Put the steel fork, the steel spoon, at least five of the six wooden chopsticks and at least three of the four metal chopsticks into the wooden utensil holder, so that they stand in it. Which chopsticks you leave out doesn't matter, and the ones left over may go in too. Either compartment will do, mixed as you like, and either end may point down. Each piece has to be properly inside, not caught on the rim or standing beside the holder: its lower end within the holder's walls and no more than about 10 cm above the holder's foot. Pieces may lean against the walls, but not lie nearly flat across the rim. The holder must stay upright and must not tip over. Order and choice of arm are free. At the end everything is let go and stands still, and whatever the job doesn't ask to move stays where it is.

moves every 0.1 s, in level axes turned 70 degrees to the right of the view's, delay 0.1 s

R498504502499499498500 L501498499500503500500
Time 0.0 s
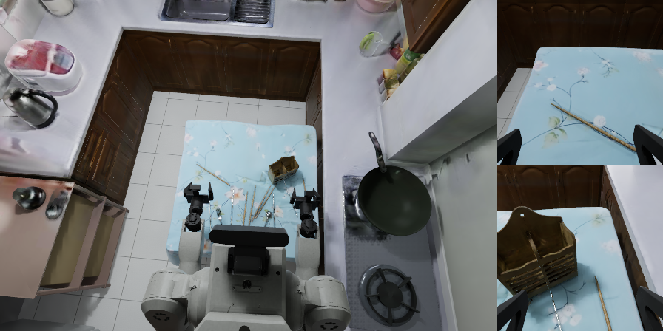C536 R511647573415537538541502591089e653635503 L461645458413536534536500593089e611635403

R497505506499499497500 L502498498500506500500
R491515512498498493486 L506495496499512500486
R487523517497497490486 L507491491499517500486
R482532525495496486476 L510488490498521500477
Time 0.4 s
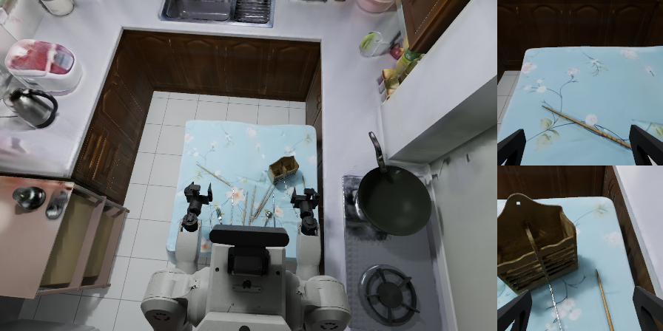C536 R509654575418547533538501592074e650637508 L463643458420536548550498586075e609634395

R487518519497497491485 L507491491498515500486
R484520521498497490492e480508539 L508490493498517501492
R490512512498497494500 L507492496500513500500
R486528519497496488485 L509491495499517500485
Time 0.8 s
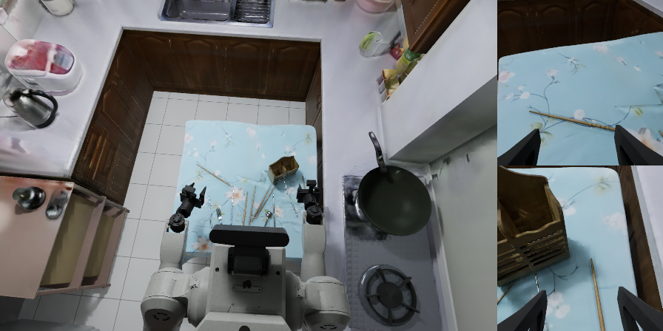C536 R504665582425561527534501594058e642640520 L467640457432537564568498573059e603630379

R489515515499498493485 L505491493499513501485
R484527521497497489491 L509488493499519501492
R481533520497496489491 L511487492499523501489
R479546523497496487491 L513487491499526500488
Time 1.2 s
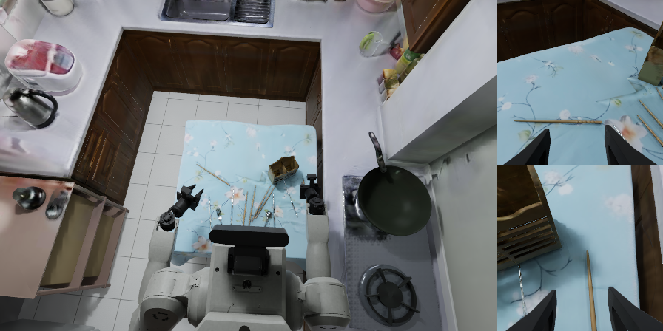C536 R499677587434573520529501596039e634641531 L472635456450536579584498554039e596625366

R482534520500498494493 L508488490497521501485
R487528512500499497500 L505494490498516500493
R493520504 L503496494499511500494
R496514501e498499507 L501499495499507500500
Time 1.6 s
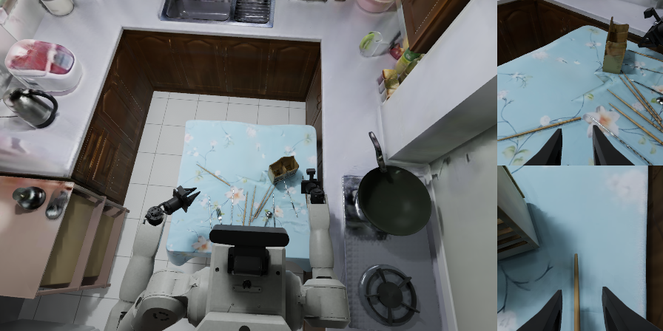C536 R493690593439578518527499596033e626642539 L475631453470537588595500532024e587619354

R498504502e501499506 L499500496499503500500
R499499501 L498500497
R499497503 L498501497
R499497504 L498500497
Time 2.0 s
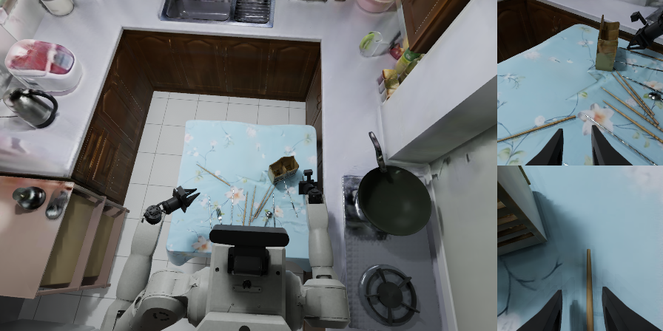C536 R493692591439578516526501597033e625642540 L476631453473538588596500529023e586618352

R499497504 L498500497
R499497503 L497500497
R500498502 L498501498
R500498502
hold
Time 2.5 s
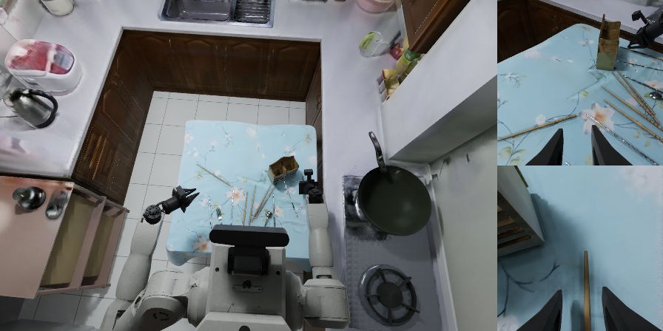C536 R493692591439578517526500596033e625642540 L475631452473538588595500530023e585618352

hold
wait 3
R498502500
R495503501
R494503502
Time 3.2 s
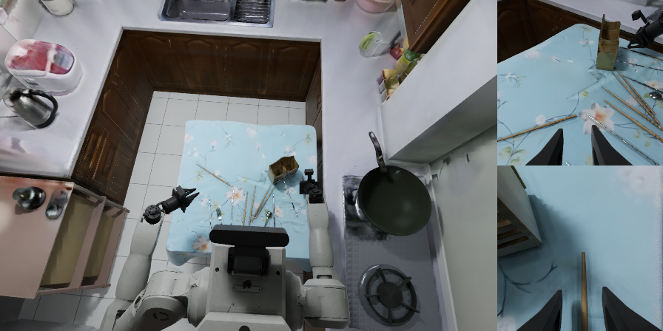C536 R492691592439577517527500596033e625642540 L475631452473538588596500530023e585618352

R494504503
R494505502
R494506501
R495504499
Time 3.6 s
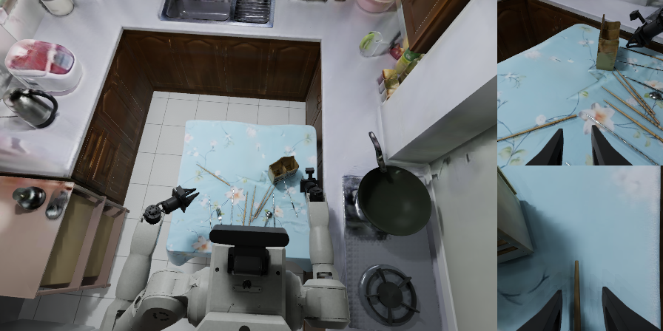C536 R490693594439577518527500596033e623642541 L475631452473538588596500530023e585618352

R496504499
R497506500
R497507499
R498507499e500499506
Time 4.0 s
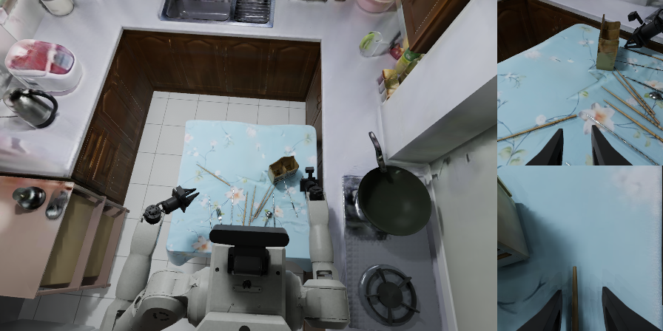C536 R489694595439577518527500596033e621642542 L475631452473538588596500530023e585618352

R499506498e502499506
R500506498
R501505502
R501505502
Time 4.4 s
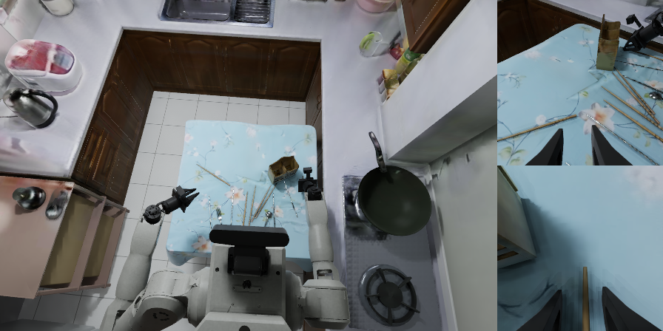C536 R489697593439577517526500596033e621642543 L475631452473538588596500530023e585618352

R500504501
R500505500
R501507500
R500500500
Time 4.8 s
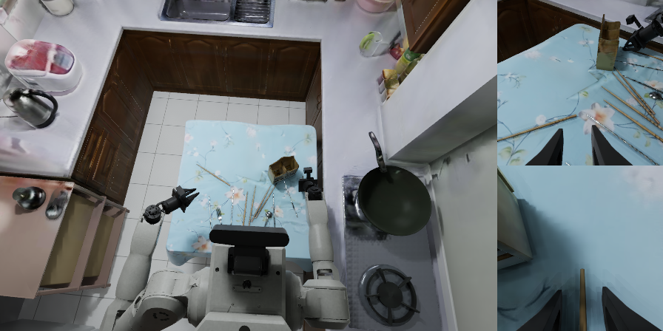C536 R488697594438576517526500596033e621642543 L475631452473538588596500530023e585618352

R500500500500500500500
hold
hold
R500501499500500500467
R500502499500500500467
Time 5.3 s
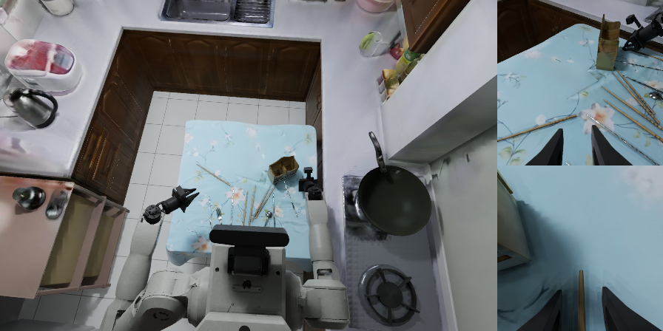C536 R488697594438576517527500596018e621642543 L475631452473538588596500530023e585618352

R500501499500500500482
hold
R501498500
R501494500
R500487500
R499481499
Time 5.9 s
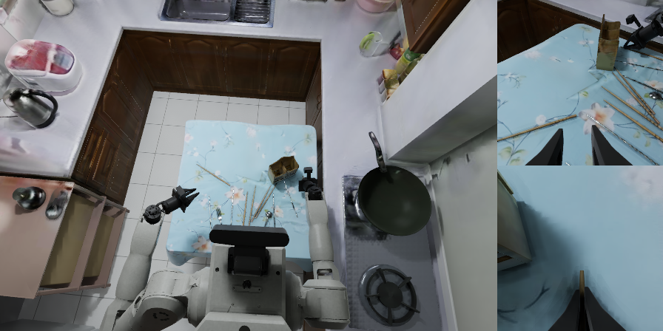C536 R488695594438577517526500596004e621641543 L475631452473538588596500530023e585618352

R499481500e505498509
R500484501e505497510
R502491504
R501496501
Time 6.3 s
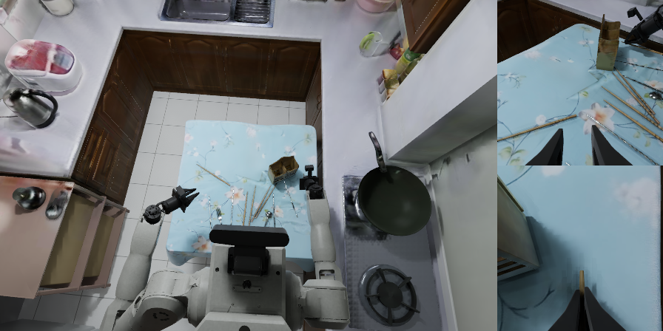C536 R487689595438576518527500596004e622641545 L475631452473538588596500530023e585618352

hold
hold
hold
hold
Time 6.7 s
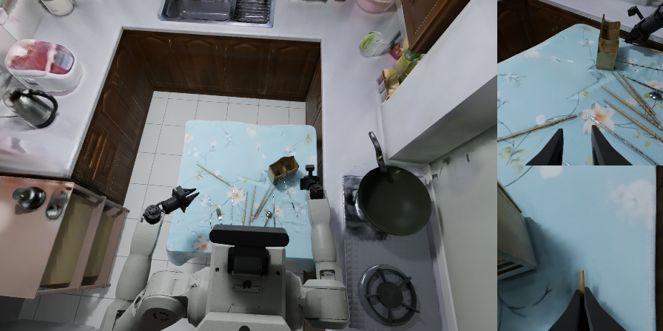C536 R488689595438576518527500596004e623641546 L475631452473538588596500530023e585618352

R498494498500499501496
R496487497501498503496
R491469494502495509497
R488455493504494514497
R487442493505494521497
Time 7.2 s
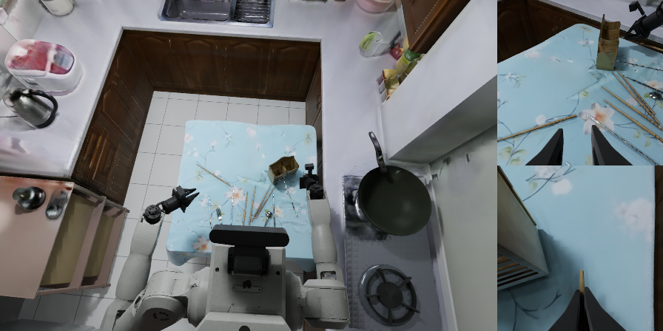C536 R485679592429569517522499597004e625640546 L475631452473538588596500530023e585618352

R488436492505495526497
R493438492505497527497
R496442492505498526497
R496444491505498527497e513500490
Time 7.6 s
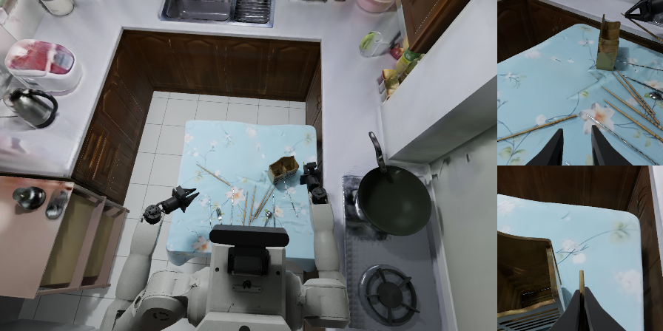C536 R480653590409537517517498598004e631640544 L475631452473538588596500530023e585618352

R495443490504498528497e507501489
R495444493504498527497
R495443494504498527497
R494442493504499528497
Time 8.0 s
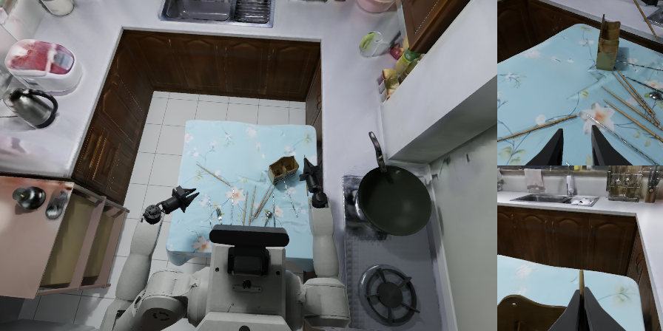C536 R478631587401499515515498599004e633640540 L475631452473538588596500530023e585618352

R493441492504499528497
R488440491503499528497
R485440492503499528497
R469461489503499521497
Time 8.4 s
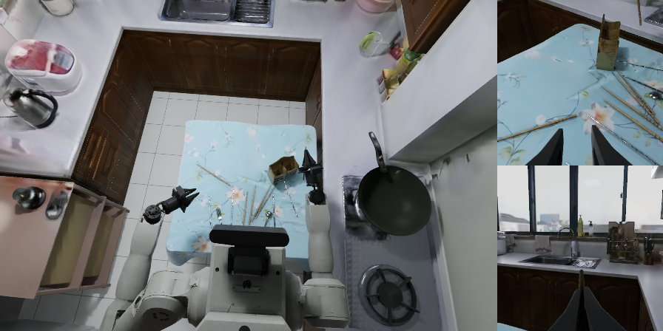C536 R475607584409460513515498599004e624642536 L475631452473538588596500530023e585618352

R454480483502499515497
R464513487500499507497
R483533494499500503497
R498549499
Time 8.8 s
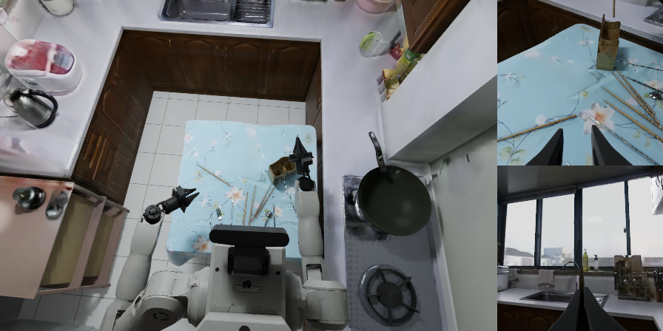C536 R462606577416446510512499599004e610643534 L475631452473538588596500530023e585618352

R501555502
R502550500
R502546499
R501543498
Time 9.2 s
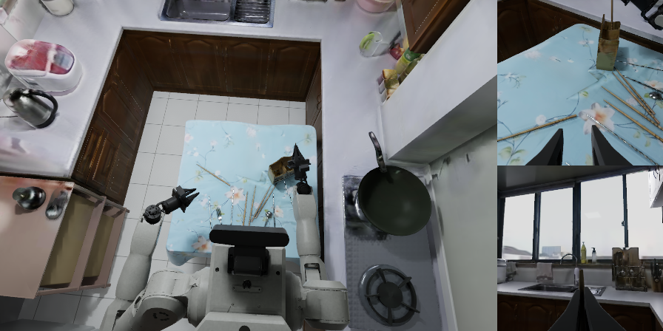C536 R464627579415448511514498599004e610644531 L475631452473538588596500530023e585618352

R500539498e490501489
R499527499e489501489
R498516499
R499506499
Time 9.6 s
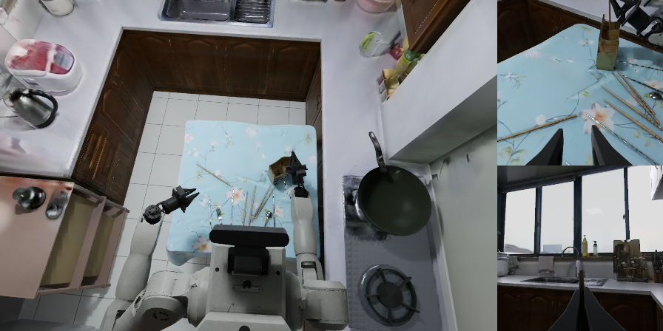C536 R464640577414449511513499599004e608644529 L475631452473538588596500530023e585618352

hold
R499498500
hold
hold
hold
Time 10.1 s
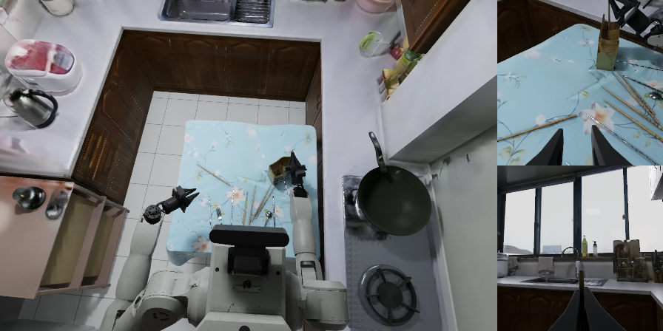C536 R464639577415449511513499599004e607644529 L475631452473538588596500530023e585618352

hold
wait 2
R500501500500500500514
R500501501500500500511
R501501500500500500509
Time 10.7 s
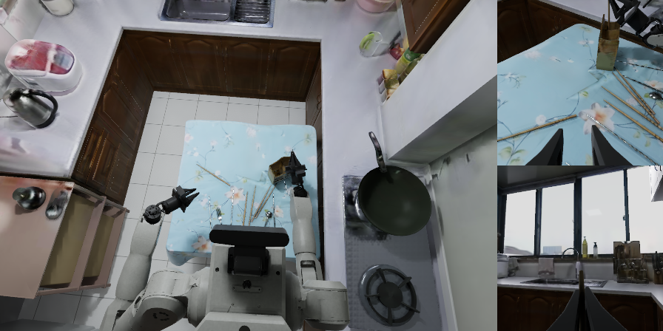C536 R464639577415448511513499599013e607644529 L475631452473538588596500530023e585618352

R502500500
R508499499
R513498499e509501488
R529498496500500498500e527501483
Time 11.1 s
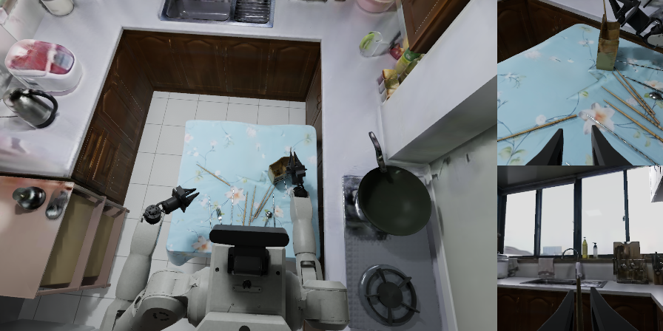C536 R466638577415448509513497599013e611644527 L475631452473538588596500530023e585618352

R541499494498501496500
R543514485498499486500
R541530486496498476500
R533536489497498472506
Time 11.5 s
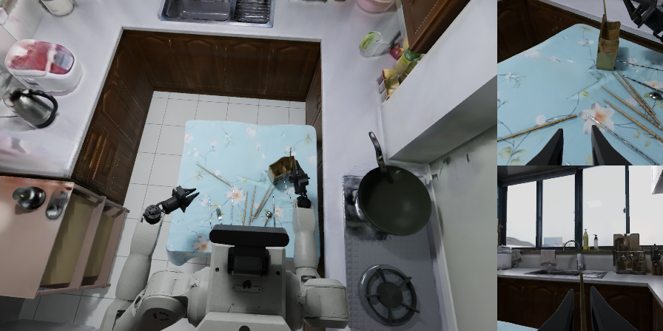C536 R479642573408463510511499599013e625643522 L475631452473538588596500530023e585618352

R527534492497498473506
R520535492497498473507
R515532492498499474505
R514532492498499474506
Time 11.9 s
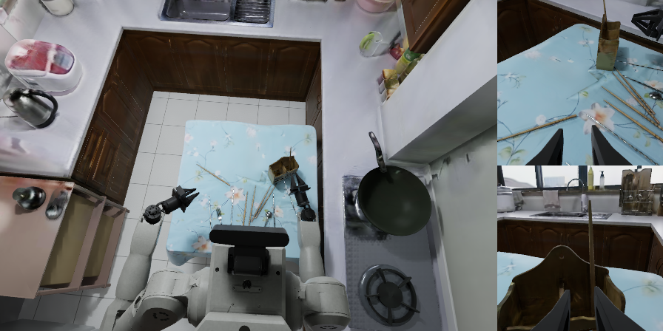C536 R488656571400501510510499600022e640641522 L475631452473538588596500530023e585618352

R514533491498499475500
R513533491498498475505
R512534492498498474500
R510534494498499474500
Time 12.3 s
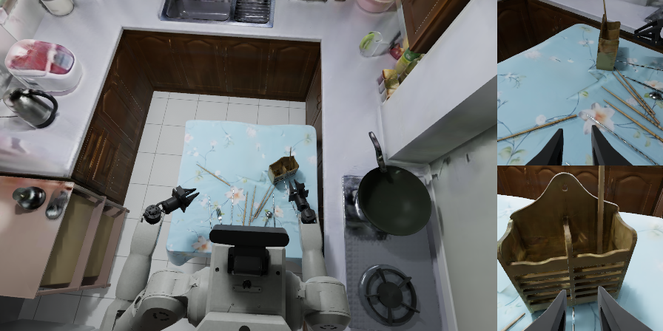C536 R494671568408538507508500600027e644640526 L475631452473538588596500530023e585618352

R507534495498499474500
R501530497499499477500
R498528499500499480500
R496525502500500483500
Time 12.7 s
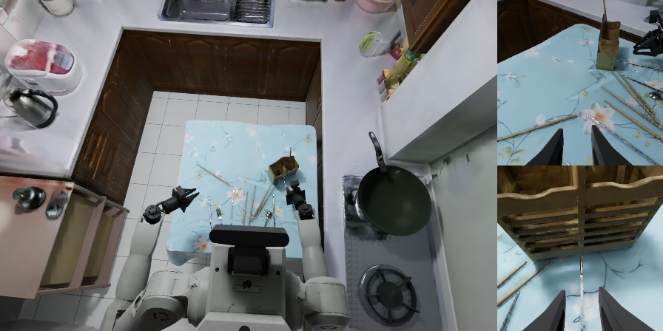C536 R495683566425566504506500600027e640640530 L475631452473538588596500530023e585618352

R495523502499500486500
R495515502500500491500
R496509503500500494500
R499504501500500497500
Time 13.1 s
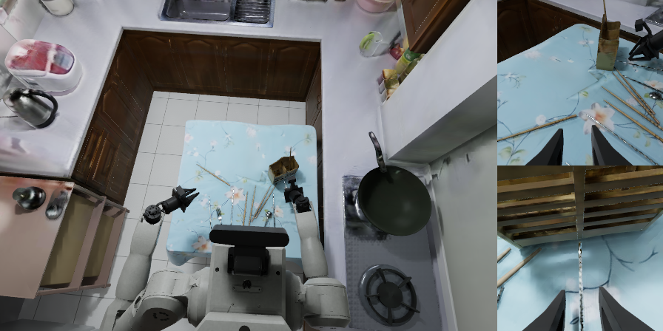C536 R493690566435576504507500600027e633641534 L475631452473538588596500530023e585618352

R501503500
R502502499
R502503499
R502503499
R502502500
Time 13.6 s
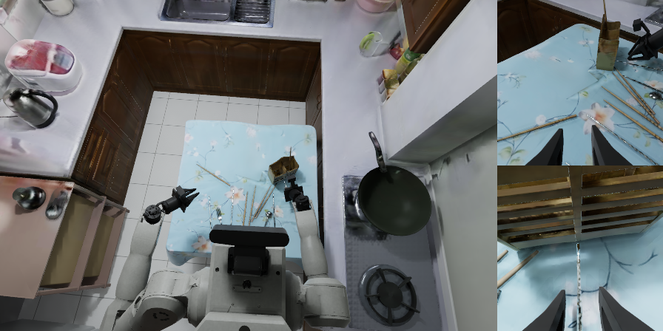C536 R493690566435576504507500600027e632642534 L475631452473538588596500530023e585618352

hold
hold
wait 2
R498502499
R496504498
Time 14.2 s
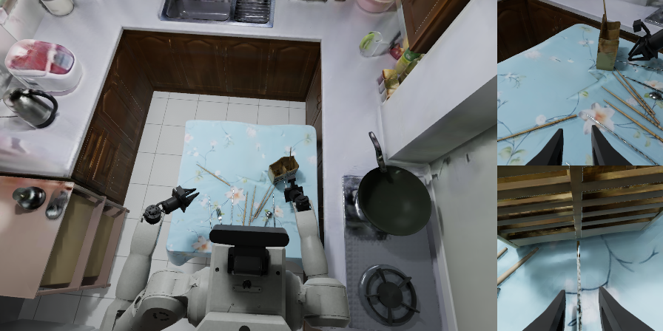C536 R493691566436577504506500600027e632642534 L475631452473538588596500530023e585618352

R495505498
R494505498
R494502500
R494503499
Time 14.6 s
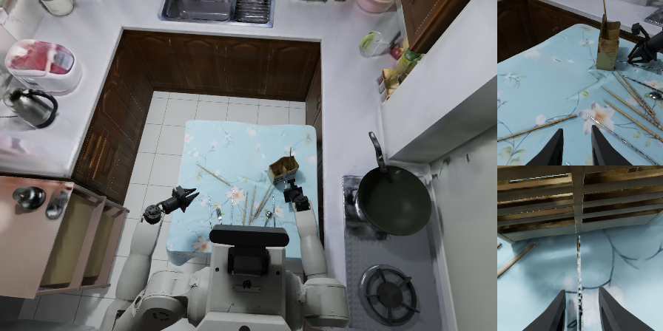C536 R493694566437578504506500600027e632642534 L475631452473538588596500530023e585618352

R495504498
R496503497
R496502498
R496502498
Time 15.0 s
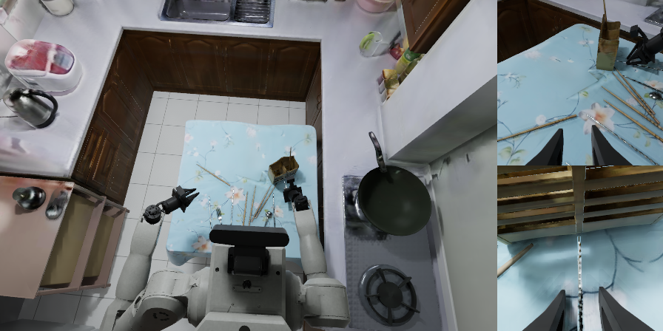C536 R493695566437578504506500600027e631642534 L475631452473538588596500530023e585618352

R497503499
R497503499
R497503498
R497502498
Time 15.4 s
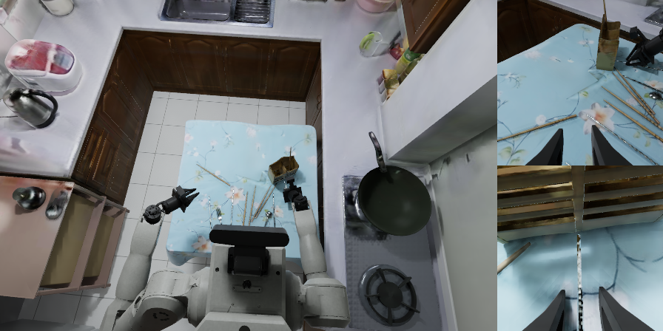C536 R493697566437577504506500600027e630642534 L475631452473538588596500530023e585618352

R497503498
R498505498
R498506498
R500500500
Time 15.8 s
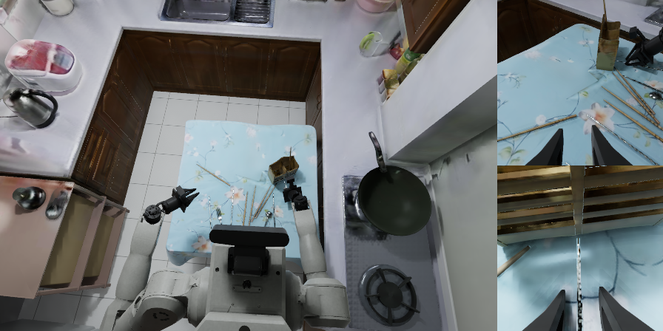C536 R492697566436577504506500600027e630642534 L475631452473538588596500530023e585618352

hold
hold
hold
R499500500500500500472
R499501500500500500472
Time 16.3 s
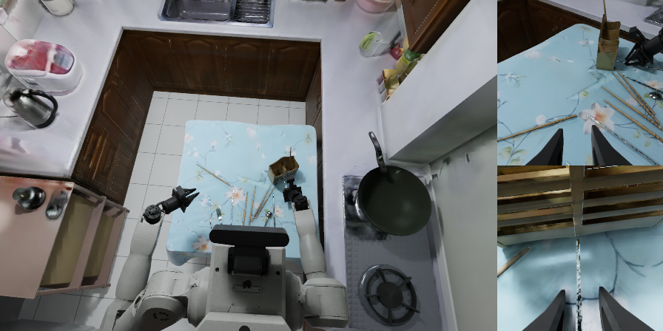C536 R492697566436577504506500600015e630642534 L475631452473538588596500530023e585618352

R500501501500500500485
hold
R500498500
R500494500
R500487500
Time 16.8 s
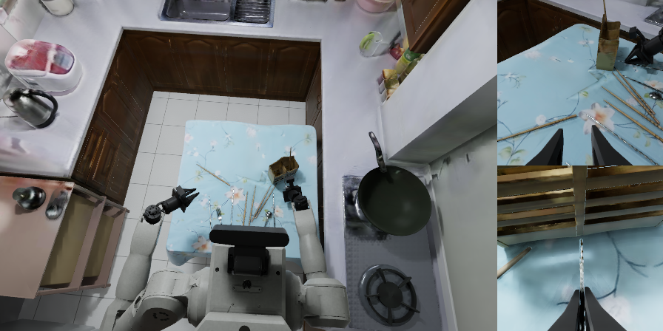C536 R492697566436577504506500600004e630642534 L475631452473538588596500530023e585618352

R500482500
R497479499
R498482499
R500490501
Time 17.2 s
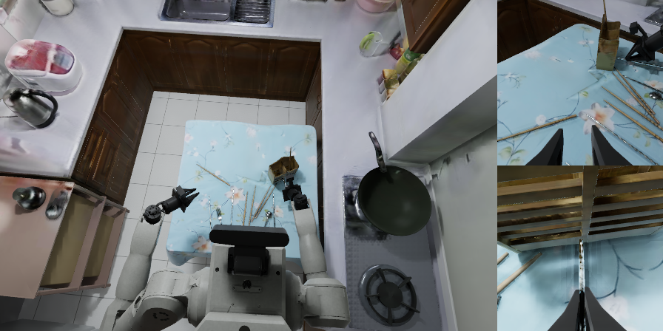C536 R491691565437577504506500600004e630642534 L475631452473538588596500530023e585618352

R500495501
R501498501
R500498500
R500498500
R500498501
R500498501
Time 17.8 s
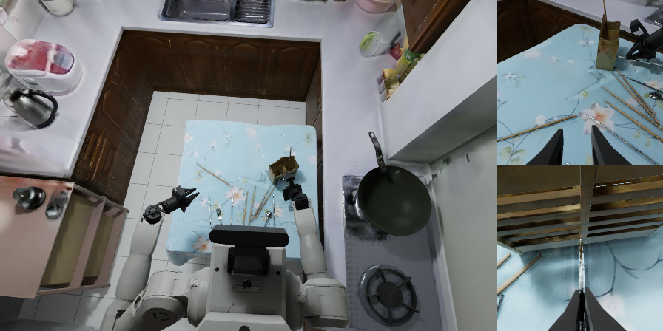C536 R492690565436577504506500600004e630642534 L475631452473538588596500530023e585618352

hold
hold
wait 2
R501494500501500503496
R502487500501500506496
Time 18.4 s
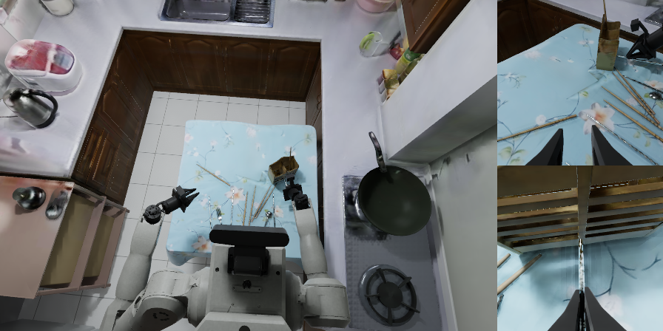C536 R492689566436576504506500600004e632642534 L475631452473538588596500530023e585618352

R506471499501500512496
R509460498501500517496
R511446498501500523496
R512442497501500526496
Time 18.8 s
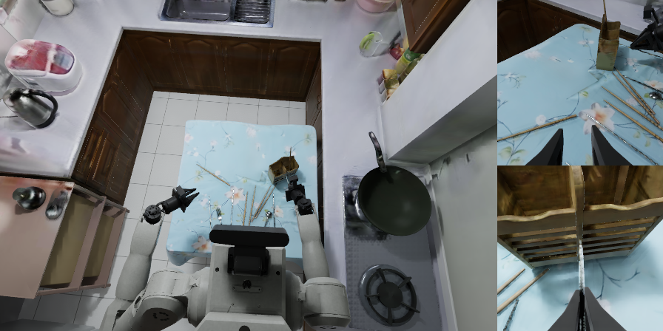C536 R493673566419559506506499600004e640640531 L475631452473538588596500530023e585618352

R510440498501500527496
R507442497501500527496
R500445498501501527496
R495446501501501527496
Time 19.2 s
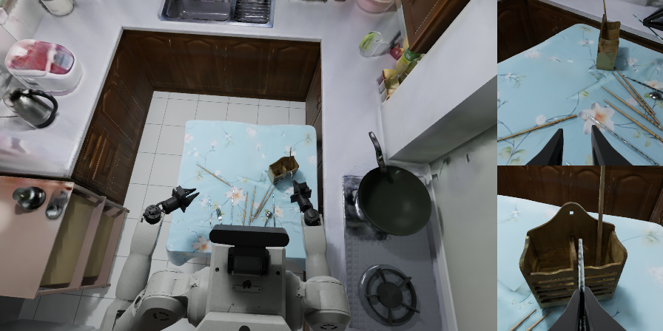C536 R496649567403523507507499600004e649638525 L475631452473538588596500530023e585618352

R490448504501502528496
R487449507502502528496
R483449507502502528496
R482452507502502527496
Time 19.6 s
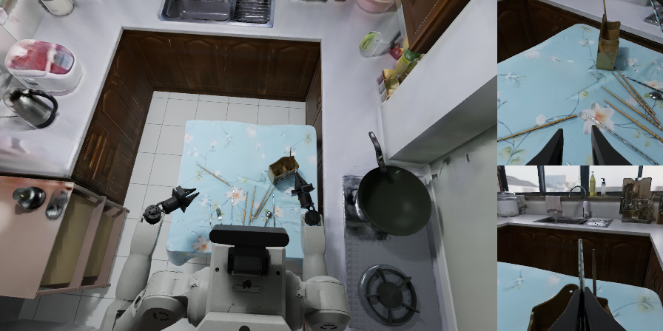C536 R492627569402484509509499600004e643640521 L475631452473538588596500530023e585618352

R474450509503503528496
R467451509503502527496
R474468507501501517496
R460485505501500509496
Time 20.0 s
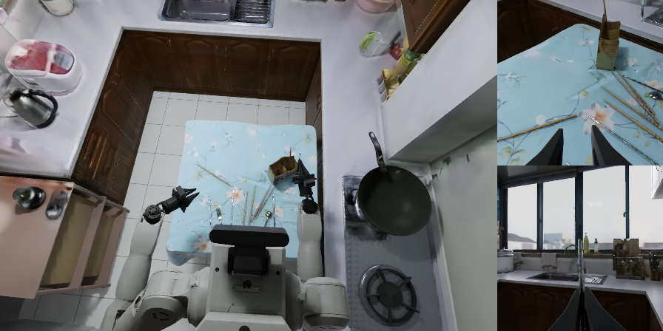C536 R482609573413452511513499599004e628643521 L475631452473538588596500530023e585618352

R445498505501501505496
R448522504e449502509
R461531501500500503496e462501507
R483542500
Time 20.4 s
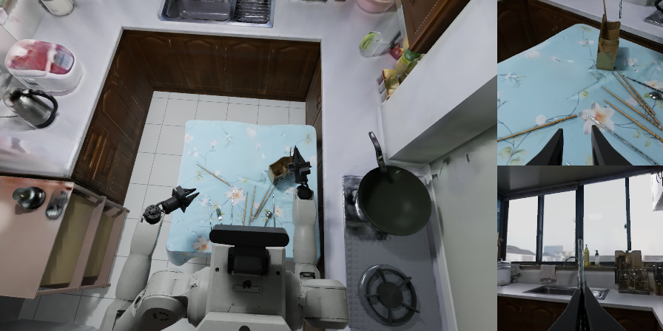C536 R466614574416447509512498599004e614644523 L475631452473538588596500530023e585618352

R497552499
R502552499
R501549498
R500544497
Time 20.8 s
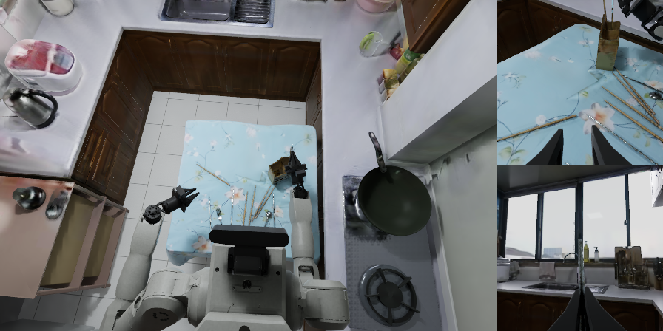C536 R467634575415448510513498599004e610644524 L475631452473538588596500530022e585618352

R499540497
R498526498
R497516497
R497507497
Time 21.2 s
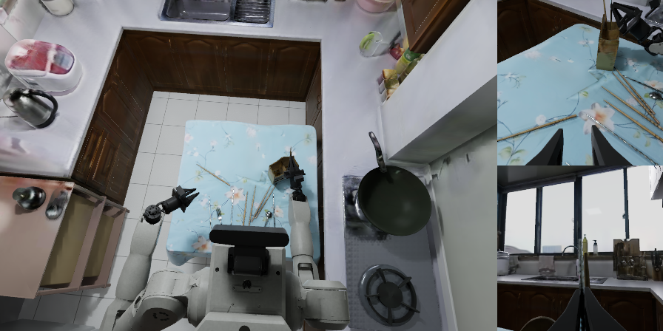C536 R468647575415449511514499599004e608644524 L475631452473538588596500530022e585618352

R497501497
R497499497
R498500497
R498501497
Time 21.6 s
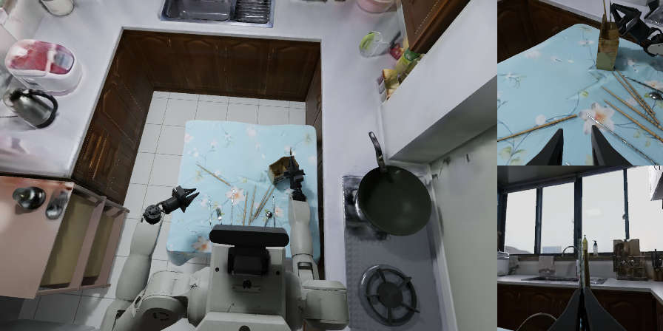C536 R467646575415448511513498599004e608644524 L475631452473538588596500530022e585618352

R499500497
hold
hold
hold
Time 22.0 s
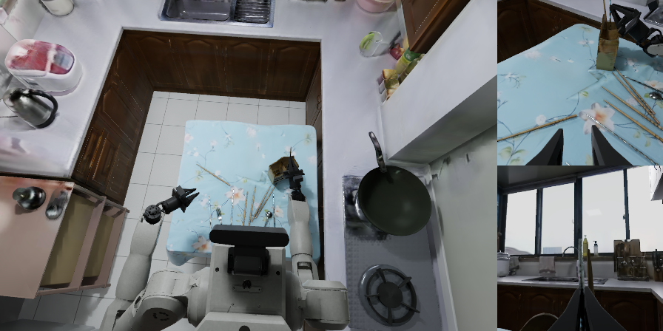C536 R467646574415448511513499599004e607644524 L475631452473538588596500530022e585618352

hold
R500501500500500500514
R500500500500500500510
R501500500500500500508
R502500501
R508499500
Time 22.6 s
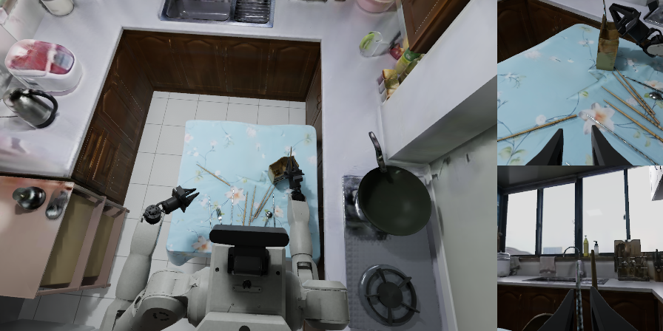C536 R467646574415448511513499599013e608644524 L475631452473538588596500530022e585618352

R514497499
R532497496499500496500
R545498493497499493500e552499481
R548505489495499484506e564495478
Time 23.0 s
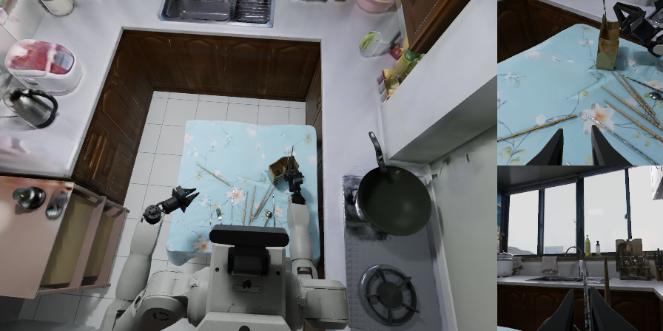C536 R475643571414450510512500599013e617644520 L475631452473538588596500530022e585618352

R544514488493499475506
R534514483491499471508e561489484
R529513482491499470505e552488487
R524513484491500471507
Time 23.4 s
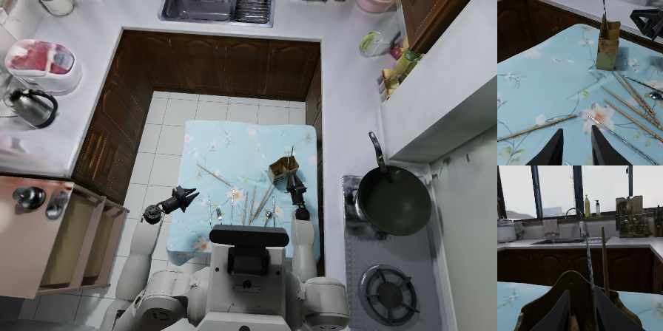C536 R488650566402486513512508599022e637641514 L475631452473538588596500530022e585618352

R520513486492500474505
R516512486492500475508
R515511487492501474506
R515511487492502474508
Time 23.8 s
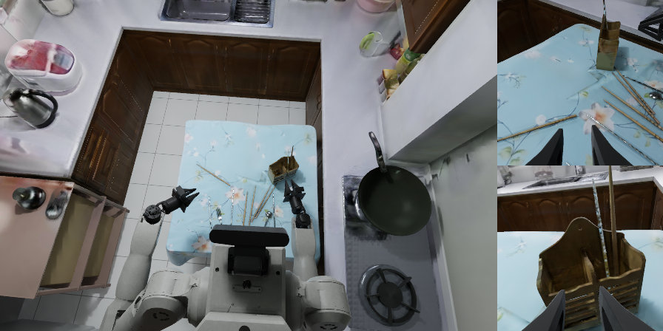C536 R495657561404526513518515597030e646639510 L475631452473538588596500530022e585618352

R514511486492502475505
R515513484493503475507
R515514482493503474505
R517516477494503475508
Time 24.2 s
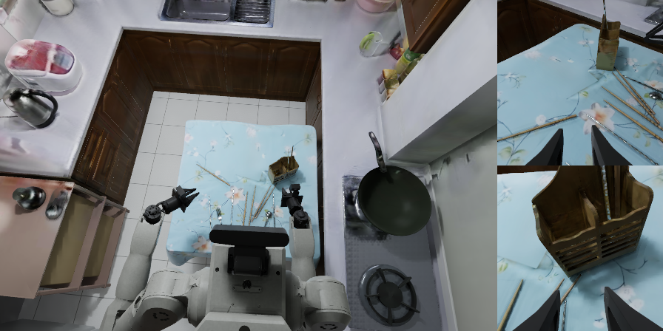C536 R502664554422562512527517595038e645639509 L475631452473538588596500530022e585618352

R519518475495503475506
R526527464499501479506e526495585
R540541454502497476500e535491592
R554554451508495477500e542485583
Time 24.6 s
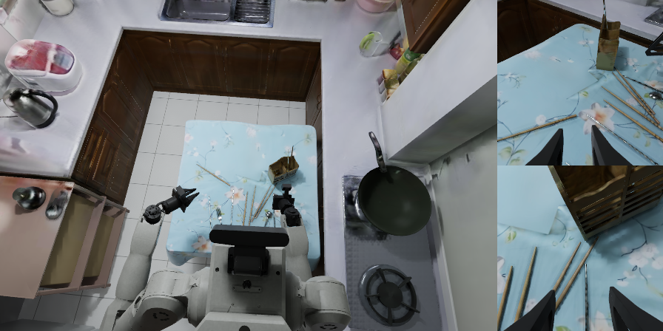C536 R505668544435575511533516593045e646638513 L475631452473538588596500530022e585618352

R560561442510492481500e544481568
R555562443509492486500e538482552
R550561456509495489500e531484536
R535548480506498492500e518490523
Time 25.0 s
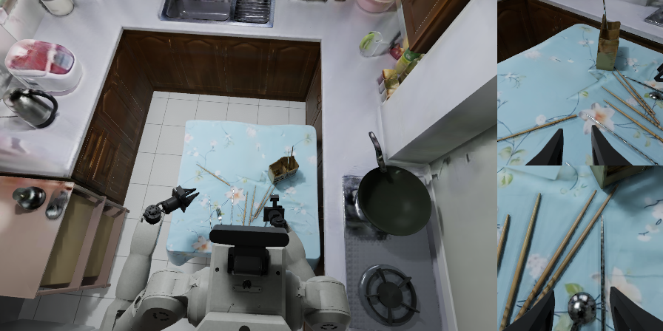C536 R518684526445582514529503596045e654636528 L475631452473538588596500530022e585618352

R514527500502500497500
R499506512
R495498508
R500499502
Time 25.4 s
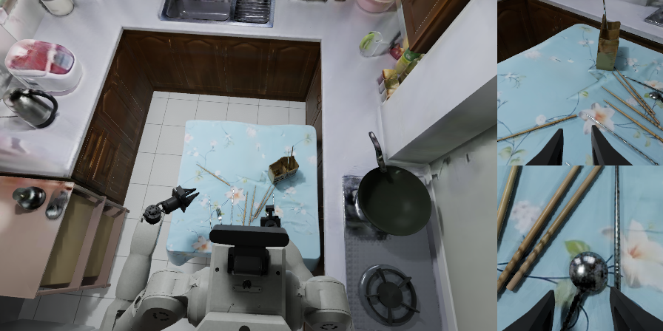C536 R522692526448584516529500596045e658634532 L475631452473538588596500530022e585618352

R500499502
R500500502
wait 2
R500504501
R499507501
R499510502
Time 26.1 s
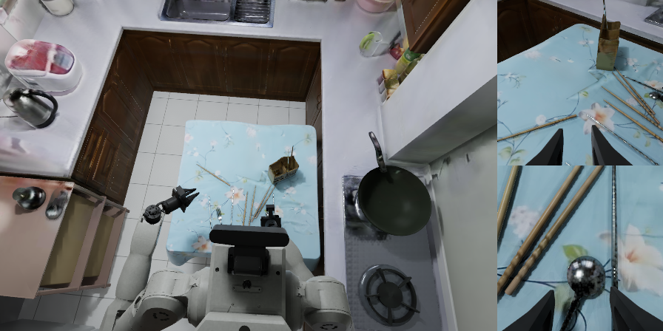C536 R522692527447584516529500596045e657634533 L475631452473538588596500530022e585618352

R499512501
R497510501e494501510
R495508501e492502511
R492505504
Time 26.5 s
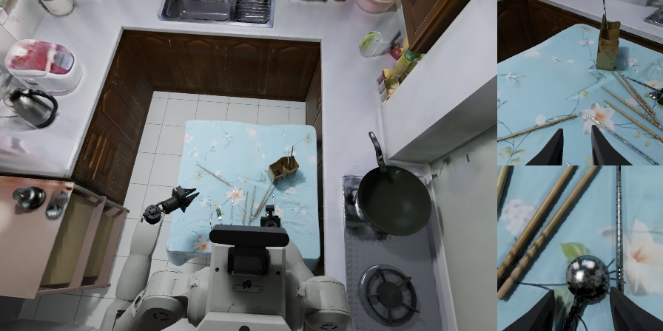C536 R522696525447584514528501596045e656634534 L475631452473538588596500530022e585618352

R490503506
R490502504
R491502503
R495502502500500499460
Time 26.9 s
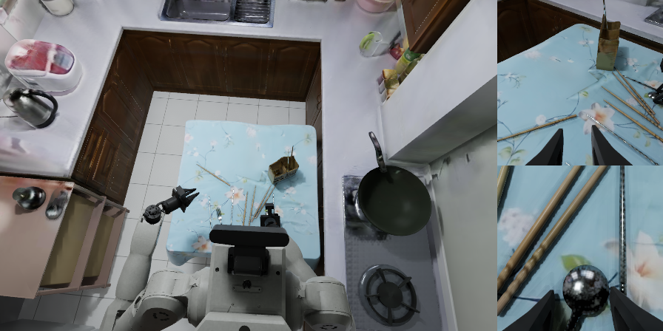C536 R518697527447583516528500596045e653635537 L475631452473538588596500530022e585618352

R497502500500500499460e495501507
R499502500500500499465e496500508
R499501501501500500465
R501498502500500500465
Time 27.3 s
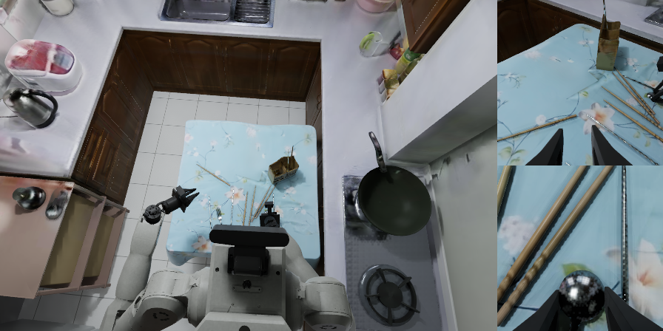C536 R517697527447584516528500596036e651635538 L475631452473538588596500530022e585618352

R501494501
R501488499
R500482499
R499482499
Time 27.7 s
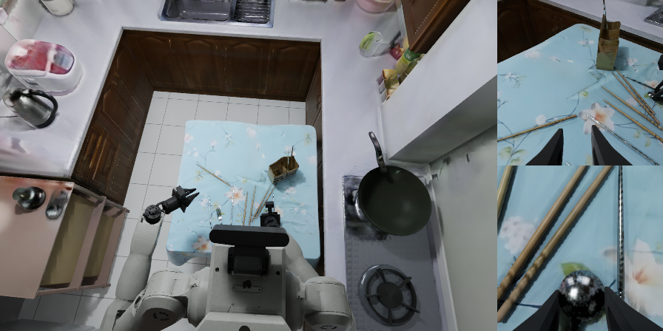C536 R517694528448584516528500596036e652635538 L475631452473538588596500530022e585618352

R500485498
R501492498
R501496499e500499505
Re499500505
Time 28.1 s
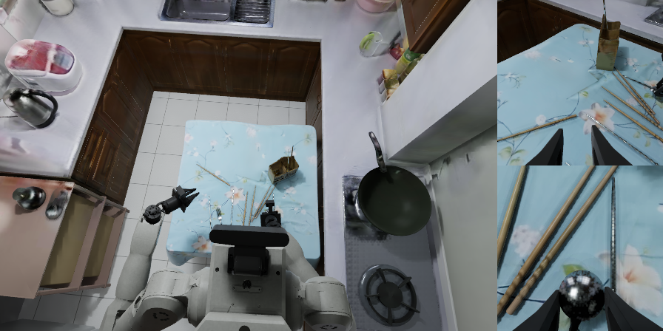C536 R518690528448584516529500596036e652635538 L475631452473538588596500530022e585618352

hold
hold
R499498499
R499499499
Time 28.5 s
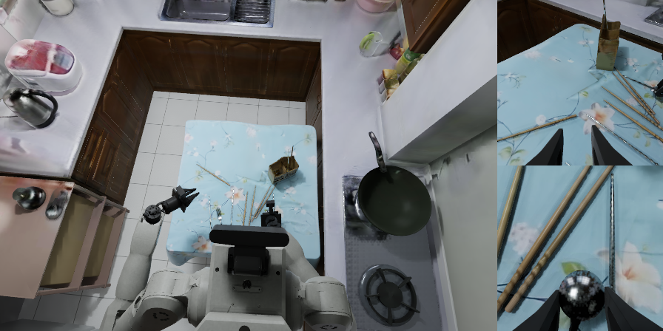C536 R518690528448584516529500596036e653635538 L475631452473538588596500530022e585618352

hold
hold
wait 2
R499495501501500502490
R498489502502500505490
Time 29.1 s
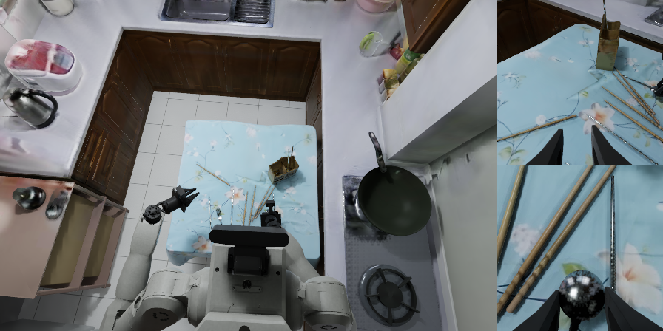C536 R518690528448584516528500596036e653634540 L475631452473538588596500530022e585618352

R495476505504500511490
R493466509505499515490
R490457514507496519490
R486453519508494522490
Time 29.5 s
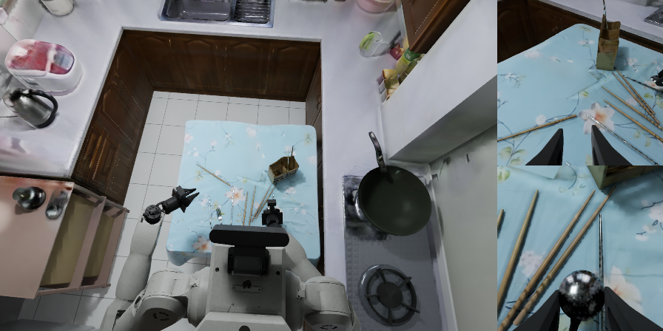C536 R514676531432570521527499596036e656631546 L475631452473538588596500530022e585618352

R483452526510492522490
R482454528511491522490
R479454531511490522490e502483538
R477455533511490522490e499484534
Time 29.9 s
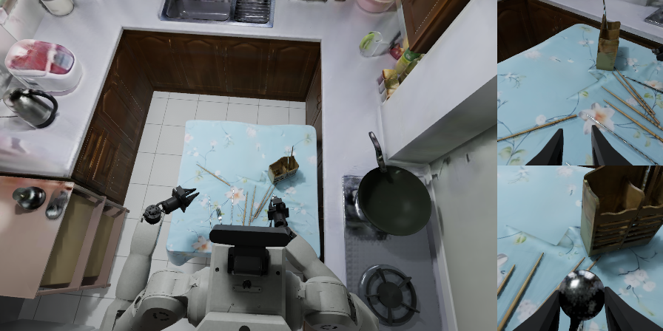C536 R506658540411542518516493598036e658625561 L475631452473538588596500530022e585618352

R478457533511491522490
R477458532511490523490
R477461533511491522490
R476459536510492523490
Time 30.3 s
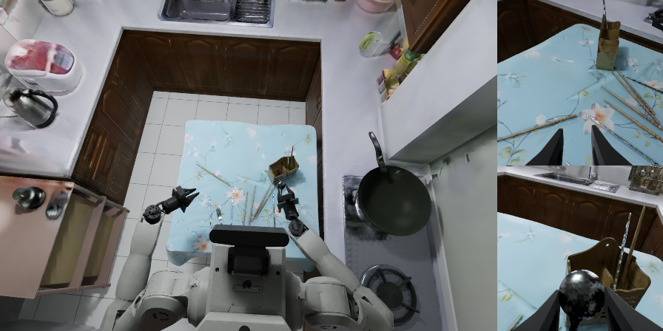C536 R497640552401509508507483598036e655620573 L475631452473538588596500530022e585618352

R474456536509493524490
R473456536508493524490e475505509
R467457537507494524490e466512503
R463458538506496524490
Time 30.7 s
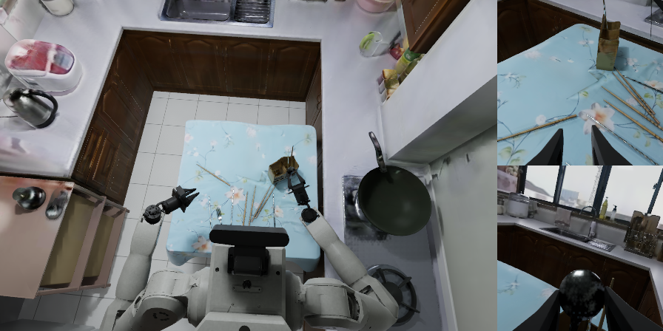C536 R487622566403475497504473596036e646620579 L475631452473538588596500530022e585618352

R473472523503498515490
R469487518501499508490
R476499510500499503490
R462503518500499503490
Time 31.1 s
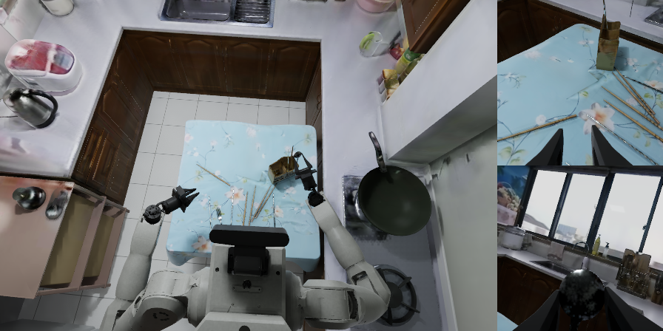C536 R476616575408461493505470595036e633624579 L475631452473538588596500530022e585618352

R469515514500499503490
R475530512e469516482
R489542506e482516477
R498549497
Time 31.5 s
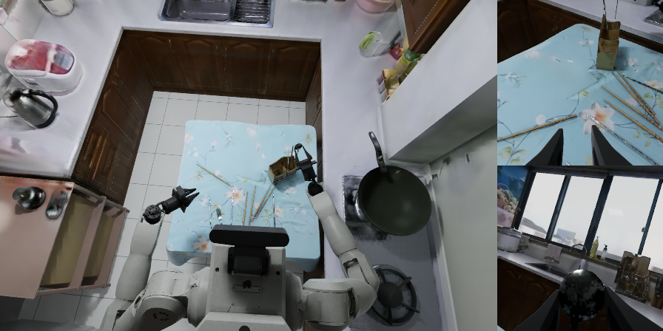C536 R467624580410458493506470595036e623628575 L475631452473538588596500530022e585618352

R501550495
R501547498
R501541500
R500536500e489511479
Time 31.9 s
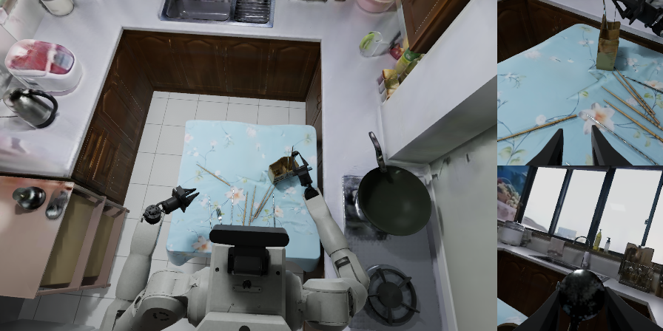C536 R468643579409459493506470595036e620632569 L475631452473538588596500530022e585618352

R498524499e490510481
R498517497
R500508497
R500502498
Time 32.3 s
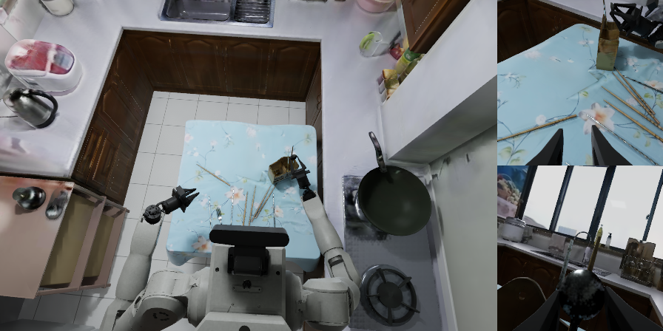C536 R468650578409459492505471596036e617635564 L475631452473538588596500530022e585618352

hold
hold
R500500500500500500514
R500500501500500500510
R501500500500500500509
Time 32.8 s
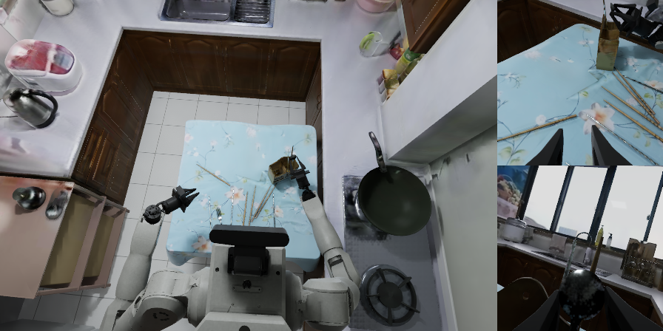C536 R468650578409459492505471595043e617635564 L475631452473538588596500530022e585618352

R502500500
R508499500
R514498501e514501495
R526498492500498497500e531498498
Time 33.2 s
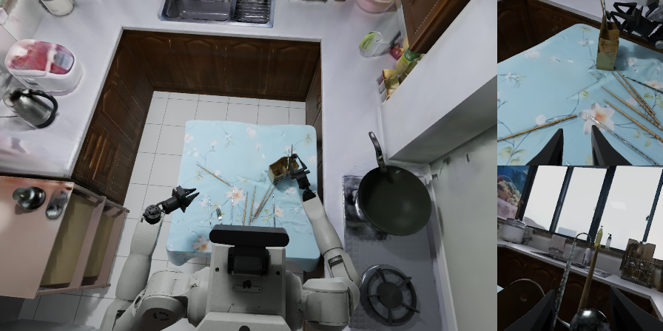C536 R469649579410458492505471595044e621634564 L475631452473538588596500530022e585618352

R534500484499497493500
R515506457498491484500
R492513439498488477500
R473510431498487476500e492502499
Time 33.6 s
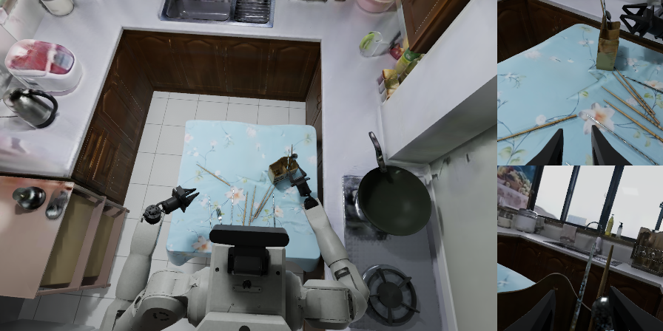C536 R475653566404479484490473596044e629633565 L475631452473538588596500530022e585618352

R464500433498488479500e477507493
R460502435499490480495
R459503436500490480495
R459505433500490479495
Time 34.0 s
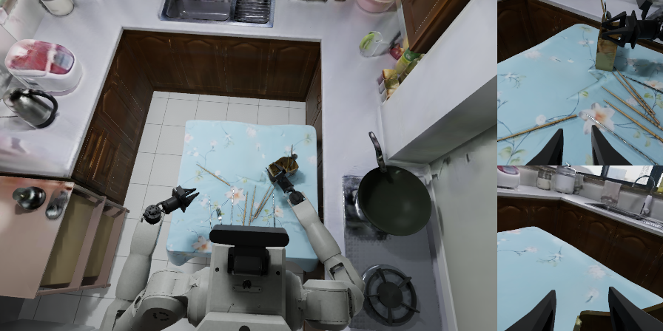C536 R461657540405509469468480593039e619635563 L475631452473538588596500530022e585618352

R458504435501491479500
R457503436502492480500
R457504436503492481500
R458507436504493482500e434500468
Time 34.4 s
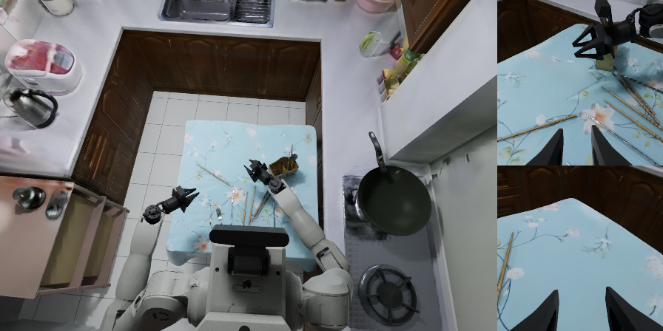C536 R447662515417538460453490588038e599636557 L475631452473538588596500530022e585618352

R459508434505493482500e432496463
R459510431505494482495
R460514427506493482495
R461516427505494486500e434483451
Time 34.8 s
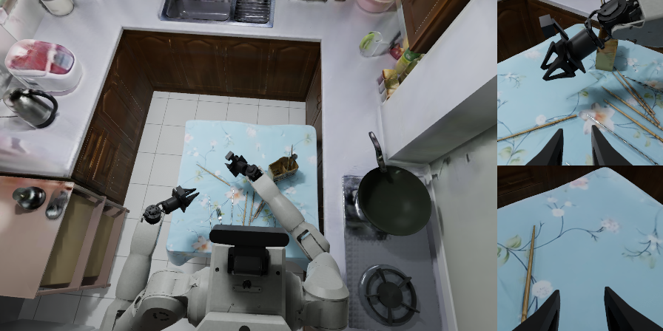C536 R433669491433560457444496583033e575634544 L475631452473538588596500530022e585618352

R463520429505496489500e439480446
R472532433502498493500e454483446
R480543436501499495500e464484447
R489544450e475488457
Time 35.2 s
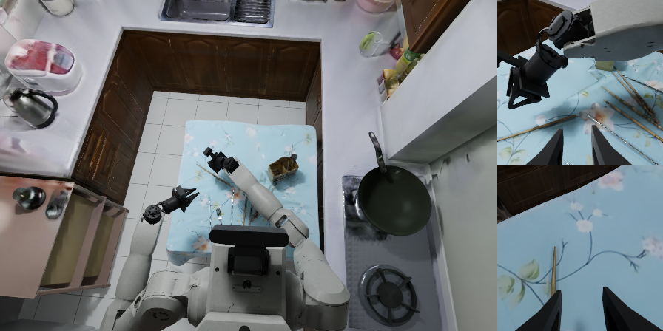C536 R422679470440568457441498581033e558628529 L475631452473538588596500530022e585618352

R494538466
R496524485
R497517500
R498507504
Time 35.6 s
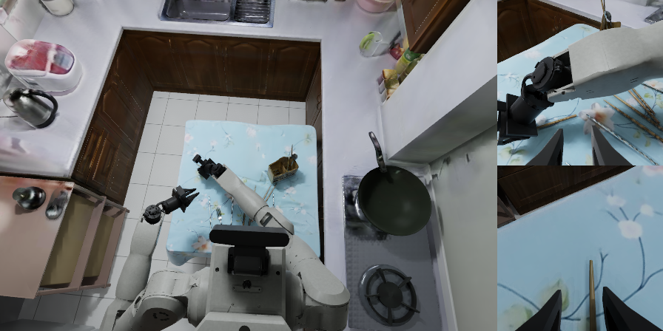C536 R422691460442568456440500580033e553626518 L475631452473538588596500530022e585618352

R499502502
hold
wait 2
R498504499
R495507498
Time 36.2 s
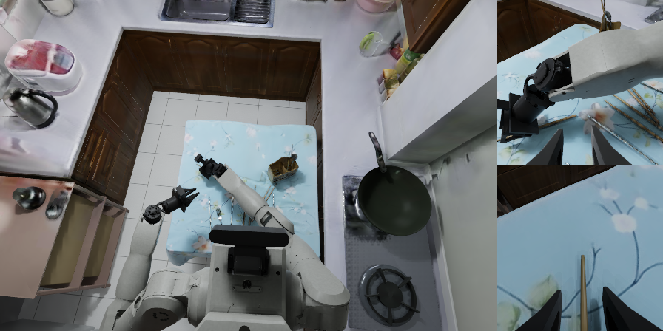C536 R421692461442569457440500580033e551625517 L475631452473538588596500530022e585618352

R492509495500501500500
R492508493
R494507492
R497506495e491493499
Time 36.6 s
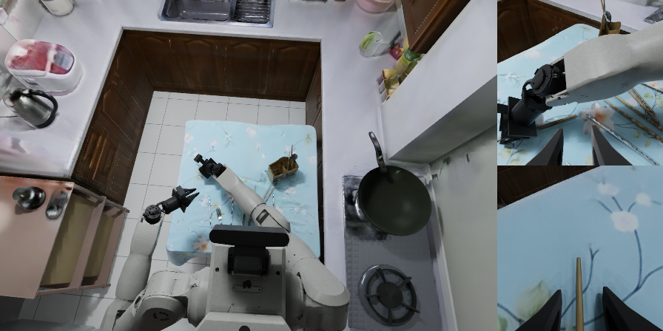C536 R419696460441569457441499581033e549622515 L475631452473538588596500530022e585618352

R498505498500500500492e493495504
R498502501501500501492
R497502506501501501470
R500503504500500500475
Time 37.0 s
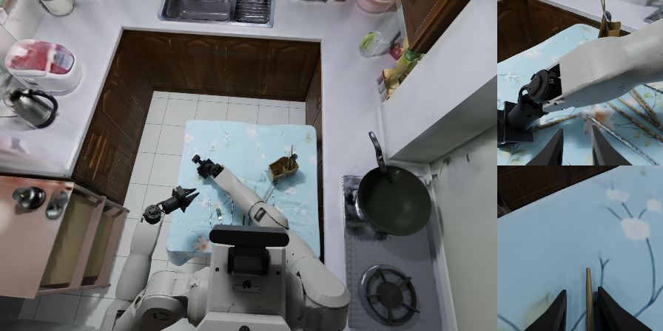C536 R418697458441568457441499581012e546621514 L475631452473538588596500530022e585618352

R501503502500500499488
R500502502
R500498502
R500495502e499500512
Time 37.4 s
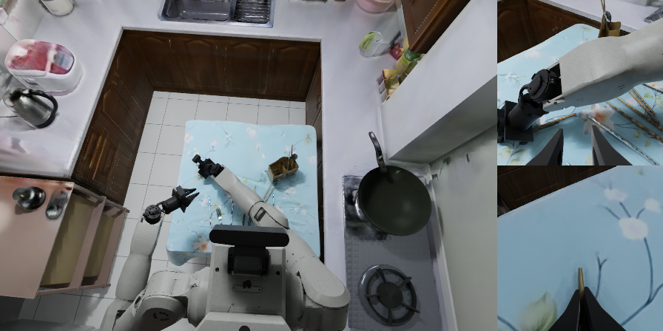C536 R418697458441568457441500580004e546621515 L475631452473538588596500530022e585618352

R501489503e500501516
R499483505
R497482506
R499486503
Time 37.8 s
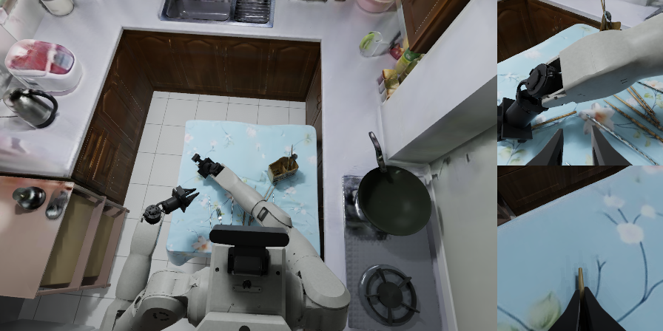C536 R418691458441568457441500581004e547621518 L475631452473538588596500530022e585618352

R501493502
R500498502
R501501503
R500501503
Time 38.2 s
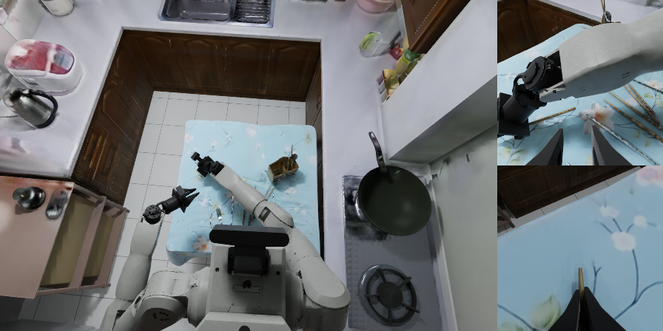C536 R418689458441568457441499581004e547622521 L475631452473538588596500530022e585618352

R500502503
R500501502
hold
hold
R500501502
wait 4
R502496504499499501497
R504491508499498502497
R508480521497497504497
R513473531496496506497
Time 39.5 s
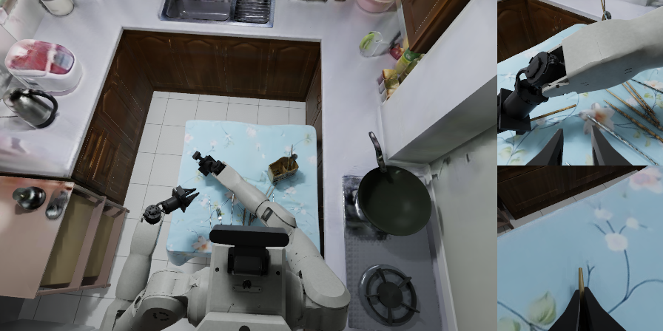C536 R419684461440566455439499579004e550623527 L475631452473538588596500530022e585618352

R518464544494495508497
R520462551493496509497
R515473538495497507497e525506543
R518470537493498508497e529506540
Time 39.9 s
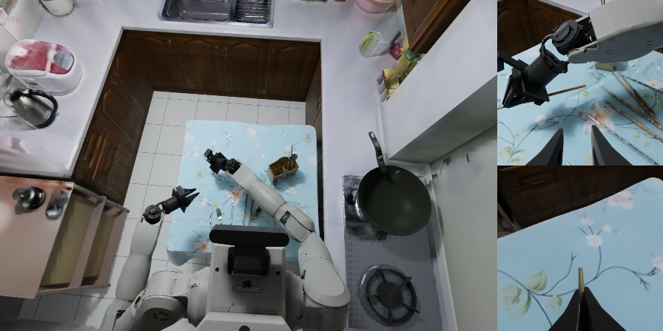C536 R424671477436555447436499577004e559627543 L475631452473538588596500530022e585618352

R513479523495499505497
R520471524493499508497
R523465539491502511497
R530455547487503514497
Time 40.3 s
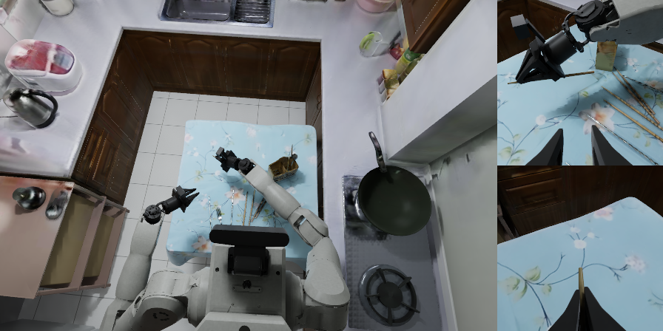C536 R430656486430540441435499576004e571629555 L475631452473538588596500530022e585618352

R532464558489507514497
R534467555489509515497
R537467546488511516497e561512508
R527483525492506509497e540509500
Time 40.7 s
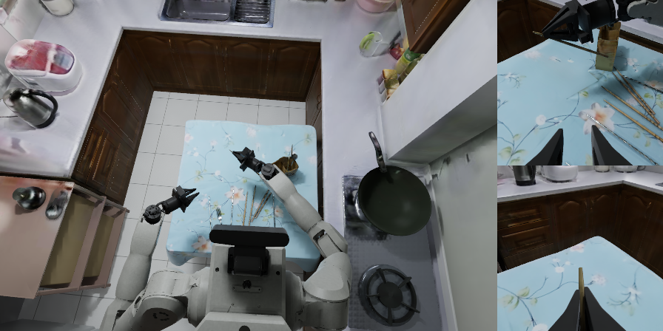C536 R440640512417514446446499584004e590632565 L475631452473538588596500530022e585618352

R527480524491508511497e540509496
R531468535489511517497
R535457548488513521497
R537466553491514519497
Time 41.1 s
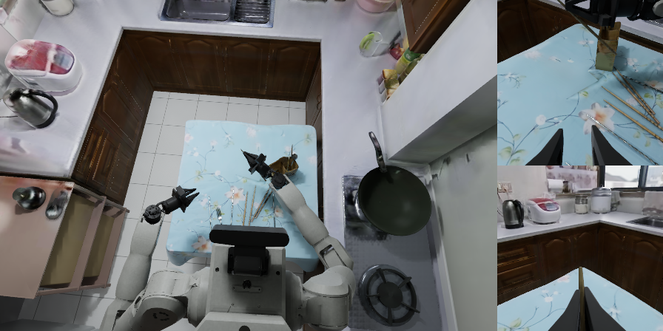C536 R451625524410487458458500591004e606634564 L475631452473538588596500530022e585618352

R536468549492513519497
R535465545492512521497e533505486
R532464546493513521497e525506483
R527464550494513521497
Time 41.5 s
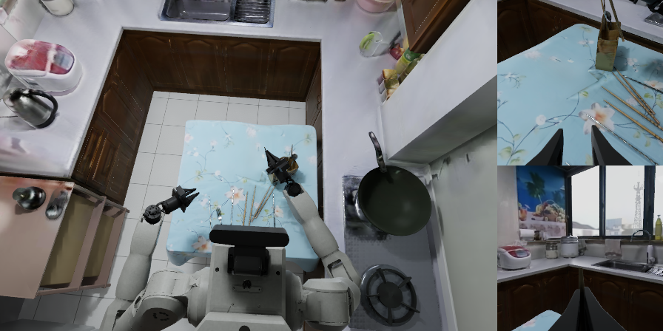C536 R464611548412458479477500597004e619635563 L475631452473538588596500530022e585618352

R524464550495512521497
R504477553497508515497
R487490556498505509497
R482516539500503503497e474504493
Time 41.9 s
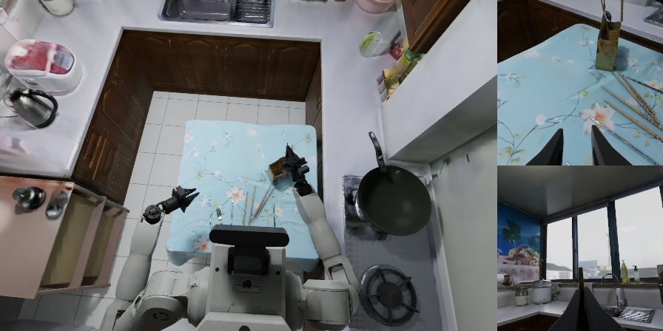C536 R467602568421440492489502599004e619636560 L475631452473538588596500530022e585618352

R488529522e480508481
R495545503
R497554490498498498497
R501548495e492509473
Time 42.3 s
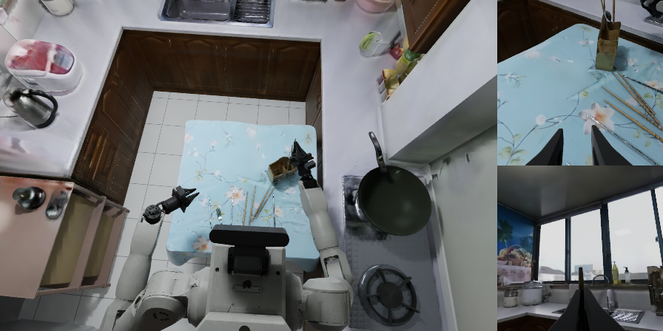C536 R464615574422438492489501599004e612638556 L475631452473538588596500530022e585618352

R501544501e488510469
R500540501
R499539493
R500527494e488505477
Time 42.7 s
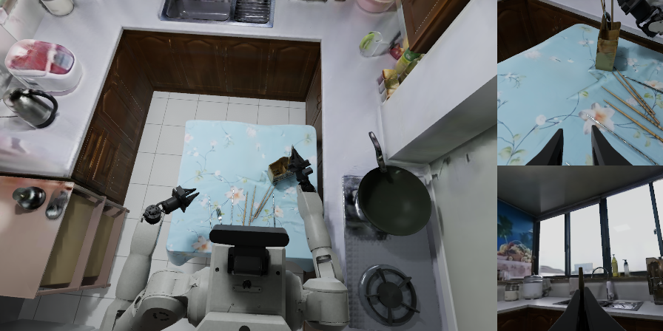C536 R465632575421439493490501599004e609640548 L475631452473538588596500530022e585618352

R499515499e487506474
R498505499
R497503492
R499502494
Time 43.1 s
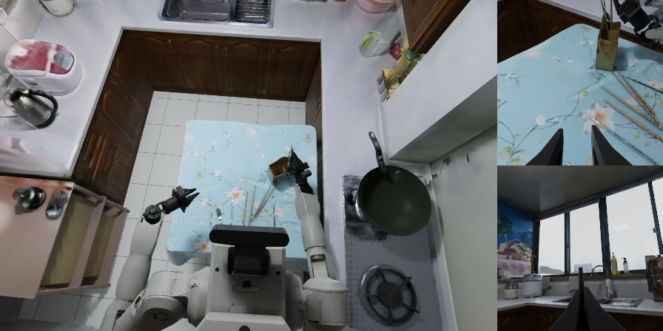C536 R466635575422438494491502600004e607642543 L475631452473538588596500530022e585618352

R499501497
R499501497
R499500497
R499500498
hold
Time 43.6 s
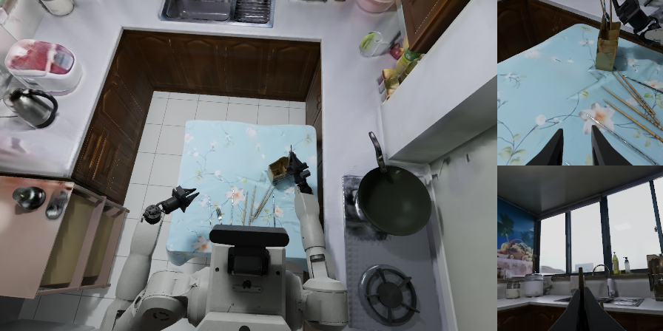C536 R465636575422438494490502600004e607642543 L475631452473538588596500530022e585618352

hold
hold
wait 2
R500500500500500500514
R501500500500500500511
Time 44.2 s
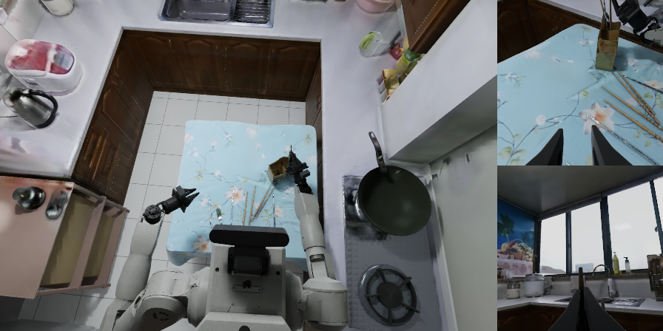C536 R465636575422438494490502600005e606642542 L475631452473538588596500530022e585618352

R501500500500500500509e495503484
R502500500e494504479
R507498500
R514500496
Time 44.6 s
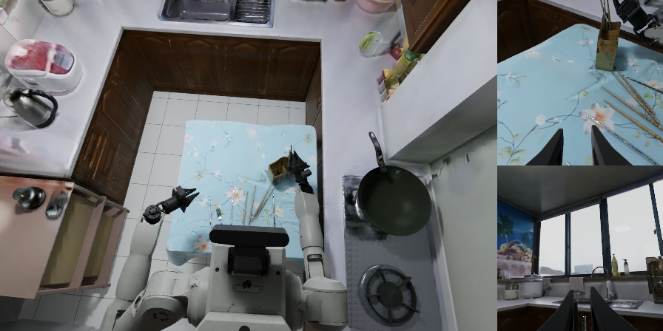C536 R466635576422437495491502600013e607643538 L475631452473538588596500530022e585618352

R529500497501499496500
R539500496501498493500e542503480
R533508487502497483505e548502478
R520518479500498476505
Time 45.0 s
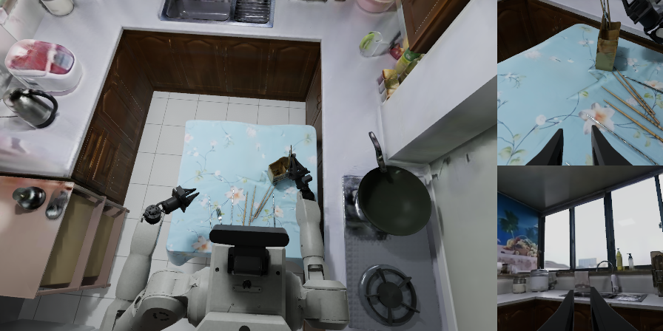C536 R476635575416447493490503599015e618643534 L475631452473538588596500530022e585618352

R505521460501494473507
R501519463502494474505
R498517473503496473507
R497516477503497474505
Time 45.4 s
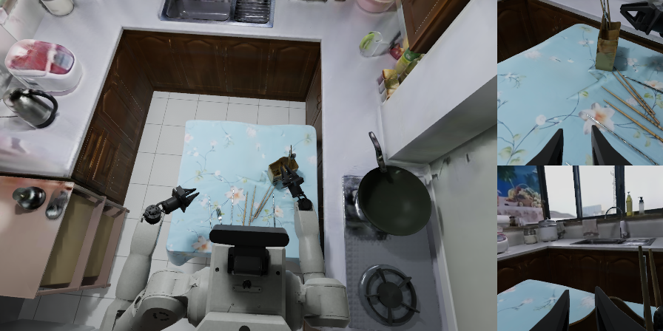C536 R476645558402483486485508599023e630642530 L475631452473538588596500530022e585618352

R495517473503497474506
R493518469502496474500
R492517470503496474506
R491515473504497474505
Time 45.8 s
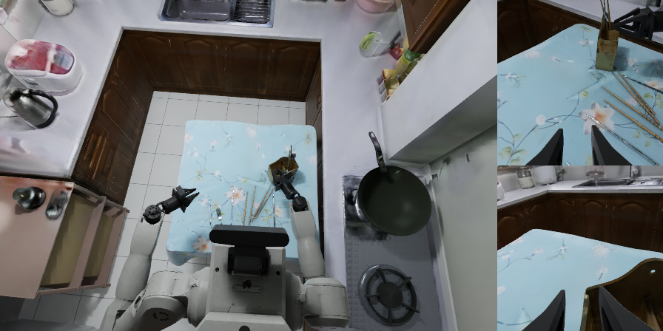C536 R473654546404522482484512598029e631642532 L475631452473538588596500530022e585618352

R490513475504498475507
R489513473504498475505
R490516469504498475506
R490515465504498475505
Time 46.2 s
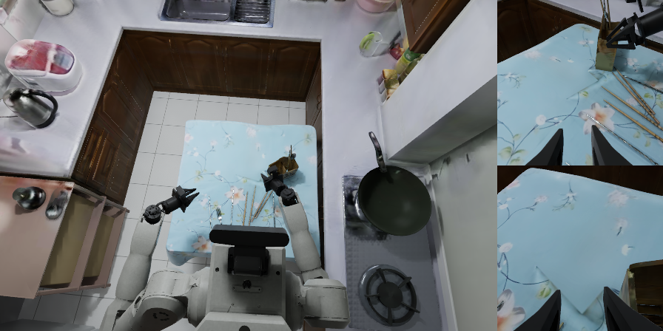C536 R471662534420558482486511598036e622643535 L475631452473538588596500530022e585618352

R492517459505499475507
R494520455506499475505
R506530449509497471506e429460622
R517546447514498465500e415458603
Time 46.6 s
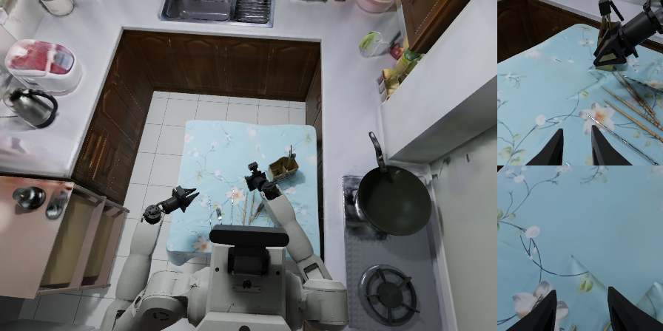C536 R466664515432570479485514598043e608642542 L475631452473538588596500530022e585618352

R531552431515497467500e426467571
R546556412515495470500e439477542
R559556404514494478500e459486522
R566553405513494487500e479495504
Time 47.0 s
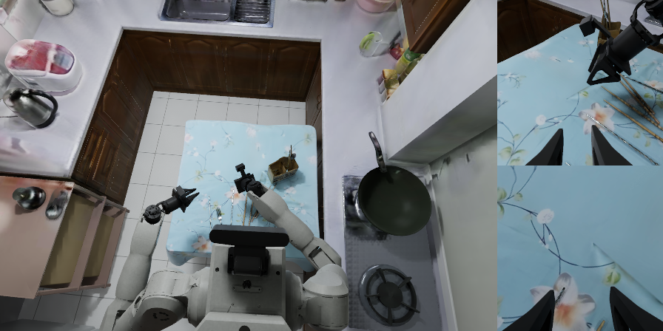C536 R470672497445582484486509599045e598638554 L475631452473538588596500530022e585618352

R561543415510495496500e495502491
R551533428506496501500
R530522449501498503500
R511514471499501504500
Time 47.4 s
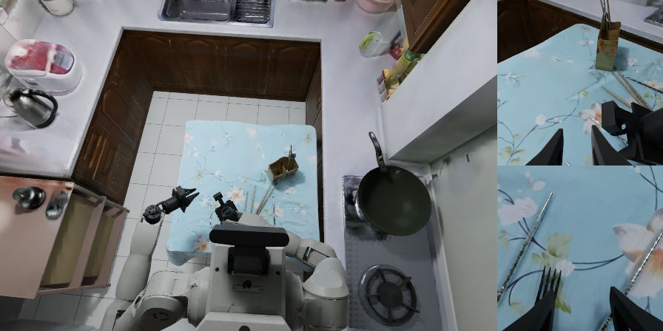C536 R493688467449585488479501598045e596638551 L475631452473538588596500530022e585618352

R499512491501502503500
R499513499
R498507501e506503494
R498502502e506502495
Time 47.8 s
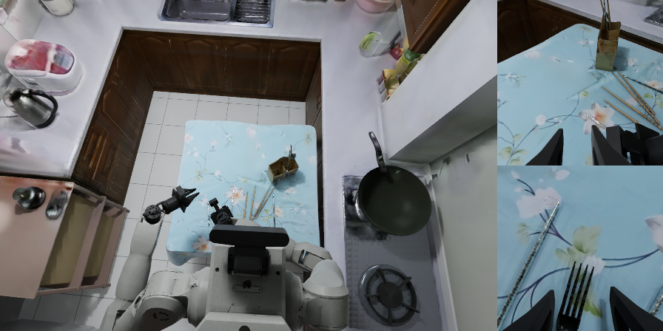C536 R492692466446584492481497598045e597640547 L475631452473538588596500530022e585618352

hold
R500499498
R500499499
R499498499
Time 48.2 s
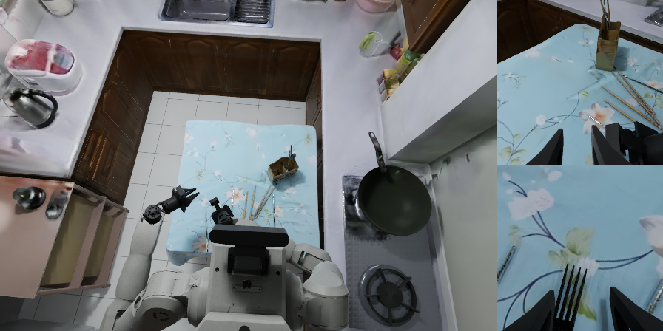C536 R491692467446584492482498598045e598640546 L475631452473538588596500530022e585618352

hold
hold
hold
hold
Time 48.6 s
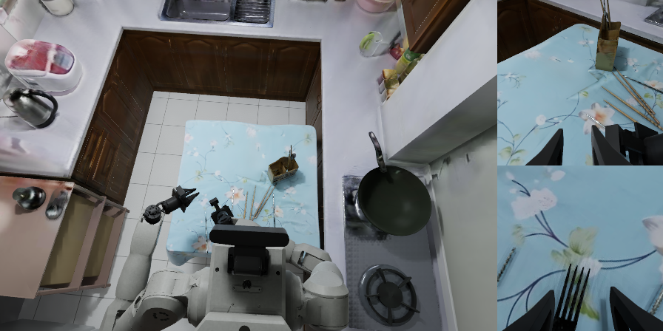C536 R492692466446584491482498598045e598640545 L475631452473538588596500530022e585618352

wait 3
R497503498500503500500
R495506495500506500500
R494509492499505500500
R494510492499503500500
R495509499e505503486
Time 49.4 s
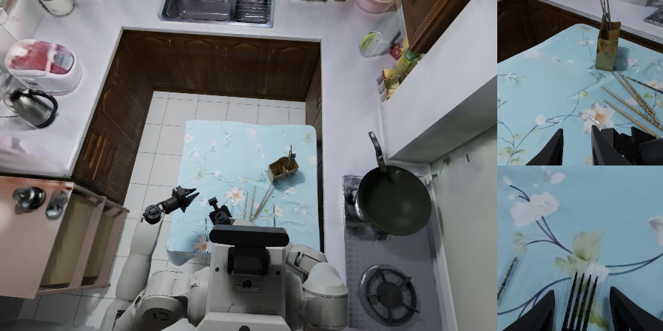C536 R490694464446584494487499599045e598641541 L475631452473538588596500530022e585618352

R497508501e507503488
R501507499500501500496
R504507496
R501504499500500500460
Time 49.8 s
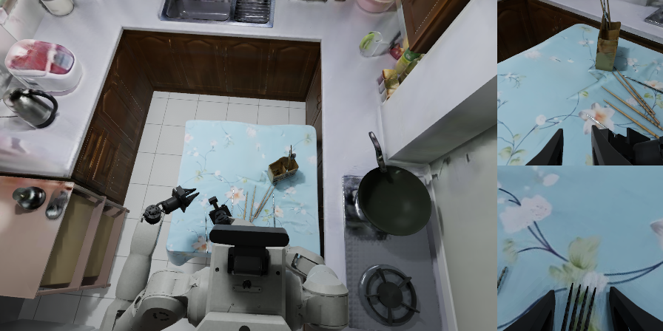C536 R489697464446584495488499599042e600642538 L475631452473538588596500530022e585618352

R499502501500500500460
R499501501500500500472e505502493
R499501501500500500481e507502492
R502498498500500500481
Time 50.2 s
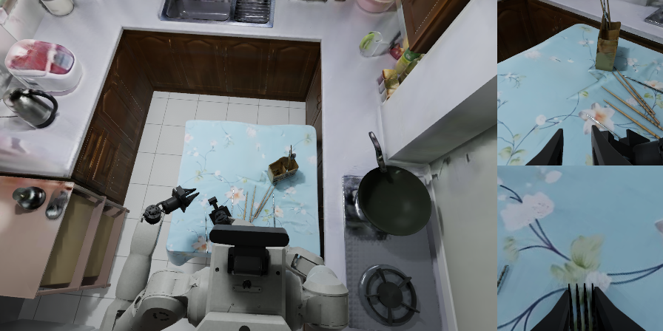C536 R488697465445583495488499599020e600642537 L475631452473538588596500530022e585618352

R502494498500500500481
R500487500
R499481500
R499481500
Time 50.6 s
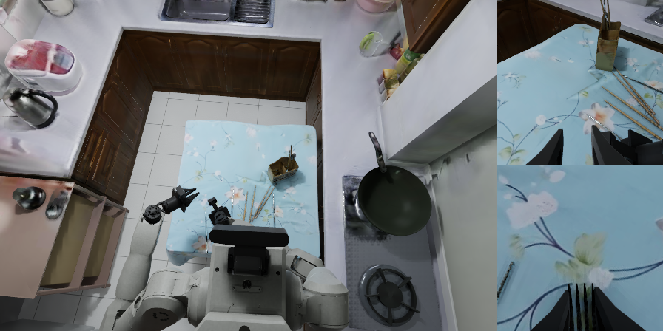C536 R489694463446584494487499599020e602643536 L475631452473538588596500530022e585618352

R499484502e508502490
R499491501e508502490
R501497499
R502500498
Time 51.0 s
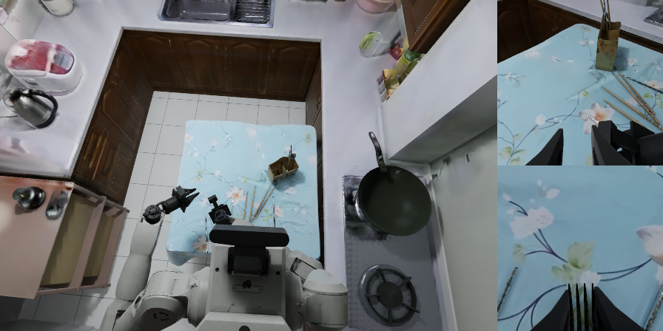C536 R489690465445584495488498599020e603643534 L475631452473538588596500530022e585618352

hold
hold
hold
R498495504500499501490
R497491510500499502490
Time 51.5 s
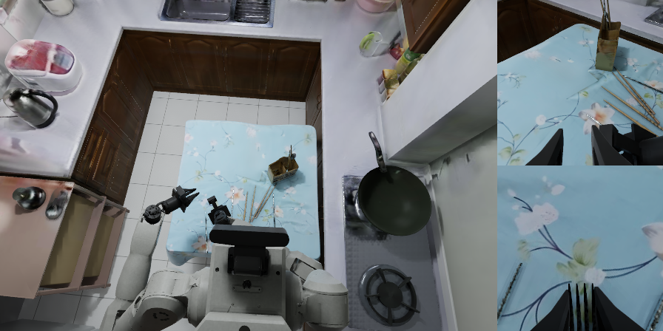C536 R489689464446584494487499599020e604643536 L475631452473538588596500530022e585618352

R493480525499498506490
R491474540500497508490
R488464559501499514490
R486456566500501519490
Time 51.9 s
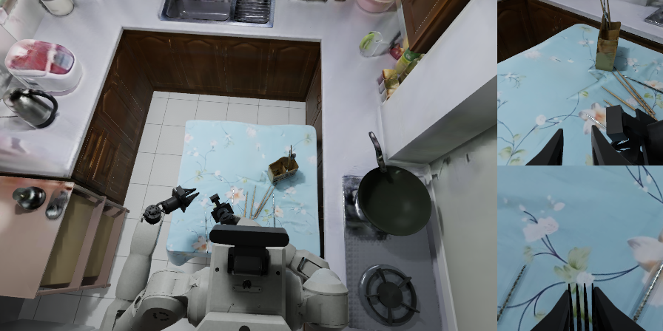C536 R486679473437577490483500599020e606640546 L475631452473538588596500530022e585618352

R490451565498502523490
R493449567497503526490e532478558
R495447567497505528490e537478550
R498448567498507529490e538478543
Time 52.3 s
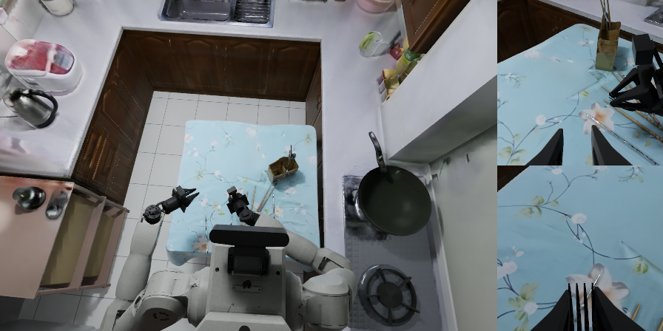C536 R481659495415552489487500599020e614634565 L475631452473538588596500530022e585618352

R502454560499507528490
R502459554499507526490
R501460550499507525490
R500458548499507525490
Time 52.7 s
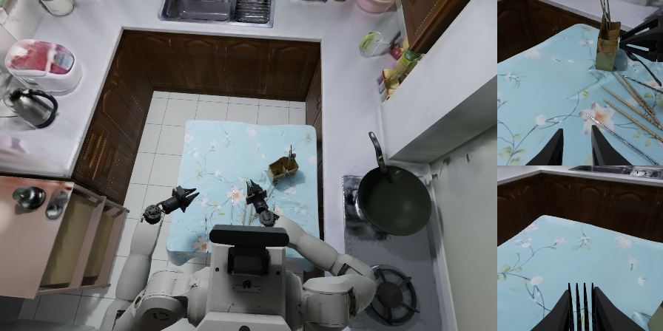C536 R480640517401515498498500600020e624627577 L475631452473538588596500530022e585618352

R498456551501507526490
R497457553502507526490e511493507
R493459556502507525490e505497504
R490461558502508524490
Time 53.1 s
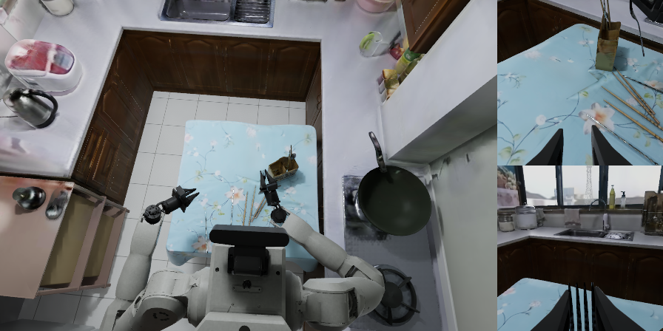C536 R478619538403476508508501600020e627624581 L475631452473538588596500530022e585618352

R477475551502505518490
R463483551502503513490
R465507540501503506490
R476525522501502503490e482512485
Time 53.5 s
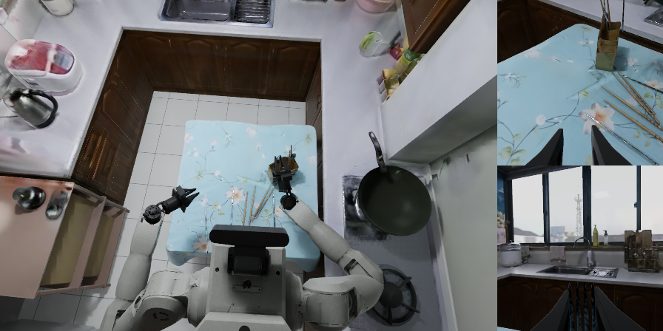C536 R467614557410458512513500599020e622625580 L475631452473538588596500530022e585618352

R491544505e494515478
R500554495
R503551496
R502546500
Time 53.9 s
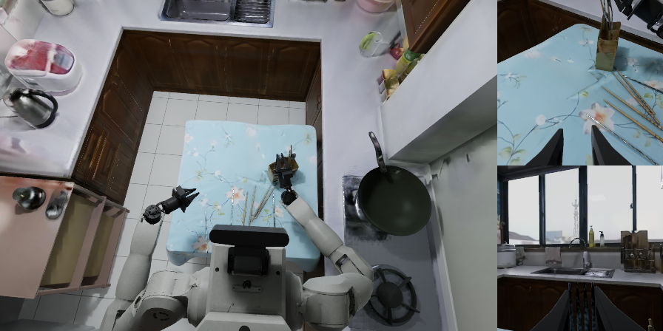C536 R466632556409459511512500599020e618629574 L475631452473538588596500530022e585618352

R501541501e497513477
R500536502e497513476
R501527500
R502521497
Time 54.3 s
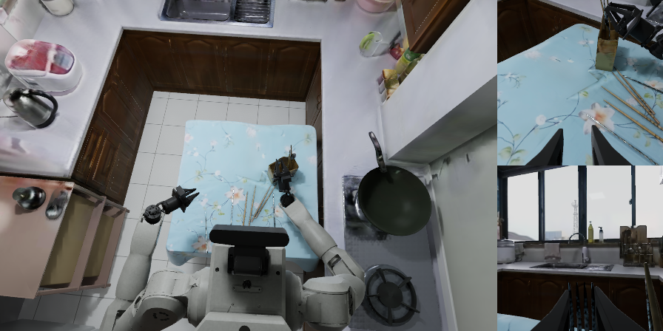C536 R466645558410459512513500599020e617633568 L475631452473538588596500530022e585618352

R501509499
hold
hold
R500498502
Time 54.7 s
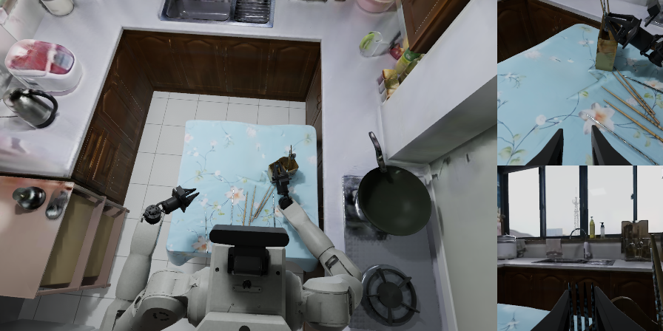C536 R467648556409459511512500599020e617634566 L475631452473538588596500530022e585618352

R500498502
R500499502
hold
hold
hold
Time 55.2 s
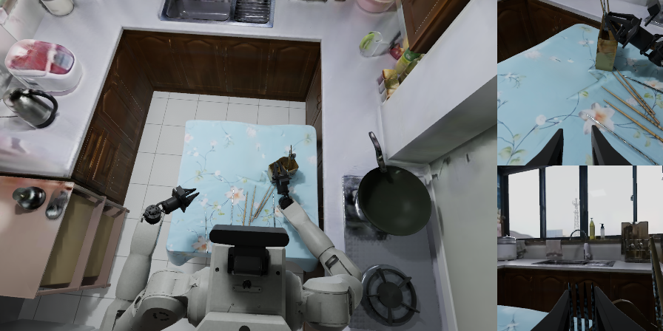C536 R467648556410459511512500599020e617634566 L475631452473538588596500530022e585618352

hold
R500500501500500500514 L500503501499498499500
R500500500500500500512 L500506502498496498500
R501500500500500500510 L501513506495490495500
R502500500 L503519510493486493500
R509499499e511503493 L506523515492483490500
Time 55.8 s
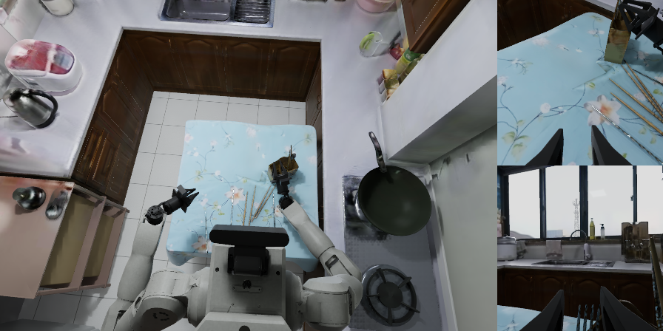C536 R467648556410459511512500599030e618634566 L474638453465547581591496542022e588620356

R515497498e517503492 L506524517492480489500
R533497497499500498500 L505526517492478488504
R547498491499498496500 L503522518493477488500
R565494502499495490500 L503523519494477487505
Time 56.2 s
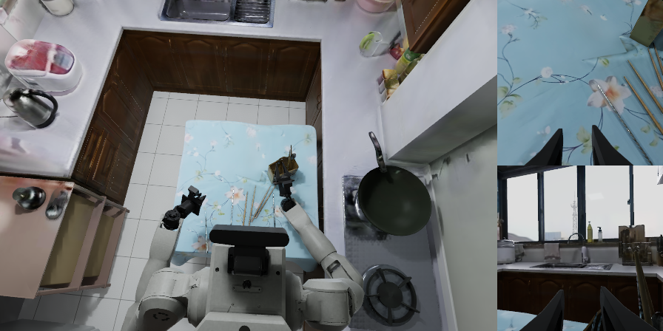C536 R476643555410458510511501599030e627632567 L477651458454564561573489567025e595627368

R573495517499494483500e578453545 L502526519494476486500
R580489528500492477500e583429563 L502533525493474485500e468508501
R590482531500490474500e583401578 L505544528490472482500e461512507
R599482530500487469500e576367595 L501560537484473483500e460521531
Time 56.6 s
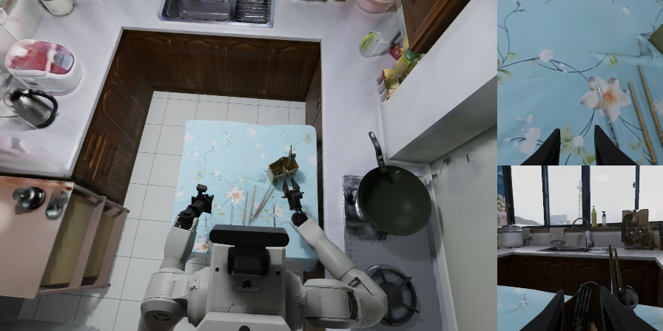C536 R494642562404472508508500600030e646620578 L477655464448571548555485582027e595633380

R611481534500484463500e561324612 L504576554483474483500e465529562
R624479538501482457495e531270631 L506581570483484487500e460528563
R636474542502479452495e477210645 L502577577483492493500e454525560
R646469545503478447495e434174640 L498565569486498497500e456519547
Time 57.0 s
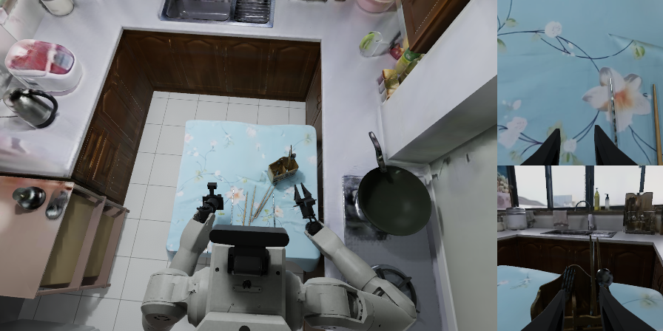C536 R508641569401484504504499600025e656604591 L479675478451582529539491592027e585638389

R657465549504476442500e406149625 L493553552489500501500e462513535
R660463549505476440500e394146609 L492536529494500502500e476507520
R663464547505475437500e385146592 L493520508498499501500
R655463541505475438500e385161579 L492504495499497502500
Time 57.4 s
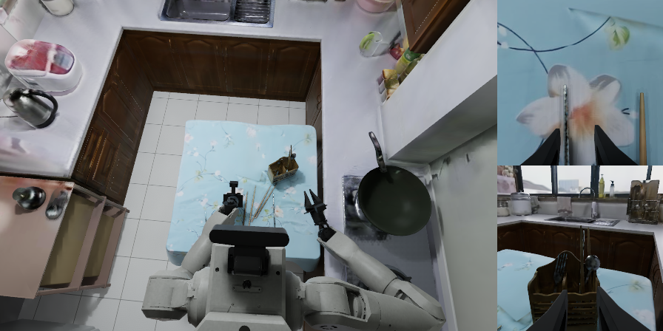C536 R519640575400493499500497600024e660585603 L477690492450584522539499592027e576642399

R647461537504475440500e386176566 L499502499
R637462534504477442500e386195556
R628464531504479445500e388214545 Le496499497
R620465530505481448500e391234536 Le496499497
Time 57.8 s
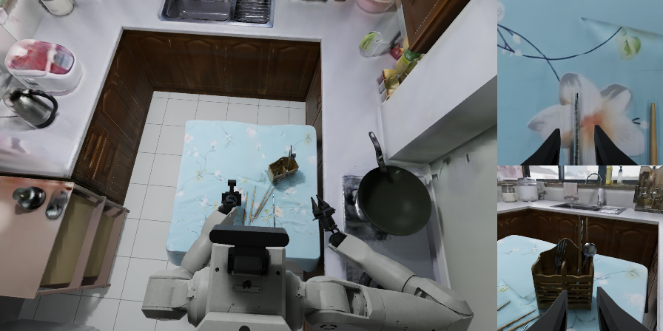C536 R528639578400503494493497600024e658566612 L476690492449583521538500593027e576642399

R610466529505483452500e395253527
R602466529505486455500e400273520 L499500498
R593468528505488459500e406293513
R584469527505490463500e412313507
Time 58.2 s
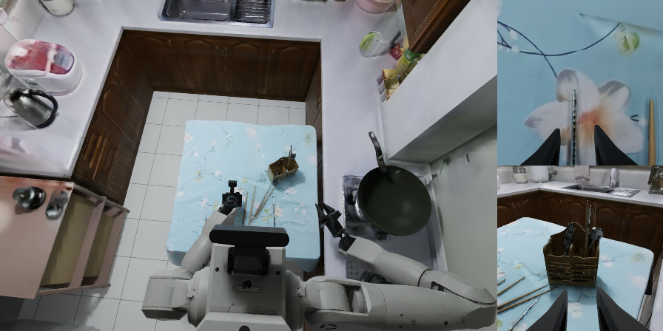C536 R536637579402515486485498599024e652546618 L477690492449584521538500592027e576642399

R576471526505492466500e419333502
R566473524505493470500e427353498
R557475522505495474500e435373495
R548478519505496478500e444393493
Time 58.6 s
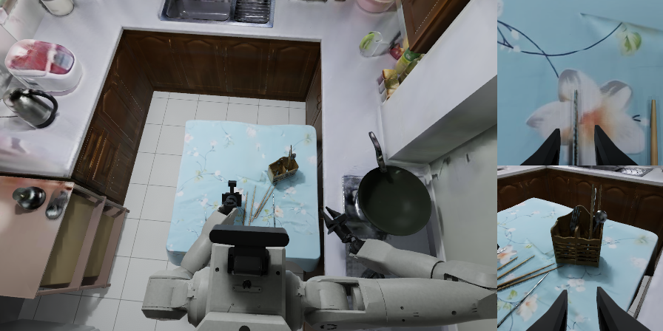C536 R545635582406529481480499598024e644526621 L477691492449584521538500592027e575642399

R540481516504497482500e453413492
R531485513503498486500e463433492
R522489509503499490500e473453493
R513493505502499494500e483472495
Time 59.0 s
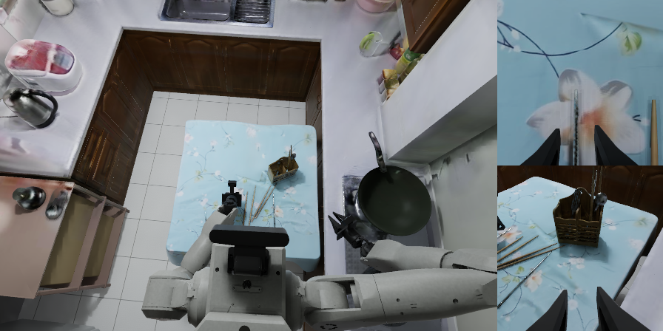C536 R554631586411542481478499598024e635509620 L477691492449584521538500592027e575642399

R505497501
R502501499
R501502498
R501502498
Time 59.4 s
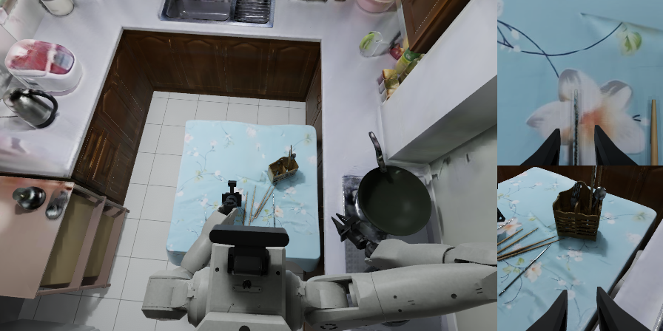C536 R555630586412544480477498597024e632503619 L477691492449584521538500592027e575642399

R502502498
R502501499
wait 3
L497502501
L495503502500501500500
L494505502
L493505502
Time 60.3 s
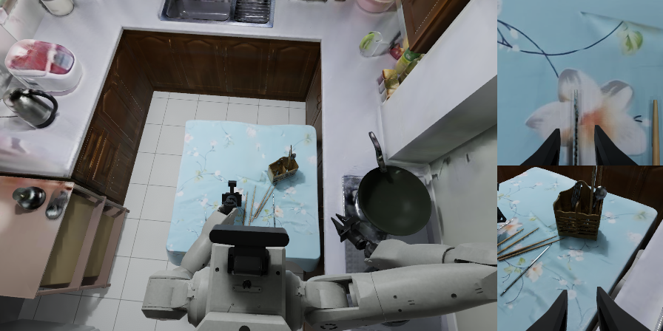C536 R555630586412544480477499597024e632504619 L476692492450584521539500592027e574642399

L492505503500501500500
L493506503e487499497
L495505502e488499495
L494505499500501500500
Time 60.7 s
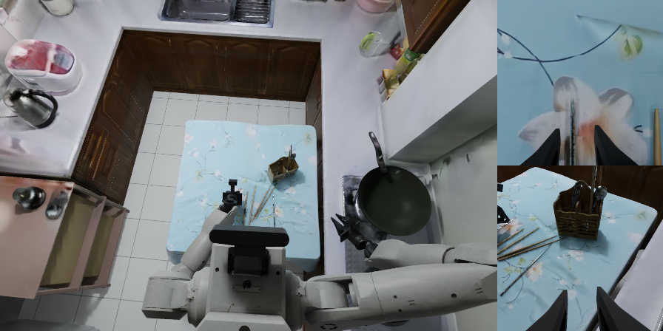C536 R555630586412544480477499597024e632504619 L475694494451584522540499592027e571642399

L494506499
L495506500
L497506501
L499506502
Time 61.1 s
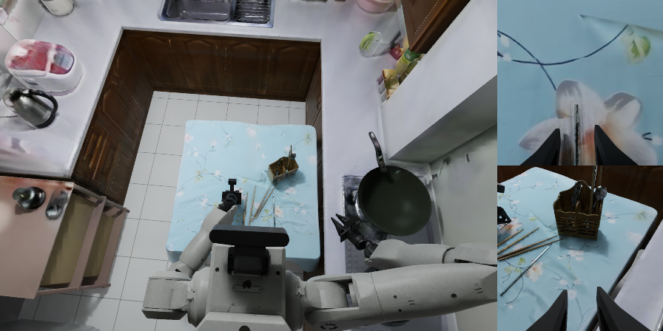C536 R555630586412544480477499597024e632504619 L473695493450584522540499592027e569642398

L499506501
L499506500
L499505500e493499496
L499504500e492499495
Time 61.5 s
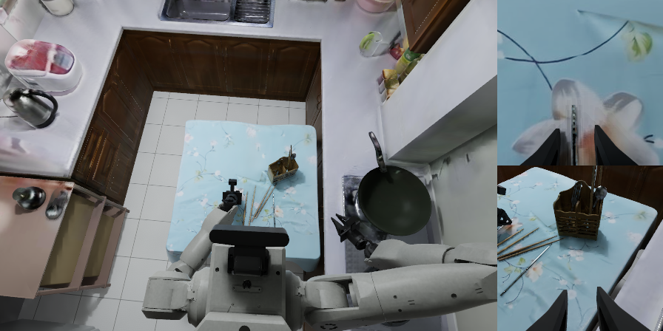C536 R555630586412544480477499597024e632504619 L473697494450584522540499592027e568642397

L497504498
L496505498
L498506498
L498507498
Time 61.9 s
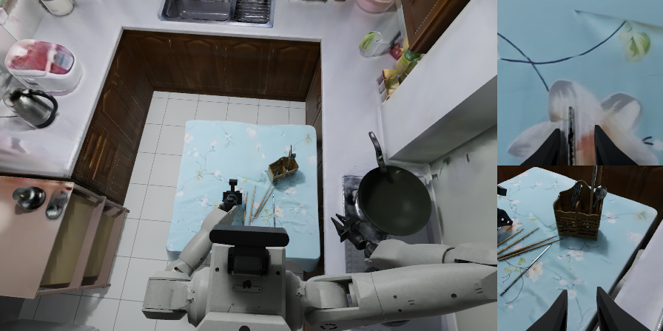C536 R555630586412544480477499597024e632504619 L473698494450584523540499592027e567641397

L500500500
hold
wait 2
L500502499500500500472
L500502499500500500472
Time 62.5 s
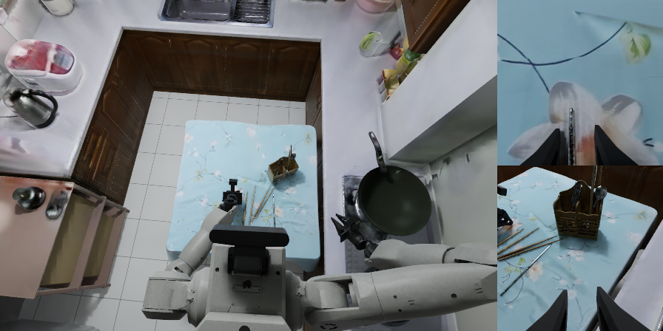C536 R555630586412544480477499597024e632504619 L473698494450584522540500592015e567641397

L500502501501500500485
L500501501
L501498501
L500495500
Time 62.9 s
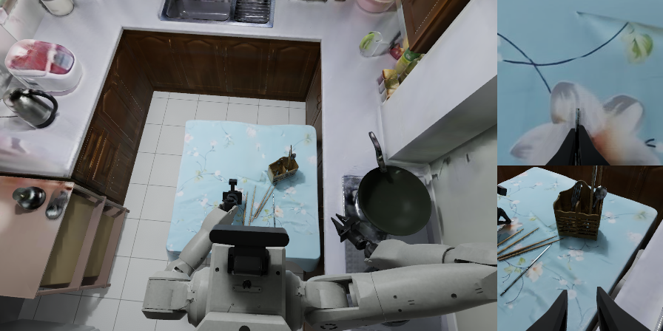C536 R555630586412544480477499597024e632504619 L472698494450584522540500592004e567641397

L499487500
L499480500
L499479501
L500480503
L501489502
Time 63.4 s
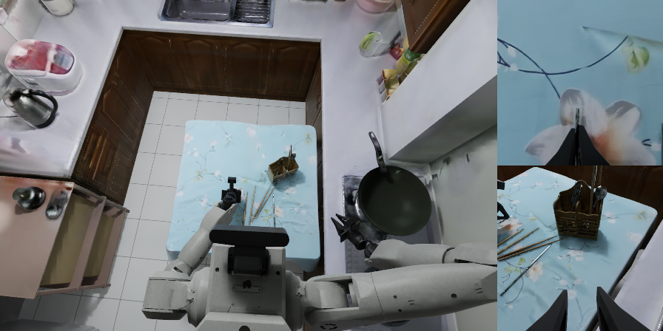C536 R555630586412544480477499597024e632504619 L471692493449584522540500592003e566641397

L501494502
L501497501
L501497501
L501498501
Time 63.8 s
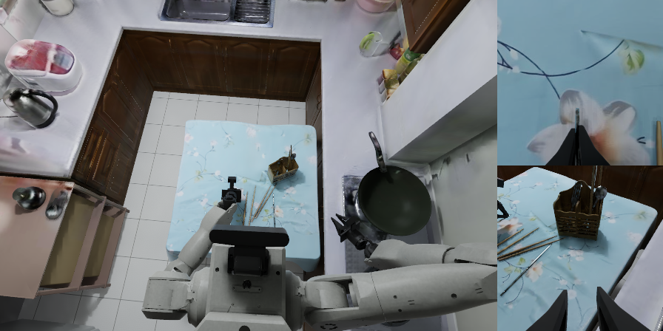C536 R555630586412544480477499597024e632504619 L471691493449583522540500592003e567642397

hold
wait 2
L499493504500501502497
L499487507501502503497
L497470517503505507497
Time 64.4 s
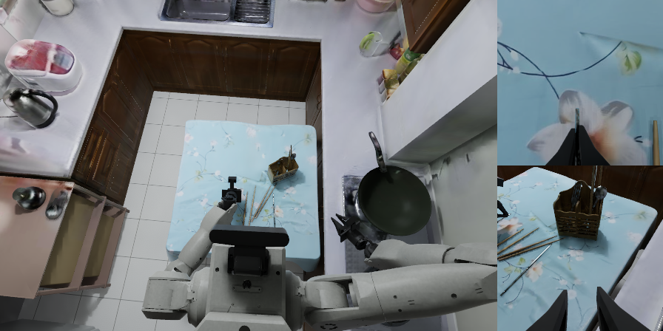C536 R555630586412544480477499597024e632504619 L472689495449583523540500591003e566641397

L496458524505507510497
L494443532508508514497
L489433536510507518497
L490428539511504522497
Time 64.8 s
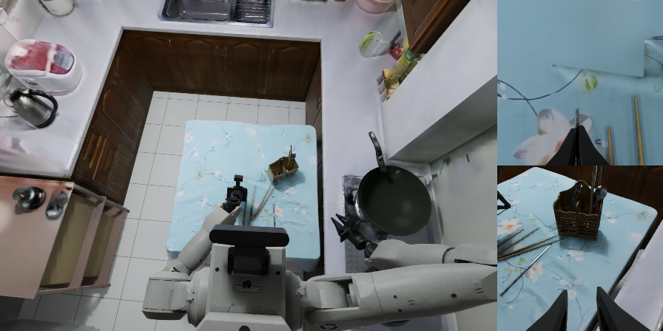C536 R555630586412544480477499597024e632504619 L472670506439571535549499587003e564641396

L494430541513502523497
L498437539514499523497e503505520
L499441538514497524497e510506528
L503445538514495524497
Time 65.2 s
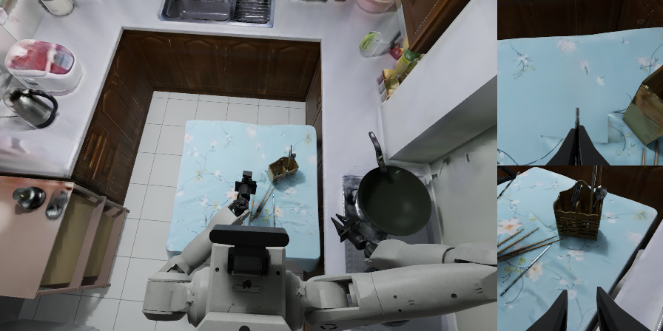C536 R555630586412544480477499597024e632504619 L468643520418538543547501588003e561642401

L507451539513495523497
L501449536512494524497e508505539
L495450533511493525497e509504546
L499450540512494525497
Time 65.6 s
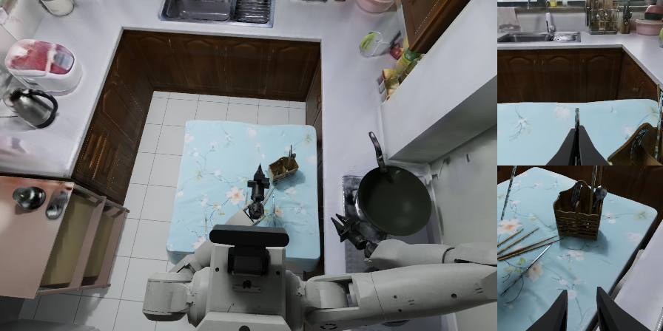C536 R555630586412544480477499597024e632504619 L470622533408500540540501592003e563644415

L501452546511495525497
L485459551508495522497e490495566
L471464555506495518497e488490575
L471497549504497510497e493490563
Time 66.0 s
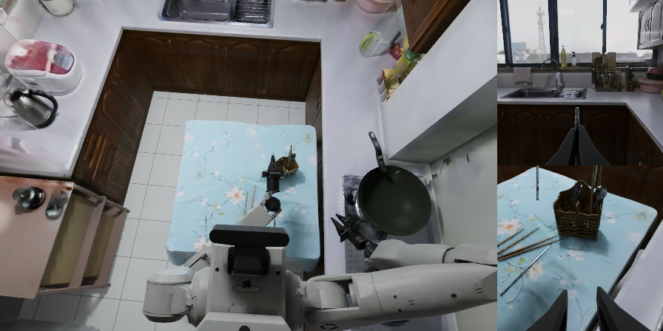C536 R555630586412544480477499597024e632504619 L467606548410470531532500595003e561643433

L480523547502501505497e493490549
L490541525
Re500501500 L496529505e494499500
L499535496
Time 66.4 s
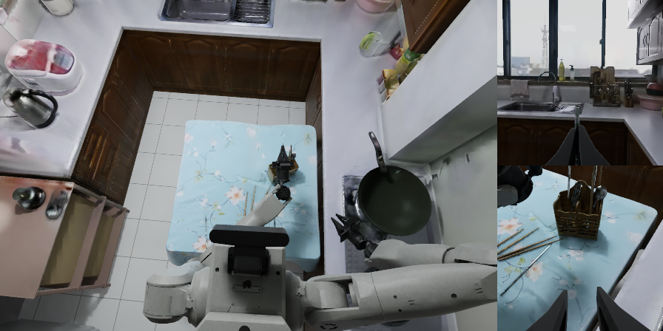C536 R555630586412544480477499597024e632504619 L462613560412464530533498594003e560640447

L501542496
Re500500500 L501532498e500501497
L501534499e504500500
L502537498
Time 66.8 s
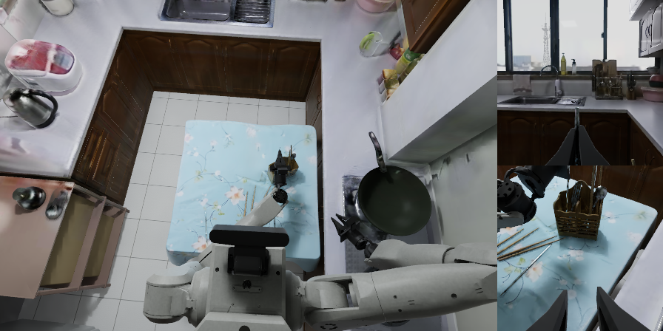C536 R555630586412544480477499597024e632504619 L463625559412464531534499594003e559641445

L502543497
L502536498
L502523499
L501509501
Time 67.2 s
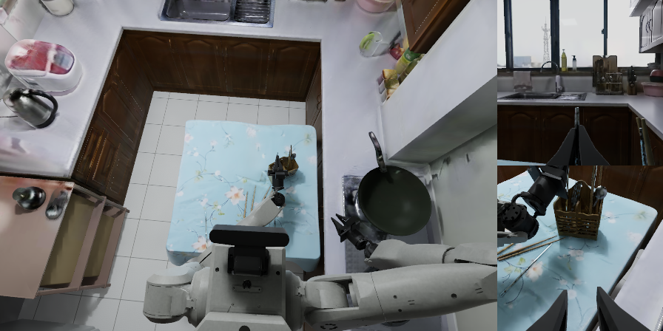C536 R555630586412544480477499597024e632504619 L463638557412465531533500594003e560641445

L501503502
L501501502
L501502501
hold
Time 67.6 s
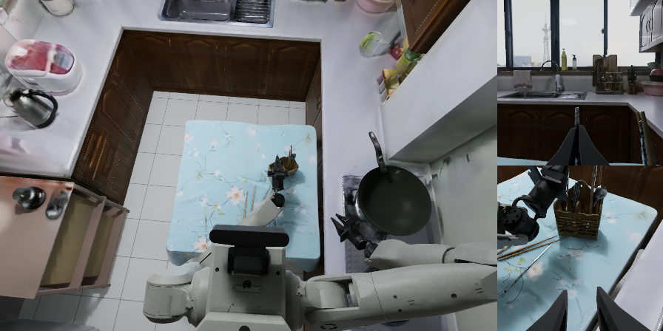C536 R555630586412544480477499597024e632504619 L463639558412465531533500594003e560641445

hold
hold
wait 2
L500500500500500500514
L500500500500500500510
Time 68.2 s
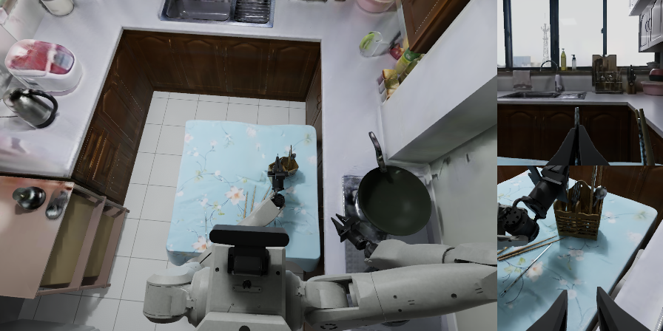C536 R555630586412544480477499597024e632504619 L463639558412465531533500594005e560641445

L501500500500500500508
L501500499
L505500497500502501500
L508499495501504502500
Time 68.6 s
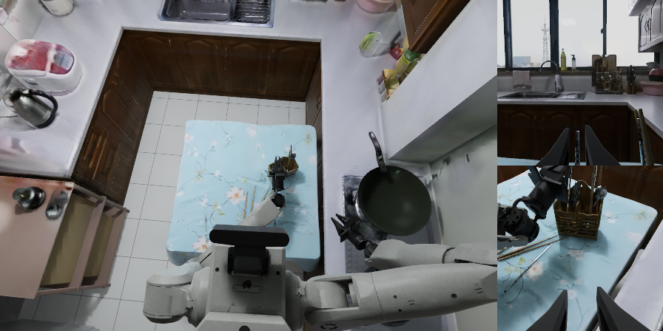C536 R555630586412544480477499597024e632504619 L464639558412464531534500594013e561641443

L516503478500507501500
L520506460499508499500
Re500501500 L513507466499505499500e516507460
L510514454496501495500e527505457
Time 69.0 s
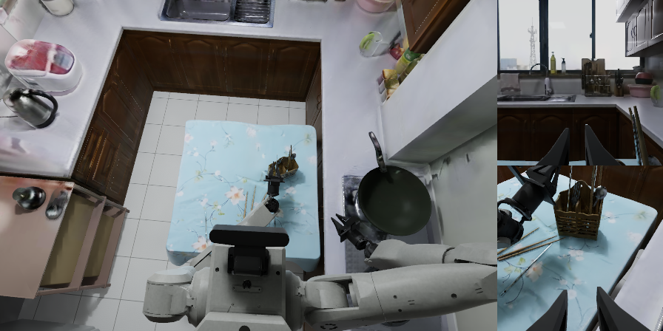C536 R555630586412544480477499597024e632504619 L470640548416463540543501590013e565643431

L512511442496499491500
L518507426496499489500
L517518416493498487500
L515526415490497483505e544488429
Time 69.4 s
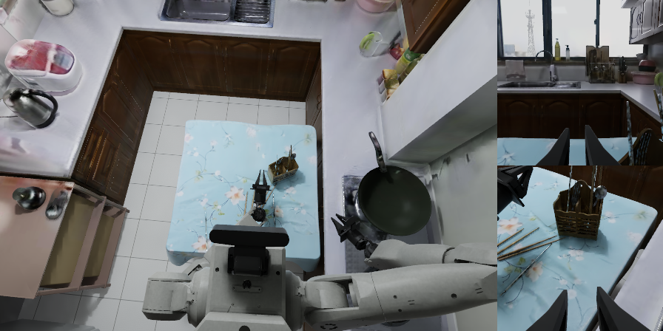C536 R556630586412544480477499597024e632504619 L473643525411477539540500591013e576643411

L517527420490497480505e545483435
L520526422491496475506e545479439
L522528421490497472500e541475438
L521533421488497469505e536473442
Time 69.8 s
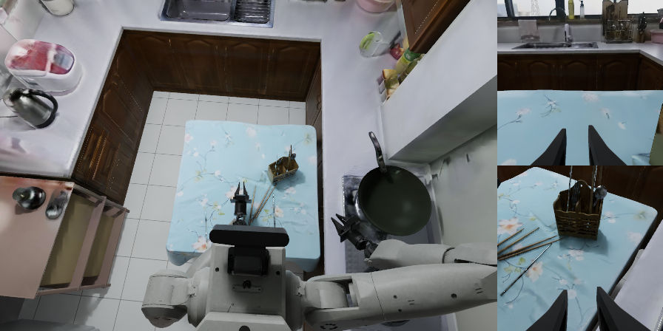C536 R556630586412544480477499597024e632504619 L477654500407506536536500593019e588638390

L520536422487497468500e530473447
L520533432489497469505e525476459
L519529443491497472500
L517529450492497473505
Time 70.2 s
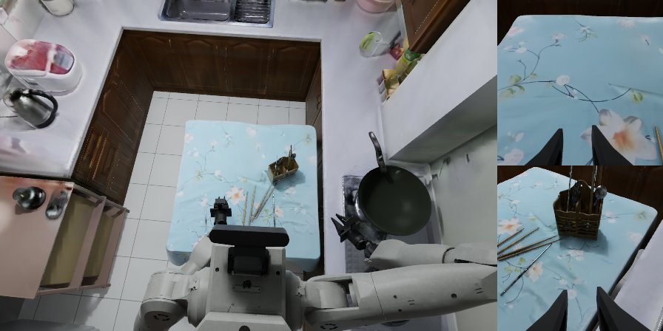C536 R556630586412544480478499597024e632504619 L483670470417550526531502595024e597630375

L516528452493497474500
L514529454494497476500
L514531457494497478500
L516532469495499483500
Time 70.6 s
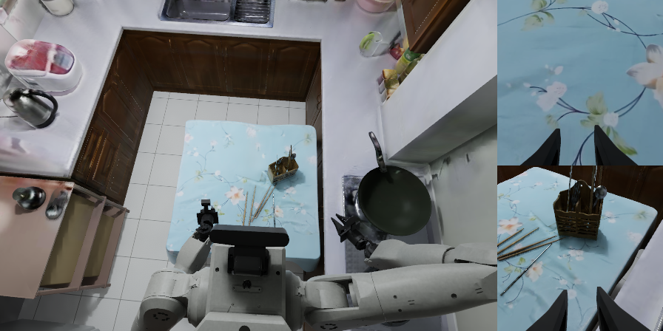C536 R556630586412544480478499597024e632504619 L487681452438577517527501596027e601627371

L514531480497499488500
L510526490499500493500e494497491
L507519495500500496500e491497490
L502507498
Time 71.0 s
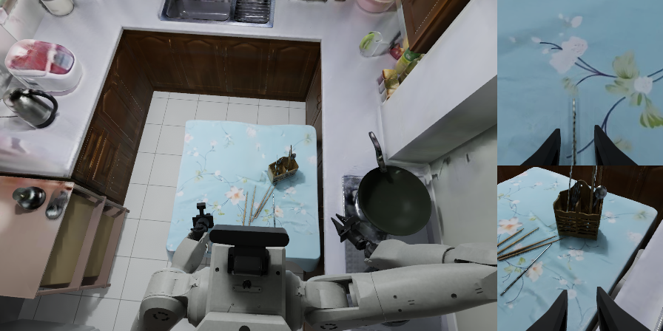C536 R556630586412544480478499597024e632504619 L492691448448584516527499596027e601626369

L499502497
hold
hold
hold
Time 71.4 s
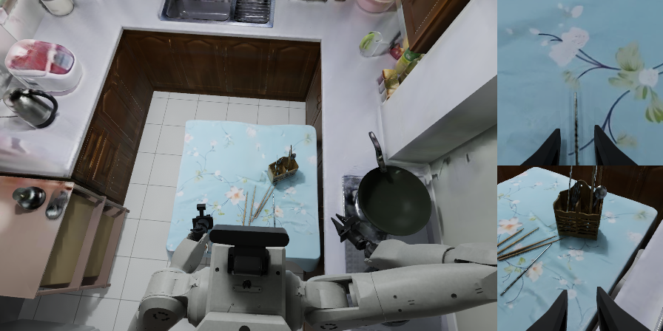C536 R556630586412544480478499597024e632504619 L492692447447584515527500596027e600625368

L497503500
L495506500500498500500
L494510500
L492510502e489504501
L493509502e488502498
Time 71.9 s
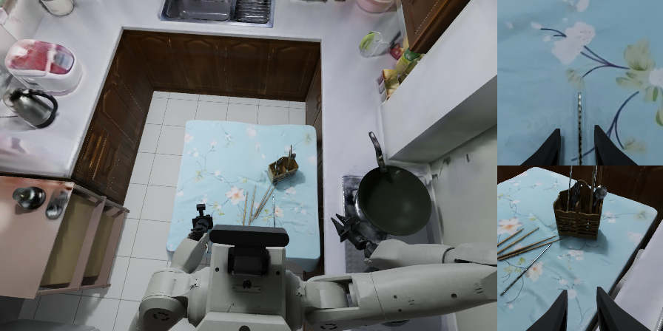C536 R556630586412544480478499597024e632504619 L491695447448584514524500597027e599626368

L495508501
L497506499
L498504500
L499502501500500500473
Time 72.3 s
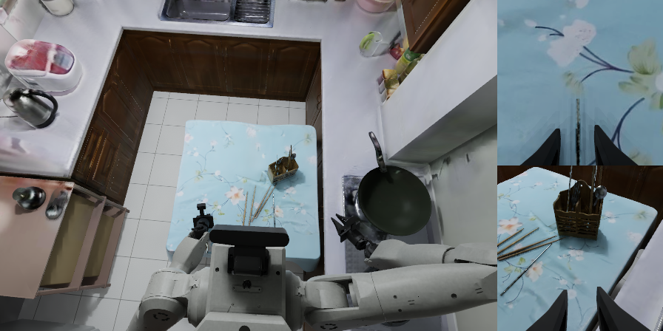C536 R556630586412544480478499597024e632504619 L490698447448584514524500597027e597627368

L499502500500500500472
L500502501501501500486
L501502503e495499495
L501499502
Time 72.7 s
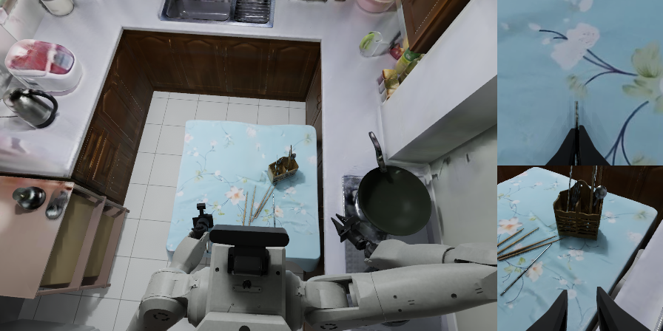C536 R556630586412544480478499597024e632504619 L489698446447583513525500597004e597627368

L501495501
L501488500
L501481500
L500480500
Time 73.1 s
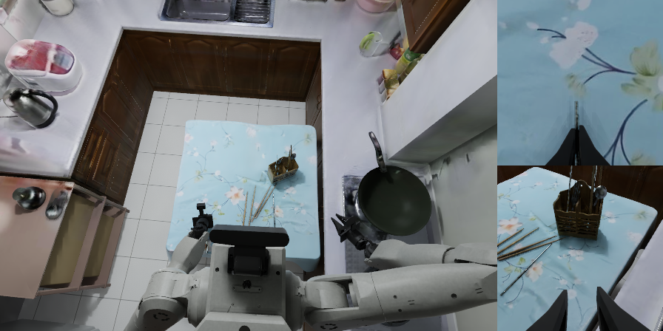C536 R556630586412544480478499597024e632504619 L489696446448584513525500597004e596626367

L498480502
L501489500
L501494499
L501496499
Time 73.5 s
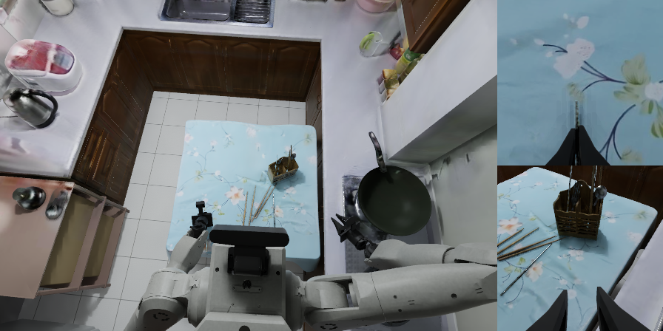C536 R556630586412544480478499597024e632504619 L489692447447584514525500597004e596626367

L501496500
L500496500
L499497500
hold
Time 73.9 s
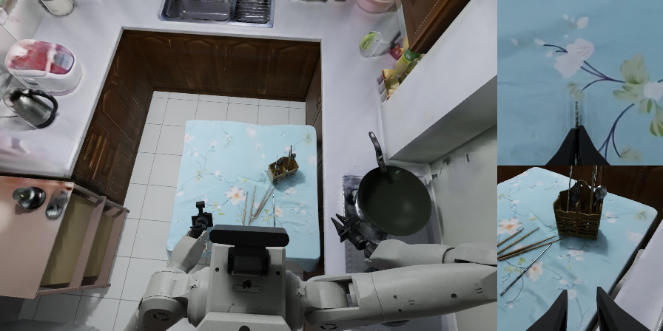C536 R556630586412544480478499597024e632504619 L489691447447584514525500597004e596626367

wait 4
L499496506
L498493511500501501497
L494482527502503505497
L493475539502504507497
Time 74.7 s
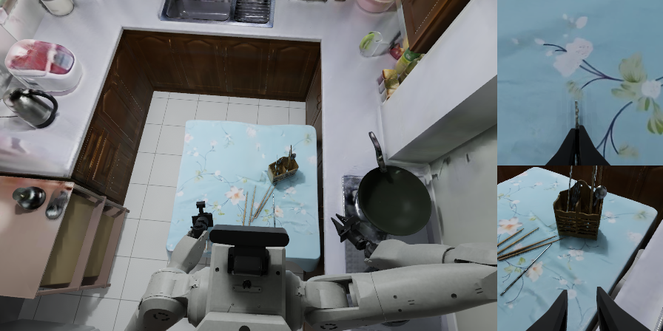C536 R556630586412544480478499597024e632504619 L490690450447584514527501596004e596627368

L486462552504505512497
L483454559506507516497
L485451561507508518497
L486450559508508519497e486513520
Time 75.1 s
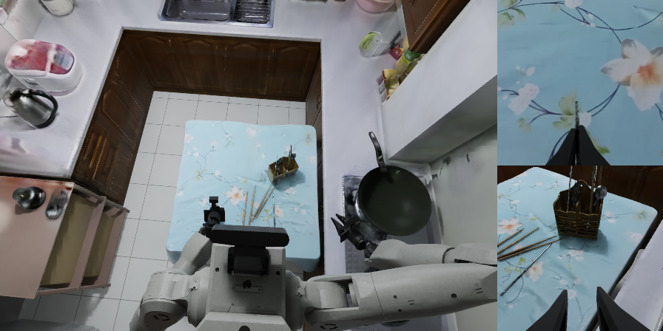C536 R556630586412544480478499597024e632504619 L487674471434571524535501593004e591631374

L487449559509508521497e487512521
L489448559511507522497
L492448560512509522497
L489447556512508523497
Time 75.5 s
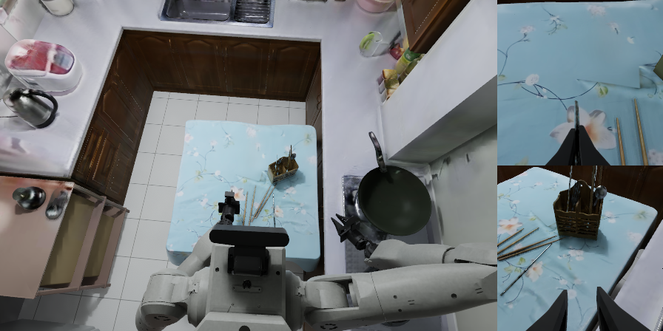C536 R556630586412544480478499597024e632504619 L484654495421545541546500589004e584635381

L488448555512508524497
L489450557512508523497
L490453557512509522497e473512533
L490450558514508522497e473512539
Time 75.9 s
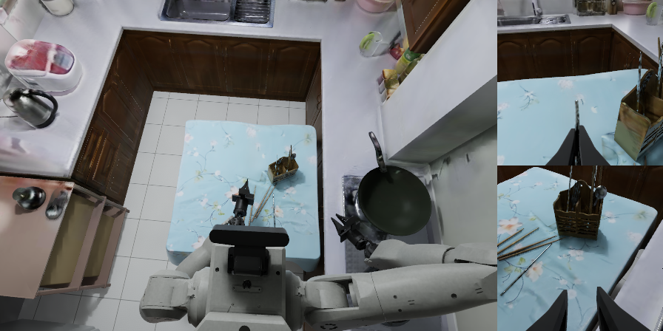C536 R556630586412544480478499597024e632504619 L481633517417510556556502583004e573639389

L490450558515508521497
L490452560514508520497
L485453560514507519497
L483453561514507518497
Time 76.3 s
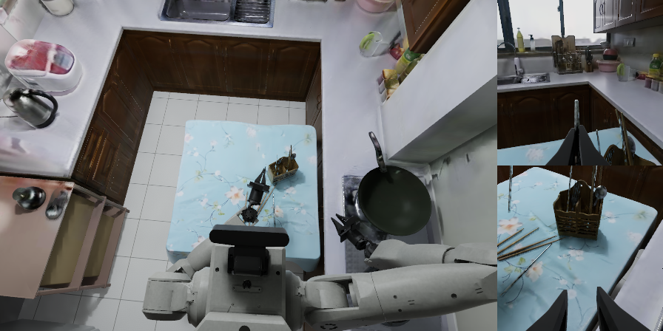C536 R556630586412544480478499597024e632504619 L478614538425476562563502577004e562642406

L475466562510506513497
L468479561507504510497e469496566
L473508542504501505497e484496548
L483531524
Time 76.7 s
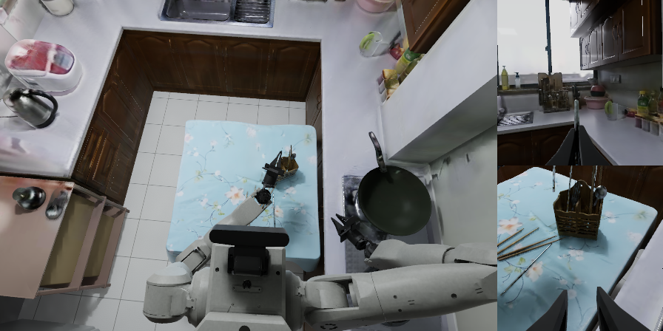C536 R556630586412544480478499597024e632504619 L467605560433458561567502574004e551642424

L495545508
L498557499497500499497
L500551495
L502548496
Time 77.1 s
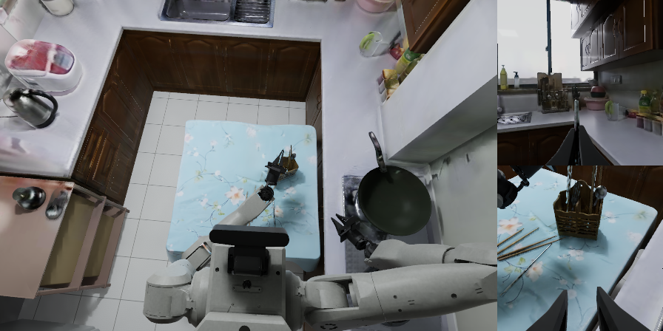C536 R556630586412544480478499597024e632504619 L466622561434458562567502574004e551642430

L502545496
L502543496
L502531498e507501505
L501521499e506501505
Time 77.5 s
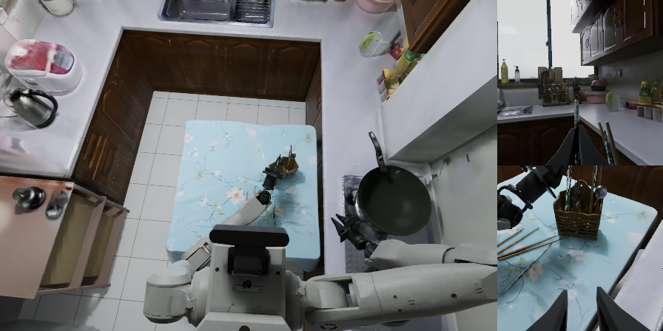C536 R556630586412544480478499597024e632504619 L466637559433458562567503574004e552642430

L502509502
L502503503
L502501502
L502501502
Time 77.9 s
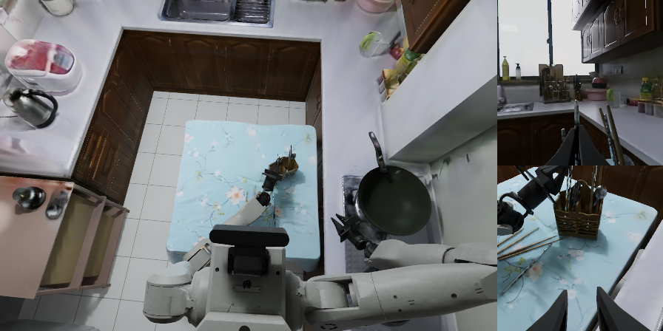C536 R556630586412544480477499597024e632504619 L466639559433459562567502574004e553642430

L501501502
hold
hold
hold
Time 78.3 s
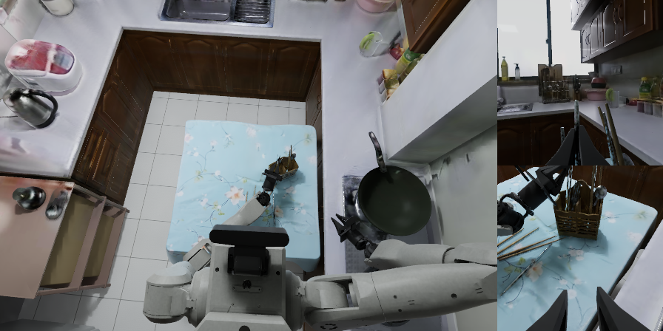C536 R556630586412544480477499597024e632504619 L467640559433459562567503574004e553642430

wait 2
L500500500500500500514
L501500499500500500510
L501500499500500500508
L501500498
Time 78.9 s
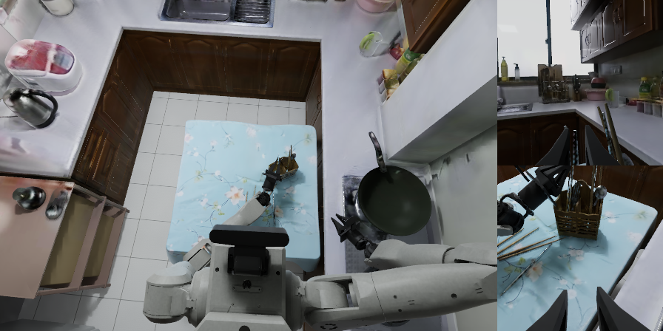C536 R556630586412544480477499597024e632504619 L467639559433458562567503574013e554642430

L506498494
L511497490
L525499477498501498500
L534500466496501496500
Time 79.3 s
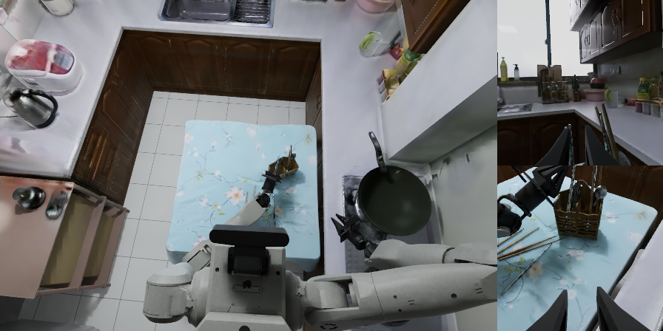C536 R556630586412544480477499597024e632504619 L471638556434459563568503573013e557643425

L533516466489502488500
L526535473483502481500
L517538483481503479500
L511536489481503480500
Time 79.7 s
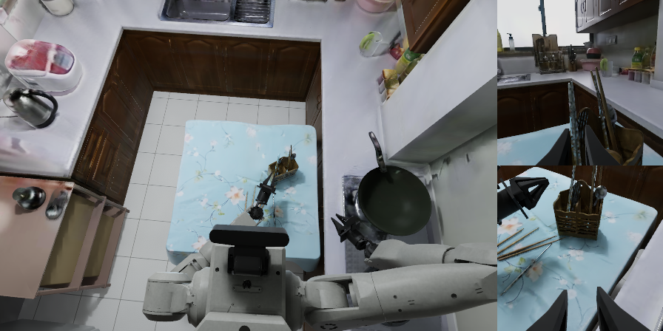C536 R556630586412544480477499597024e632504619 L481651546430489571571503571013e565644411

L507535492481503480500e511499490
L505532492482503480500e509500496
L506531492482502480500
L510531494481502481500
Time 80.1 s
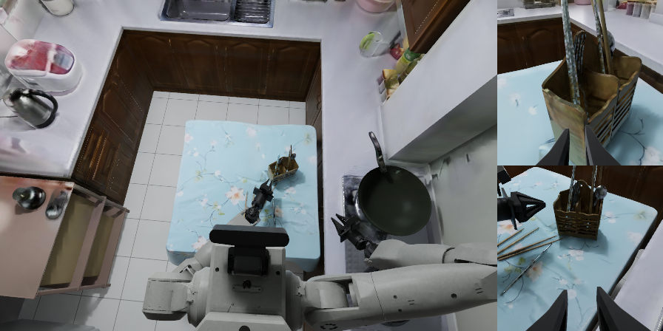C536 R556630586412544480477499597024e632504619 L482666542435528571574502567013e568643407

L511531493480502481500
L510529493480501481500
L508525493482500483500
L509523493483500485500
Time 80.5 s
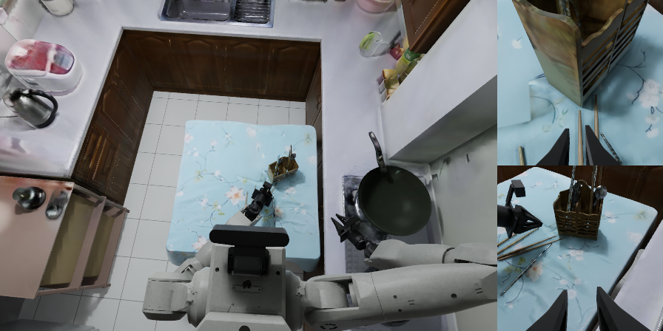C536 R556630586412544480477499597024e632504619 L489681538449564558576501565013e568644411

L505524495488500488500
L503527496491499491500
L501526496494499496500
L501519498497500498500
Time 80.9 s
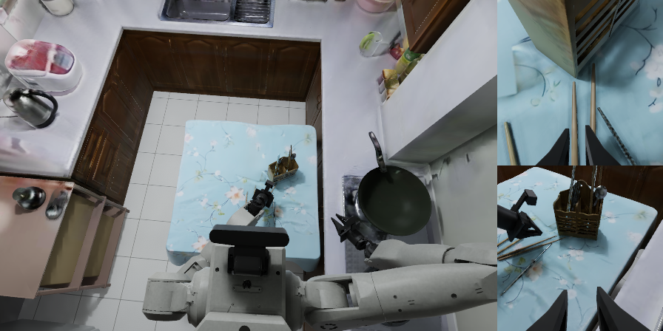C536 R556630586412544480478499597024e632504619 L491689537458577549576500566013e568644416

L499508499
L498502500e493500497
Le494500496
L498500499
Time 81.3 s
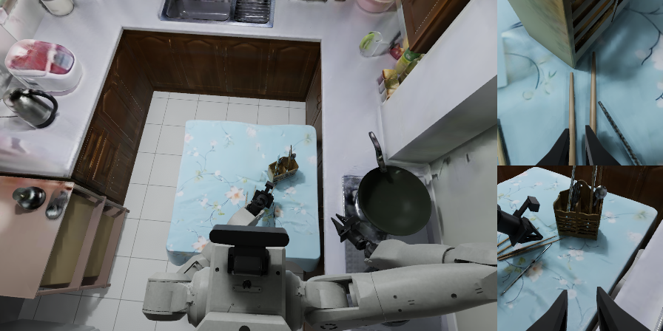C536 R556630586412544480478499597024e632504619 L492691538459577549576499565013e567644417

L497500497
L498501498
L498501498
hold
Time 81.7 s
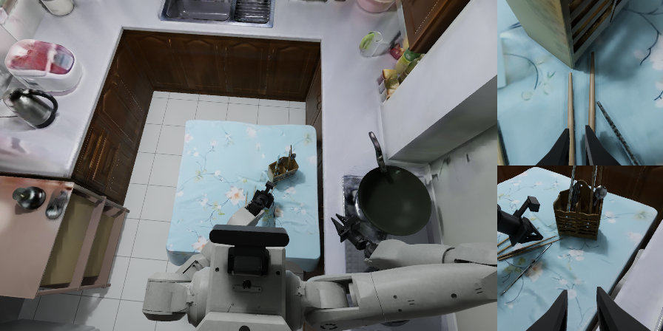C536 R556630586412544480478499597024e632504619 L491691537459577549576499565013e567644416

hold
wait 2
L496503502500498501500
L493506504500497501500
L492510506
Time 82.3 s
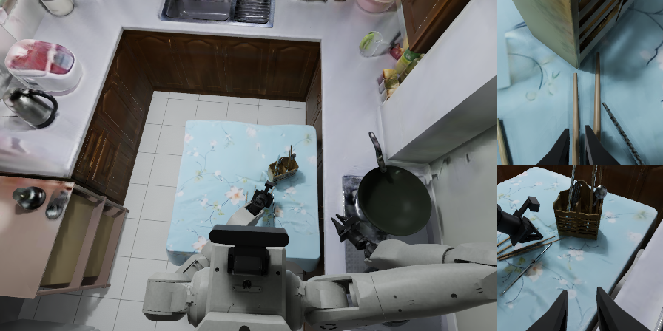C536 R556630586412544480478499597024e632504619 L489694536457577547574501567013e566644417

L493509510501499499500
L495507508
L498507505e490499501
L501505503e491499497
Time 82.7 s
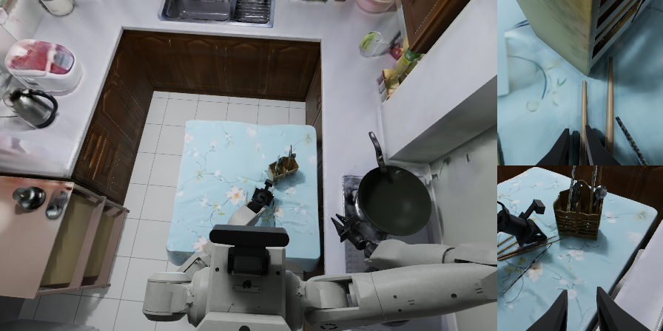C536 R556630586412544480478499597024e632504619 L487697539456577547573500568013e565644419

L501503502
L498502498500500501487
L500502499500500500487
hold
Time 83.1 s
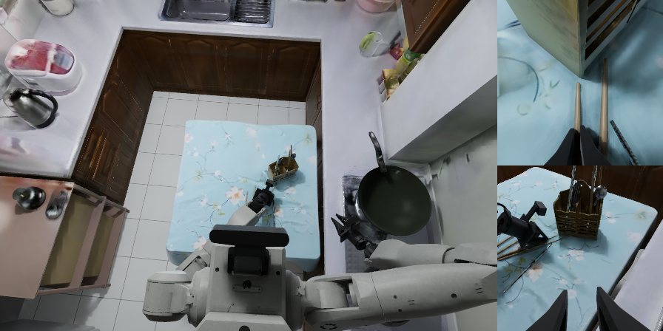C536 R556630586412544480478499597024e632504619 L487697540457576548573499568005e562644419

hold
L501498500e492499496
L501495500e491499495
L499487500
L500482500
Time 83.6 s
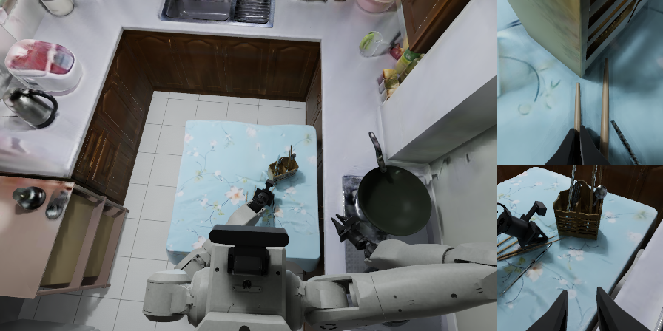C536 R556630586412544480478499597024e632504619 L487697539457577547573500568005e561644418

L500480501
L502481502
L502489501e495499496
L502494502e495499497
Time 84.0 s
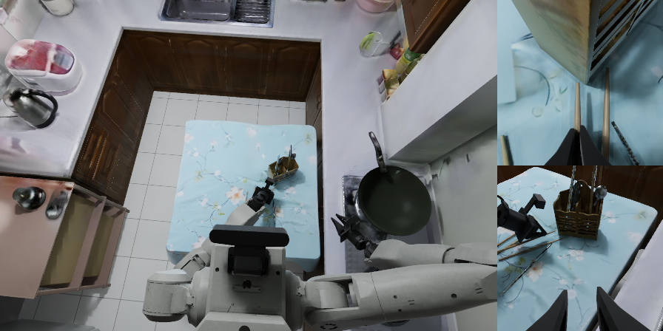C536 R556630586412544480478499597024e632504619 L486691539457577546573500568005e560644417

L502498500
L499496501
L500496502
L500496502
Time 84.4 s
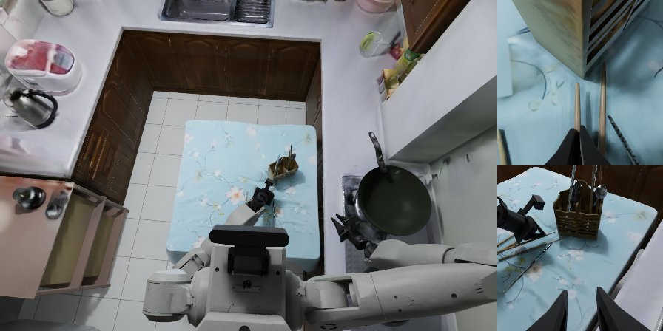C536 R556630586412544480478499597024e632504619 L487692539458578547574500568005e560644416

L500497502
L500497501
L500498501
hold
hold
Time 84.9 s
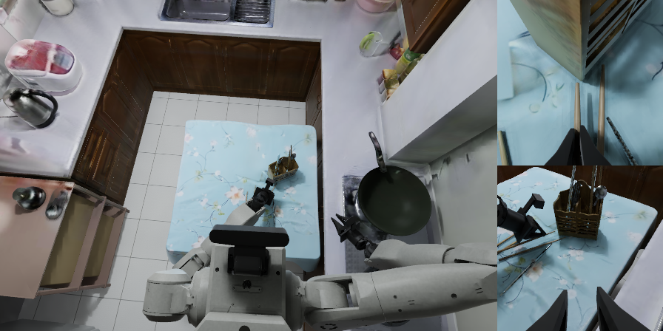C536 R556630586412544480477499597024e632504619 L487691539457577547574499568005e559644416

hold
L500494499502500502496
L501487498504500504496
L505470496509500509496
L507460492512500512496
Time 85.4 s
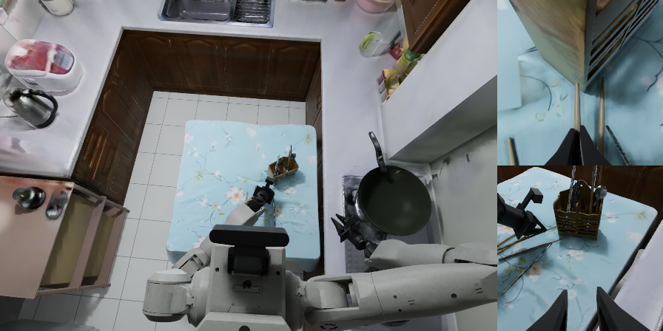C536 R556630586412544480477499597024e632504619 L485683540451570552573500568005e560643413

L513450490516500515496
L514445490518500517496
L511440494520500518496
L508440497520500518496
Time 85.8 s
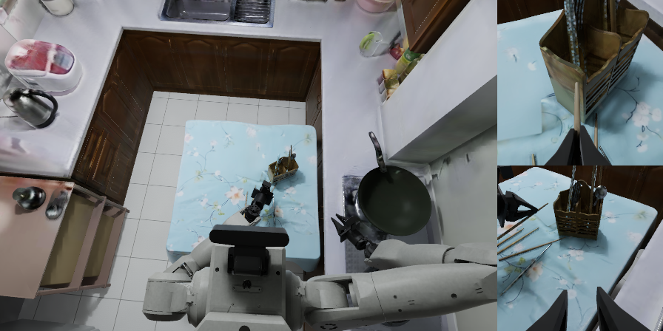C536 R556630586412544480477499597024e632504619 L488659538437541566573500569005e563642402

L504442503519499519496
L502443508519499519496
L499445514520499519496
L498444518520499519496
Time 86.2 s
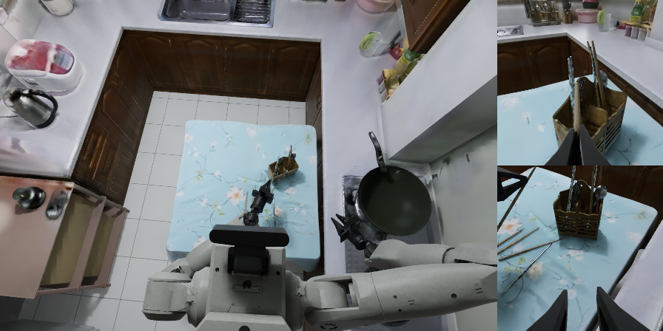C536 R556630586412544480477499597024e632504619 L489636539430503571571501570005e563642399

L494442521520498519496e495505529
L491444522519498519496e493505536
L484448527519498519496
L476448531518498519496
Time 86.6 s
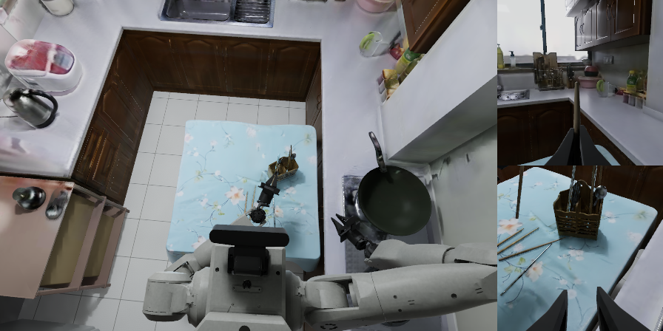C536 R556630586412544480477499597024e632504619 L487612547433463565570500572005e558643411

L458468536512498513496
L445486538506499506496
L456519526
L476538513e496498520
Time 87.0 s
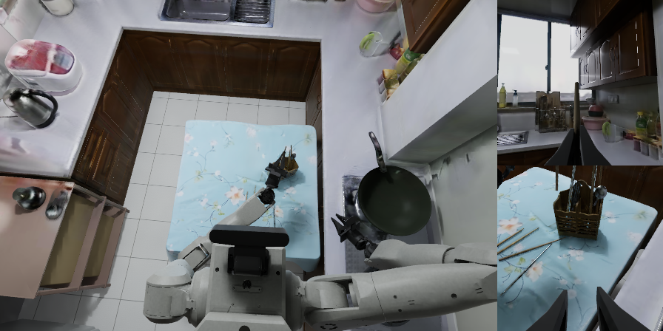C536 R556630586412544480477499597024e632504619 L469602560438447557568500573005e549642427

L492551501e509501507
L502562499498501498496
L506558497
L504553497
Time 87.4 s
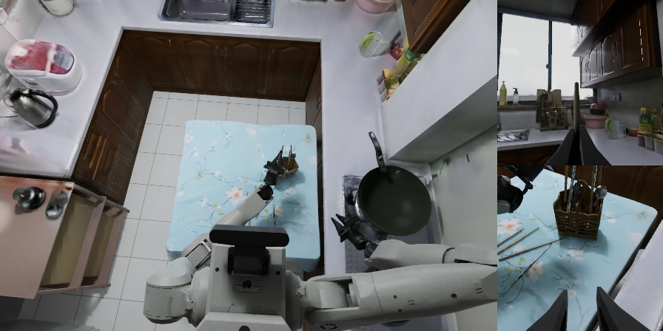C536 R556630586412544480477499597024e632504619 L467621559439446558569501573005e548641431

L502548497
L503546497
L503534498
L503524499
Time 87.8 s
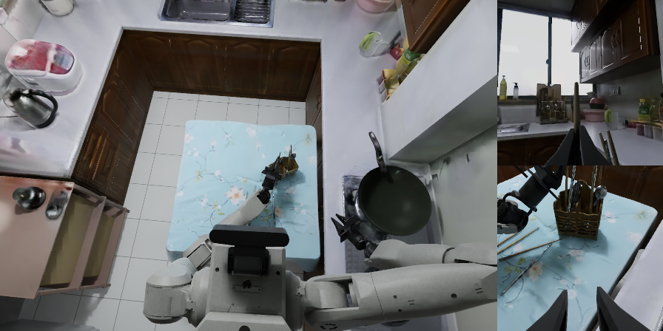C536 R556630586412544480477499597024e632504619 L467637558438447558568501573005e549641432

L503512500
L503507501
L502505501
L502505501
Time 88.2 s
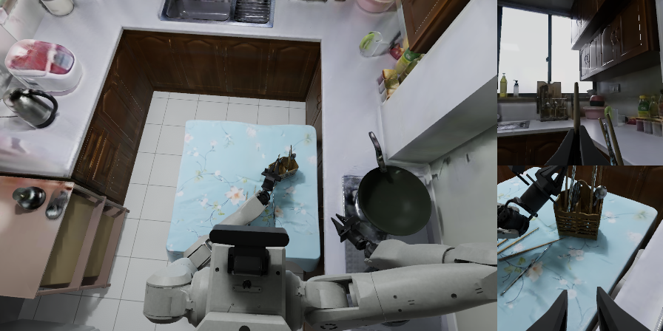C536 R556630586412544480477499597024e632504619 L467638558438447558568501573005e550642432

L502504500
L501502500
hold
hold
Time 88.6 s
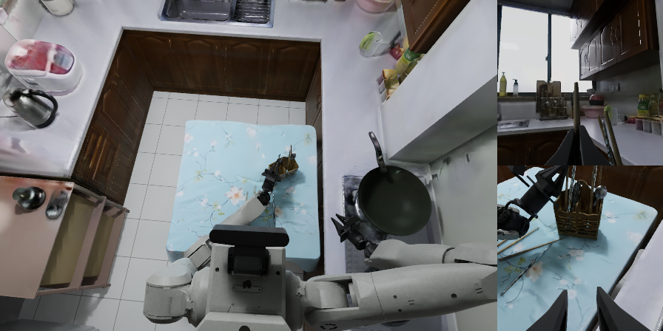C536 R556630586412544480477499597024e632504619 L467639558438447558568501573005e550642433

hold
L500501500500500500514
L500501500500500500511
L501500499500500500509
L502500499
L506498495
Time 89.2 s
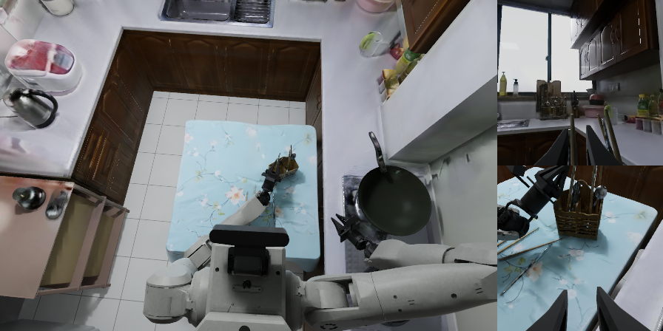C536 R556630586412544480477499597024e632504619 L467640558438447558568501573014e551642432

L510497491
L521496479498500499500
L528496469497499498500
L528510461491498490500
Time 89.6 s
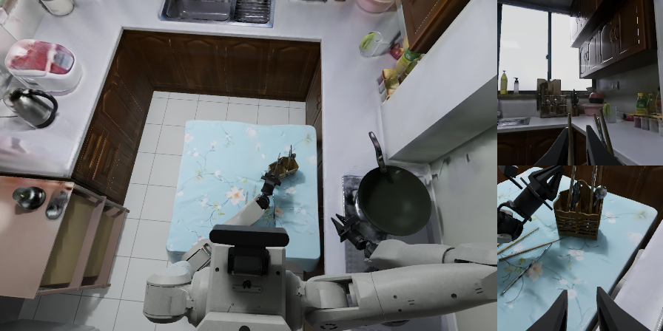C536 R556630586412544480477499597024e632504619 L474638552437449559568501573014e556643424

L524526460485498483500
L517531464483498480507
L511531469483498481507
L505531474483498480508
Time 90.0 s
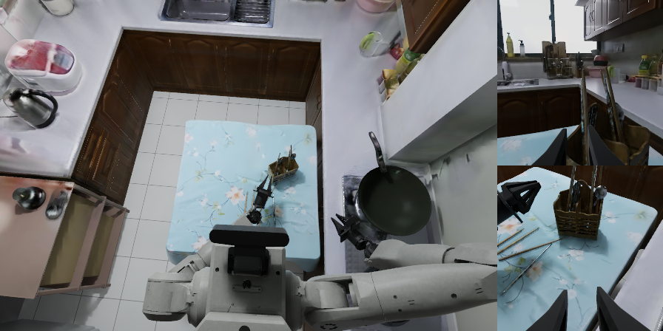C536 R556630586412544480477499597024e632504619 L482653538425483564565501576020e566643406

L504528477484498481505
L503526479484498481506
L503528478484498480500
L502528480485498480506
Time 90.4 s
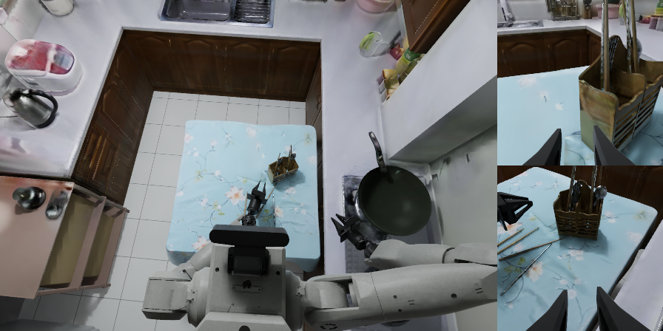C536 R556630586412544480477499597024e632504619 L482664530423519561562501578027e571642399

L504531480485498480500e513500501
L502533483485498479505e511501508
L501531486485497479500
L502527495487498481500
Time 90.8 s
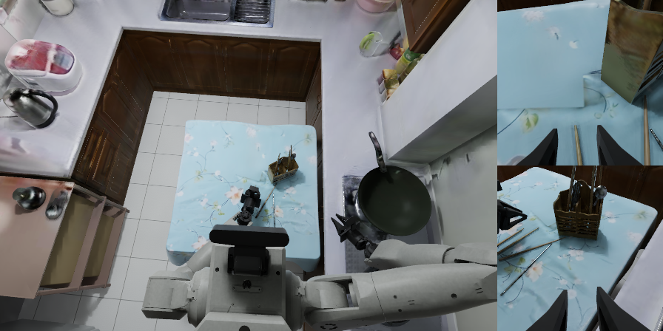C536 R556630586412544480477499597024e632504619 L483680521433555549560502580032e574642400

L498525498489499483500
L494522501491499486500
L490520502492499490500
L492512504495500494500
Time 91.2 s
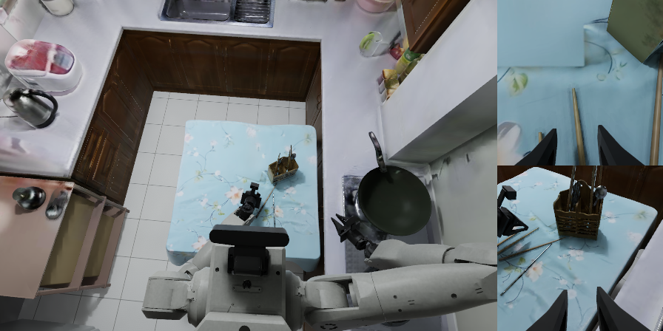C536 R556630586412544480477499597024e632504619 L483690520445574540559501581032e574643407

L495507505498500495500
L497503502
L497501501e492500499
L498499501e492500497
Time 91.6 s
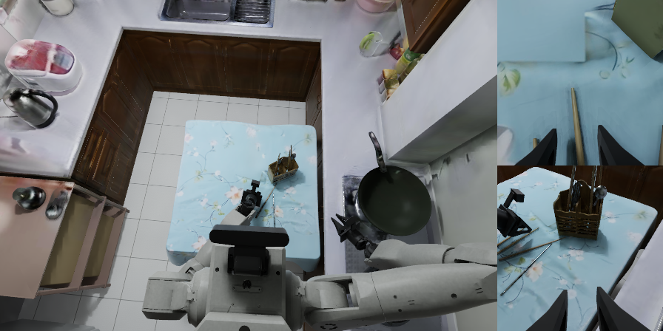C536 R556630586412544480477499597024e632504619 L483692521449577538559499581032e572644411

L497498501
L495499498
L495498498
L497499499
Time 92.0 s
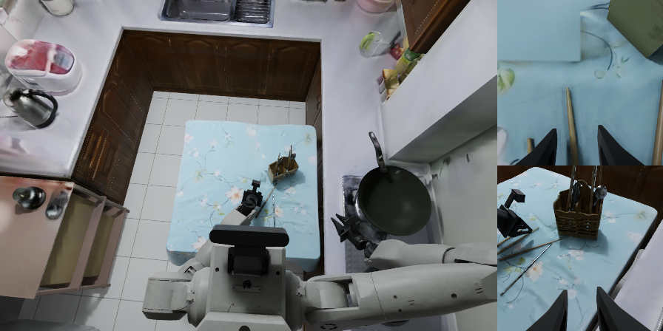C536 R556630586412544480477499597024e632504619 L483692522449577539559499581032e571644411

hold
hold
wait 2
L496503501
L493506502
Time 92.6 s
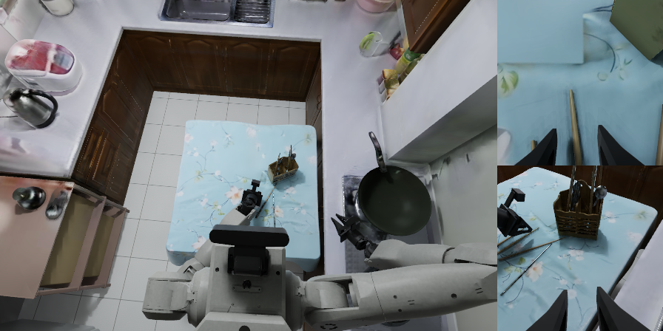C536 R556630586412544480477499597024e632504619 L482692522449577538559499581032e570644411

L491509504
L491511505
L495510505e487500501
L498508503e488499498
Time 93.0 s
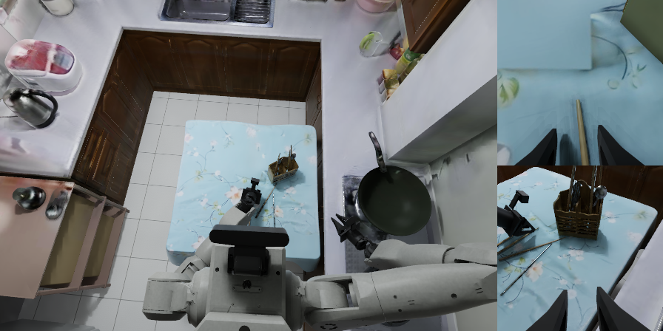C536 R556630586412544480477499597024e632504619 L478696523448577538559500581032e567644412

L500505502500500500493
L498505498499500501493
L499504499499500500470
L500502500500500500474
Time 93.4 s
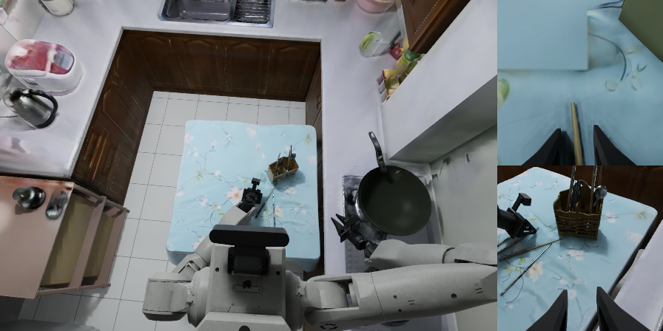C536 R556630586412544480477499597024e632504619 L478697523448576538559500581012e565644411

L501502500500500500488
L502501501e493499495
L503498501e492499494
L501495499
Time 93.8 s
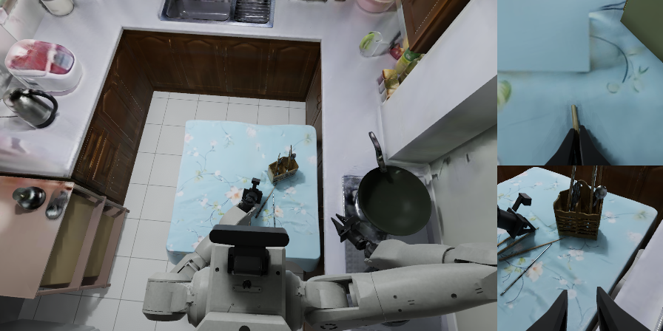C536 R556630586412544480477499597024e632504619 L479697524448576538559500581004e564644411

L500488499
L501483499
L500481500
L502481502e494499495
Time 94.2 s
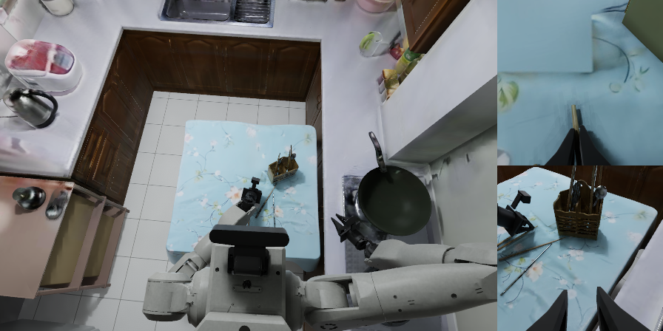C536 R556630586412544480477499597024e632504619 L477693523448577537559501581004e562643410

L503489502e493499495
L502495500
L498496500
L499496501
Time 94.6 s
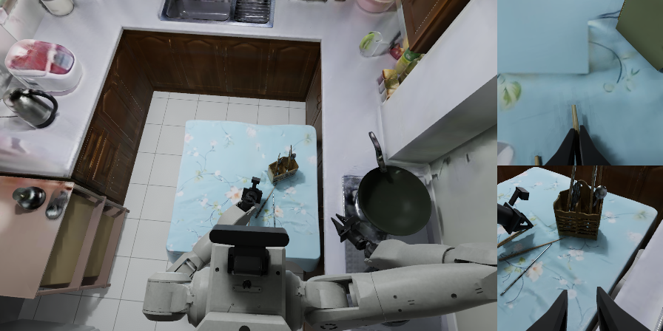C536 R556630586412544480477499597024e632504619 L479692523449577537559500581004e561643409

L500496502
L500496502
L501497501
hold
hold
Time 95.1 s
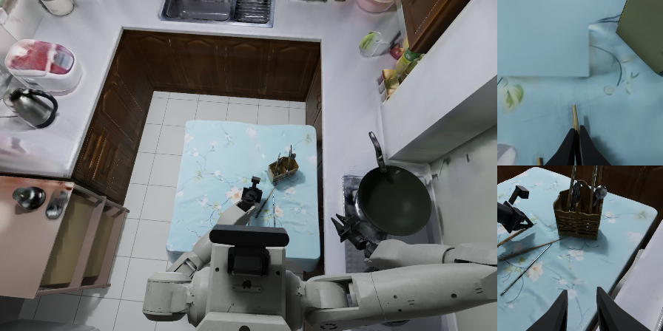C536 R556630586412544480477499597024e632504619 L479691523448577538559500581004e561643409

hold
hold
L499494503501501501496
L498487506502502502496
L497469514506505507496
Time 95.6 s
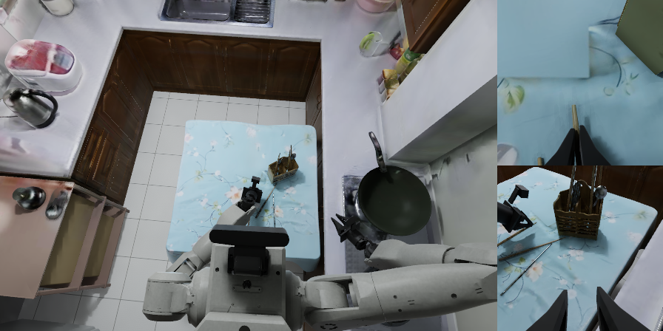C536 R556630586412544480477499597024e632504619 L478689523448576539559500580004e560643408

L495455520509507512496
L495442522513506518496
L495436520515505521496
L500437518516505522496e488495483
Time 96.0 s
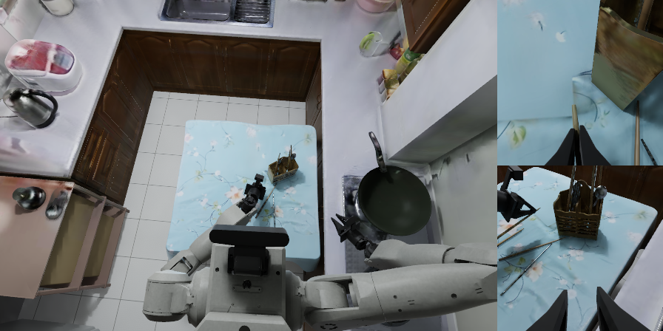C536 R556630586412544480477499597024e632504619 L477668532436555554566502576004e556642404

L501440515517504523496
L500443513517503523496
L501445512516502522496
L503444513516502522496
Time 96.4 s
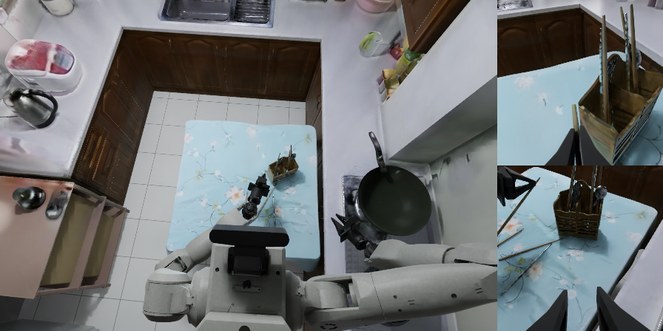C536 R556630586412544480477499597024e632504619 L477645537427519565567506574004e553641399

L503443513517501523496
L502442514517501523496e497502513
L500444515517501522496e496503519
L499444518517500521496
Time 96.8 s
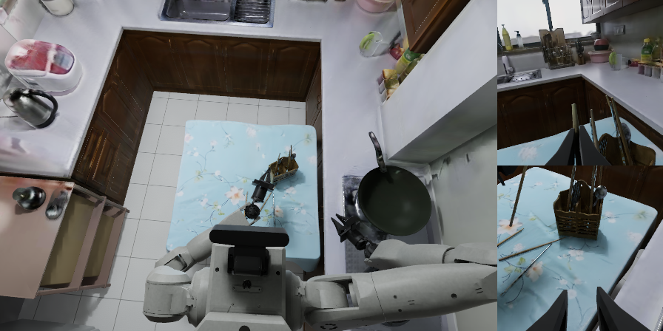C536 R556630586412544480477499597024e632504619 L478620542428478566566510575004e549640403

L497447521517500522496
L484454531514500519496
L472463541512500516496
L471495537507499508496
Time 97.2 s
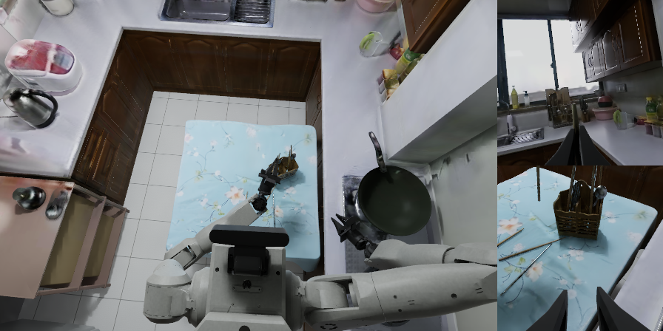C536 R556630586412544480477499597024e632504619 L474603552438447559563512577004e544640416

L477523528502500503496e496498537
L488543512e508502518
L498558502
L503557498
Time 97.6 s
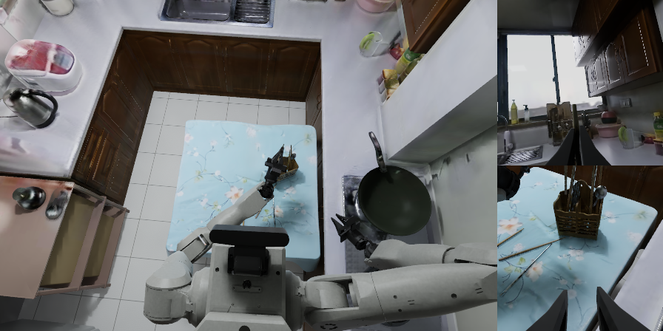C536 R556630586412544480477499597024e632504619 L467611559441443556562512577004e540640428

L502553498
L501548497
L503543499e514503511
L504532500e514503511
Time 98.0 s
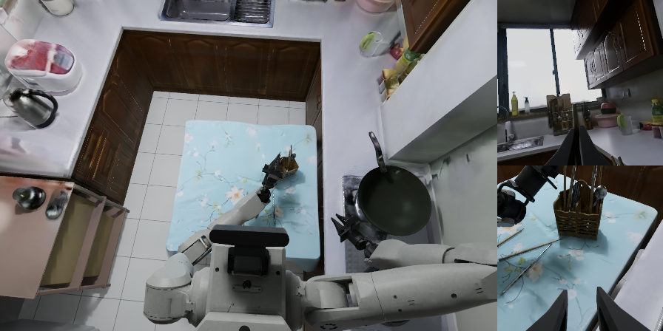C536 R556630586412544480477499597024e632504619 L467629557441443557562513577004e543640428

L503524501
L504512502
L502507501
L501504501
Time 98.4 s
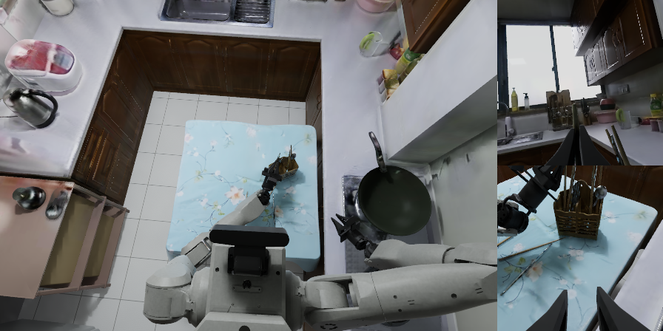C536 R556630586412544480477499597024e632504619 L467634557440444557562512578004e546641430

L501503501
L501503501
L502503501
L501502501
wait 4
L500501500500500500514
L500500500500500500511
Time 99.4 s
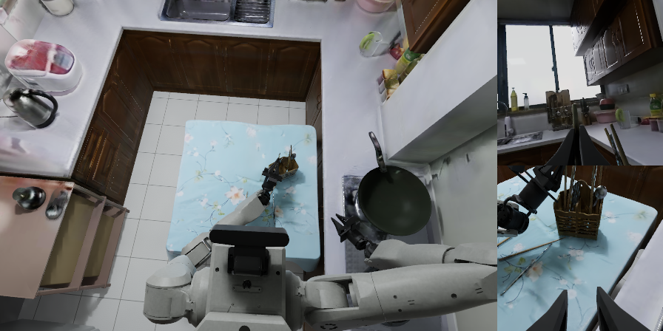C536 R556630586412544480477499597024e632504619 L468635557440444557562512577005e546641431

L501500499500500500509
L501500499
L506500494501501500500
L511499489501503500500
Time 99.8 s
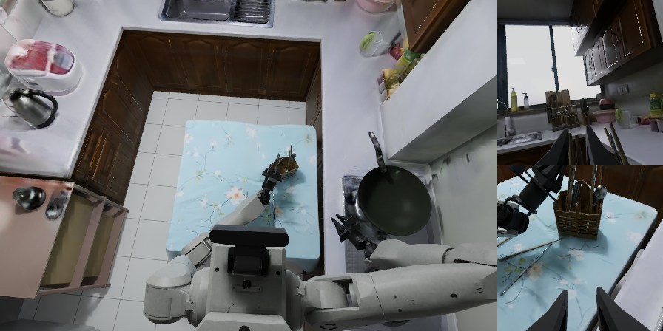C536 R556630586412544480477499597024e632504619 L468635557440444557562512577014e547641428

L522504475499506499500
L529507461498508497500
L519524445492505488500e520501429
L508538440486502481500
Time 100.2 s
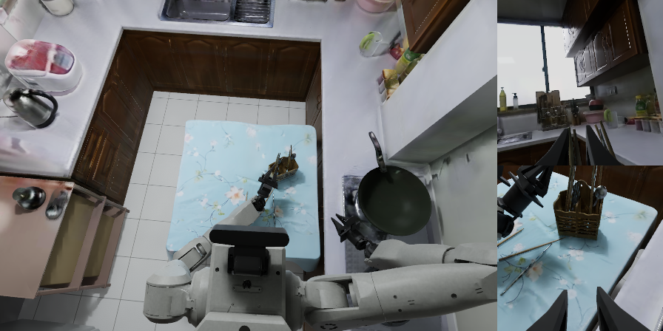C536 R556630586412544480477499597024e632504619 L477638546443450565570510570014e550642414

L503527457490500486500
L499525462489499486506
L494530460487497481506
L493528454487495478506
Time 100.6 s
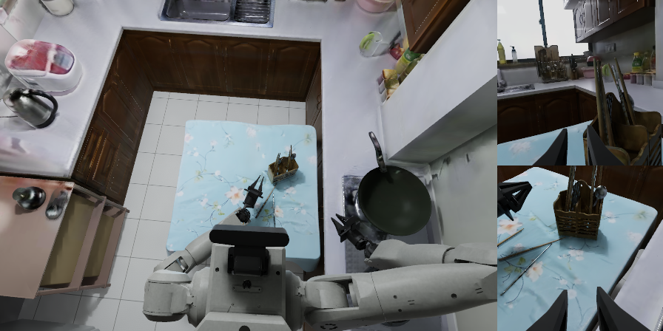C536 R556630586412544480477499597024e632504619 L476652530431478569570504571018e556640394

L494535451485494477500
L502541456484493476505e522492469
L508537464486493477500e524495480
L514534477487491478505
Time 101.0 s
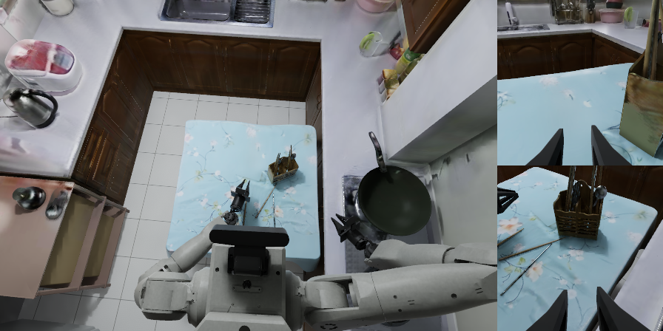C536 R556630586412544480477499597024e632504619 L472667511423516562563500578024e561637383

L519533486486490478500
L523530496486489479506
L527528505487488479505
L524525509488492479500
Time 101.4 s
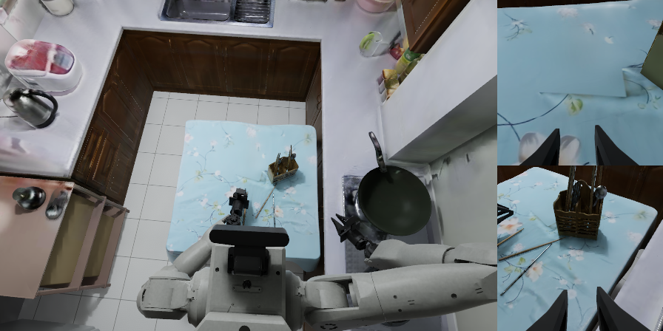C536 R556630586412544480477499597024e632504619 L479682506424551542549502587030e569639387

L521524509490495479500
L510519502492497483500e521507532
L503514498493498487500e518505528
L505512499495499491500
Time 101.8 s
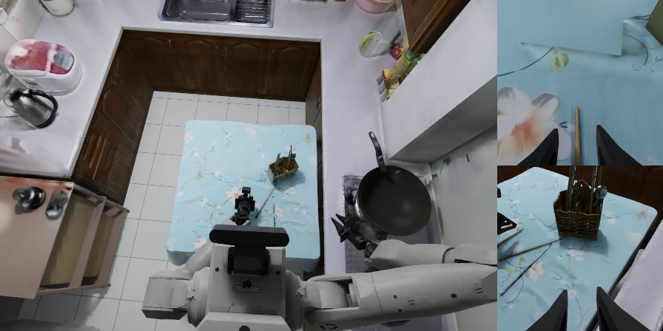C536 R556630586412544480477499597024e632504619 L483688507437571530544501590030e576642398

L510510503497501493500
L504505500499500496500
L500502498
L499501497
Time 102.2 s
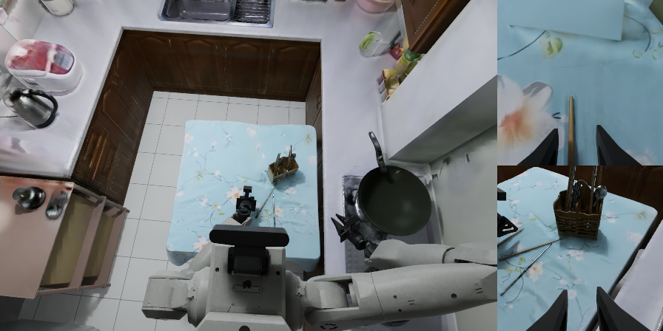C536 R556630586412544480477499597024e632504619 L486690509442576530545499589030e578643403

L501502498
L501502499
L501502498
L501501499
hold
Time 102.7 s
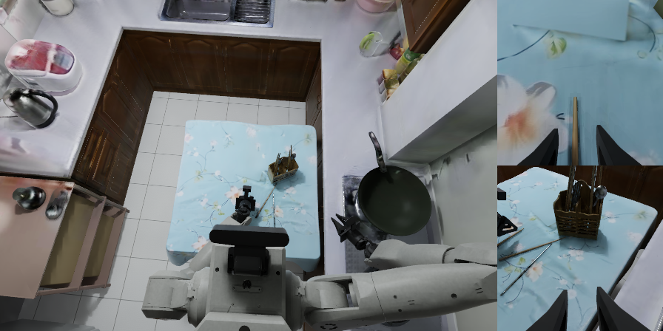C536 R556630586412544480477499597024e632504619 L486690509442576530545499589030e578643403

hold
L498503500
L495507501
L494510502
L493510504
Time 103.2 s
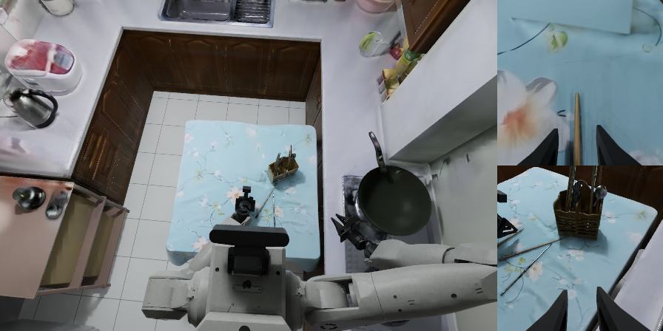C536 R556630586412544480477499597024e632504619 L486694508443577528545500589030e578643403

L494507504e501501508
L494505504e502501508
L497503503500499501495
L500503503500499501495
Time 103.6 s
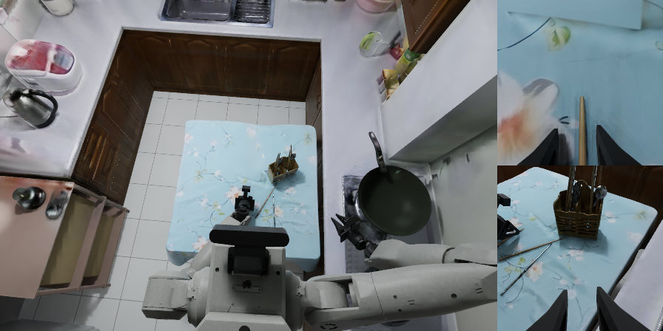C536 R556630586412544480477499597024e632504619 L484697508443577528544500590029e578643404

L500501502501500501471
L500501502501500500474
L499500502500500500488
L499500502
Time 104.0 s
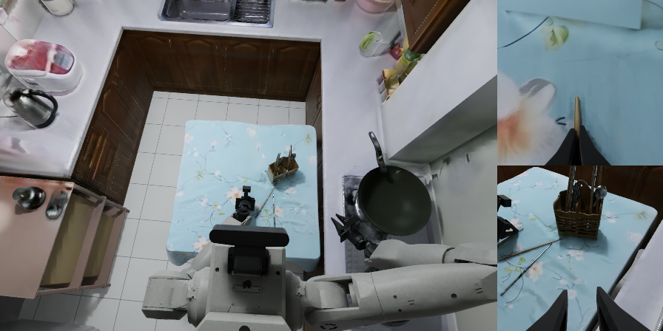C536 R556630586412544480477499597024e632504619 L484697509442577528544500590004e578643405

L499497501
L499494501
L500487501
L500480501
L498478501
L498479502
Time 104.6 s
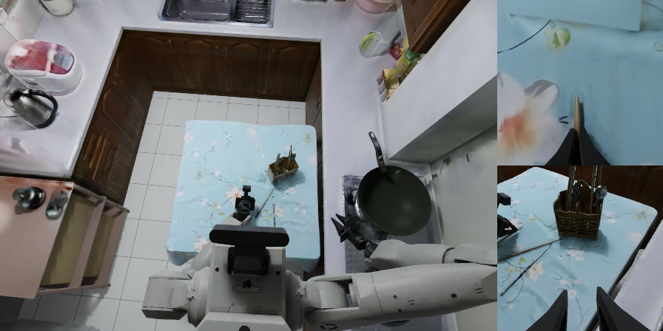C536 R556630586412544480477499597024e632504619 L484693508442577527544502590004e578643405

L500489502
L501494502
L500496501
L500497501
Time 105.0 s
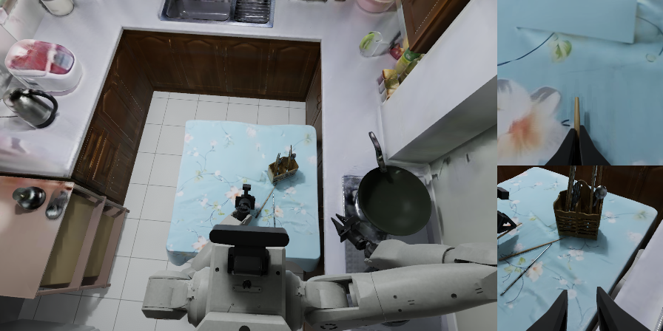C536 R556630586412544480477499597024e632504619 L484691508442577527544501590004e578643405

L500496501
L500496501
L500497501
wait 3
L498494504501501501496
L497488508502502503496
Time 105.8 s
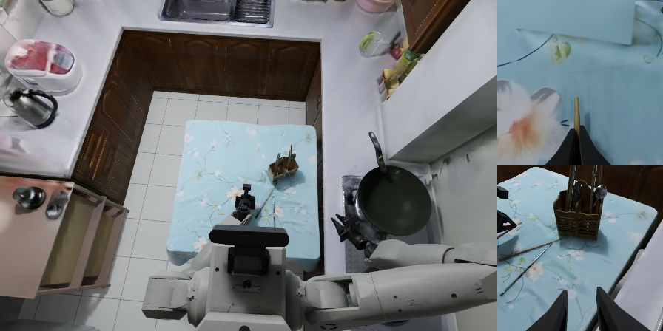C536 R556630586412544480477499597024e632504619 L484690509442576528544501590004e578643405

L494472518504505507496
L492460527506507511496
L488443532510507518496
L484433533513506523496
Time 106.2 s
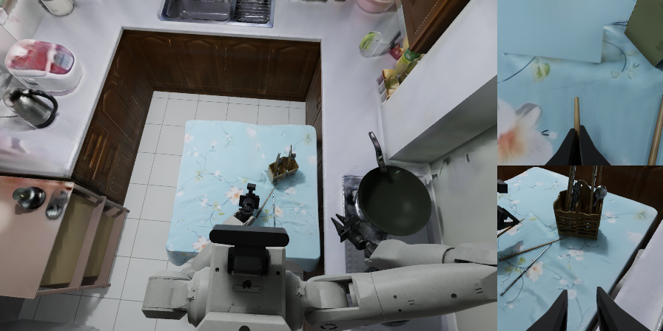C536 R556630586412544480477499597024e632504619 L483677518435566538551500586004e575643404

L489434530515507525496
L494439527515507524496e488499494
L495443522515505524496e490499497
L495444522516504523496
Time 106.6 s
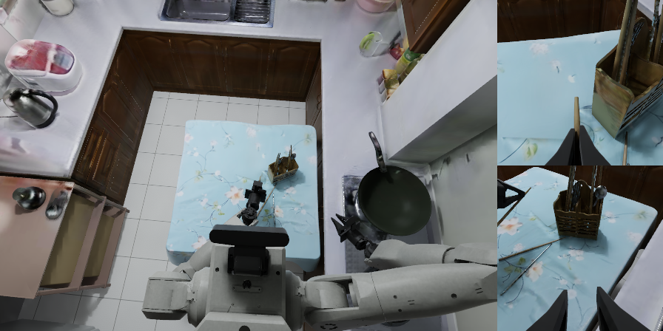C536 R556630586412544480477499597024e632504619 L479652528421531554557501582004e569643402

L499444526516506522496
L496442524516505523496
L493443522516504523496
L494444524517505523496
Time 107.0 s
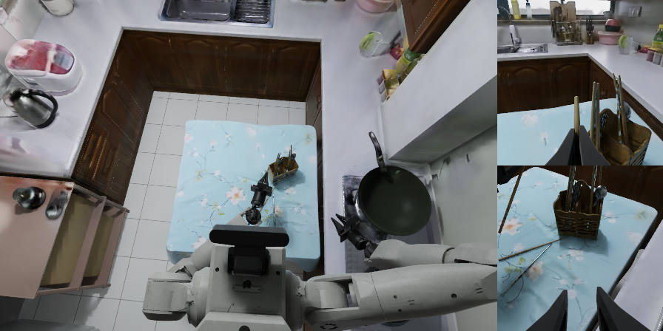C536 R556630586412544480477499597024e632504619 L480626538422491562562499578004e563643405

L493448528516505522496e480502529
L491446531517505521496e479501538
L480453541515504517496
L469461548512503515496
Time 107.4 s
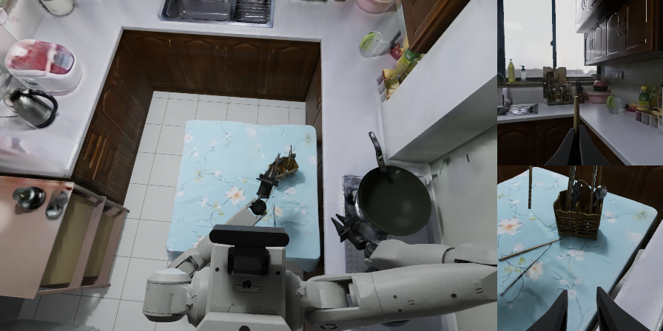C536 R556630586412544480477499597024e632504619 L477607549433456560567499574004e554643416

L468496540506502509496
L474523527502501504496
L487542511
L497556500e510502504
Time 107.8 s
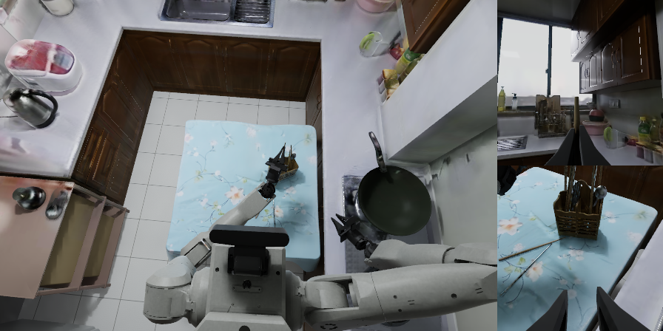C536 R556630586412544480477499597024e632504619 L466608561438446557568500573004e547641430

L502554496e513503502
L502553496
L503546498
L502542498
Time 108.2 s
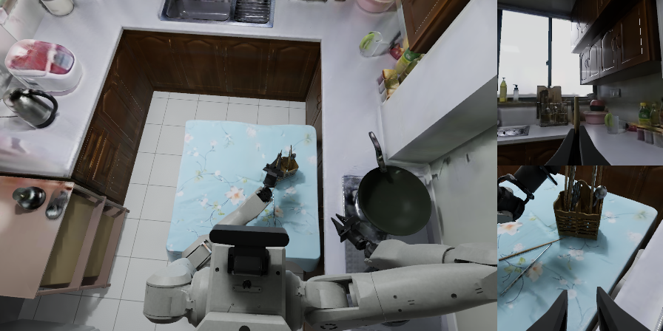C536 R556630586412544480477499597024e632504619 L467627559438447558568501573004e549642431

L501532498
L501523499
L501510500
L501504501
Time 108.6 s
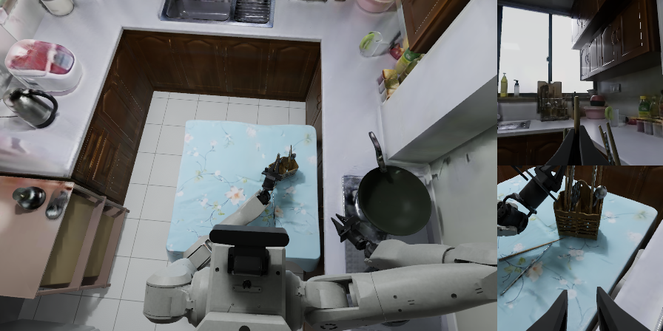C536 R556630586412544480477499597024e632504619 L467636558438448558568501573004e550642432

L501502501
L501502501
L501502501
L501502501
L500502500
hold
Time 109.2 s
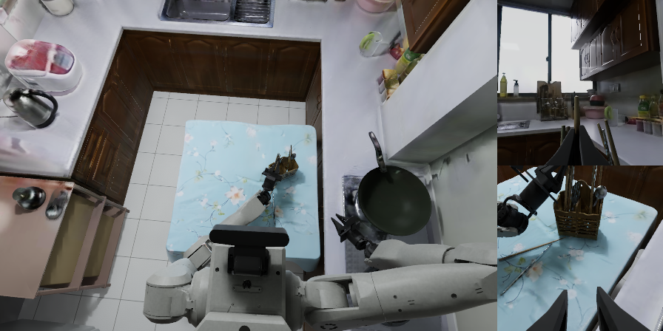C536 R556630586412544480477499597024e632504619 L467636558438448558568501573004e550642432

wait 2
L500501500500500500514
L501500500500500500511
L501500499500500500509
L501500499
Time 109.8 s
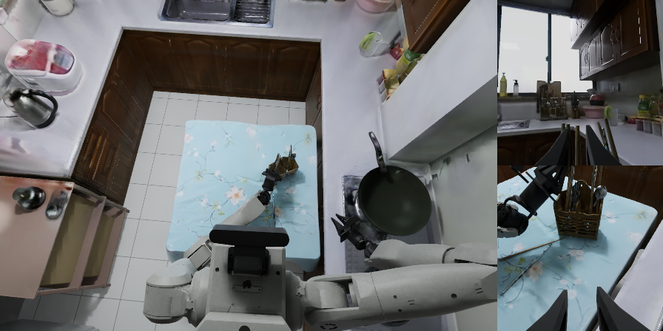C536 R556630586412544480477499597024e632504619 L467637558438448559568501573014e550642432

L505498495
L511496491
L523495479499500499500
L532491469498501498500
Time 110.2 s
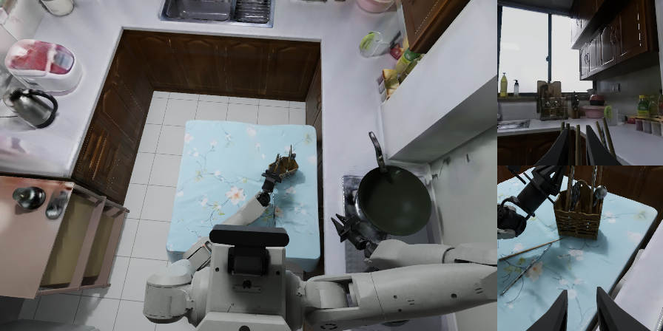C536 R556630586412544480477499597024e632504619 L471636555438448559568501573014e553642426

L533491461493503492511
L522497472492503492511
L521494469490504490507
L514496479492503492500
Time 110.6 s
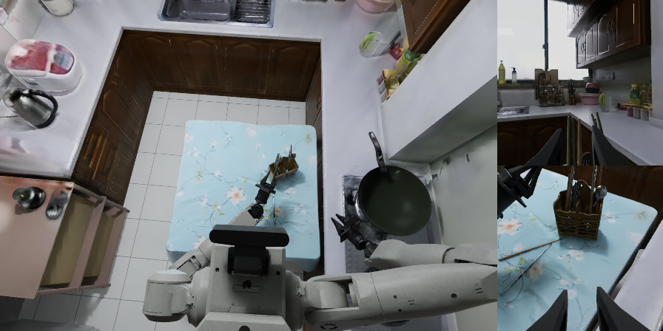C536 R556630586412544480477499597024e632504619 L481637544435463566571502571024e560643408

L515485477491505489511
L512490475485506485511
L514491472483506484515
L514490472484506487509
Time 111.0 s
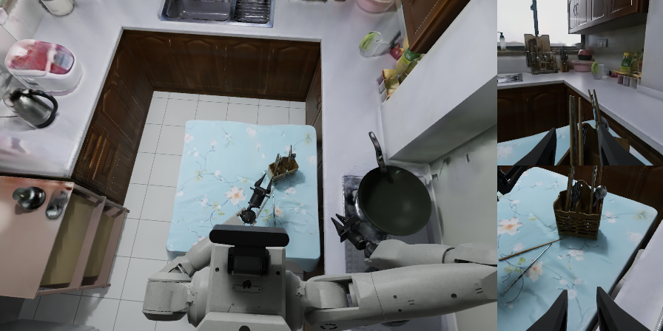C536 R556630586412544480477499597024e632504619 L486632535435488575576500565038e561640394

L511493479487505489510
L510491484490505492506
L508494491493503495506
L505495493496502497500e504498495
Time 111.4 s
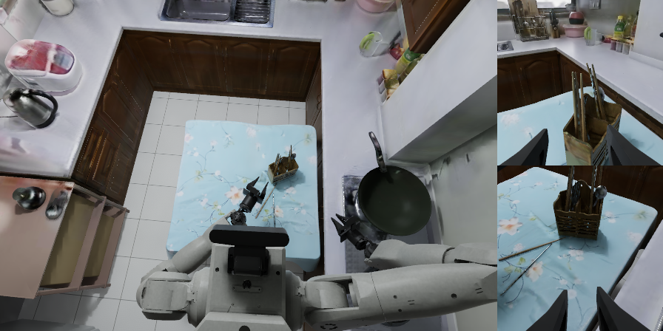C536 R556630586412544480477499597024e632504619 L489630529439508579579501561048e560637384

L503497497e506500499
L502498499
L503498501
L503497501
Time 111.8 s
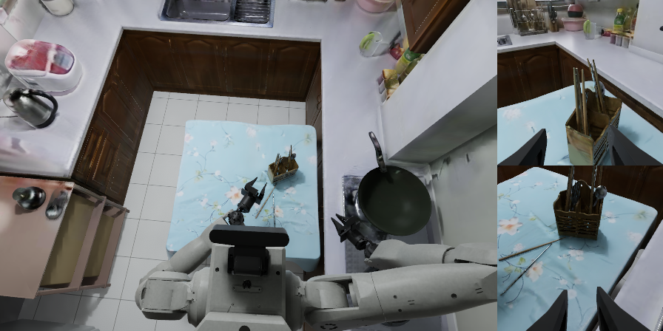C536 R556630586412544480477499597024e632504619 L489630527439510579579502561049e561637383

L502497501
L502498501
L502498500
L502499500
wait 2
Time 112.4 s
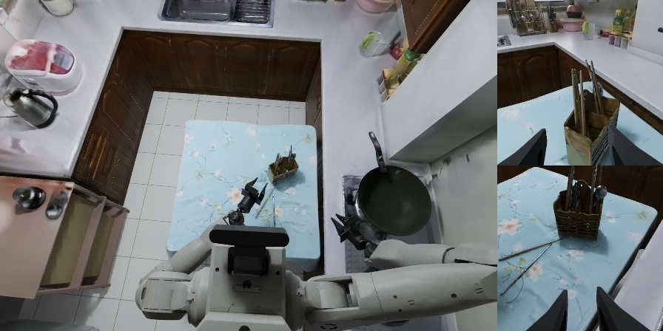C536 R556630586412544480477499597024e632504619 L489630527440510579580501560049e561637383

hold
hold
hold
hold
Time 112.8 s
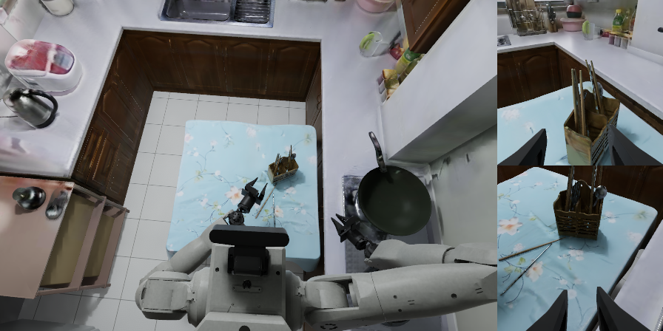C536 R556630586412544480477499597024e632504619 L489630527440510579580501560049e561637383

hold
hold
hold
hold
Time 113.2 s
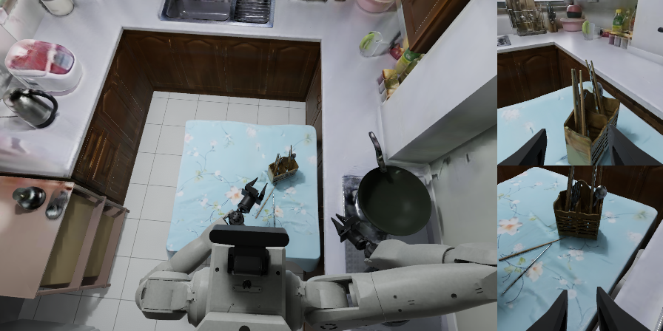C536 R556630586412544480477499597024e632504619 L489630527440510579580501560049e561637383

hold
hold
hold
hold
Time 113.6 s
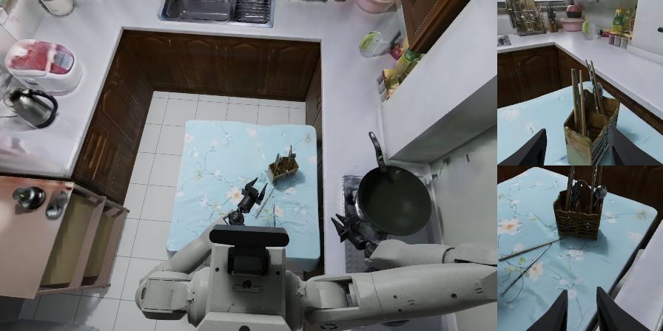C536 R556630586412544480477499597024e632504619 L489630527440510579580501560049e561637383

done
